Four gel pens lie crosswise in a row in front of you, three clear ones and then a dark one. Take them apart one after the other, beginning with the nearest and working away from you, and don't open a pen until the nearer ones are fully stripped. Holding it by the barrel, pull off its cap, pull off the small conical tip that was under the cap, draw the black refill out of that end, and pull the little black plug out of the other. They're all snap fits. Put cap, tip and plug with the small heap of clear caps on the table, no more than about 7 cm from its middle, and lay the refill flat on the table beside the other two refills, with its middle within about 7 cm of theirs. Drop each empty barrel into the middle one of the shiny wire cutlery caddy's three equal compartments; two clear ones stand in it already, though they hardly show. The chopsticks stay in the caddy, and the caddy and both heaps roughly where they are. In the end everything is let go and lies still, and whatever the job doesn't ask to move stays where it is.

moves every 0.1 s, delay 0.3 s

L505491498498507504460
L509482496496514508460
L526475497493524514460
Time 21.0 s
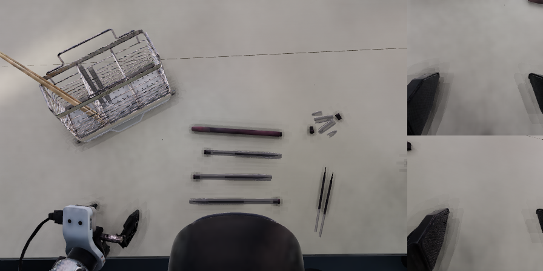C568 R581712317489543590597485519082e564685235 L443713298527549583596482479082e443682219

L540474499492530517478
L551481500490534519490
L554489500489534519500
L556499498487533519500
L554507496485533520500
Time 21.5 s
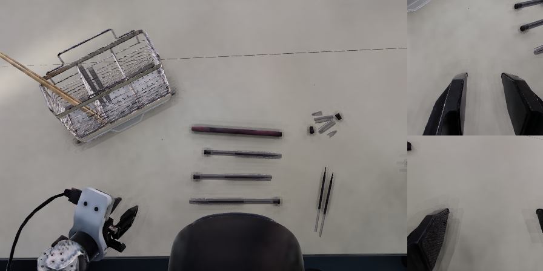C568 R581712317489543590597485520082e564685235 L453704298541561568587496450031e433677226

L552517492482533522500e508485604
L549523490481534525500e521470597
L546530488480534526500
L544534490481533525500
L531534495486527522500
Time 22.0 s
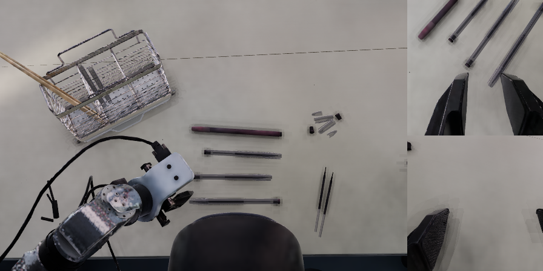C568 R581712317489543590597485520082e564685235 L479699302549579537548511413029e428674264

L520530503492520519500
L510522505495513513500
L507514506498509508500e518482513
L502505508501503504500e507486506
L503500505
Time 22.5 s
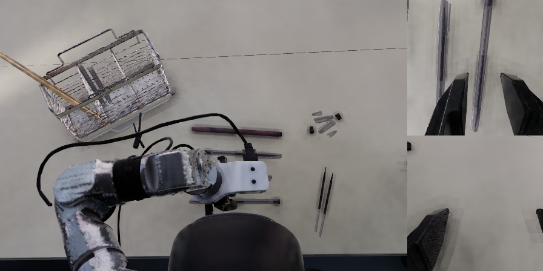C568 R581712317489543590597485520082e564685235 L496711297531595500502499400029e444663290

L502497505
L502495507
L502495507
L502495507
L502496505
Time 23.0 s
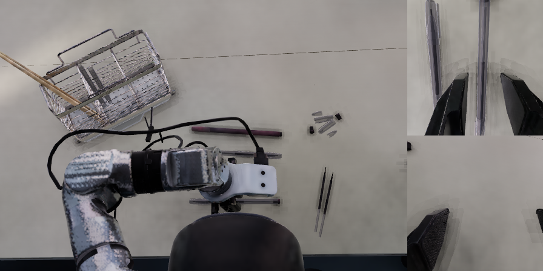C568 R581712317489543590597485520082e564685235 L496714297525597496496497400029e448659293

L502497504
L501497503
L501498502
hold
hold
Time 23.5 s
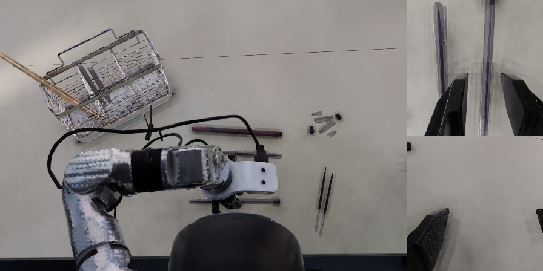C568 R581712317489543590597485520082e564685235 L497713299526597498497498400029e448659293

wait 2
L502505497
L504510495
L504512495499501500500
L501511497
L499509499
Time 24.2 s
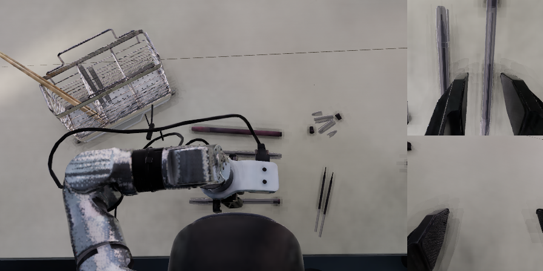C568 R581712317489543590597485520082e564685235 L497714299526597498497499400029e449659293

L499507499
L499504499
L499503499e500496501
L499503499e500496501
L499503498
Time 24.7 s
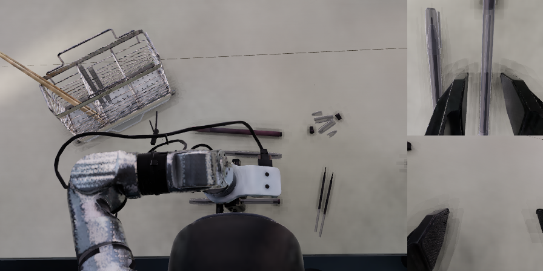C568 R581712317489543590597485520082e564685235 L498717298526597498496499400029e450661293

L499502498
hold
hold
hold
L500501500
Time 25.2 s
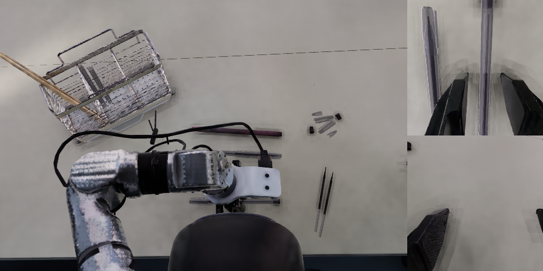C568 R581712317489543590597485520082e564685235 L498717298526597497496498400029e450660293

L500503500
L500503500
L500502500
L500502499
L500502499
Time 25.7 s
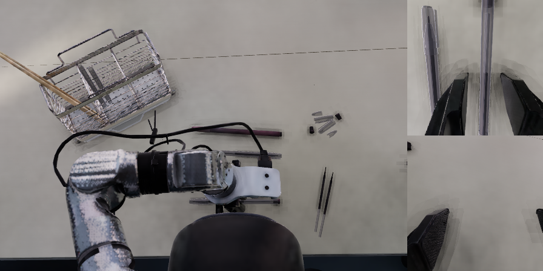C568 R581712317489543590597485520082e564685235 L498717298526597497496498400029e450660293

L500502499
L500502498
L500502498
L500502499
L500502500
L499502500
L500502499
L500502499
L500502499
L500502499500500500471
L500502499500500500471
L499502502501499501484
L498502502501499501493
L498502502501499501493
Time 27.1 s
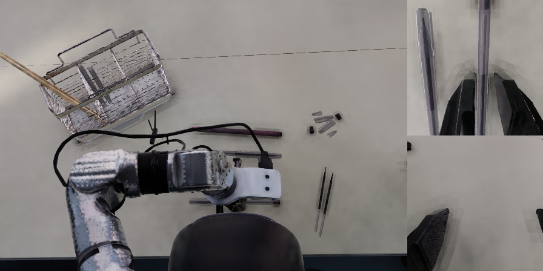C568 R581712317489543590597485520082e564685235 L498717297527596496495497400013e450660293

L499502501501500501493
L498495502
L498488503
L498484504499493497493
L501482505498487491493
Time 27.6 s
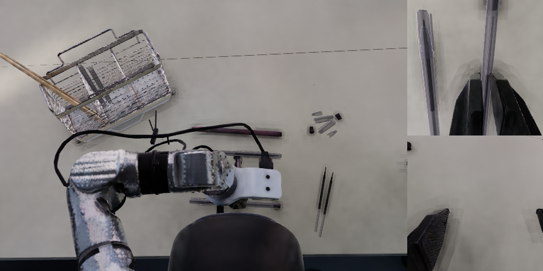C568 R581712317489543590597485520082e564685235 L498717297526596496495497400009e449660293

L500481507496472481493
L500478508495461474493
L499474510495454468493e458519463
L501470513496454466493e460513458
R491492498 L500469515498455464493
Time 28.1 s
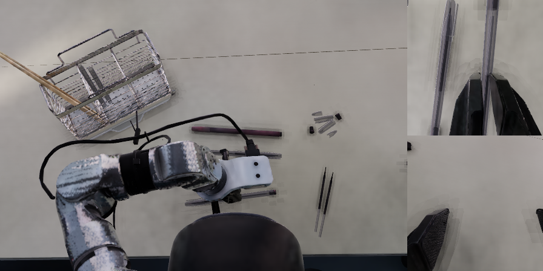C568 R581712317489543590597485520082e564685235 L497713299537593501519494402009e444662289

R482484497 L502470514499457462493
R461480494497492501500 L497469518502457462493
R446480492493484502500 L495468520504458461493
R435485489490477503460 L492468521506460461493
R429490487488474504460 L489468522509462461493
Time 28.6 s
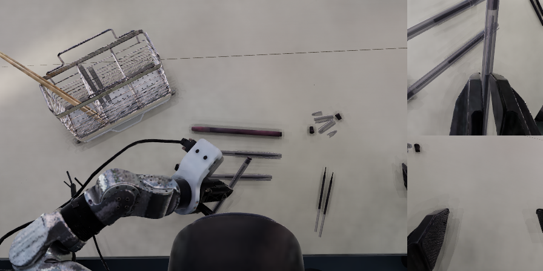C568 R576709315487544589596485521082e564684233 L494707303564570530569464437009e428671268

R428495486488474504461 L487469521512464462493e523532447
R429496486488474504480 L484472519513466463493e534534451
R429498485487475504492 L483475517515469464493
R430500484486475503500 L481480515516471466493
R430502483485474503500 L485486511515478472493
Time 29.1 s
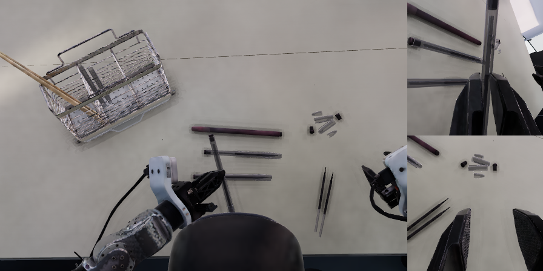C568 R550703312459554574585492552036e568681235 L490698310562530572561424479009e430682244

R431503483485474502500 L491491507513484478493
R432504484486478502500 L497495503510491487493
R432504485487481501500 L502498501507494491493
R445504490491489500500 L504498498504498496493
R458503495494495498500 L505498497502500497493
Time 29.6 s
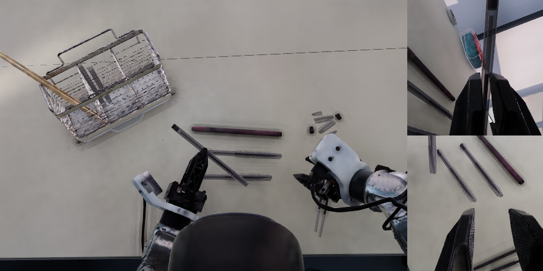C568 R519700309433560544559506581032e568681252 L483692317534491594530407480009e446692233

R475503500496499498500 L505497496
R483500503e487498517 L505497496
R493501503e497496510 L505497496
R494500500 L505497496
R498500500 L504497496
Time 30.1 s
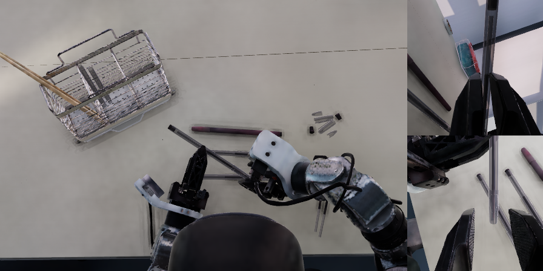C568 R498699307427562529547514587032e556685268 L482692318529486595527406478009e450694233

L502497498
L501498499
R498499501
hold
hold
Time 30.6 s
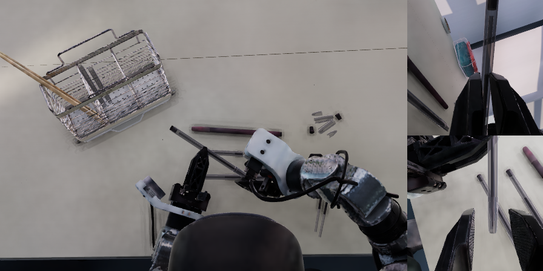C568 R497699308428563528547515587032e556684270 L483691317530485594525406477009e450694232

hold
hold
R501503499
R503505499
R504505499
R504504500
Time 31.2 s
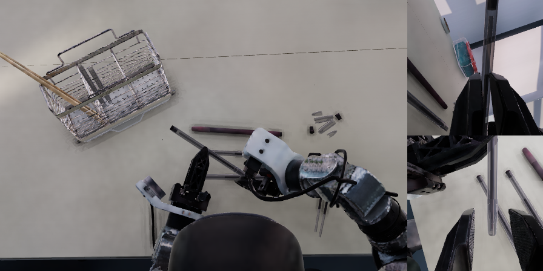C568 R497699308428563528547515587032e556684270 L483691317530485594525406477009e450694232

R502503499500500500469
R502502499500500499469
R502502499500500499482
R502502499500500499492
R501501500500500499492
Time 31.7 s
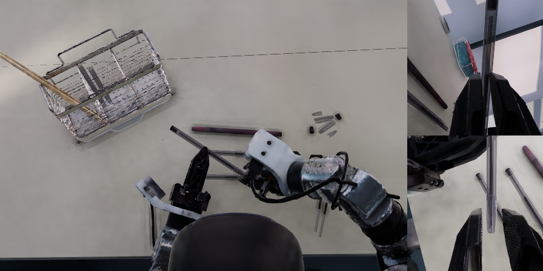C568 R497700308428563529547514587014e557684269 L483691317530485594525406477009e450694232

R501501500500501499492
R503502499
R505502498e510495497
R510504494e517493491
R515507491
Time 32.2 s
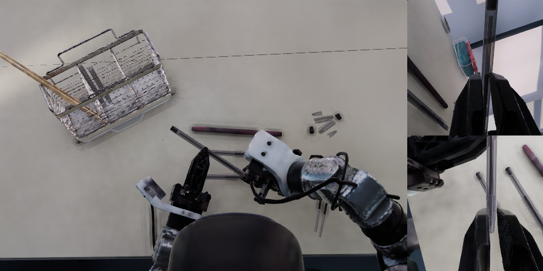C568 R498701307428563529547514587009e558684268 L483692317530485594525406477009e450694232

R519510489 L496499501
R523511487 L494499502501497501493
R526502500500501500492
R532495513501503498492 L502501500
R542496532500509492492 L502501500
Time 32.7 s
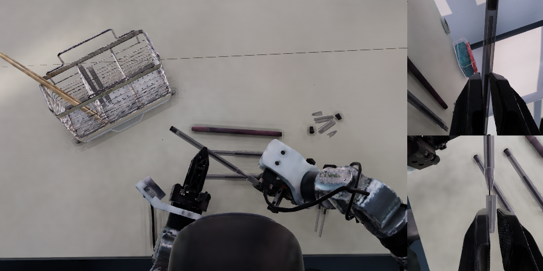C568 R504705304430565529549514586009e564681264 L483691317529485594525406477009e450694232

R547501541498513487492 L502502499
R548509548497516484492 L501502499
R550518547495517482492
R540526536495514485492
R532528527496512487492
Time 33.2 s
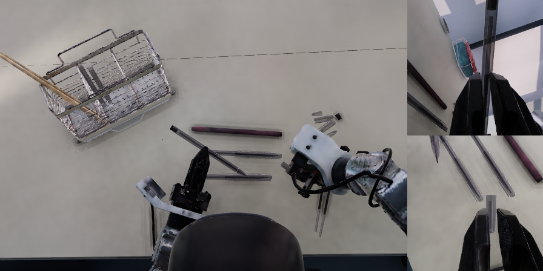C568 R520705313440572534557509581009e570675263 L483691317530484594526406476009e450694232

R518524516499507493492
R509517511500503497492
R505509507
R503505505
R500500504502500501514
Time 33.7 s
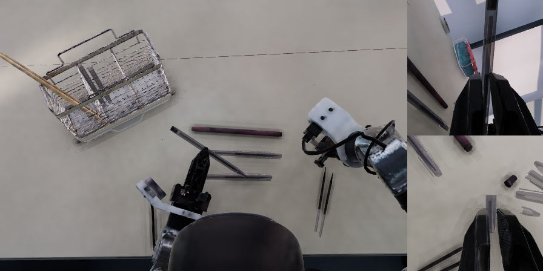C568 R533715324460584537570502571009e568672270 L483691317530485594526406477009e450694232

R500499503501501501512
R500499502501501501509
R501499502
R500499502
R500499502
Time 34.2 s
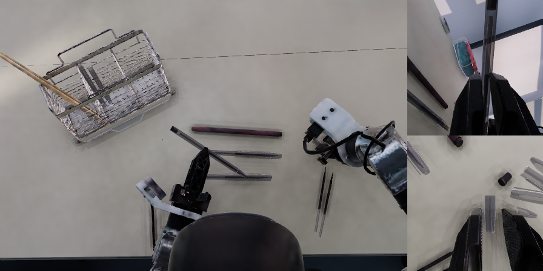C568 R534717325461584537571501571019e568673270 L483691317530485594526406477009e450694232

R495489497501500501500
R490480492501498502500
R474473481502493508506
R463472473503490512506
R452475467505487516500
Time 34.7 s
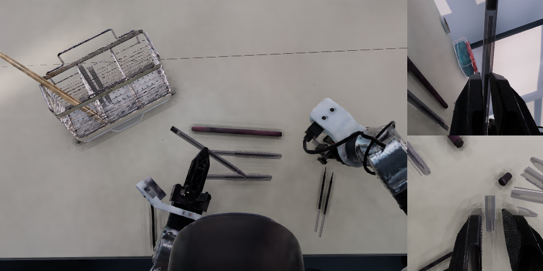C568 R533716325460584537571502571019e567673270 L483691317530485594526406477009e450694232

R447476467506486516500
R444479469506486517500
R443480472505486516500
R451484482503490511500
R459487491502494506500
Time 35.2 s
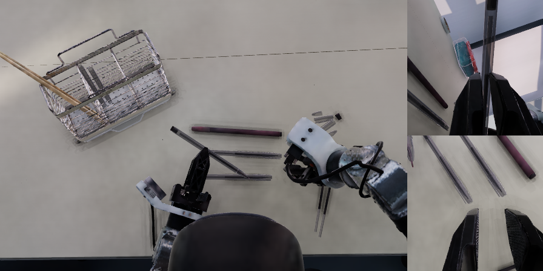C568 R516707313440573533558511581024e567677266 L483691317530485594526406477009e450694232

R473492497500496501500
R482495499e490498514
R492499500
R495502497
R498501497
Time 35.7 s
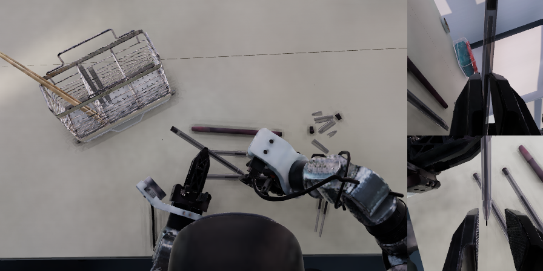C568 R498700309428563530548514587024e558683269 L483691317530485594526406477008e450694232

R498500498
R498500498
R498500498
R498500498
hold
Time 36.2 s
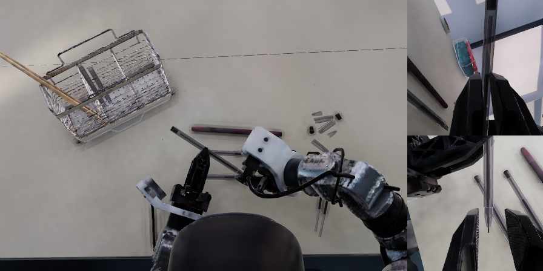C568 R497700309428564529548514587024e558682271 L484691317530485594526406477008e450694232

hold
hold
hold
hold
R500501499
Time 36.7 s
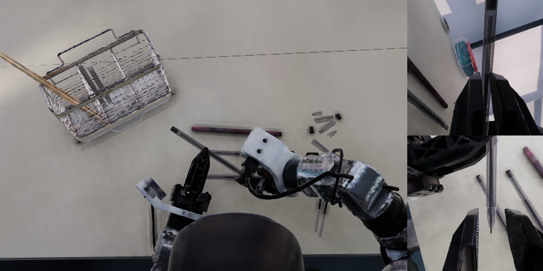C568 R496700308428564528547515587024e558682271 L484691317530485594526406477008e450694232

R500501499500500500476
R500500499500500500476
R501501499500501500487
R500501499500500500495
R500501499500500501495
R500501500499500500495
R502501499
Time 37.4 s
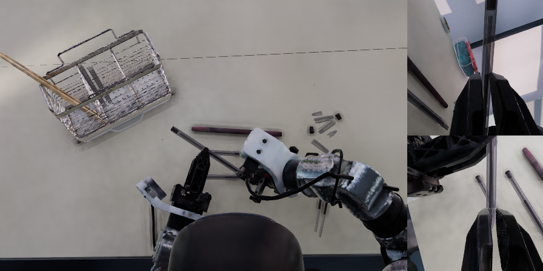C568 R496700308428564529547514587006e558682271 L484692317530485594526406477008e450694232

R505502497
R510504495e514495491
R514506493e519493486
R519509490 L497499502
R522512487 L494498503
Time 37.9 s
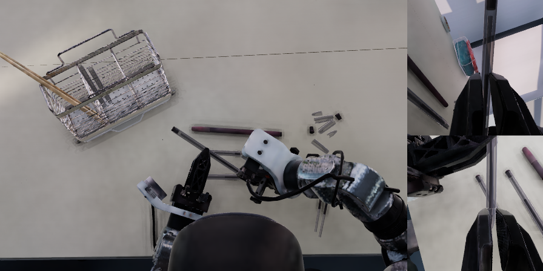C568 R497700308428563529547514587007e559682270 L484692316531485594526406477008e450694232

R533509498499501497495 L494499502
R534496512502501500495 L504502498
R547497531501506494495 L504501498
R553500541499510490495 L504501499
R556504548498513487495 L502500499
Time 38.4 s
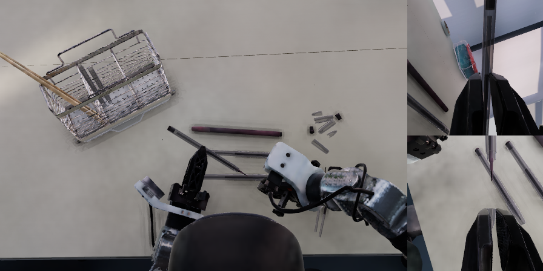C568 R507704304429565528548515587007e568678263 L483691317528484595526406477008e450694232

R558508549498514486495
R558516547497514485495
R559520548497514484495
R550524539497511487495
R539526529497508491495
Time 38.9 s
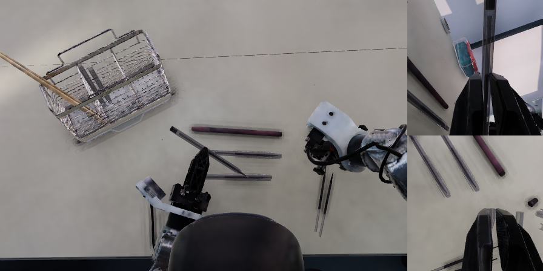C568 R528705321444575535561508579007e572669267 L483691317530485594526406477008e450694232

R525523516499504495495
R516517511500502497495
R509509506
R506506504
R503500504502500499514
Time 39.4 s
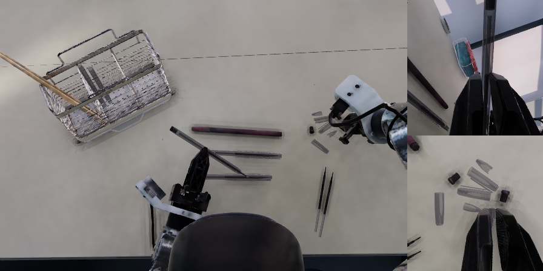C568 R544715334460584538571502570007e568667274 L483691317530485594526406477008e450693232

R503500503501501499512
R503500502500501499509
R503500501
R503500501
R503500501
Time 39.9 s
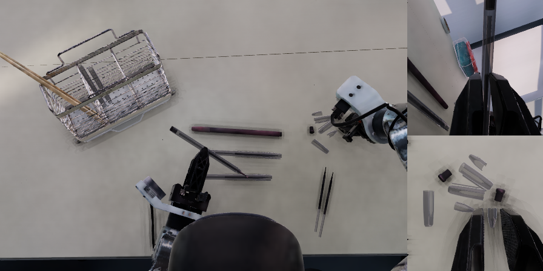C568 R545717335460583538571502571016e567668275 L483691317530485594526406477008e450693232

R497491495501500499500
R490482490501499500500
R471476477502495506508
R457473470504492511508
R448475463504489514505
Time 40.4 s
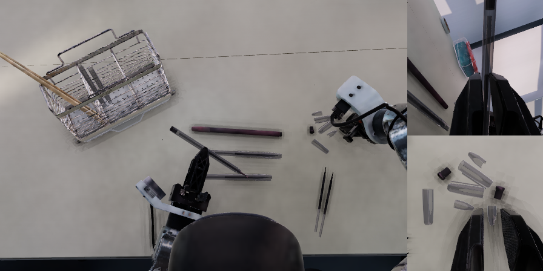C568 R545717334461584537571502570017e568668274 L483691317530485594526406477008e450693232

R445475464505489515500
R445478465506489515500
R444480464506489515500
R441481466505488514500
R441482468505489514500
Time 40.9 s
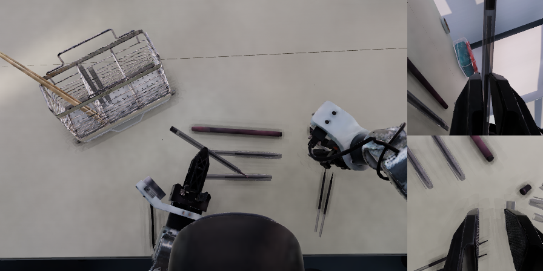C568 R527710319445577533561510578024e571671267 L483691317530485594526406477008e450693232

R450485478503493509500e477523507
R459487487501496504500e473520513
R473490497
R484493501
R494498501
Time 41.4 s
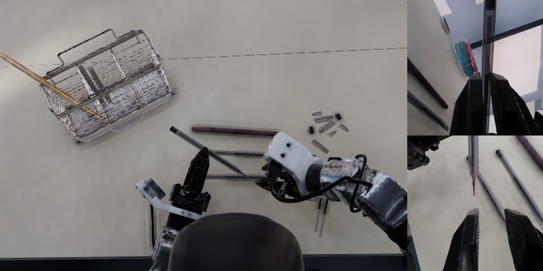C568 R503703307428563529548515587024e565679265 L483691317530485594526406477008e450693232

R497499500
hold
R498498499
R498498499
R498498499
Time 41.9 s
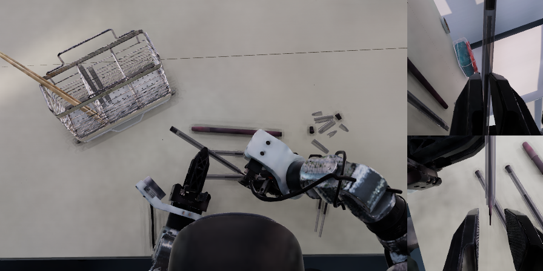C568 R498701308429564528547514587024e559682270 L483691317530485594526406477008e450693232

R498498499
R498498500
R499498500
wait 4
R500500500
R499500500
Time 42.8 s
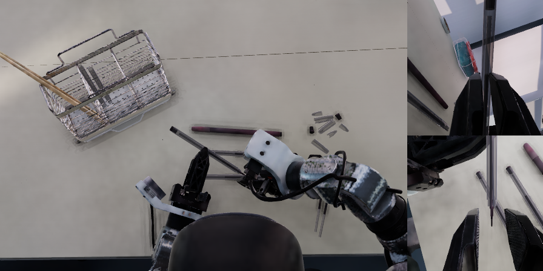C568 R497701307428564528547515587024e559682270 L483691317530485594526406477008e450693232

R499500500500500500476
R500500500500501500476
R500501500500500500488
hold
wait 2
R501501499
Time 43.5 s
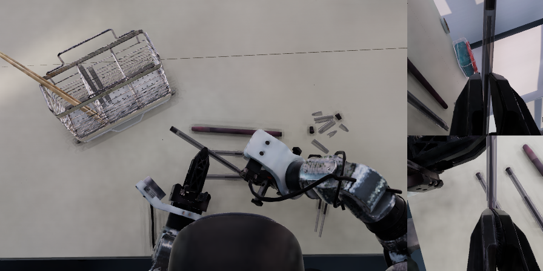C568 R497701308428564529547514587001e559682270 L483691317530485594526406476008e450693232

R503502498 L499500501
R507503496 L498499502
R510505494 L496498503
R515506491e519493485 L492496505
R518507490e522491480 L490494506
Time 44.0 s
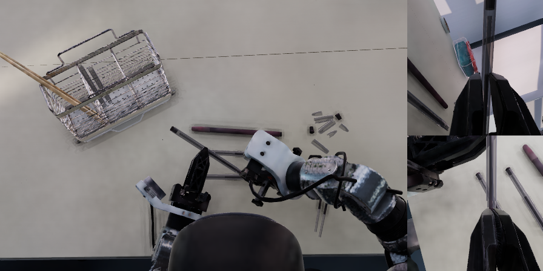C568 R498701307428563529547515587001e560682269 L483691317530485594526406477008e450693232

R522508487 L487494507
R523509486 L486493508
R523508485 L486492508
R523507487 L485491509
R522506488 L485492509
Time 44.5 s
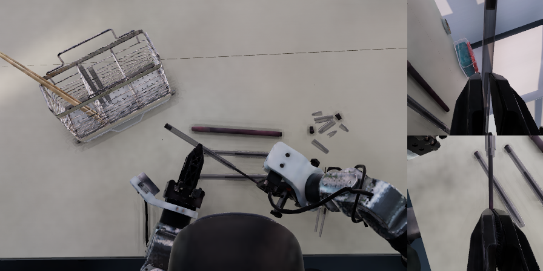C568 R505705303429564529548515586001e568679261 L481691318531486594526406477008e447693233

R522505490 L486493508
R519495492502501500500 L490495505
R517486494502503500500 L494497503
R523482491498522495500 L497497501503499510493
R529483486495540492500 L499497500505499521493
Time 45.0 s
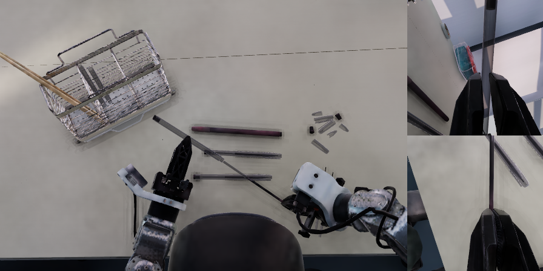C568 R515709296428564528548516586001e574674248 L476689321531485594526406477008e444692235

R536492482492552489500 L500495499509499537493
R538500479492553487500e484515465 L502494498512499547493
R537514479490554487500e457542470 L503494497515501553493
R532523479490553487500e440547473 L504494497516502555493
R521526482491542489500 L505496497517503555493
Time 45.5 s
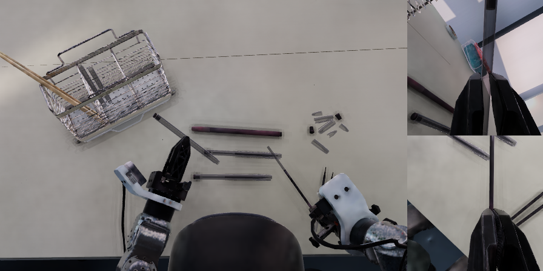C568 R528705292455571554584514552001e572674235 L476689321535490593550418472008e441690236

R513525485492530489500 L505497497519504554493e485488507
R507519491495515492500e482504489 L504498498520505553493e486488508
R503515494497506495500e496497490 L503499499521506554493
R501510496 L501499500523507554493
R496507496 L503501499524509553493
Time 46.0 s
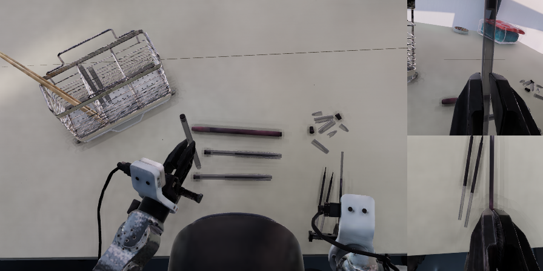C568 R538713287505581559599504485001e552689226 L480689318546501589588485454008e432684240

R496505496498498501514 L503502500525510552493
R496504495498498501511 L503501500526511551493
R496503495498498501508 L502502501527512550493
R496502495 L502502501527514550493
R492493498499496501500 L502503501529515549493
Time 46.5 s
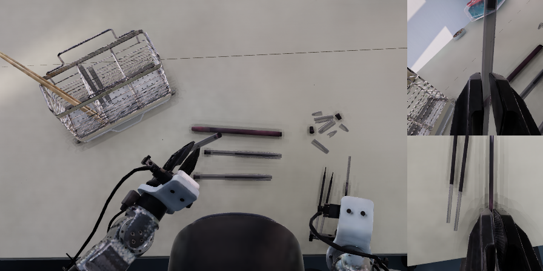C568 R540716287511581558598500481007e551689225 L482691317555512582559564451008e425677246

R488484502499495501500e517500517 L502503501530516549493e495488511
R472477511502478506520e533495532 L502503501526514541493
R459477515504463509520 L500502503523512534493
R451482518505454511512 L499500504516509523493
R447487518504451512500e522488551 L498499504512506516493
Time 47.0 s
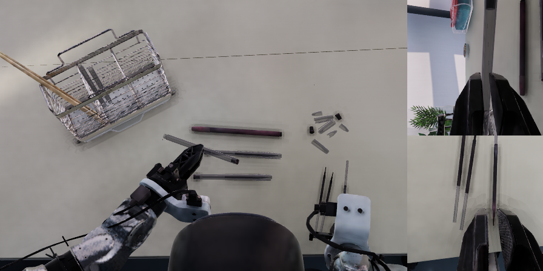C568 R538713288508580559599500487015e554688229 L483694316563523575490597479008e422670252

R449492519503450511500e511490552 L497498504507502509493
R452494520504451509500 L496497505505501505493
R453496521504453509500 L496496505503500503493
R457497522505455507500 L497496505503499502493
R467497522504472503500e499480540 L497495506503499501493
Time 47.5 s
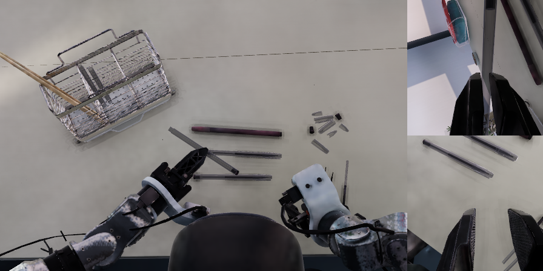C568 R516704298454570554583512555030e565684251 L484695315565527571463593498008e421668254

R471496518502487501500 L497495506503499501493
R479496510499497501500 L497495505
R488496509 L497497503
R497498507 L499498502
R498497506
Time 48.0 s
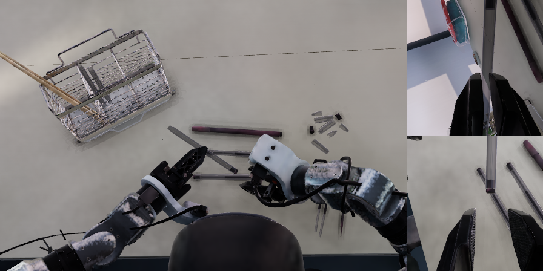C568 R498701306428563528547514587030e563680268 L483695316565527571461592500008e421668254

R500497505
R500496505
R500495505
R500495505
R500496504
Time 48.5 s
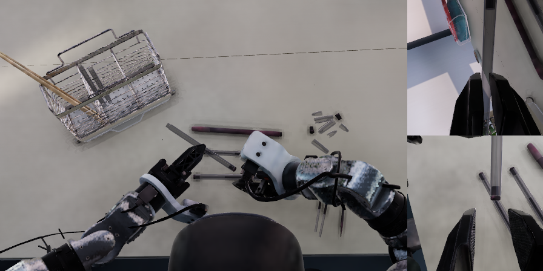C568 R496702307428564527546515587030e560680271 L483694317564527572461592501008e421667254

R500497503
R500498502
hold
hold
hold
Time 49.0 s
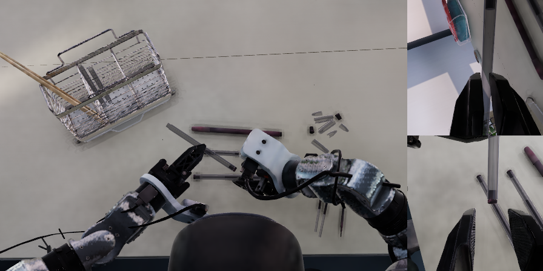C568 R496701308428563528547514587030e560680272 L483694317564527572461592501008e421668254

hold
R497499501
R493498503
R494498503
R497500502
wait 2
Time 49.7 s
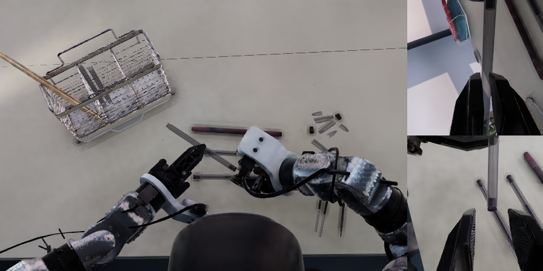C568 R494700309428563529547514587030e559680273 L483694317564527572461592500008e421668254

hold
hold
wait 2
R500501499500500500470
R500500499500500500470
R500500499500500500482
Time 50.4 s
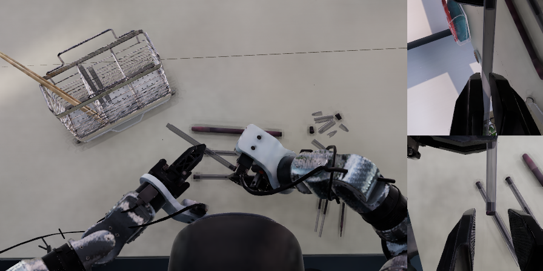C568 R494700309428563529547514587030e558680273 L483694317564527572461592500008e421668254

R500500499500500500494
R500500499500500500494
R500500499500500500494
R501501499 L499500500
R502501498 L498499501
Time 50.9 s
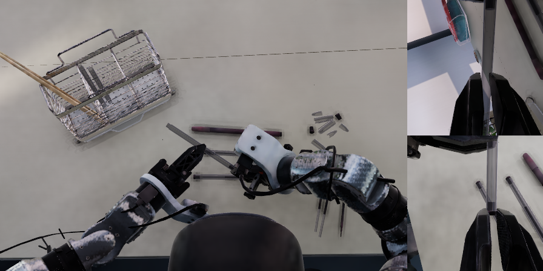C568 R494700309428563529547514587008e558680273 L483694317564527572461592500008e421668254

R505502497 L496498503
R508503497e512495495 L493497504
R512505495e515494492 L490496506
R515508493 L487496508
R517511493499501497494 L485497511501496501493
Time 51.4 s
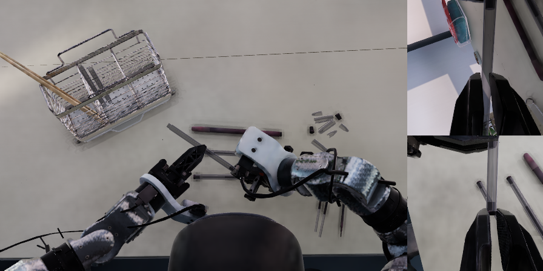C568 R494700309427562529547514587008e559680272 L483694316566527571461592501008e421667254

R518512493498501496494 L484496512501496501493
R506501497 L495498503
R503500500 L497499502
R502499502
R502499502
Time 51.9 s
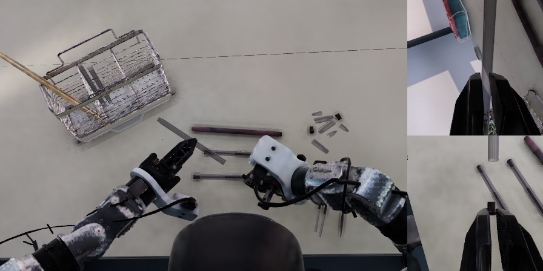C568 R499702305428564528548515587008e564678268 L479693319564527572461592501008e420664254

R502499502
R502500502
R502500502
hold
hold
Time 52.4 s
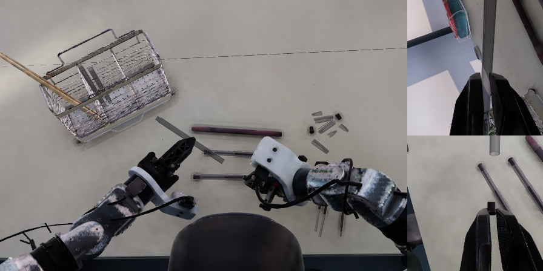C568 R500702305428564528547515587008e565678268 L479693319564527572461592501008e420664255

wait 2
R515500504500501499494 L498492499500499499493
R530499508500502498493 L496484499499499498493
R547502519499507493493 L491472499494490485493
R552503526498510490493 L487464501488482471493
R556507532497512487494 L477458505485475458493
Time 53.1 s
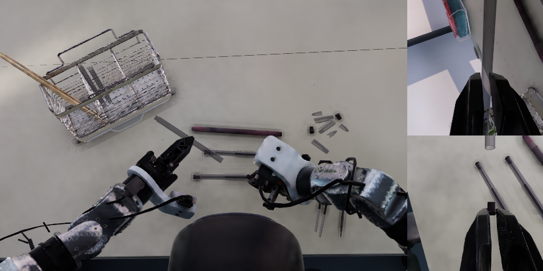C568 R503703306429564529548514587008e567677267 L478691319564527572461592500008e420662254

R557509534497512486493 L469454510485473452493
R556516534497513486494 L462456515487474448493
R555523532496513485493 L459457519490475446493e501516481
R545526526497511488494 L456461524495477445493e504533485
R536526521498508491494 L453469526497479446493
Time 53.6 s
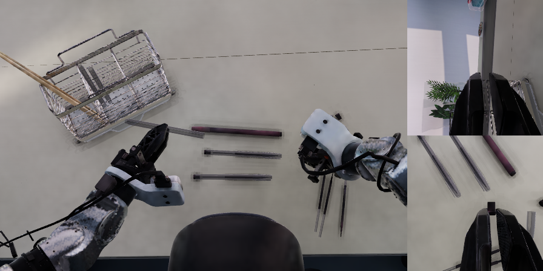C568 R526705317445576535562508578008e573668266 L469678320549516586511596476008e418656249

R521522512499504495494 L454479529498482447493
R512517508 L455486532500484447493
R505510504 L459492538503486447493
R503507502 L464499542504489448493
R501504500 L476505539502493466493
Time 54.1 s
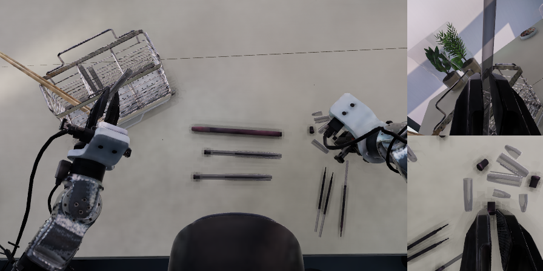C568 R541715326460584538571502570008e572667268 L452662332521491597584553487008e421667246

R501503501 L486508533500497484493
L494508523498499497493
L499507516
L501504508
L503502504
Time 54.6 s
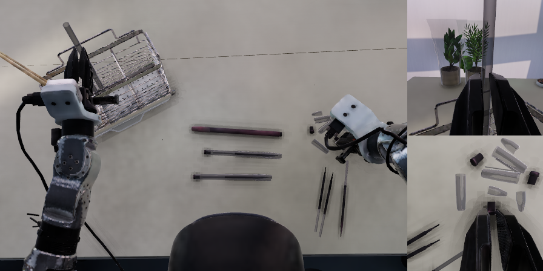C568 R542717327461584538571501570008e572668269 L440659348499480598600500501008e428679259

L503500501
L504499500
L504499500
L504499500
L504499500
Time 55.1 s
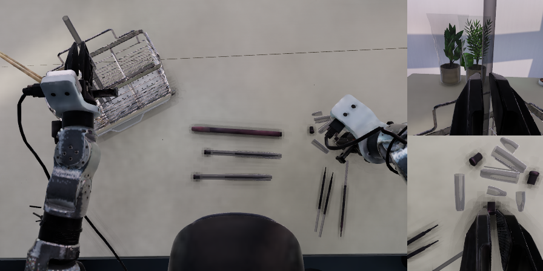C568 R542717327461584538571501570008e571668269 L439661351498482598600499502008e429679262

L503499500
hold
hold
hold
hold
R500500500500500500514 L500511500
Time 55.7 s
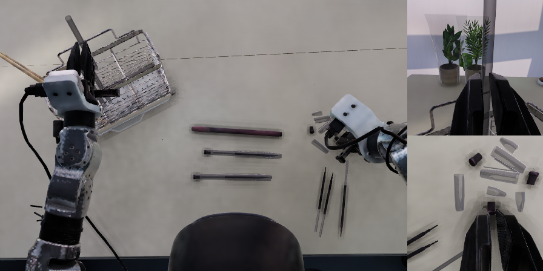C568 R542717327461584538571501570008e571668269 L440661351499481598600500501008e430680262

R500500500500500500510 L500521501
R500500500500500500507 L498526501
L498524501
L498514500500500501519
L498508500500500500519
L498503499500499500515
L499503499
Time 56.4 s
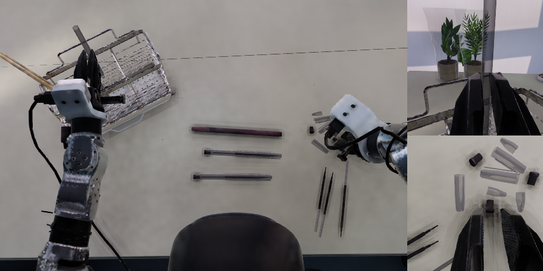C568 R542717327461584538571501570017e571668269 L441668352500481598600500500010e432683261

L499503499
L499503499
L499502500
hold
hold
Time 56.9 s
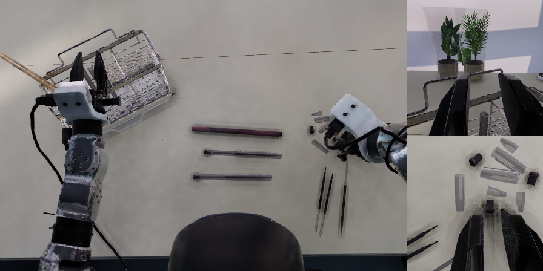C568 R542717327461584538571501570017e571668269 L440669351500480598600500500026e432683261

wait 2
R497491498500498502500 L502502488
R494483495501496505500 L505503476
R481475488502493509500 L518506461493509508500
R470471483503490513500 L528505455488517515500
R462474478503489514514 L542512456479527523500
R461477476504489514514 L551517460474531525500
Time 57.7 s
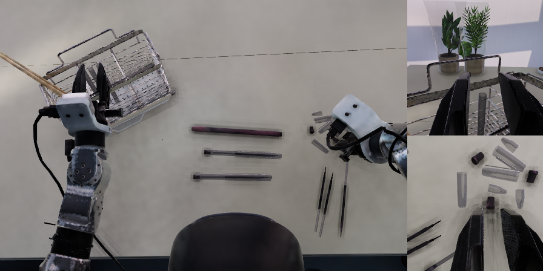C568 R542715326459583538570502572017e572667268 L441672346500484599600502500026e431682256

R459480475504489514508 L553522465471533528500
R460481476505489514500 L553527467469533528500
R465484480504491512500 L551533470468532529500
R470488483503492510500 L550540471466532530500
R478491489502495507500 L545553470463530531500
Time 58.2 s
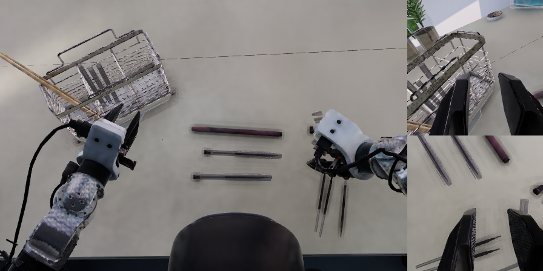C568 R527707316439573532557512582029e574667263 L459679328539523589584531455026e420665248

R485494492502497505500 L540565467459529534500
R491496495501498504500 L531572469459528538500
R495497497501499503500 L523569475463527540500
R496497498 L512560483470522534500
R497498499 L504549489477517527500
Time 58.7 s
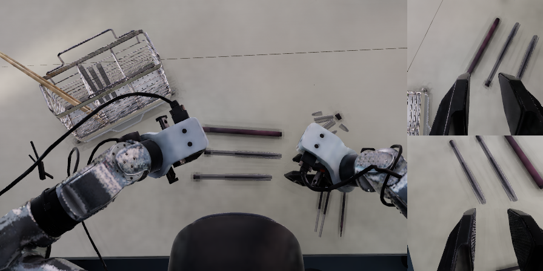C568 R518704310430565529548514586029e574669261 L486690316556573540529528409026e426657273

R497497499 L498533496487508516500
R497498499 L499521500495502508500
R498498499 L499509502
R498499499 L500503503
L499500503
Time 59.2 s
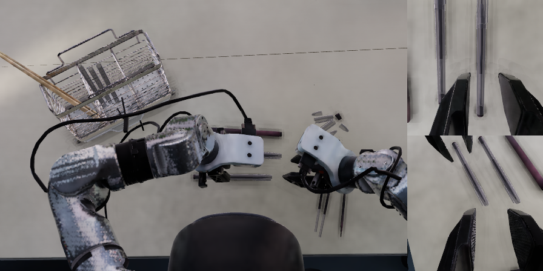C568 R517703310429564529548514587029e574669261 L492710309527596497494499400026e445656292

L499499503
L500499503
L500499503
L500499503
L500498502
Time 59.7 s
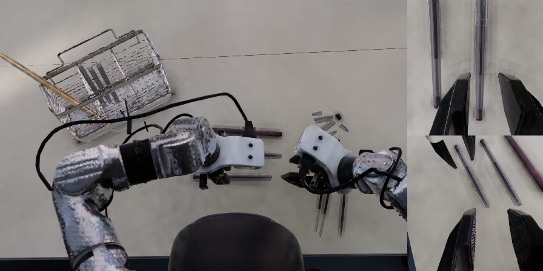C568 R516703310428563529547514587029e574669261 L492712308526597496494498400026e446657292

L501498501
L501498501
hold
hold
hold
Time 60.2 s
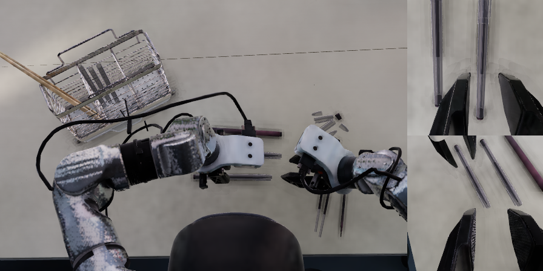C568 R516703310428563529547514587029e574669261 L492712309525597497495498400026e446657292

hold
L499508500
L497516500
L497518501
L497516500
L498511500
L499508499
L499505499499501500474
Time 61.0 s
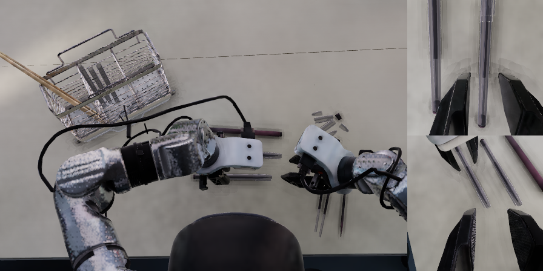C568 R516703310428563529547514587029e574669261 L492715309526597497495498400026e446659292

L499504499499501500474
L498504498499501500486
L498503498499500501493
L498503498499500501493
L498503498499500501493
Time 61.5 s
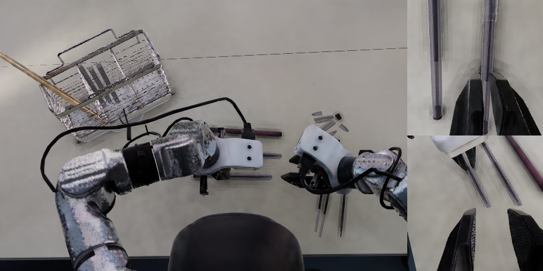C568 R516703310428563529547514587029e574669261 L492717310527596497495499400008e446660292

L498496498
L498489498
L498482499510504500493
L500476501520509498493
L499470503537517496493
L498467504548522495493
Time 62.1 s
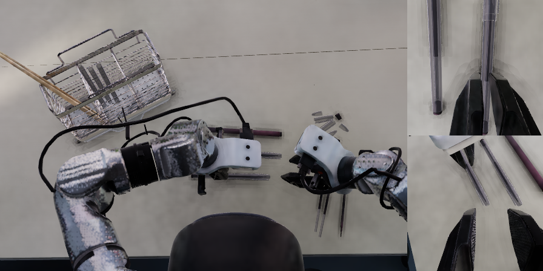C568 R516703310428563529547514587029e574669261 L490716310525597498494500400008e444659291

L496465504555526494493
L496465503556528495493
L496465502556529495493
L497467500556530495493
R490500496 L499474499546526496493
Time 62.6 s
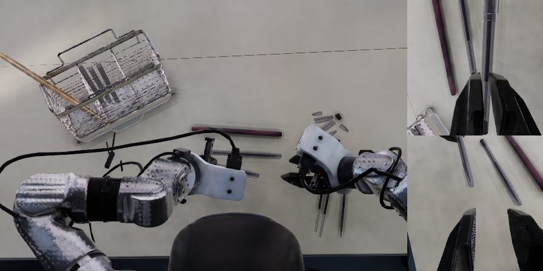C568 R516703310428563529547514587029e574670261 L485705313534582546472555421008e433655283

R479501492 L501481499537523497493
R460499490 L503490502525516498493
R449498490 L503496503518510499493
R454496495 L503499501509505499493
R466497500498499497500 L501499500504502499493
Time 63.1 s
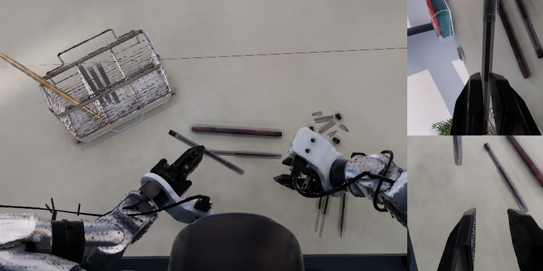C568 R511702309428562530548514587029e572672262 L482695316559536572460591488008e423651270

R481499504498500497500
R488501504498500497500
R496503502
R497502501
R499502500
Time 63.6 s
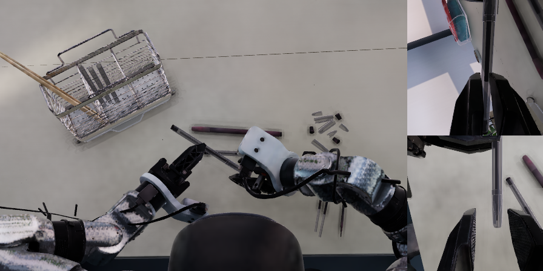C568 R494699309427562530547514587029e561678273 L483694317564527572461592501008e423652270

hold
hold
hold
hold
hold
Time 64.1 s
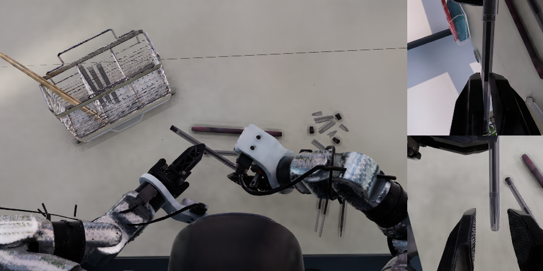C568 R494699310428563529548514587029e560678274 L483694317564527572461592501008e423652270

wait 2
R501500500
R503501501
R503501501500500501471
R503501502500501500471
R501501501500500500483
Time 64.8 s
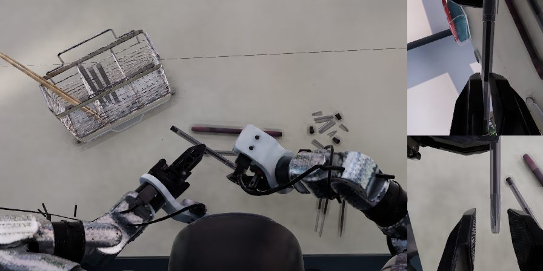C568 R494700310428564529547514587029e560678274 L483694317564527572461592501008e423652270

R501501500499500500492
R501501500500500500493
R501501500500500500493
R503501499
R505502497
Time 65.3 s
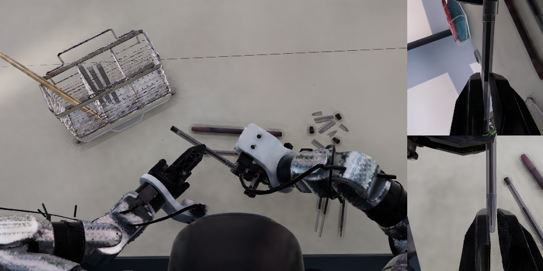C568 R494700310428563529548514587009e560677274 L483694317564527572461592501008e423652270

R510505494
R515507491
R521510488 L498499502
R526512487 L496499504
R528504503500502498493
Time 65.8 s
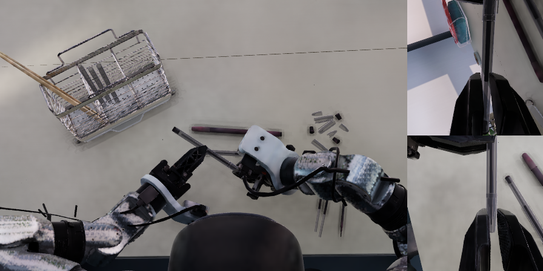C568 R495700309427562529547515587009e562677272 L484695316566527570462592500008e423652270

R530496522502503497493 L502500499
R536499544500509491493 L502500499
R540505557498513485493 L502500499
R540515562496516482493
R541525560494517481493
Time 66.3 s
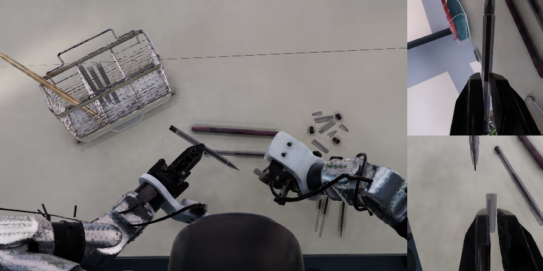C568 R507704310431566530550513585009e568674267 L482694317564527572461592501008e423652270

R535530548494515484493
R529531537496512487493
R518526522498507492493
R511519514500503496493
R506510507
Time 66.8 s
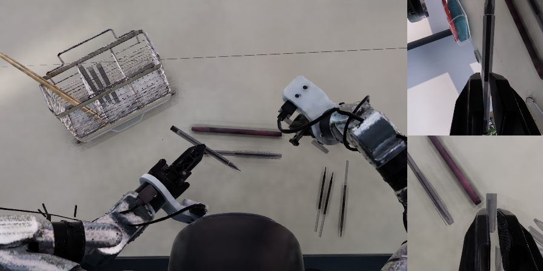C568 R522710334455581537568504573009e563667280 L483694317564527572461592501008e423652270

R503505505
R501501503501500500514
R500500502501500500513
R500500501501500499510
hold
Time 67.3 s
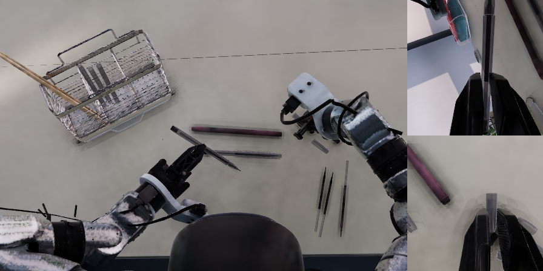C568 R526717338461584538571502570009e559668282 L483694317564527572461592501008e423652270

hold
hold
R496490494500499501500
R491480488500498502500
R479472474502494508505
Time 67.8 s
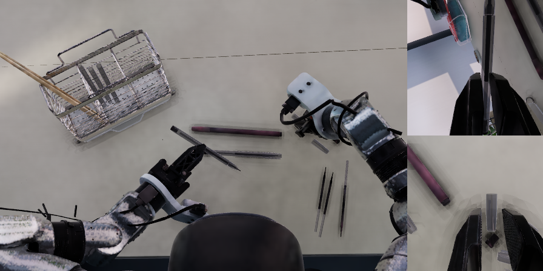C568 R525717338461584538571501571020e560669282 L483694317564527572461592501008e423652270

R469469463504491513505
R460471455505488517500
R455471455506486518500
R453473457506486518500
R452474459506486517500
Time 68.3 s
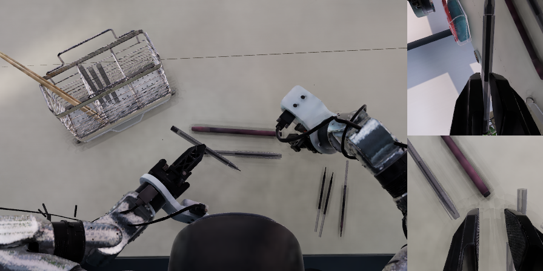C568 R519711327451580535565507576024e563670277 L483694317564527572461592501008e423652270

R455477473505491512500
R460480485503495508500e477516508
R474487496501498503500e479509512
R484492502
R495496504
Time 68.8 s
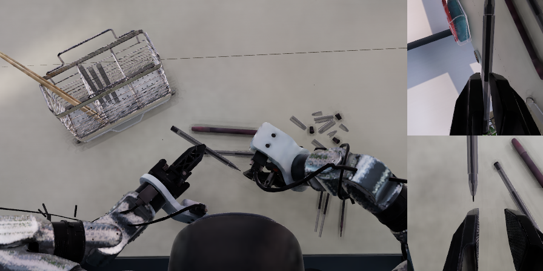C568 R498702311429565529548514587024e563677272 L483694317564527572461592501008e423652270

R497499502
hold
hold
hold
hold
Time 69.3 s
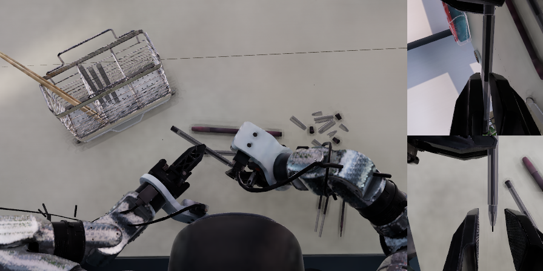C568 R493699311428563528547514587024e558679275 L483694317564527572461592501008e423652270

hold
R499499501
R499499501500500500476
R500500500500500500476
R500500499500500500488
R500500500500500500495
R500500499499500500495
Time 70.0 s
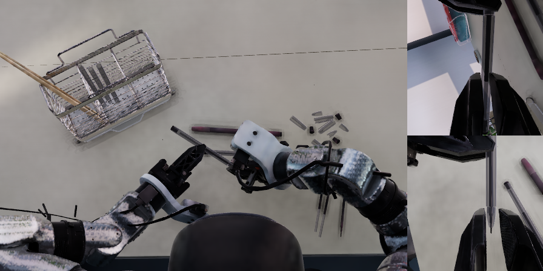C568 R493699311428563529547514587010e558679275 L483694317564527572461592501008e423652270

R500500499500500500495
R502501498
R504502498
R509504495
R514506493
R520509490 L498500501
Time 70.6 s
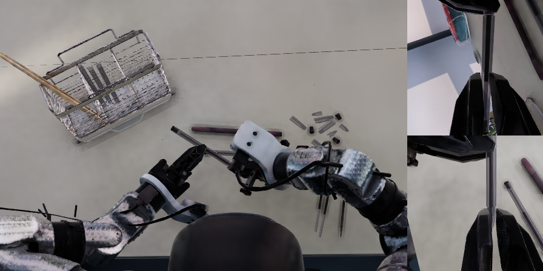C568 R493699311428563529547514587007e558679275 L483694317564527572461592500008e423652270

R524512488 L496499503
R532511501498502495495 L494500505502497502493
R529499516500502498495 L502501498
R534499537500506494495 L503501497
R539503549499510489495 L502501498
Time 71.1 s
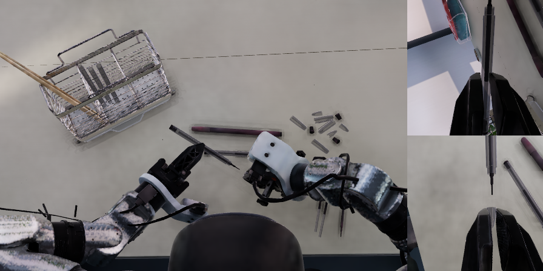C568 R500703307429564528548515586007e564678270 L482694317563526573461592501008e423652270

R539509555498512486495 L502501498
R541515554496513485495 L502501498
R541522554495514484495
R538525553495514485495
R532528543496511487495
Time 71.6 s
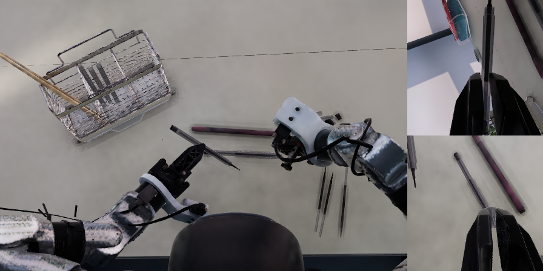C568 R514703324440572534558509581007e566670275 L483694317564527572461592501008e423652270

R528528532498509490495
R520523519499505494495
R513516512501502496495
R507508507
R503503505
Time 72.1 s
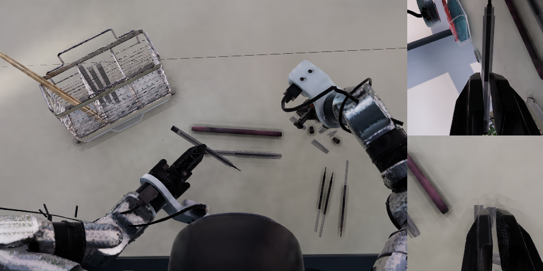C568 R526714342459583537571503571007e558666284 L483694317564527572461592501008e423653270

R502501503501500499514
R502500502500500499512
R502500501500500499509
R503500501
R503500501
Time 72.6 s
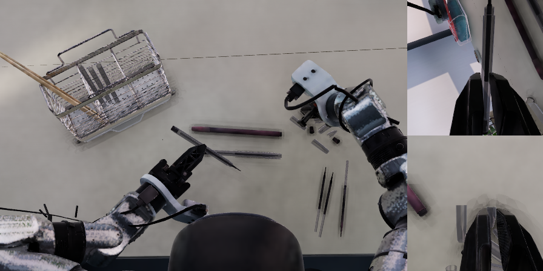C568 R528717344461583539571501570012e556667285 L483694317564527572461592501008e423653270

R503500501
R498490493500499500500
R492480485500498502500
R475473467502493509508
R463470455504489514508
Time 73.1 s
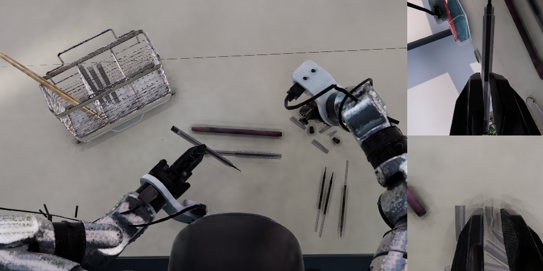C568 R528717344461584538571501570016e556667284 L483694317564527572461592501008e423653270

R454471446505486517505
R450469446506486519500
R448471448506486519500
R449473450507486518500
R452476464505490513500
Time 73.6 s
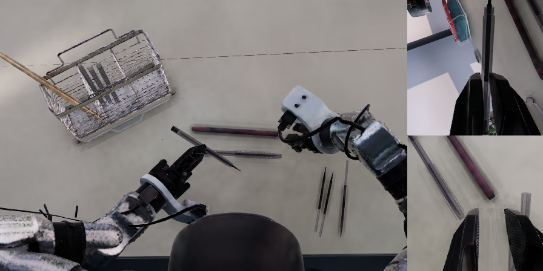C568 R517710326446578533562509578024e564671277 L483694317564527572461592501008e423653270

R457479477503495508500
R471485492501498503500
R482491499
R493496502
R496498501
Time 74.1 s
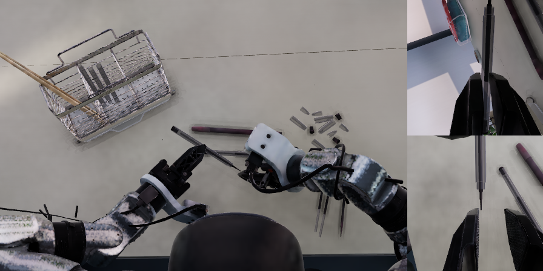C568 R497701310429564528547515587024e561678272 L483694317564527572461592501008e423653270

hold
R499498499
R498498499
R498498499
R499498499
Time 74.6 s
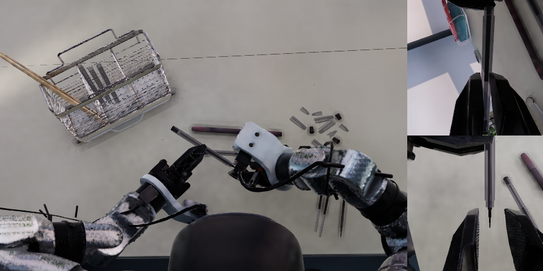C568 R494700311429565528547514587024e558679275 L483694317564527572461592501008e423653270

R499498500
hold
hold
hold
R500500499500500501476
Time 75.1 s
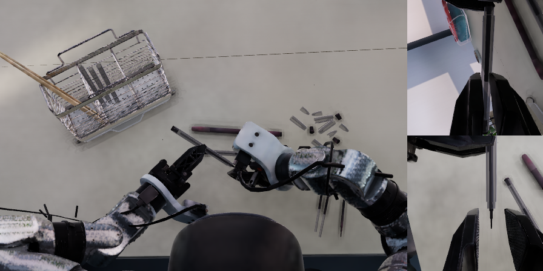C568 R494700310428564528547514587024e558679275 L483694317564527572461592501008e423653270

R500500499500500501476
R500500500500500500488
hold
hold
hold
R501500500 L499499501
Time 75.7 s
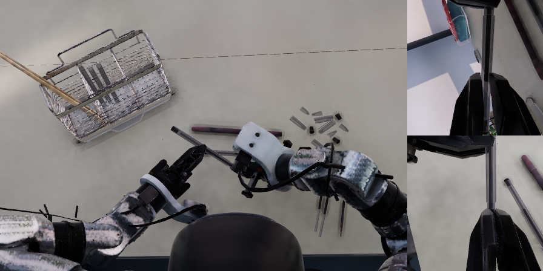C568 R494700310428564529547514587002e558679274 L483694317564527572461592501008e423652270

R503501499 L499499501
R506502497 L497498502
R508503496 L495498503
R513506494 L491497506
R515507492 L490496507
R518507490 L489495508
R518507489 L489494508
R518506489 L489494508
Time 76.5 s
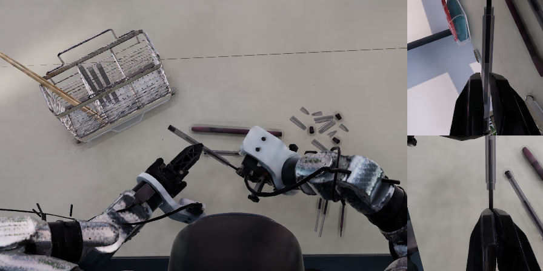C568 R497701308429564528547515587002e561679272 L481694317564527572460592501008e422651269

R518506489 L489494508
R517505490 L489494508
R515505491 L490494507
R513496493501501501499 L494496505
R513489493501503500499 L497497504
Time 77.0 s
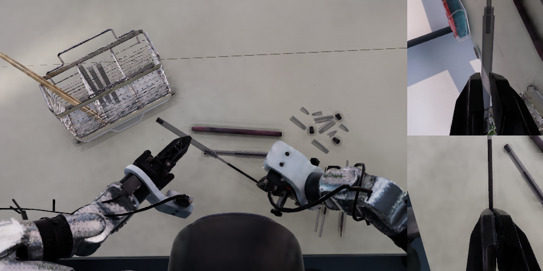C568 R505705304429564528548515586002e569677263 L477692320564527572460592501008e421648266

R521487491497523496499 L499497502495496490493
R529491488493542492499 L500497501490492482493
R534503484490554490499e497512474 L502497499481486468493
R535512482489555488499e498507475 L505496498476483459493
R530524484488558489500 L506495498473482452493
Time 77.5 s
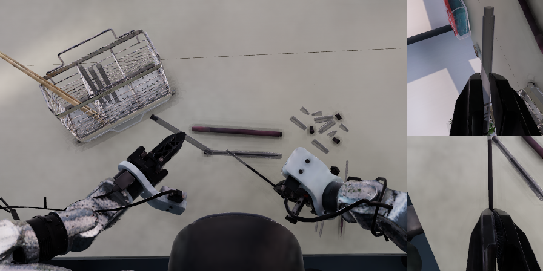C568 R513703302436565540563514577002e572676255 L475691321564526572465594497008e421647265

R521531485488558491500 L505495498474483451493
R514532487489547492500 L505495499475484449493
R513530490493536492500 L504496500476484449493
R510521493495519494500 L502495502485489466493
R505512494497508496500e503498500 L499495503494494483493
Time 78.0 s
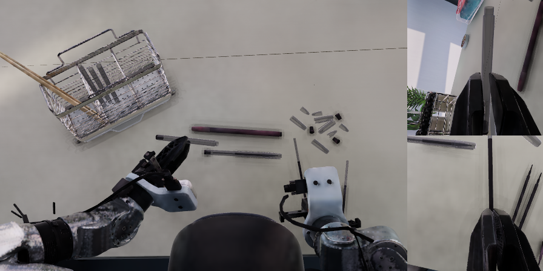C568 R525709298491578562600509502001e565685246 L478691318559517579528588460008e421650265

R501505495498501498500e510494505 L498496503499498496493
R499504494 L498499502
R497505493 L499499502
R499504495 L499499501
R499503496
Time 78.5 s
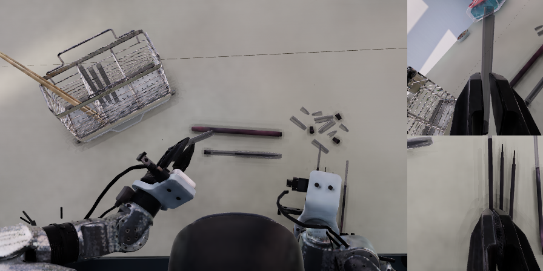C568 R528714297511580558598502478001e559689245 L480690318555510583560564452008e421654266

R499502497
hold
hold
hold
hold
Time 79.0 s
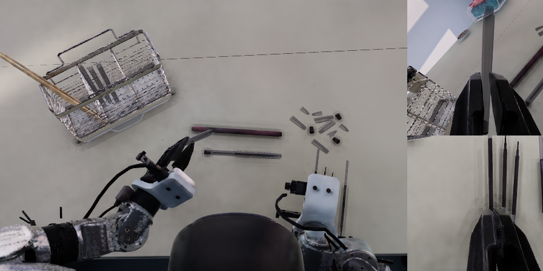C568 R528715296511581557598502478001e559689244 L479690318555510583561563452008e421654266

R499502501500497499500 L501500500496497489493
R498504502500494499500 L502501500491495479493
R499504502499493498500 L504501499485492462493
R498503502499493499500 L505500499481490451493
R497502501499495500500 L505500500480490444493
R497502500500497501500 L503498502481490443493
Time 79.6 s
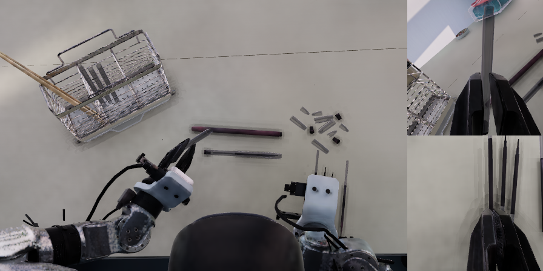C568 R528716296511582557598500481001e560689244 L480690318553508584571549450008e422658266

R497501500500498501514 L502498502483492442493
R499500500500499501511 L502499501484494442493
R499500501500499500507 L501500501486495442493
L500501500487496442493
R495490502501495501500 L499502500489497451493
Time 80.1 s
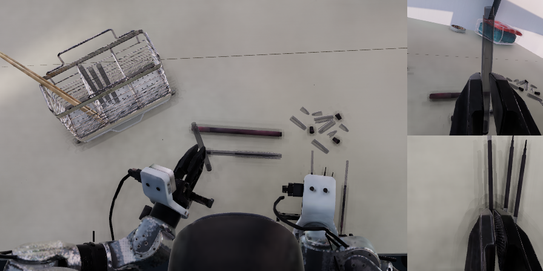C568 R528717296508582557599500486007e561688245 L484691317543497590584465459008e426672265

R492481503501492503500 L499505499491499460493
R478472508504472507520 L501503498494500473493e507513482
R467470513506456510520 L502501498496501481493e505511481
R455474515508444512513 L504497499499502490493
R450480514507442514500e511474537 L505494500501502495493
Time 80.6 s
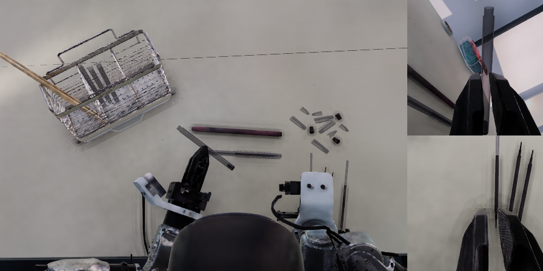C568 R525713297502581559600502495015e562687249 L483691317531486594538411474008e433684261

R452486516507443512500e500481537 L505496498501502498493
R457488520508444510500 L506498497
R465492517505462506500 L505498497e502504490
R475495516502481502500 L505498497e502504489
R482495511500494501500 L504497498
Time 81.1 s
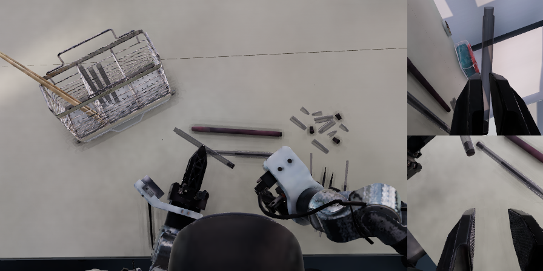C568 R504702304440567544569514571031e568676264 L482692317529485595528407477008e434686257

R489495511 L503497500
R496496508
R498496507 L501501499
R500496506 L501502499
R500495506
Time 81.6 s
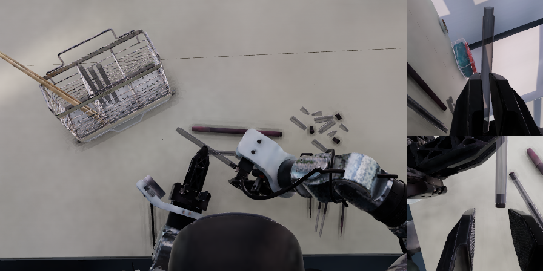C568 R494701308428564527547515587031e563675274 L483691317530484594526407475008e434687255

R499495506
R499495506
R500496505
R500497503
R500497503
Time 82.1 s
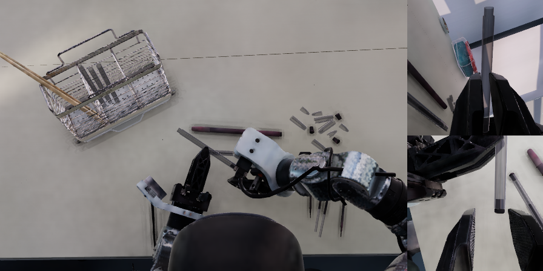C568 R494701308429564527547515587031e562674275 L484691317530484594526407476008e435687254

R500498502
hold
hold
hold
R502500500
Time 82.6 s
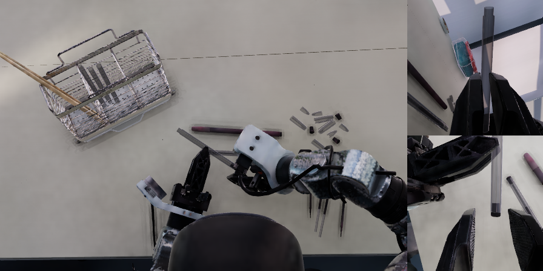C568 R494700309428564528547514587031e562674275 L484691317530484594526407476008e435687254

R503500501
R503500501500500500469
R502501501500500500469
R501501500500500500482
R501501499499500501493
R501501499499500501493
R501501499499500500493
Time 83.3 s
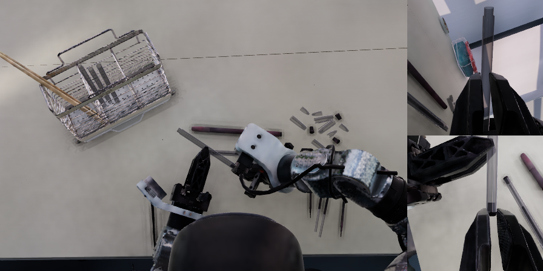C568 R494700310429564529548513587008e563674275 L484691317530484594526407476008e435687254

R502501499 L499499500
R503502498 L498499501
R506503497 L495498502
R508504496 L492497504e497499492
R512505494 L489496506e496498491
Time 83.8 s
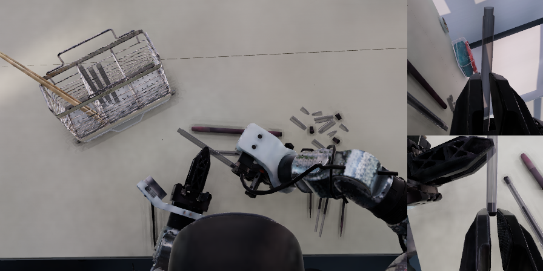C568 R495700310428563529547514587008e563674275 L484691317530484594526407476008e435687254

R515507493 L485494508501497500493
R517508493 L482493510501495501493
R517510492500500497493 L480495510501494500493
R504500495 L496498503
R501499498 L498498502e500500495
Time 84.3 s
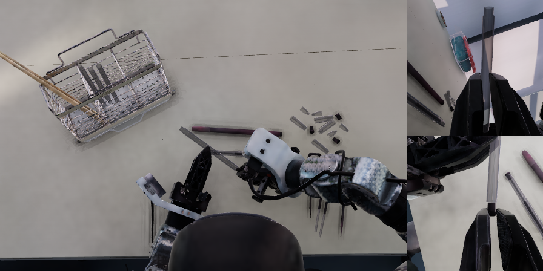C568 R498701308428563529548515587008e566674272 L482690318532484593526407475008e434686252

R498498499 Le500501495
R499499499
L500498501
hold
hold
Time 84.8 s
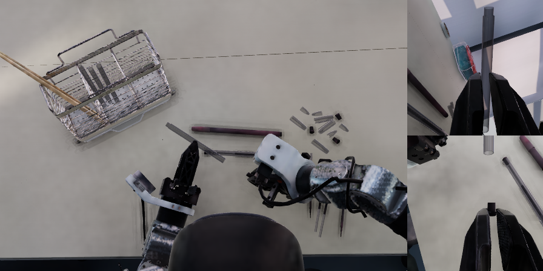C568 R501702307429564529548514587008e568673268 L479690319529484594526406476008e433686251

hold
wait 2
R516500504499502499493 L498491499500500502493
R533500509499504497493 L496483499501499503493
R551502521498512493493 L489467500505495513493
R557503529497519490493 L482458502508490521493
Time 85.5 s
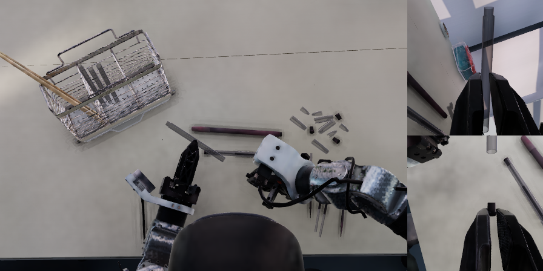C568 R501702306428563529547514587008e569673268 L479689319530484594526406476008e432685251

R561507534495523488493 L470451508511485531493
R563511535494524487493 L462451512511483534493e479466504
R563516537494525487493 L454456519511482537493e479460503
R564520537495525486493 L453462524509482538493
R553525529496520488493 L451470532508482538493
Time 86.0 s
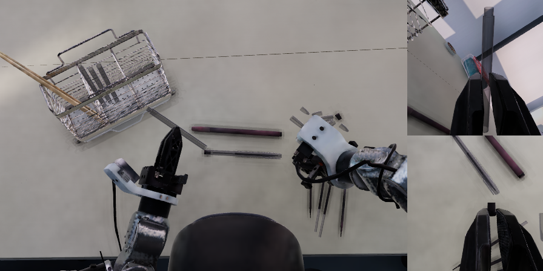C568 R523705315444574539566510575008e574666264 L472676321523485596555421474008e426677254

R541527521496515491493 L450475537507481538493
R526523513498508495493 L452483545504480538493
R515518508499504497493 L454488550503479539493
R507512504 L466495547501484528493
R503509502 L475500541499489517493
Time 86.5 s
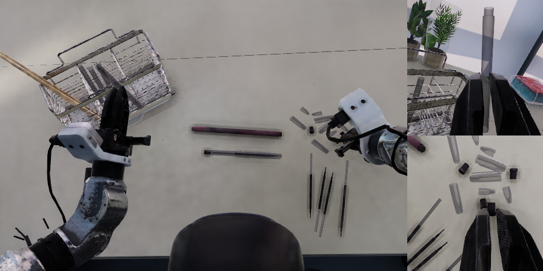C568 R545713327469583546585503552008e573665268 L453662334510481598594469485008e420661257

R502505501 L485504529498494507493
R502503501 L489501520499496504493
R502502500 L492499510
L494496505
L495495502
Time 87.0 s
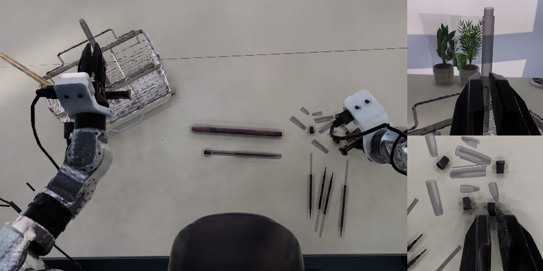C568 R547717329471584547586501551008e572667268 L444661351501481598600499499008e422662266

L496494502
L496494502
L497495501
L498496500
L498496500
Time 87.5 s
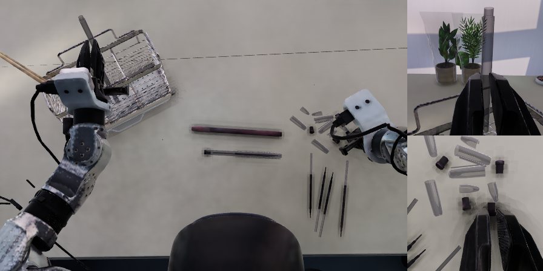C568 R547717329471583547586501551008e572667268 L443662353500482598600501500008e423663267

L499497500
hold
hold
hold
hold
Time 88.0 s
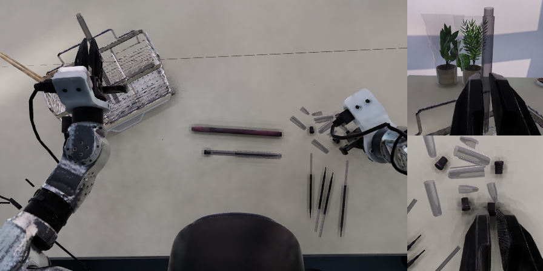C568 R547717329471584547586501551008e572667268 L443661353499481598600501501008e423663267

R500501499500500500514 L504504499
R500501499500500500510 L507509499
R500500500500500500507 L508517499
L507525499
L503523499
L502517499
L501510499500501501519
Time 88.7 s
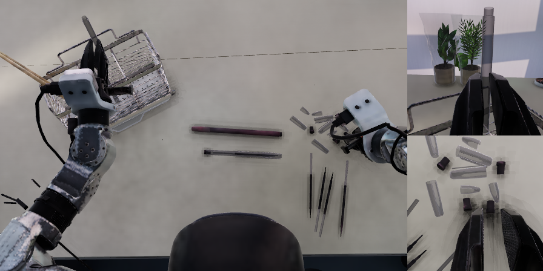C568 R547717329471583547586502551017e572667268 L445664353499480598600499500008e424664268

L501507499500501501519
L501505499499501501515
L502505499
L502505499
L502505499
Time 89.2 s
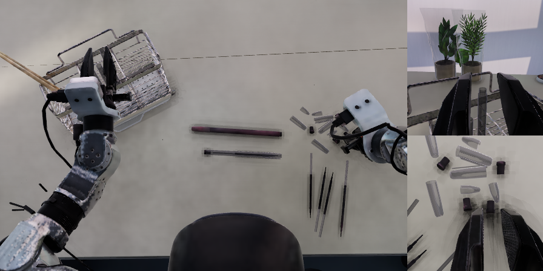C568 R547717329471583547586502551017e572667268 L444668353499480598600500501024e425667268

L502504499
L501502500
hold
hold
hold
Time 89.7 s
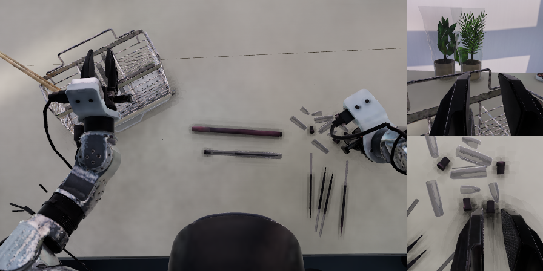C568 R547717329471583547586502551017e572666268 L445669353499481598600500501026e425667267

hold
R496493497500497502500 L502501490
R492486495501495503500 L504502480
R479479487502490506500 L515506468496506505500
R465473484504487510500 L526508462492512510500
R457473480505485512513 L537514463484521518500
R455476479505485512513 L545520468478527522500
R455478479506485511508 L548526474473530525500
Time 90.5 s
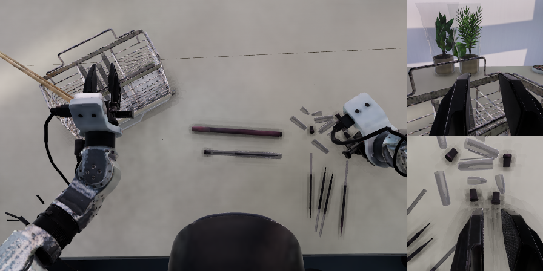C568 R546715326468584544583502555017e573665267 L447671345504485599600505497026e422664263

R455479479507485511500 L548531477471530526500
R455481478506485511500 L547535479470529527500
R455482477506485511500 L544539480470529529500
R455483477506485511500 L541541482470529530500
R454485475505485512500 L538542484470528531500
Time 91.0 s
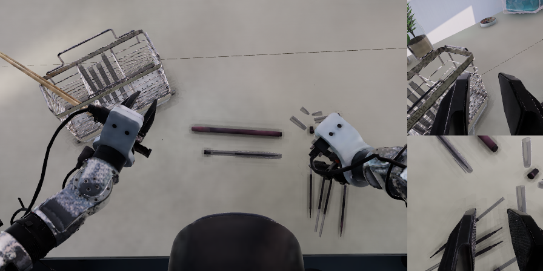C568 R528709315449577539569511571029e575666262 L466678332543523587581532452026e420650260

R461487478504487511500 L532546487470527532500
R467490480503489509500 L526548489470525533500
R477492487502492506500 L522550491471525533500
R482493490502494505500 L520550492473526533500
R489494495502496503500 L511544496478521528500
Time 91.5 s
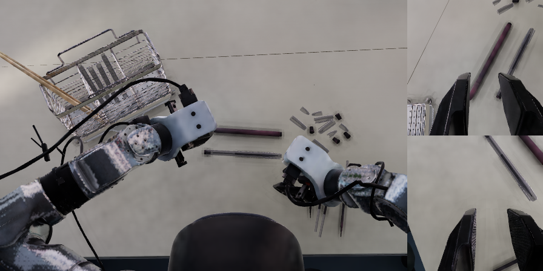C568 R512705305433567531553514583029e574669261 L488692324556572542531528409026e429652278

R492494497502497503500 L506535499484516522500
R494495498501498503500 L500523502492507512500
R494495498501498503500 L500514503497503505500
R494495498501498503500 L499506504
R495495498501498502500 L502502502
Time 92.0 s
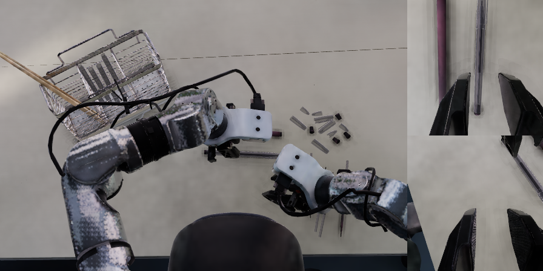C568 R508704303430565529549515586029e574670262 L497709319529596497490500400026e452652295

R496496499 L501500502
R497498499 L501499502
R498498500 L502499502
L501499502
L501499501
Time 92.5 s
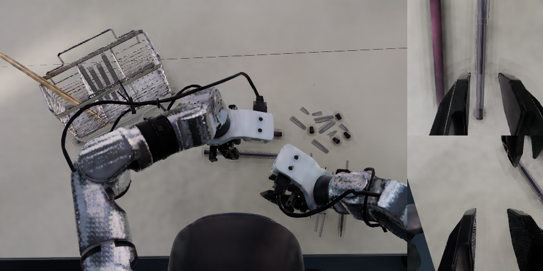C568 R507703303429564529548514587029e573670262 L497712320527596495489498401026e454653296

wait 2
L498506501
L496514502
L496517501
L497516501
L499510500
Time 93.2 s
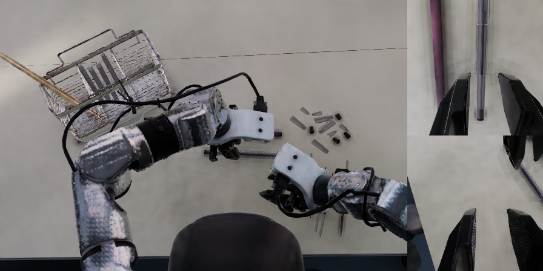C568 R507703303428563529547514587029e573670262 L497713320527596495489498401026e454653296

L500507500
L500504500500500500475
L500503499500500500475
L500502499500500500486
L500502499500500500493
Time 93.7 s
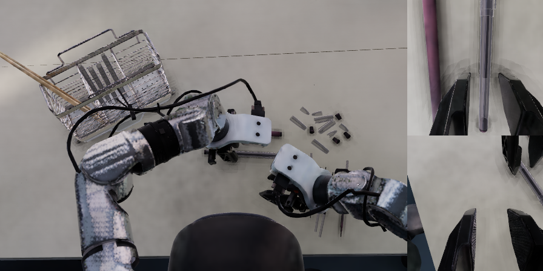C568 R507703303428563529547514587029e573670262 L496717320527596495489498401020e455656295

L499502499500499500493
L499502499500499500493
L499495499
L499488498
L499480495509504499493
L501474494519509497493
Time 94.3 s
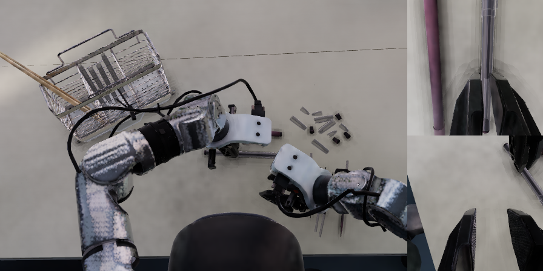C568 R507703303428563529547514587029e573670262 L496717321527596496489499401009e454656295

L498469491535517496493
L497467488547522495493
L494465486554526494493e453498469
L493467483555527494493
L491466485556527494493
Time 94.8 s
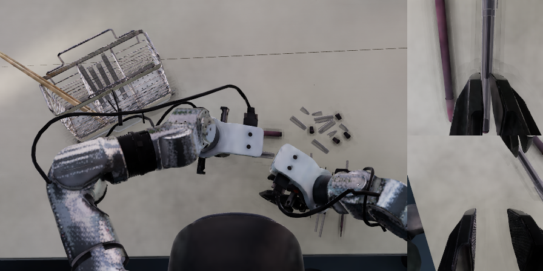C568 R507703303428563529547514587029e573670262 L492710320529594520481526405008e444652291

L491466485557528494493
L494474485547525495493
L496481487537522496493
R489499506 L501490493524516497493
R478498513 L502497499517510499493
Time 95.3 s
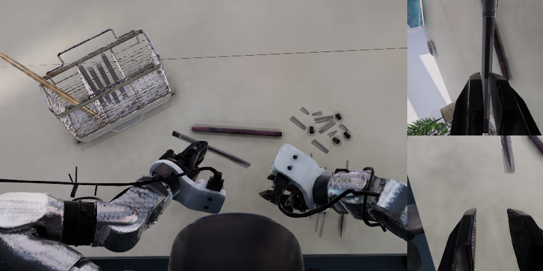C568 R507703303428563529547514587029e573670263 L483697318549551570461585465008e426650276

R471497516 L504501499508506499493
R474499515497501498500 L502501499503502500493
R482499511497501498500 L500501498
R489501508497501498500 L501502497
R497503504498501498500 L501502497
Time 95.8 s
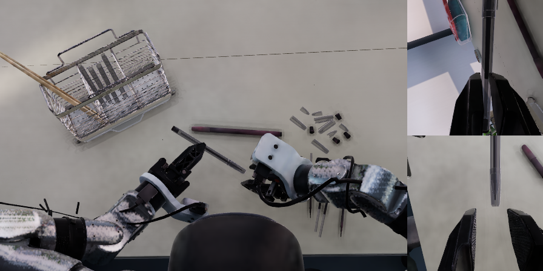C568 R498700307426561529546513588029e568673270 L483694317564526572461592501008e424651271

R498502502 L502502496
R501502501 L502502497
L501501498
hold
hold
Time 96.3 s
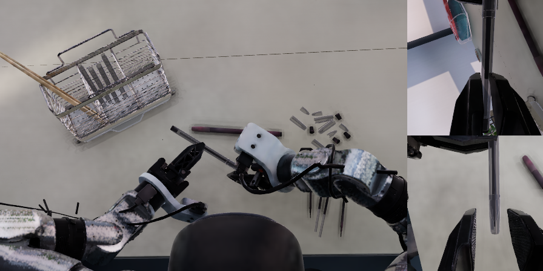C568 R494699310427563528547515587029e563674275 L483694317564526572461592501008e423651271

hold
hold
hold
hold
R502501498
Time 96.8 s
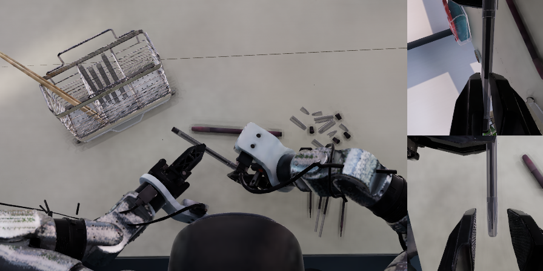C568 R494700310428563528547515587029e563674275 L483694317564526572461592501008e424651271

R504502497
R503501497500500500471
R501500498501500500471
R500500499501500500484
R500499499501500501492
R500500500500500501492
R500499500500500500493
R502500499
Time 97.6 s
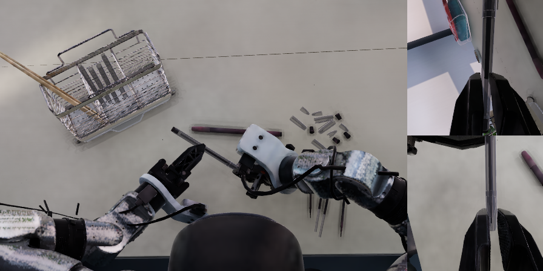C568 R495700310428564529547514587009e563673275 L483694317564526572461592501008e423651271

R504501497
R510503495
R515506492
R521509489 L498500502
R525512488 L495500504
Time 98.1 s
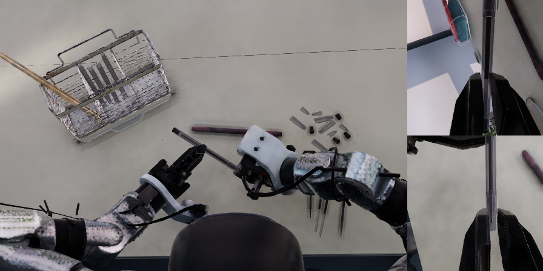C568 R495700309428563529547515587009e564673273 L483694316565526571462592501008e423651271

R527505500501501500493
R528497514502501501493 L501501499
R536498532500508496493 L502501498
R541501543498515492493 L501501499
R543504549496519489493
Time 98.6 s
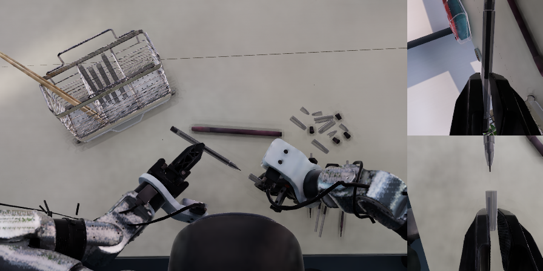C568 R505704305429564528548515586009e571671266 L482694317564526573461592501008e423651271

R545508549495520488493
R545511548494520488493
R544516547494520488493
R544520547494521488493
R543523547494521487493
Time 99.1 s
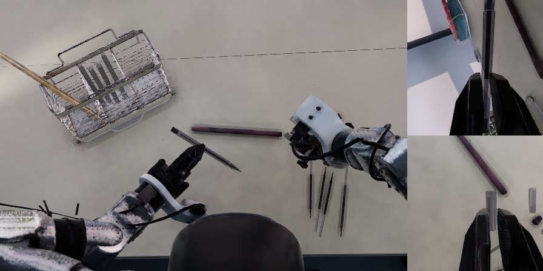C568 R522704324444573540566510574009e571666271 L482694317564527572461592501008e423651271

R537525537495516490493
R531526528496511492493
R522522516498506495493
R514516510500503497493
R509509505
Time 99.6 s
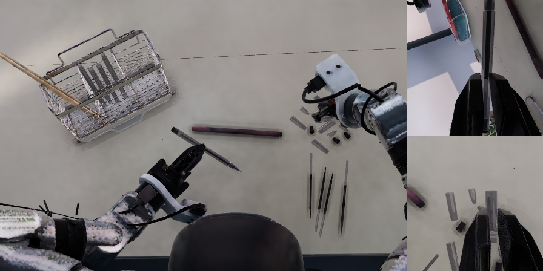C568 R536712343467582546584503554009e563664282 L483694317564526572461592501008e423651271

R504505503
R502504500499500499514
R502502500499499499513
R502501500499499499510
R503501500
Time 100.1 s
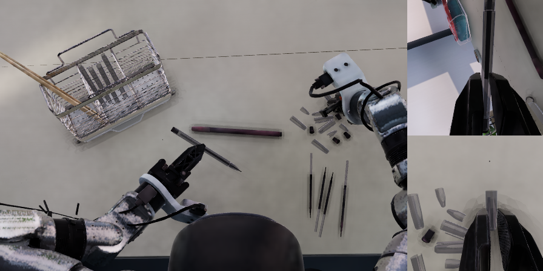C568 R541717346471583547586501550009e559665284 L483694317564526572461592501008e423651271

R502501500
R502501500
R495492493
R489483486500499501500
R471476471502491506505
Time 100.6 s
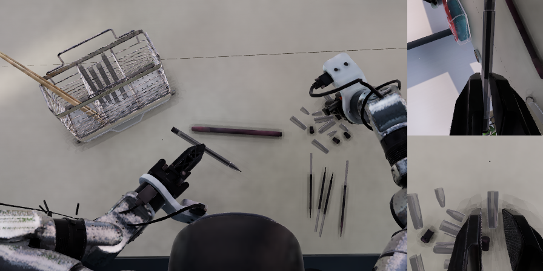C568 R541717347471584546586502551019e559665284 L483694317564526572461592501008e423651271

R457472462505484512505
R447473455507479514500
R444473454507479515500e513514476
R443474455507479515500e507515480
R445475456508479515500
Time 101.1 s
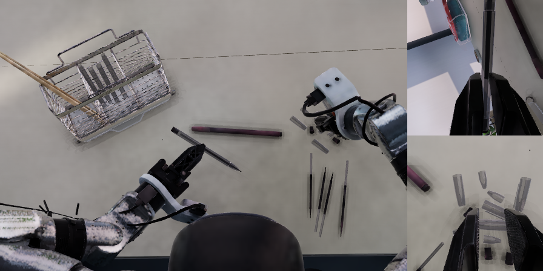C568 R533713335462582542580506560024e565666278 L483694317564526572461592501008e423651271

R443476458508479515500
R441478459507480515500
R447480471505487511500
R456484481502494506500
R471490492
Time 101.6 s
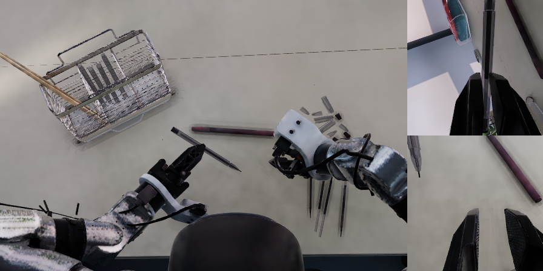C568 R509705315435569532555514582024e568672271 L483694317564526572461592501008e423651271

R481493498
R493496502
R496498501
hold
R499498499
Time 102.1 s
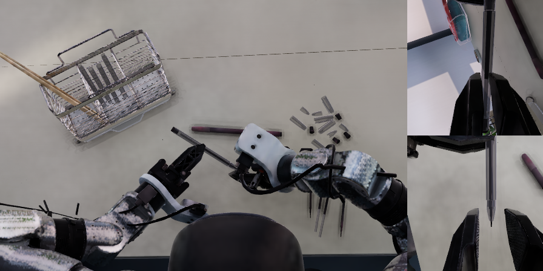C568 R494700310428563529547514587024e561676275 L483694317564526572461592501008e423651271

R498498499
R498498499
R499498499
R499498499
hold
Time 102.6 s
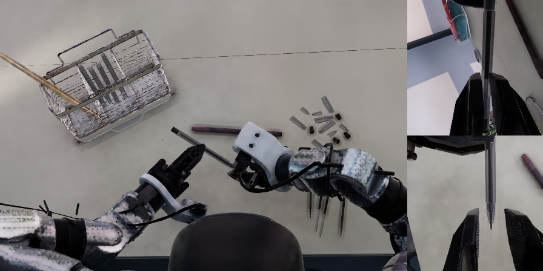C568 R494700310428564529547514587024e560676275 L483694317564526572461592501008e423651271

hold
hold
hold
R499500501
hold
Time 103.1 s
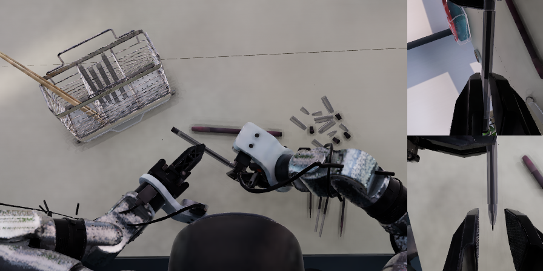C568 R493699310428563529547515587024e560676275 L483694317564526572461592501008e423651271

R499500501500500500476
R500500501500500499476
R500500501500500499488
R500500500500500500495
R499500500500500500495
R499500500500500500495
R502501499
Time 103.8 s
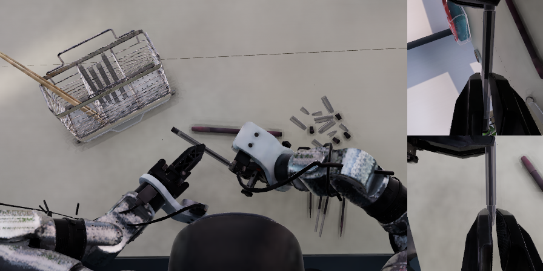C568 R493699311428563529548514587006e560676275 L483694317564526572461592501008e423651271

R503502497
R509504495
R514506492
R520509489
R524511488 L497499503
R534511500499501495495 L494499504502498501493
R537504514500502496495
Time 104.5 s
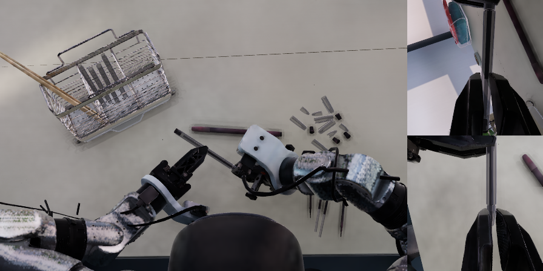C568 R495699309426561529547515587006e563676273 L484694316566527570462593500008e424651271

R542499536500506494495 L503500497
R548503548499510489495 L504500498
R550507555498512486495 L503500499
R553514553495513484495
R554520553495514483495
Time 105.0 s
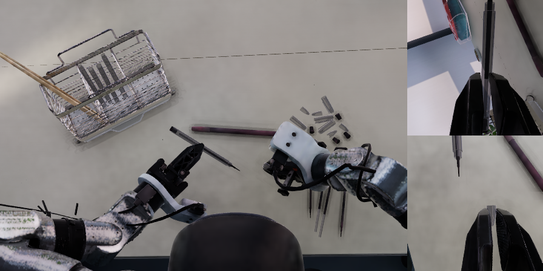C568 R510702314432567531551513585006e569671269 L482694317564526572461592501008e423651271

R552523553495514484495
R544525543496511487495
R538525534497509489495
R527522520498505493495
R518517512499503496495
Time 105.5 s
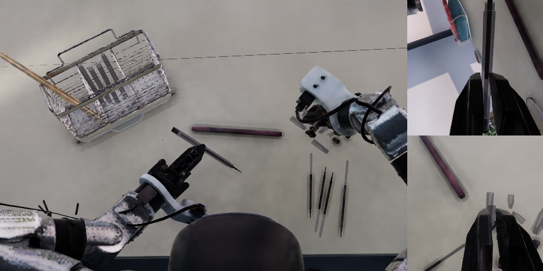C568 R528707337452580538567505574006e565664279 L483694317565526572461592501008e423651271

R512511506
R507506503
R505502502501500498514
R503500501500499499512
R503500500500500499509
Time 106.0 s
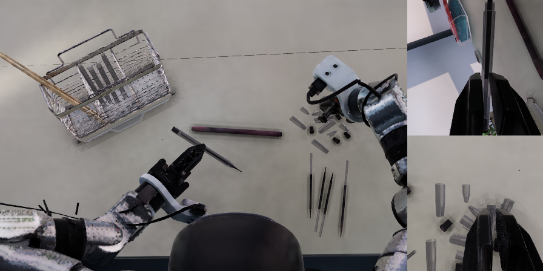C568 R536716344460583538572502570006e559664284 L483694317565526572462592501008e423651271

R503500500
R503499501
R504499501
R498490494
R492482488500499500500
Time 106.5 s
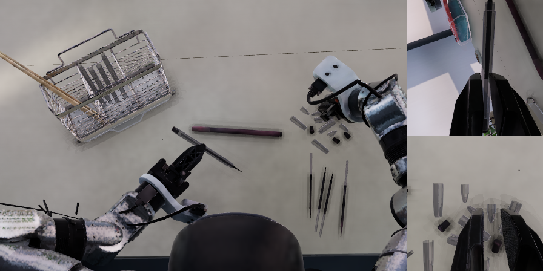C568 R536716344460583538571502570017e559664284 L483694317565526572462592501008e423651271

R475477473501495506508
R461479461502491511508
R454480453503489514505
R449478454504488515500
R449480455505489515500e506521479
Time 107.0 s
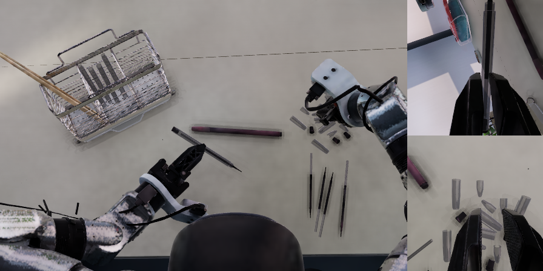C568 R533712338458583537569503572021e563664281 L483694317565526572462592501008e423651271

R450482455505489515500e501523481
R449482458505490515500
R447482460505489514500
R452484472503493510500
R461487483501497505500
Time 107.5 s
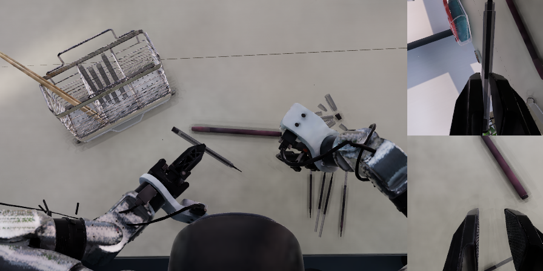C568 R513706318437571531555512583024e567672271 L483694317565526572462592501008e423651271

R474491494
R484495499
R493498500
R497500500
R498501498
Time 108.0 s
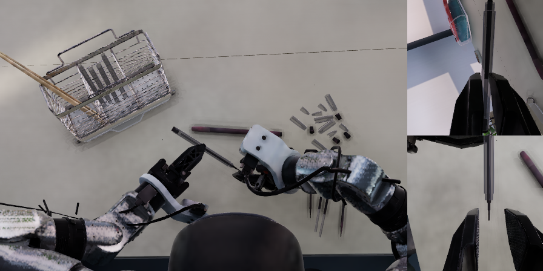C568 R495700310428563529547514587024e561678273 L483694317565526572462592501008e423651271

R498500499
R498500499
R498500498
R499500499
R499500499
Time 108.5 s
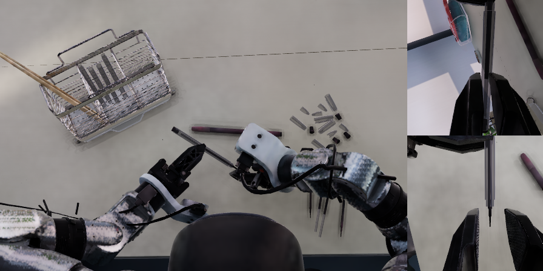C568 R494700310428563529547514587024e559678274 L483694317565526572462592501008e423651271

hold
R500500499500500500476
R500500499500500500476
R500500500500500500488
hold
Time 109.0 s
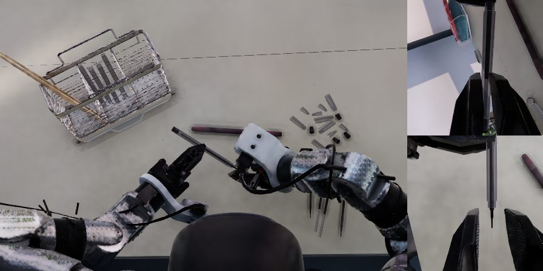C568 R494700310428563529547514587019e559679274 L483694317565526572462592501008e423651271

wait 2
R501500499 L499500500
R502501498
R505502497 L497499501
R508503496 L495498503
R513505494 L491497505
R515505492 L491496505
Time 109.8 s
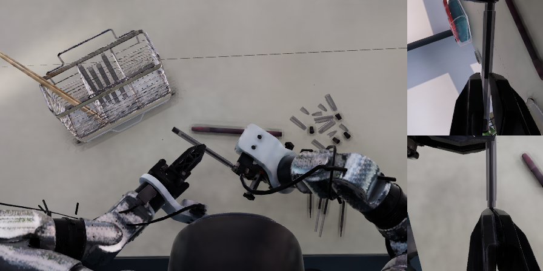C568 R494700310428563529548515587001e560679273 L483694317565526571462592501008e423651271

R517506491 L489495506
R518506490 L489495506
R519507490 L489496507
R519506490 L489496507
R518505491 L489496507
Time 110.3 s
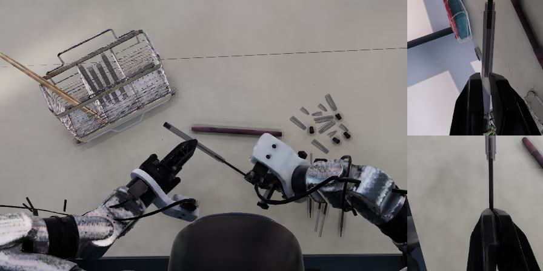C568 R500703306428563529548515586001e565678267 L479693319565526572461592502008e422648269

R516504492 L490496506
R516495492501500500500 L494498503
R518487492501502499500 L496499502
R528486488498522495500 L499499500494495491493
R537490484494541492500 L500499499488491483493
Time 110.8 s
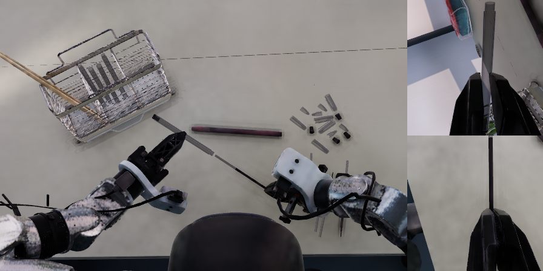C568 R508706301428563529548515586001e571676258 L475691321565526571461592502008e422646267

R543499481491553489500 L503499497480486469493
R544505480491555488500 L505498496475484459493
R541517481490556489500 L505498496472483453493
R537524483491557490500e480521471 L505498497473483451493
R525529486492547491500 L506498497474485449493
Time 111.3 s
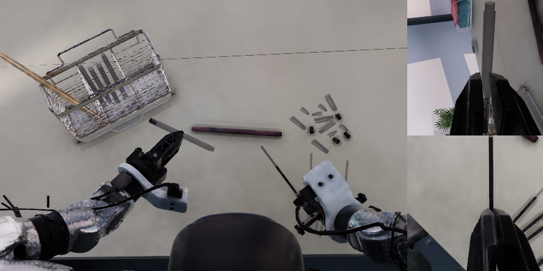C568 R523704296456572554585513552001e573676245 L475690321562522575484597484008e422646266

R517529488493536491500 L505499498475485449493e500521500
R509524491495519494500 L504498499476486448493e500524499
R506519492496508496500 L504495500478487448493
R503512494497501497500 L504492502481489447493
R499509496 L503497501481489447493
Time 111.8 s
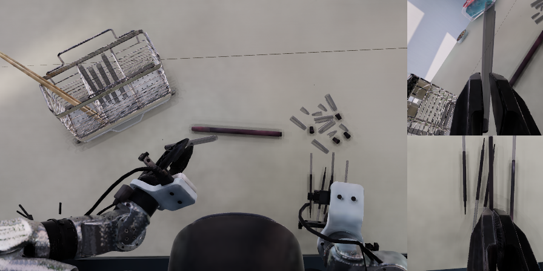C568 R535713292507581559598505483001e565684235 L479691317556513582555568452008e422653268

R497506496498499500514 L502499501482491446493
R497504496499499501511 L501499501482492446493
R496503496499498501507 L500500501484493446493e512536490
R497503495 L500500501485494446493e514536488
R494494498499496501500 L499500502487495446493
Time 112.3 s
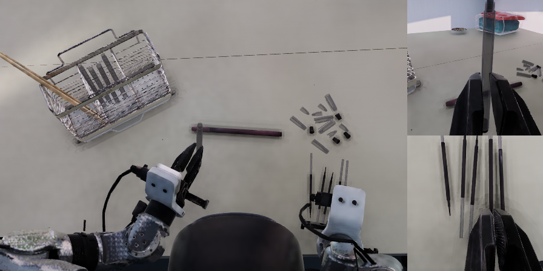C568 R537716291513581557597500477007e562685234 L483690317547500588588491453008e425667268

R490485500499494501500 L498499502489496447493
R474477508502477505520 L497503500490497455493
R463476513504462507520 L497506498490498464493e508518480
R456480516506452509513e525476542 L498505499494500475493e504513477
R450484516505450511500e516479543 L500500500497501482493
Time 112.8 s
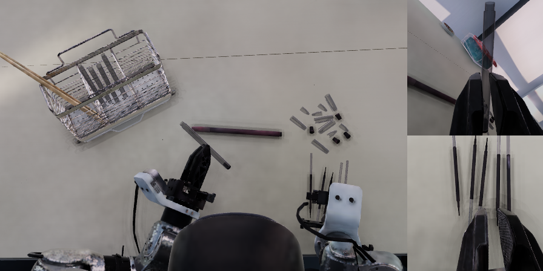C568 R535713292508581558599502483015e564685237 L484690317536487592553421468008e432681264

R452490516504450510500 L502496501500501491493
R450492516504449510500 L502497499500501496493
R456495518505451508500 L503498498e501504489
R457495519505453507500 L502498497e501504487
R468497519503471503500 L503497497
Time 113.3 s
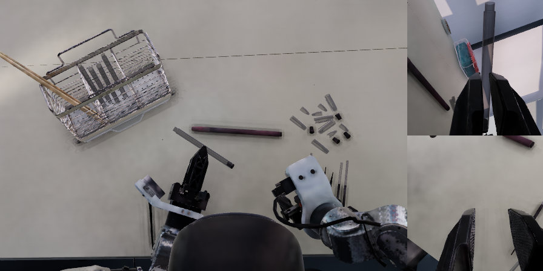C568 R513703301454570554584513553031e570678256 L483691317529485594527407477008e434685258

R474498517501487501500 L503496499
R482498510 L502499498
R490497509 L501500498
R497497507 L501501498e501503490
R499497506 Le501503492
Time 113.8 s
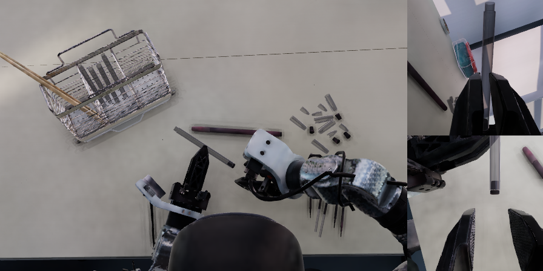C568 R496700308427563528547515587031e564676272 L483691317530484594526406476008e434686256

R500497504
R499497504
R499496504
R499496503
R500497503
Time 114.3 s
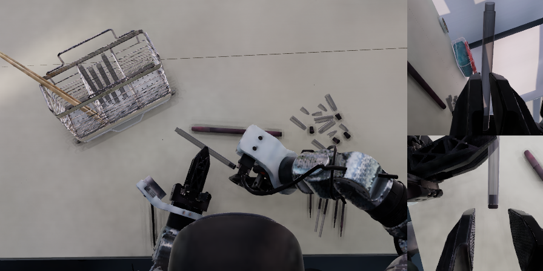C568 R495700309428564527547515587031e562676274 L484691317530484594526406476008e434687254

R500498502
R500498502
R500498501
hold
hold
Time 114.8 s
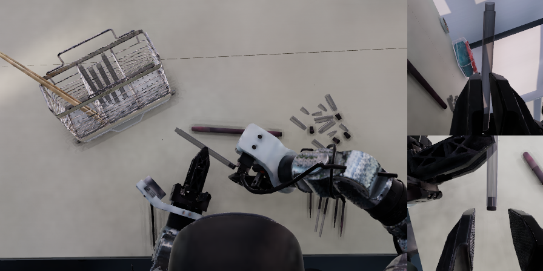C568 R494700310428563528547515587031e561676274 L483691317530484594526406476008e434687254

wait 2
R499500500
R498499499
R498499499500500500469
R499500499500500500469
R499500500500500500482
R499500500500500500493
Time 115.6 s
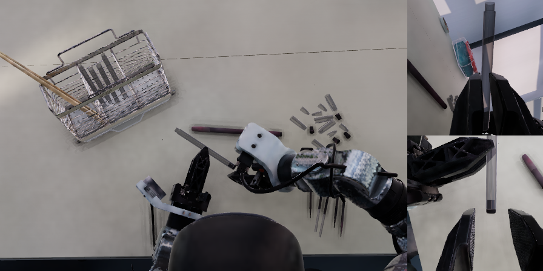C568 R494699310428563528547515587025e561676275 L483691317530484594526406476008e434687254

R500500500500500500493
R500500499500500500493
R501500499 L499499500
R502501498 L498499501
R505502496 L496498502
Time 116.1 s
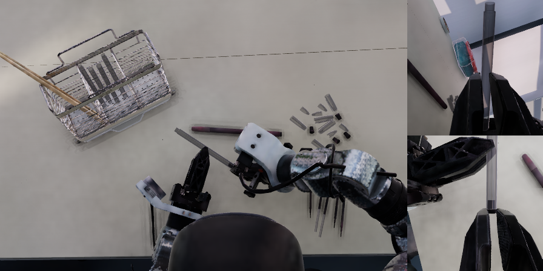C568 R494699310428563528547515587008e561676275 L483691317530485594526406476008e434687253

R508503496 L494497504e498499492
R512505494 L490497505e497499491
R515507493 L486495508
R516509492 L483495510501496500493
R514507493 L487496507
R506502497 L496497503
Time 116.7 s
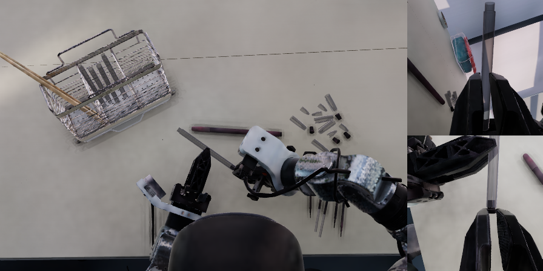C568 R496700308427562529547515587008e563676272 L483691317533485593525406476008e434687251

R504501499 L498498502e500500496
L499499501e501501496
R502501499 L499498501
R502502499 L499498501
R502502499
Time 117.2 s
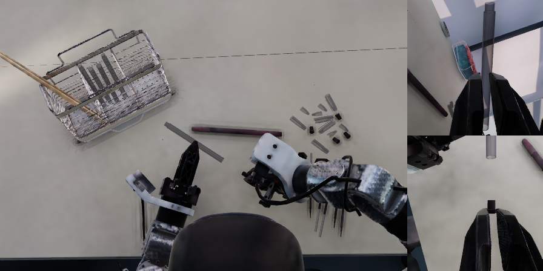C568 R499702306428563529548515587008e566676269 L479690319530484594525406477008e432685251

hold
hold
hold
hold
hold
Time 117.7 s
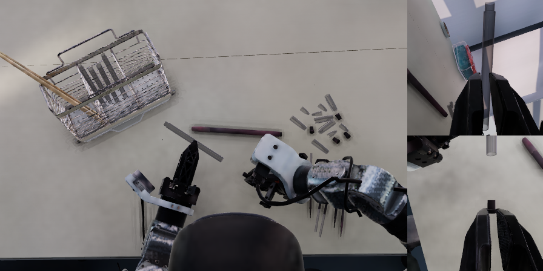C568 R500702306428563529548515587008e567675268 L479689319530484594525406476008e432685251

hold
R514500504500501499493 L498492500500500502493
R528500508500502497493 L496483499501499503493
R542501519499506493493 L489468500505494513493
R546503527498510490493 L482459501508489522493
R550507533497513487493 L469453504511485531493
R552510535497513486493 L461454506511484535493e477465499
R552515536496513485493 L453457513511483537493e478457498
R551521534495513485493 L451462517510483538493
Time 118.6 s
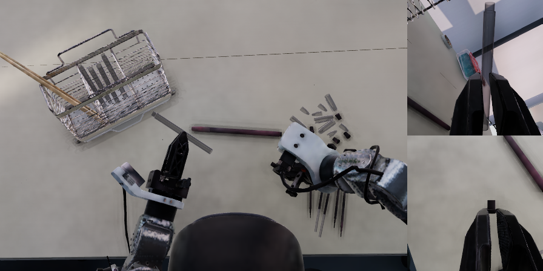C568 R514703312436570532555511583008e572669267 L475680320526486596545414475008e428679252

R542523527496511488493 L449469525508482538493
R533524521497509491493 L447474531507481538493
R519520513499505495493 L450482540505480538493
R512515509500502497493 L451488546503479538493
R506509505 L464495545502484528493
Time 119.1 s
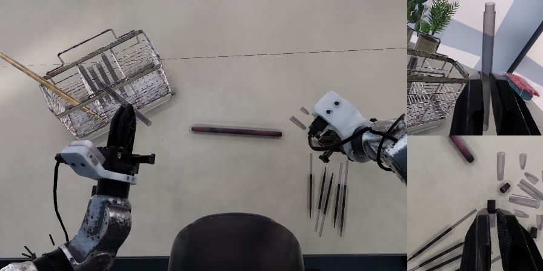C568 R534710325457582537569503572008e572665271 L456664327513482598589458481008e419662254

R503507503 L473500540500489517493
R501504502 L484503529499494507493
R501502501 L488502520499496504493
L492501510
L493498505
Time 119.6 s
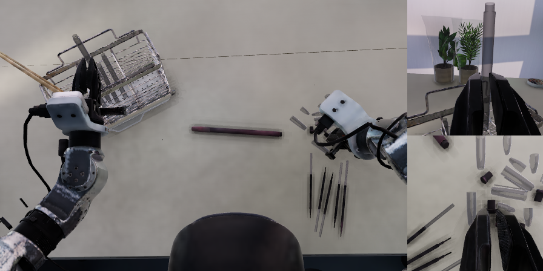C568 R538715328461584538571501571008e571666271 L443660345501479598600498498008e420660260

L494497502
L495496502
L495496502
L495496502
L496496501
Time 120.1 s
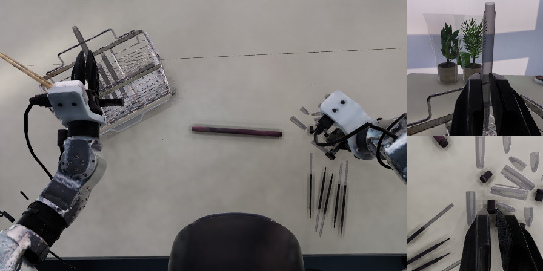C568 R538716328461584538571502570008e571666271 L442662348500481598600500500008e421661263

L497497501
L498497500
L498498500
hold
hold
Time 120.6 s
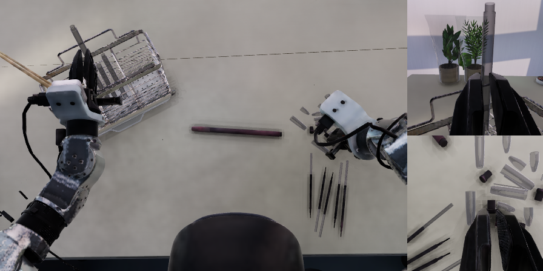C568 R538716328461584538571502570008e571666271 L441662348499480598600501501008e421661263

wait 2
R500500500500500500514 L500510500
R500500500500500500510 L500522500
R500500500500500500507 L500527500
L501525500
L501514499499501502519
L502508499499501501519
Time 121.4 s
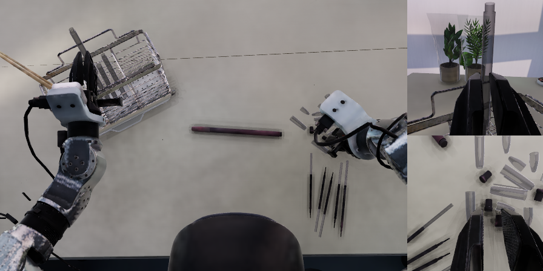C568 R538716328461584538571502570017e571666271 L440665349498480598600499502008e422663263

L502505499499501501515
L503504499
L502504500
L502505500
L502504500
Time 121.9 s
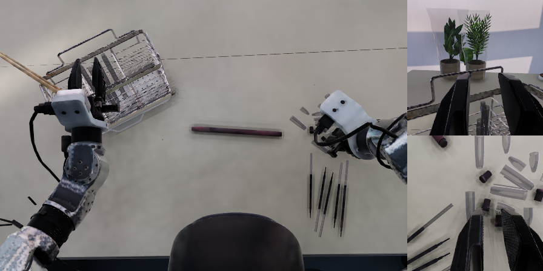C568 R538716328461584538571502570017e571666271 L440668348498480598600500502026e423666263

L501503500
hold
hold
hold
hold
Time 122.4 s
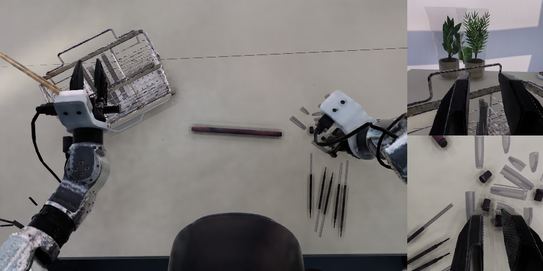C568 R538716328461584538571502570017e571666271 L440670348499480598600500501026e423666263

hold
R497493497501499502500 L502501489
R494485494501497504500 L505502478
R483479484502494507500 L519505468496507505500
R476479476502493510500 L532507464492513510500
R468482470502491511513 L544513468484522518500
R467483470503491511513 L552518473478527523500
R466486469503491511508 L555525480473530527500
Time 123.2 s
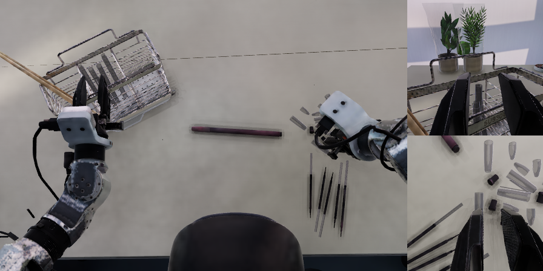C568 R535712325456582537568503573017e572665269 L443672341504485599600505497026e421663259

R467488468503492511500 L554531483471530527500
R466490468503492511500 L552535487470530528500
R466491468503491511500 L549539489470529530500
R471493473503493510500 L546540492470529531500
R475494477502494509500 L541543493470528532500
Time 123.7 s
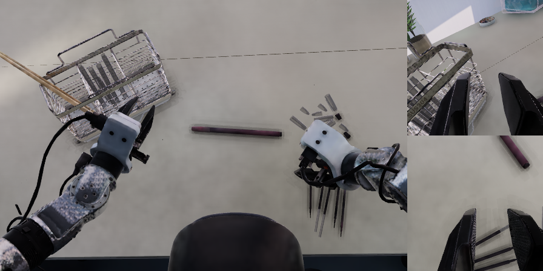C568 R521707311440573532557511581029e575666263 L465679330544522587581532451026e420650259

R483496483502496506500 L534547497470526534500
R488497488501497504500 L529548500470525535500
R493499492500498503500 L525549505472525535500
R496500494 L520550510473526534500e577495545
R497501495 L511543513479521528500
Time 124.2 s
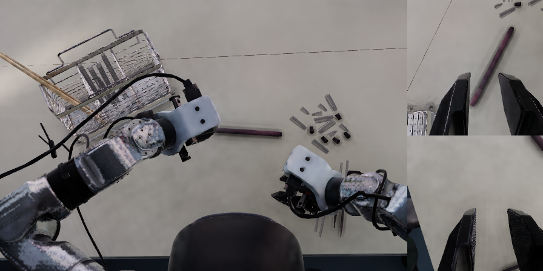C568 R511705302429564530549514586029e575669258 L490692326557571541530528409026e431654280

R498501496 L503533517485516522500
R499501496 L496520516493507513500
R499501496 L495511514499502507500
R499501496 L493502510501499503500
R499501497 L498500505
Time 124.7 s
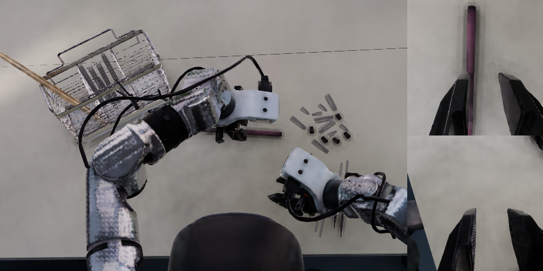C568 R510704301428563530548514587029e575669258 L501710328530595495488499401026e460654296

L499499503
L500498502
L500498502
L499498502
L500498502
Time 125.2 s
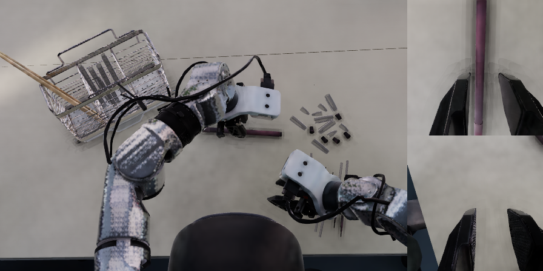C568 R510704301428563529547515587029e575669258 L500712330527596494488497401026e465656297

L500498502
L501498502
hold
hold
hold
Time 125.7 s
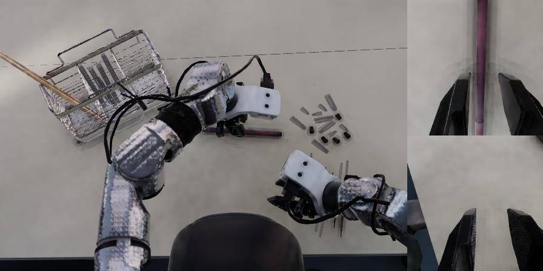C568 R510704300428563529547515587029e575670258 L500712331526596495488498401026e466656297

hold
L498507500
L497515501
L497518501
L497516501
L497510501
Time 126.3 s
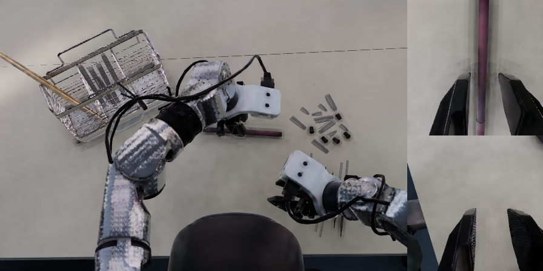C568 R510704300428563529547515587029e575670258 L500713331526596494487498401026e466656297

L497507500
L498505500501500500474
L498504500500500500474
L499503499500500500486
L499503499499500500492
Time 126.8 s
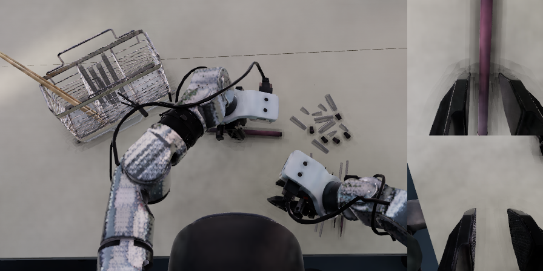C568 R510704300428563529547515587029e575670258 L499717331527596495488498401020e467659296

L500503498499500500492
L499503499500500500492
L500495497
L499488497
L497484496
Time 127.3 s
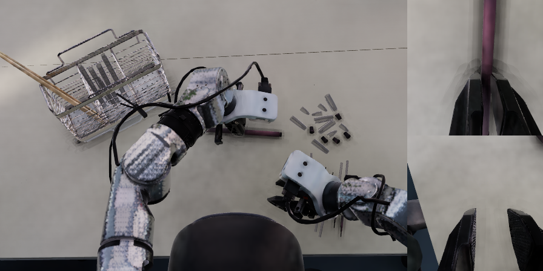C568 R510704300428563529547515587029e575670258 L499717331527596495488499401009e467659296

L498483497
L496482496497486492492
L495481495495474484492
L494479493492461475492
L496480490491457471492
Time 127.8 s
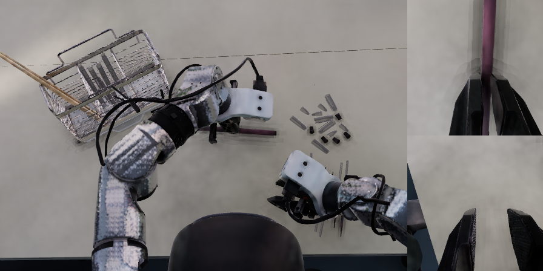C568 R510704300428563529547515587029e575670258 L496713331526596496489499401009e461657296

L497477490492455468492
L498474491494456467492
L497471492496457465492e466542460
L497468494498458464492e476547453
L494465498501459463492
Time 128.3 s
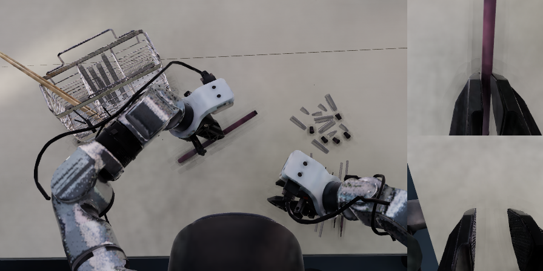C568 R510704300428563529547515587029e575670258 L490709328555583511546481413009e443662289

L490464500503460463492
L489464500506461461492
L486465500508462462492
L483467498511464462492
L481470496512465463492
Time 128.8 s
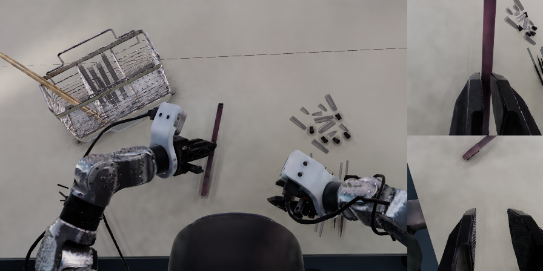C568 R510704300428563529547515587029e575670258 L487704323570554547571445457009e434681266

L480474494515468465493
L480477491516470467492
R491500503 L486482490515477474492
R483501505 L493486489514482479492
R470499510 L501491492511490486492
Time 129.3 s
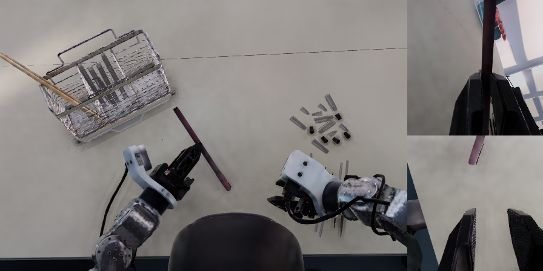C568 R510704300428563529547515587029e574670258 L480695320552510585545412483009e444693239

R464499513 L504497495507494491492
R467497513 L506499496503498496492
R476498511497501498500 L505499496
R487499508498501498500 L504499496
R490499505 L504499496
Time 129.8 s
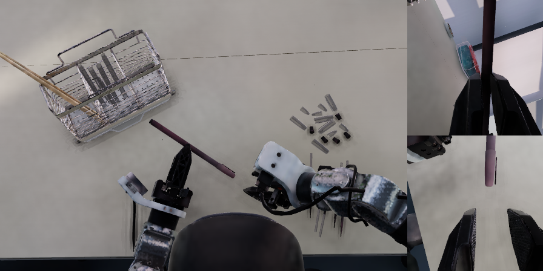C568 R499702305426561529546513588029e568675267 L476692319530486594527406477009e458695230

R495500503 L504498496
R496499501 L503498497
R498499501 L502497499
R498498500
R498498500
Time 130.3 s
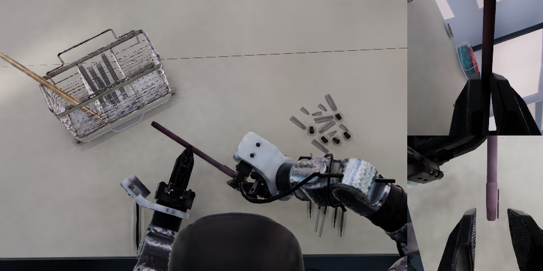C568 R494702308428563529547514587029e562676273 L477692318529485594526406477009e459694229

R497498500
R498498501
hold
hold
hold
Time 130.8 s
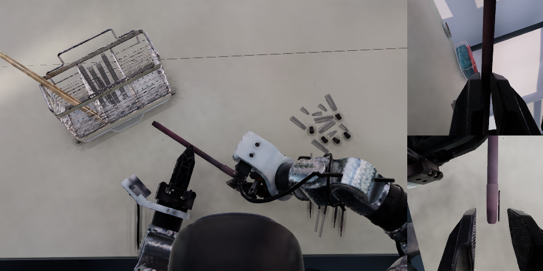C568 R493702308428563529547514587029e562676273 L477691318530485594526406477009e459694229

hold
R498499501
R496498502
R497499502500500500471
R499500501499500499471
R501501500500500499483
R500501499500500500493
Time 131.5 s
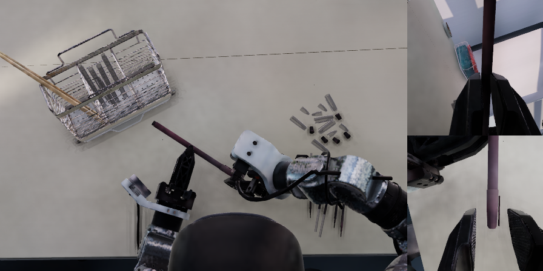C568 R492701308428563529547514587023e561676274 L477691318530485594526406477009e459694229

R500500499500500500493
R500500499500500500493
R502501498
R504502497
R510504494
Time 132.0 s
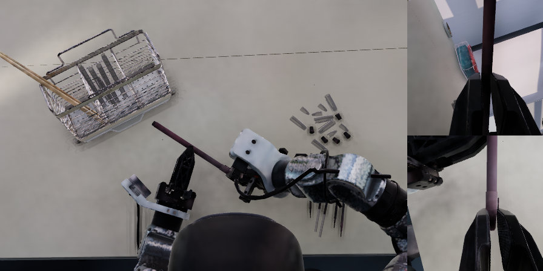C568 R492701308428563529547515587009e561676274 L477691318530485594526406477009e459694229

R515507492
R520509488 L498500500
R524512486 L494499501
R532507497 L498500500
R534496511502499500493 L502501499
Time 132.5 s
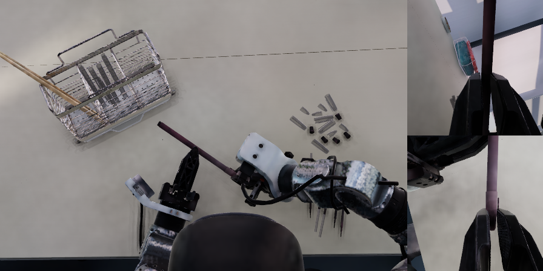C568 R495702307427562530548515587009e564676271 L479692317532485594525406477009e459694229

R544495528502500496493 L502501499
R550499537500501492493 L502501499
R555502543500502489493
R557505543499502488493
R558510543498502487493
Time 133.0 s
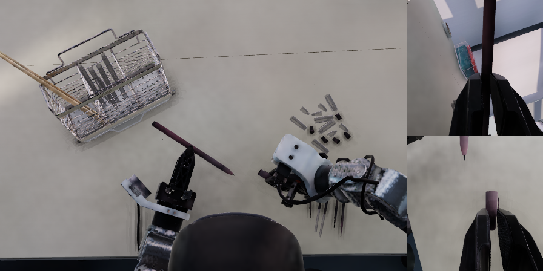C568 R511704308430566528548513587009e572669265 L477691318530485594526406477009e459694229

R559512544498502487493
R559517543498502486493
R557521541498502486493
R549524533498502489493
R542524525498502492493
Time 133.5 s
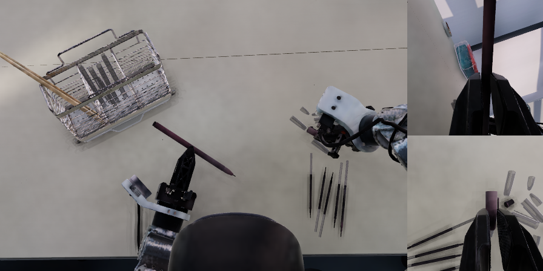C568 R533706327442577528550506586009e571662272 L477691317530485594526406477009e459694229

R530521513499501495493
R522517507500501496493
R514510502
R508505501
R506501500500500498514
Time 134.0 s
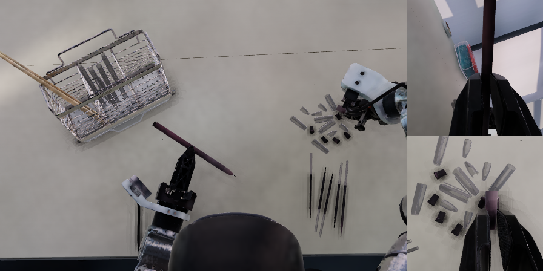C568 R547716340451582528552502586009e561664283 L477691317530485594526406477009e459694229

R504501499499500498513
R504501499499500498510
R504501499
R504501499
R503501499
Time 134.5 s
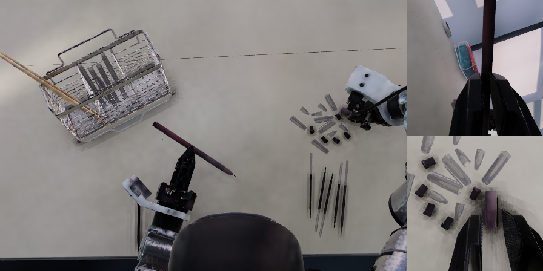C568 R549717340451582529552501585019e558664285 L477691317530485594526406477009e459694229

R496492494
R489484489
R468479478500499505500
R448476472502498511500
R441477467502498513506
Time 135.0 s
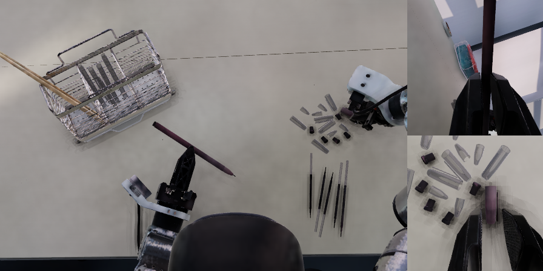C568 R550717339454584527553501585019e560664283 L477691317530485594526406477009e459694229

R439476467503498514506e512511479
R440478468503499514500e505516483
R443477470504500513500
R442477471505499513500
R442481470504499513500
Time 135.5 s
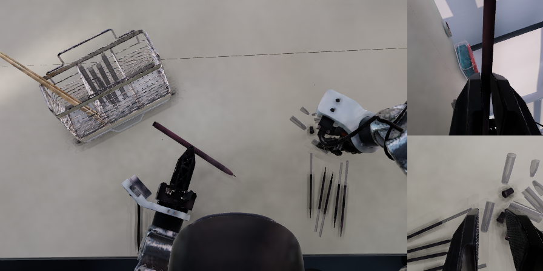C568 R531712324443579525550509586024e570665272 L477691317530485594526406477009e459694229

R442482471503500512500
R442482473503500511500
R452484482502500506500
R462487491
R477491500
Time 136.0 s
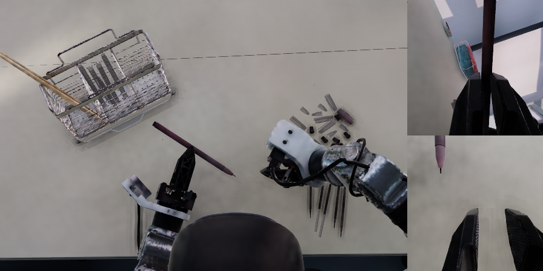C568 R505705312430566527548514587025e566675269 L477691317530485594526406477009e459694229

R485493502
R495497504
R497496502
R499497502
R499496501
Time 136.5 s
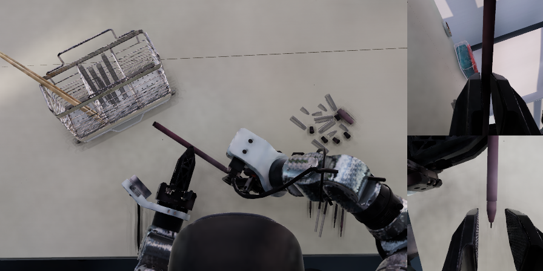C568 R491701309429564528547514587025e556680274 L477691317530485594526406477009e459694229

R498496501
R498496501
R499496501
R499498500
hold
hold
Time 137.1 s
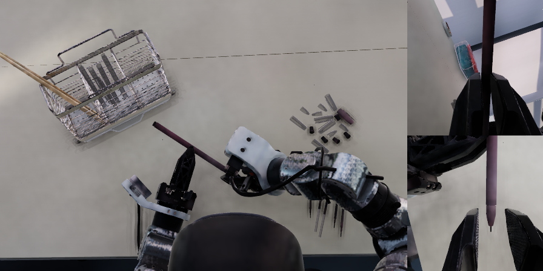C568 R491701309429564528547514587025e556681275 L477691317530485594526406477009e459694229

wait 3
R500500499
hold
R501500499500500500475
R501501499500500500475
R501501499500500500487
R501501500500500500495
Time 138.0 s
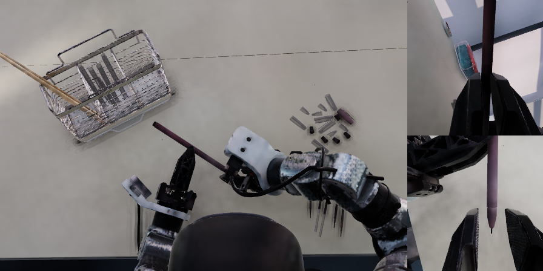C568 R490700309428563529547514587019e555681275 L478691317530485594526406477009e459694229

R501500500500500500495
R501500500500500500495
R503501499
R505502498
R509504495
R512506492 L498500501
R518509489e521495485 L497499501
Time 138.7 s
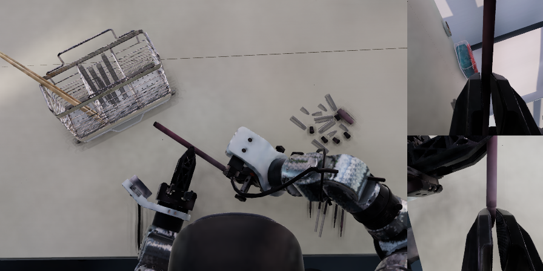C568 R491700309428563529548514587006e557681274 L478691317530485594525406477009e459694229

R522512486e524493481 L494499502
R527508498 L496500501
R523497512500499501495 L505501499
R531498533500504495495 L505501499
R535501545499508492495 L504501499
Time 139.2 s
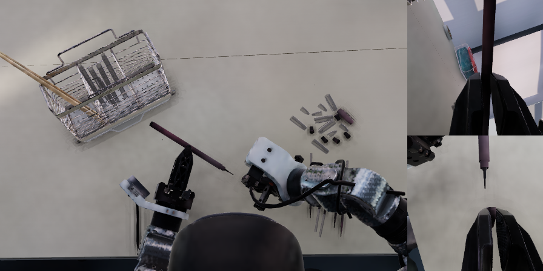C568 R499704306429564529549514586006e564679269 L476691318528485595526406477009e459694229

R537504552498511490495 L503500500
R540509552496511488495
R539512552496511487495
R539514552496512487495
R538519551496512487495
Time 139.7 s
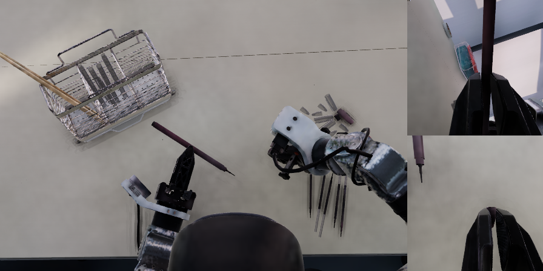C568 R512704320437570533555511583006e567671273 L477691318529485594526406477009e459694229

R537522550497512488495
R532524541498509490495
R527524531498506492495
R519520519499503495495
R513515512500502497495
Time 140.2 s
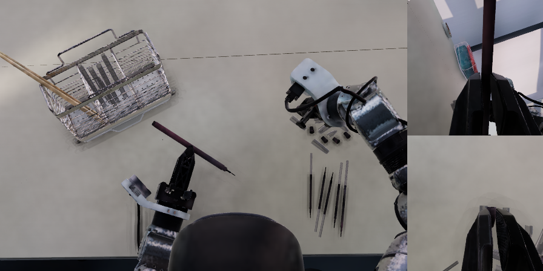C568 R526710342455581537568504573006e559665284 L477691318529485594526406477009e459694229

R508508506
R504503505
R503501502501500498514
R502501501500500498512
R502501500500500498509
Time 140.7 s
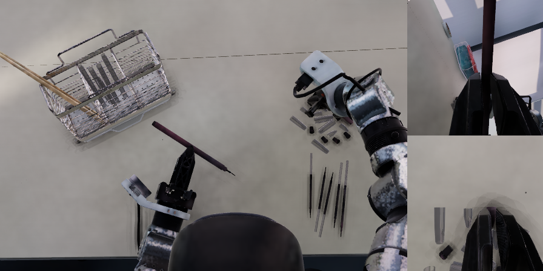C568 R531717348460583538571503570006e552665288 L477691318530485594525406477009e459694229

R503501500
R503501500
R503501500
R498492493
R493484486500500500500
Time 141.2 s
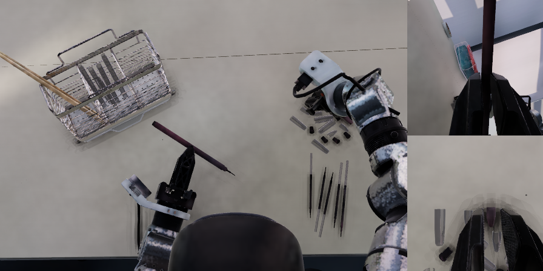C568 R531717348459583538571502571016e552665288 L477691318530485594525406477009e459694229

R476477469501495507509
R460472459504490513509
R453472451505488516505
R450471451506487517500
R450472452506488517500
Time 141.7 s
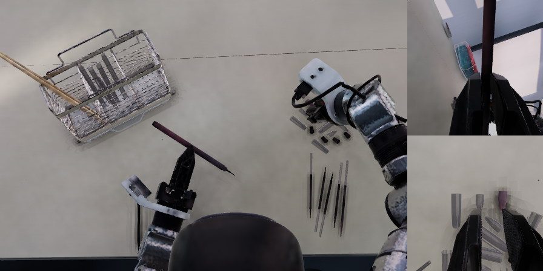C568 R530715341460584536570503571022e558666284 L477691318530485594525406477009e459694229

R452474452506489516500e503523477
R450475454506489516500e496526481
R449476456506489515500
R456478471505493510500
R461481481503497506500
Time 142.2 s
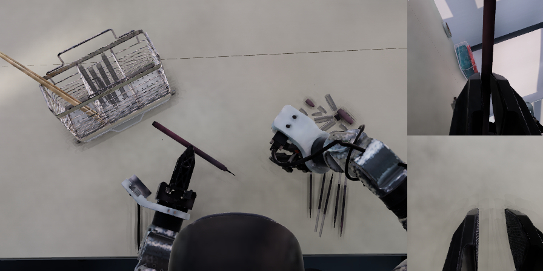C568 R510709317438572530555514582024e565674273 L477691318530485594525406477009e459694229

R473486494502500503500
R482489500
R493493503
R496495501e499497504
R499497501
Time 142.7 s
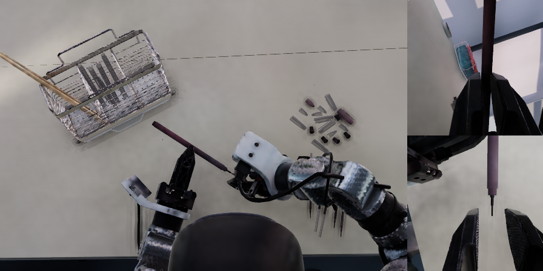C568 R493702308428564528547514587024e557682272 L477691318530485594525406477009e459694229

R498496500
R496497499
R497496500
R498497500
R498498500
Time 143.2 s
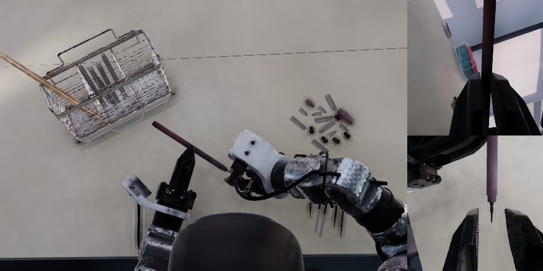C568 R492702308429564529548514587024e556681273 L477691318530485594525406477009e459694229

R499498501
hold
hold
hold
hold
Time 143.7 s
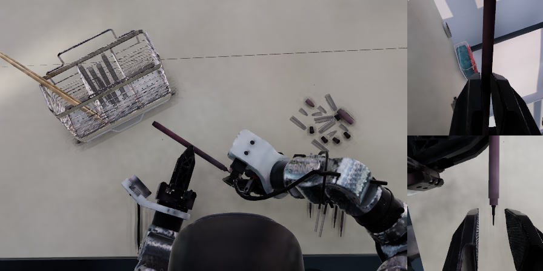C568 R492701308428563529547514587024e556681273 L477691318530485594525406477009e459694229

hold
R500500501
R500500501500500500476
R500500501500500500476
R500500500500500499487
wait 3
R501501499 L499500500
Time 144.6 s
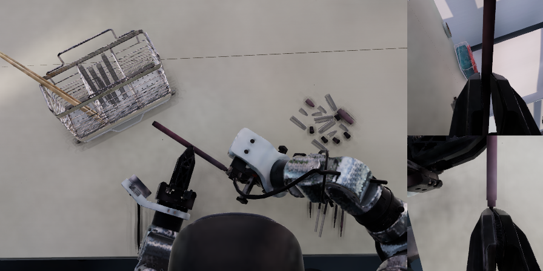C568 R492701309428563529548514587002e557681273 L477691318529485594526406477009e459694229

R503501498
R507503496 L497499501
R511505494e516495491 L495498502
R517507491e521494485 L492496504
R520509488 L488496505
R523510485 L486495506
R524509485 L486494507
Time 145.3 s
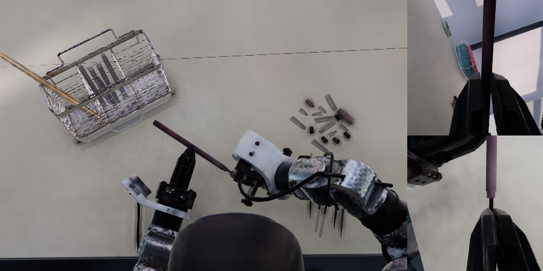C568 R494702308428563529548514587001e559680271 L477691318531485594526406477009e458694230

R525509485 L486494507
R525508485 L486494507
R524508486 L485495507
R522506488 L486495507
R520495491502500501500 L490497504
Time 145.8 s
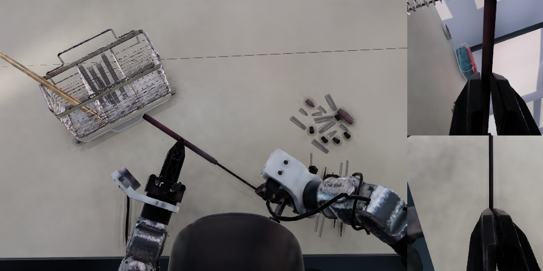C568 R505707301429564529549516586001e569677260 L473689321531485594526406477009e455695232

R519485492502501500500 L494499502
R528482489498521496500 L497499500502499510493
R537484483494540492500 L498498499504499520493
R545492481492552489500 L500497498508499537493
R548497481493553487500 L502495496511499547493
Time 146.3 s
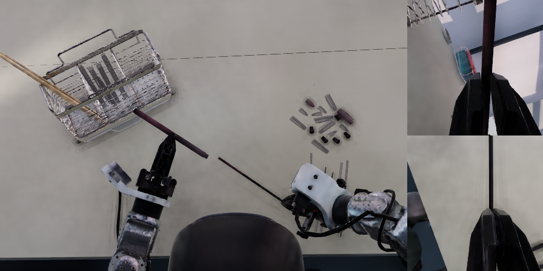C568 R515707296431564532553515584001e575672248 L470688322531485594526406477009e452695234

R546509482493554487500 L503496496514500554493
R544519481492555487500 L503496496516501555493
R529525480492541489500 L503497496517503555493
R528528481490529485500 L504497496518504554493
R513521489494516491500e483501486 L504498497520505554493
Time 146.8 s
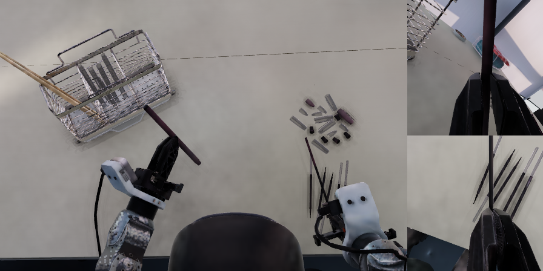C568 R534707290479576562598513517001e570676230 L472688321539493592572440465009e446692234

R506517492496506495500e496495487 L504498497521506553493
R502512494498500497500 L503499498523508553493
R497509496 L504498498524509552493e483488507
R497506495498499500514 L504499499525511551493e485488508
R496504495498499501511e507494496 L503502499525511551493
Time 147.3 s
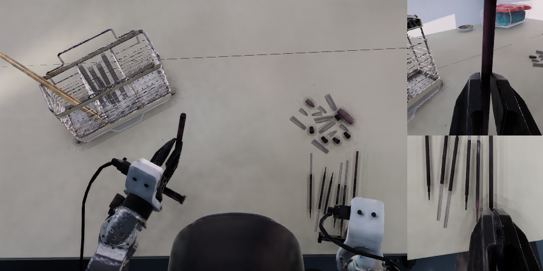C568 R543715286510581558598501481001e552688224 L474690319550506587585519450009e437687236

R496503495498499501507e508493496 L503502499527513552493
R496503494 L503503499528514551493
R490494497498497502500 L502503500529516550493
R486484502499495501500 L502503500529516548493
R466477512502477505520 L501503501525514541493
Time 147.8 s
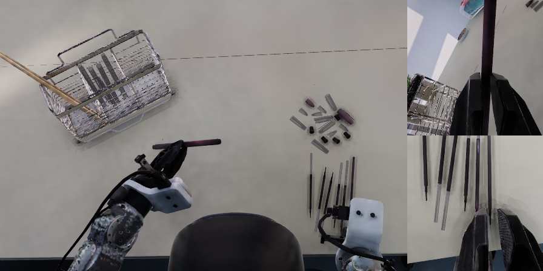C568 R543716286511581558598501481011e554687224 L476692317558516580534584458009e429681240

R451477516504462508520 L500501501522512533493
R443483518504453510513e534489554 L499500502515509522493
R440490517503451510500e524488556 L498499502511506515493
R441494518503451510500 L497498503507502508493
R442496519503452510500 L496497504504501504493
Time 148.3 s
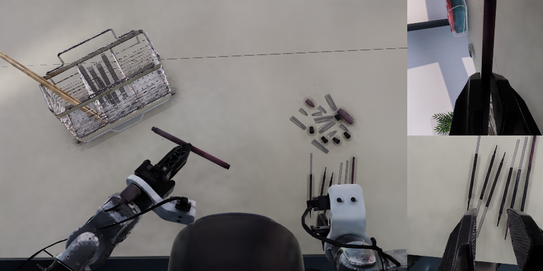C568 R531708293489577563599505511029e560687236 L478695317564525573471595492009e424675245

R446499520503453507500 L496496504503500502493
R450500522504454505500e500475554 L496496504
R461500522503472502500e497478544 L496496504
R468499519502488501500 L496496504
R477499511 L496496504
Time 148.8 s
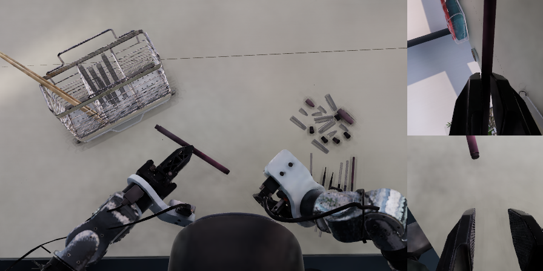C568 R503702302435565540562516577031e561685261 L478695317565527571462593499009e424674246

R487497511 L497496503
R497499509 L498498502
R500498507
R503499505
R502498505
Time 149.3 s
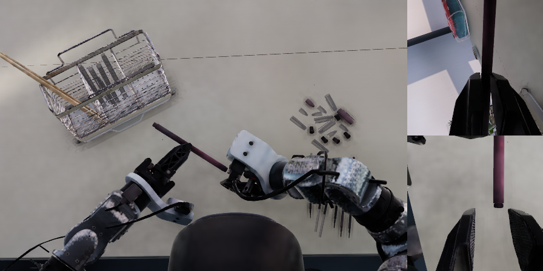C568 R491701308427563527546516587031e557681273 L477694318564526572462592500009e423674246

R502498505
R502497505
R501497504
R501498503
R501499501
hold
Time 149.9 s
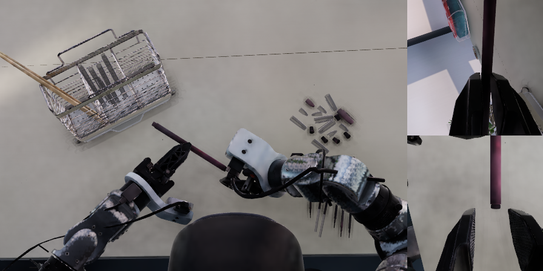C568 R491701309428563528547515587031e556681274 L477694318564526572462592501009e423674246

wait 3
R499499501
R497499502
R497499502500500500469
R498500501499500500469
R499500500499500500482
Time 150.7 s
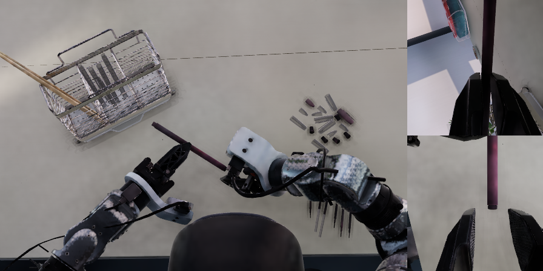C568 R491701309428563529547514587031e556680274 L477694318564526572462592501009e423674246

R499500499499500500494
R499500499500500500494
R499500500500500500494
R501500499 L500499500
R502501498 L499499501
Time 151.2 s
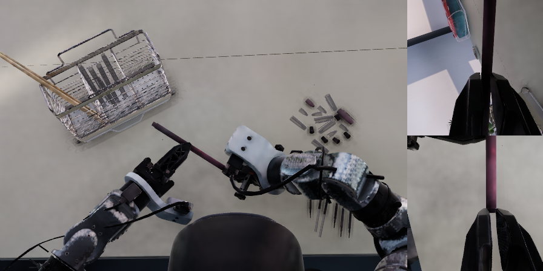C568 R490700310428563529548515587007e556680275 L477694318564526572462592501009e423674246

R505502497 L496498502
R508503496 L494497503
R512505495e515495492 L491496506
R516508494e517495490 L488496508
R517511493499500497494 L485497510500496501493
R513509492 L487497507
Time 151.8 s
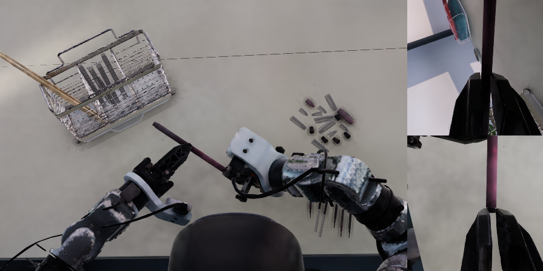C568 R491700309426561529547515587007e557680273 L477694317567526570462592502009e423673246

R505501495 L495498503
R503501497 L497499502
hold
hold
R501501499
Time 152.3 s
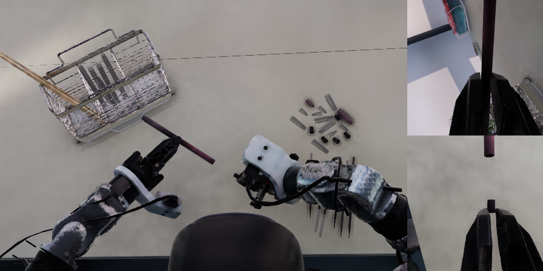C568 R496703306428563529548515587007e563679270 L473693320564527572460592501009e422671247

R501501499
hold
hold
hold
hold
R514500507500501499494 L499493499499500499493
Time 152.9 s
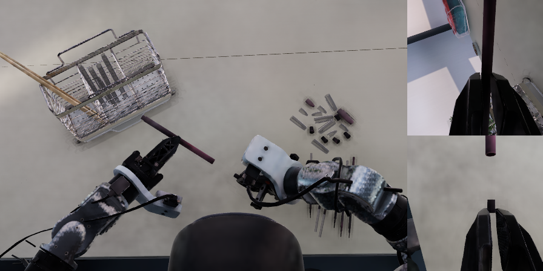C568 R496703306428563529547515587007e563678270 L472693320564526572461592501009e422671247

R527500514500502497494 L497486499499499498493
R541501529499507492494 L493474499493491485493
R544501540498511490494 L490466500488482472493
R546504547497513487494 L483457504485475459493
R548508548497514486494 L477454507484473453493
R548515547496514485494 L471457511486474449493
R549519547496514485494 L468461513487476448493
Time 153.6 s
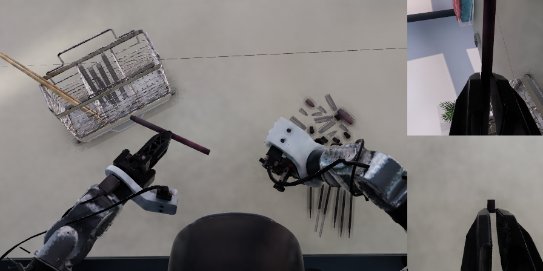C568 R509704315436570532554511583007e567672271 L470684320559521578482598487009e422671244

R540521539497512488494 L466468518490479448493
R530522530498509491494 L464474521492481448493
R519518519499505495494 L465482527496483447493
R512513514500502498494 L466487531498485447493
R506507508 L470494538501487448493
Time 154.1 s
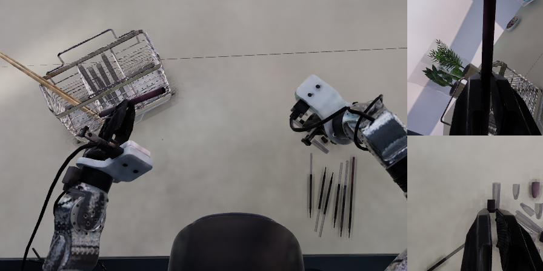C568 R528710333457583537569503572007e565666278 L458665327533499595562576480009e429681244

R502503506 L475498542503489449493
R501501504 L485503538502493467493
R501500503 L493505533500498485493
R501499503 L499503522
R500498503 L504502516
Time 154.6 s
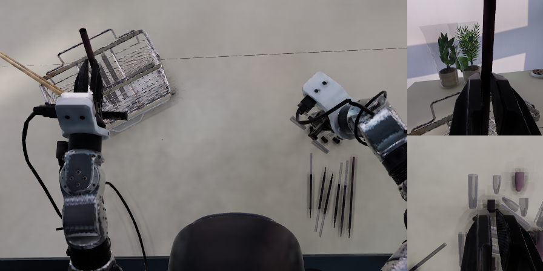C568 R531716337460584537571502571007e563667280 L446657342502481598600507499009e443691260

R501498503 L507500508
R500498503 L508498504501502503493
R500498502 L508497502501502503493
R500497502 L508496502501502502493
R499498501 L508497502
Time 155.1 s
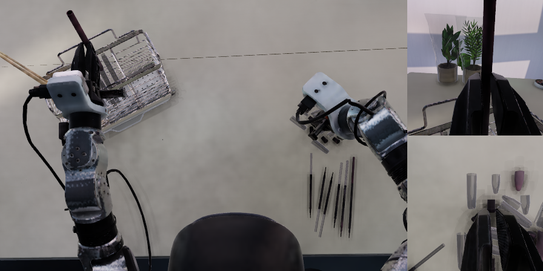C568 R532716337461584537571502571007e563667280 L442659350498482598600497502009e446691267

R500498501 L508497501
L506498501
L504498500
L503498500
L502498500
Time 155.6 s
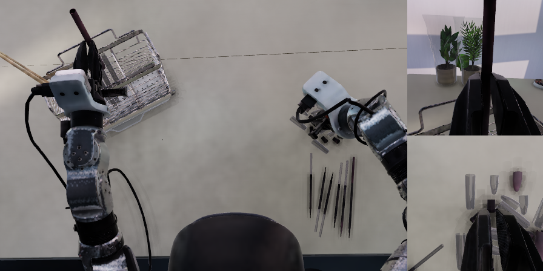C568 R532716337461584537571502570007e563667280 L444659350499482598600498501009e446690267

L501499500
hold
hold
hold
R500500500501500500514 L500509500
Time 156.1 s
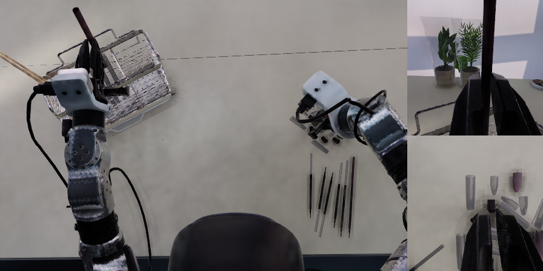C568 R532716337461584537571502570007e563667280 L445658350500481598600499500009e447691267

R500500500501500500511 L500517500
R500500500500501500508 L499526500
L499530500
R501502499 L500525500
L500518500
L500509500501500501519
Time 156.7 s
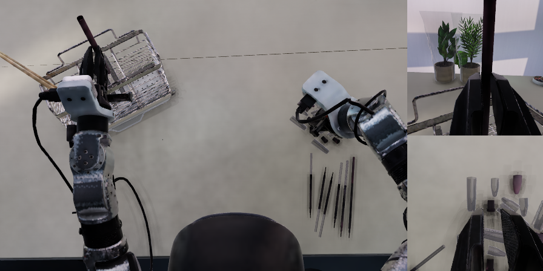C568 R531715337460584538571502571016e563667280 L445664350500482598600499500009e448692265

L500506500500500501519
L500503500500500500514
L500503500
L500503500
L500503500
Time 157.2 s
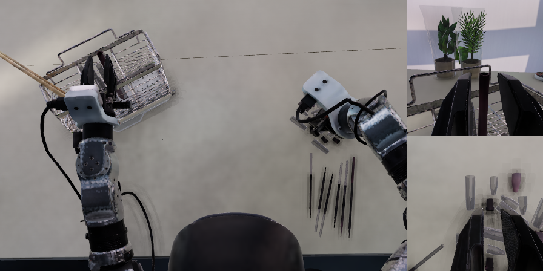C568 R532715337461584538571501570016e563667280 L444669350500480598600500500025e449694262

L500502500
hold
hold
hold
hold
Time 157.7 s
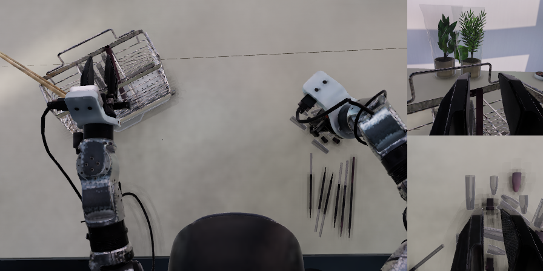C568 R532716337461584538571502570016e563666280 L444670350500481598600499500025e449694261

R503490500 L500502488500500500515
R506481499 L500503476500500500515
R519471496500499500524 L497505458501500500509
R530466494501499500524 L493504448
R539470491501498501514 L487508443
R541475490 L483507445504500500500
R535482491 L481508456504500500500
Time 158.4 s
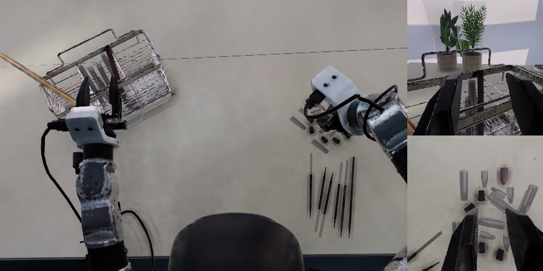C568 R537710336463585538572501569032e566663279 L444675340499484599600500501040e449695252

R531488493 L481507466504500500500
R522492496 L485505479503500500500
R517494497 L487507485
R510497498 L492503492
R507498499 L494502495
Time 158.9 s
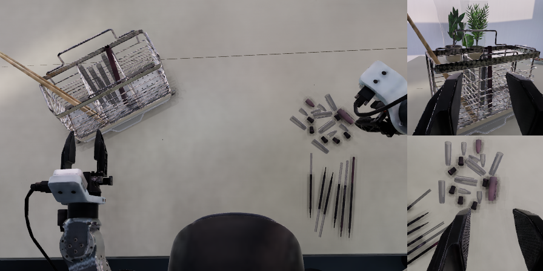C568 R552702332460584538571502570039e573656272 L437680321500482598600500500040e451694233

R505498500 L496501497
R504498500 L496501497
R504498500 L497501498
R504498500 L497501498
R503499500 L499500499
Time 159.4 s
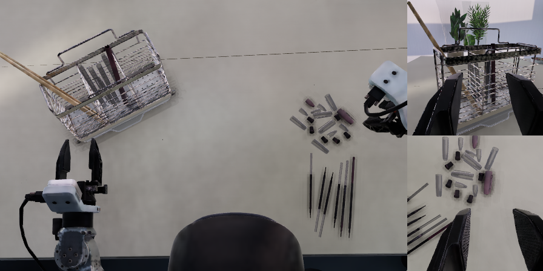C568 R554701332459583538570502571039e574656271 L435681318500481598600500500040e452694231

R502499500
hold
hold
hold
hold
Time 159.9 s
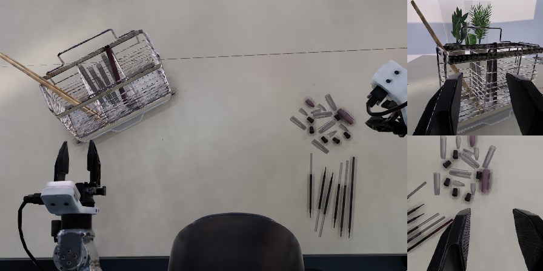C568 R555701332460583538571502571039e574655271 L435682318499481598600500500040e452694230

hold
hold
hold
hold
hold
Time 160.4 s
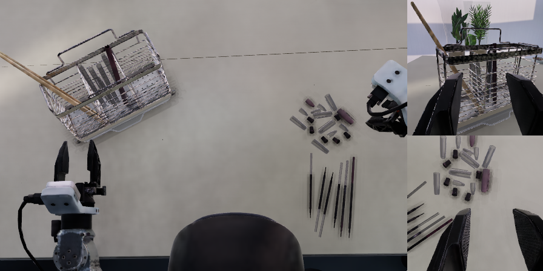C568 R555701332460583538571502571039e574655271 L435681318500481598600500500040e452693230

hold
hold
hold
hold
hold
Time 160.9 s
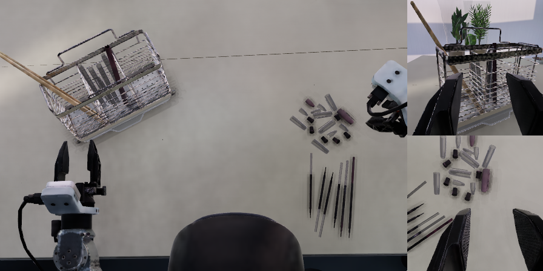C568 R555701332460583538571502571039e574655271 L435681318500481598600500500040e452693230

done
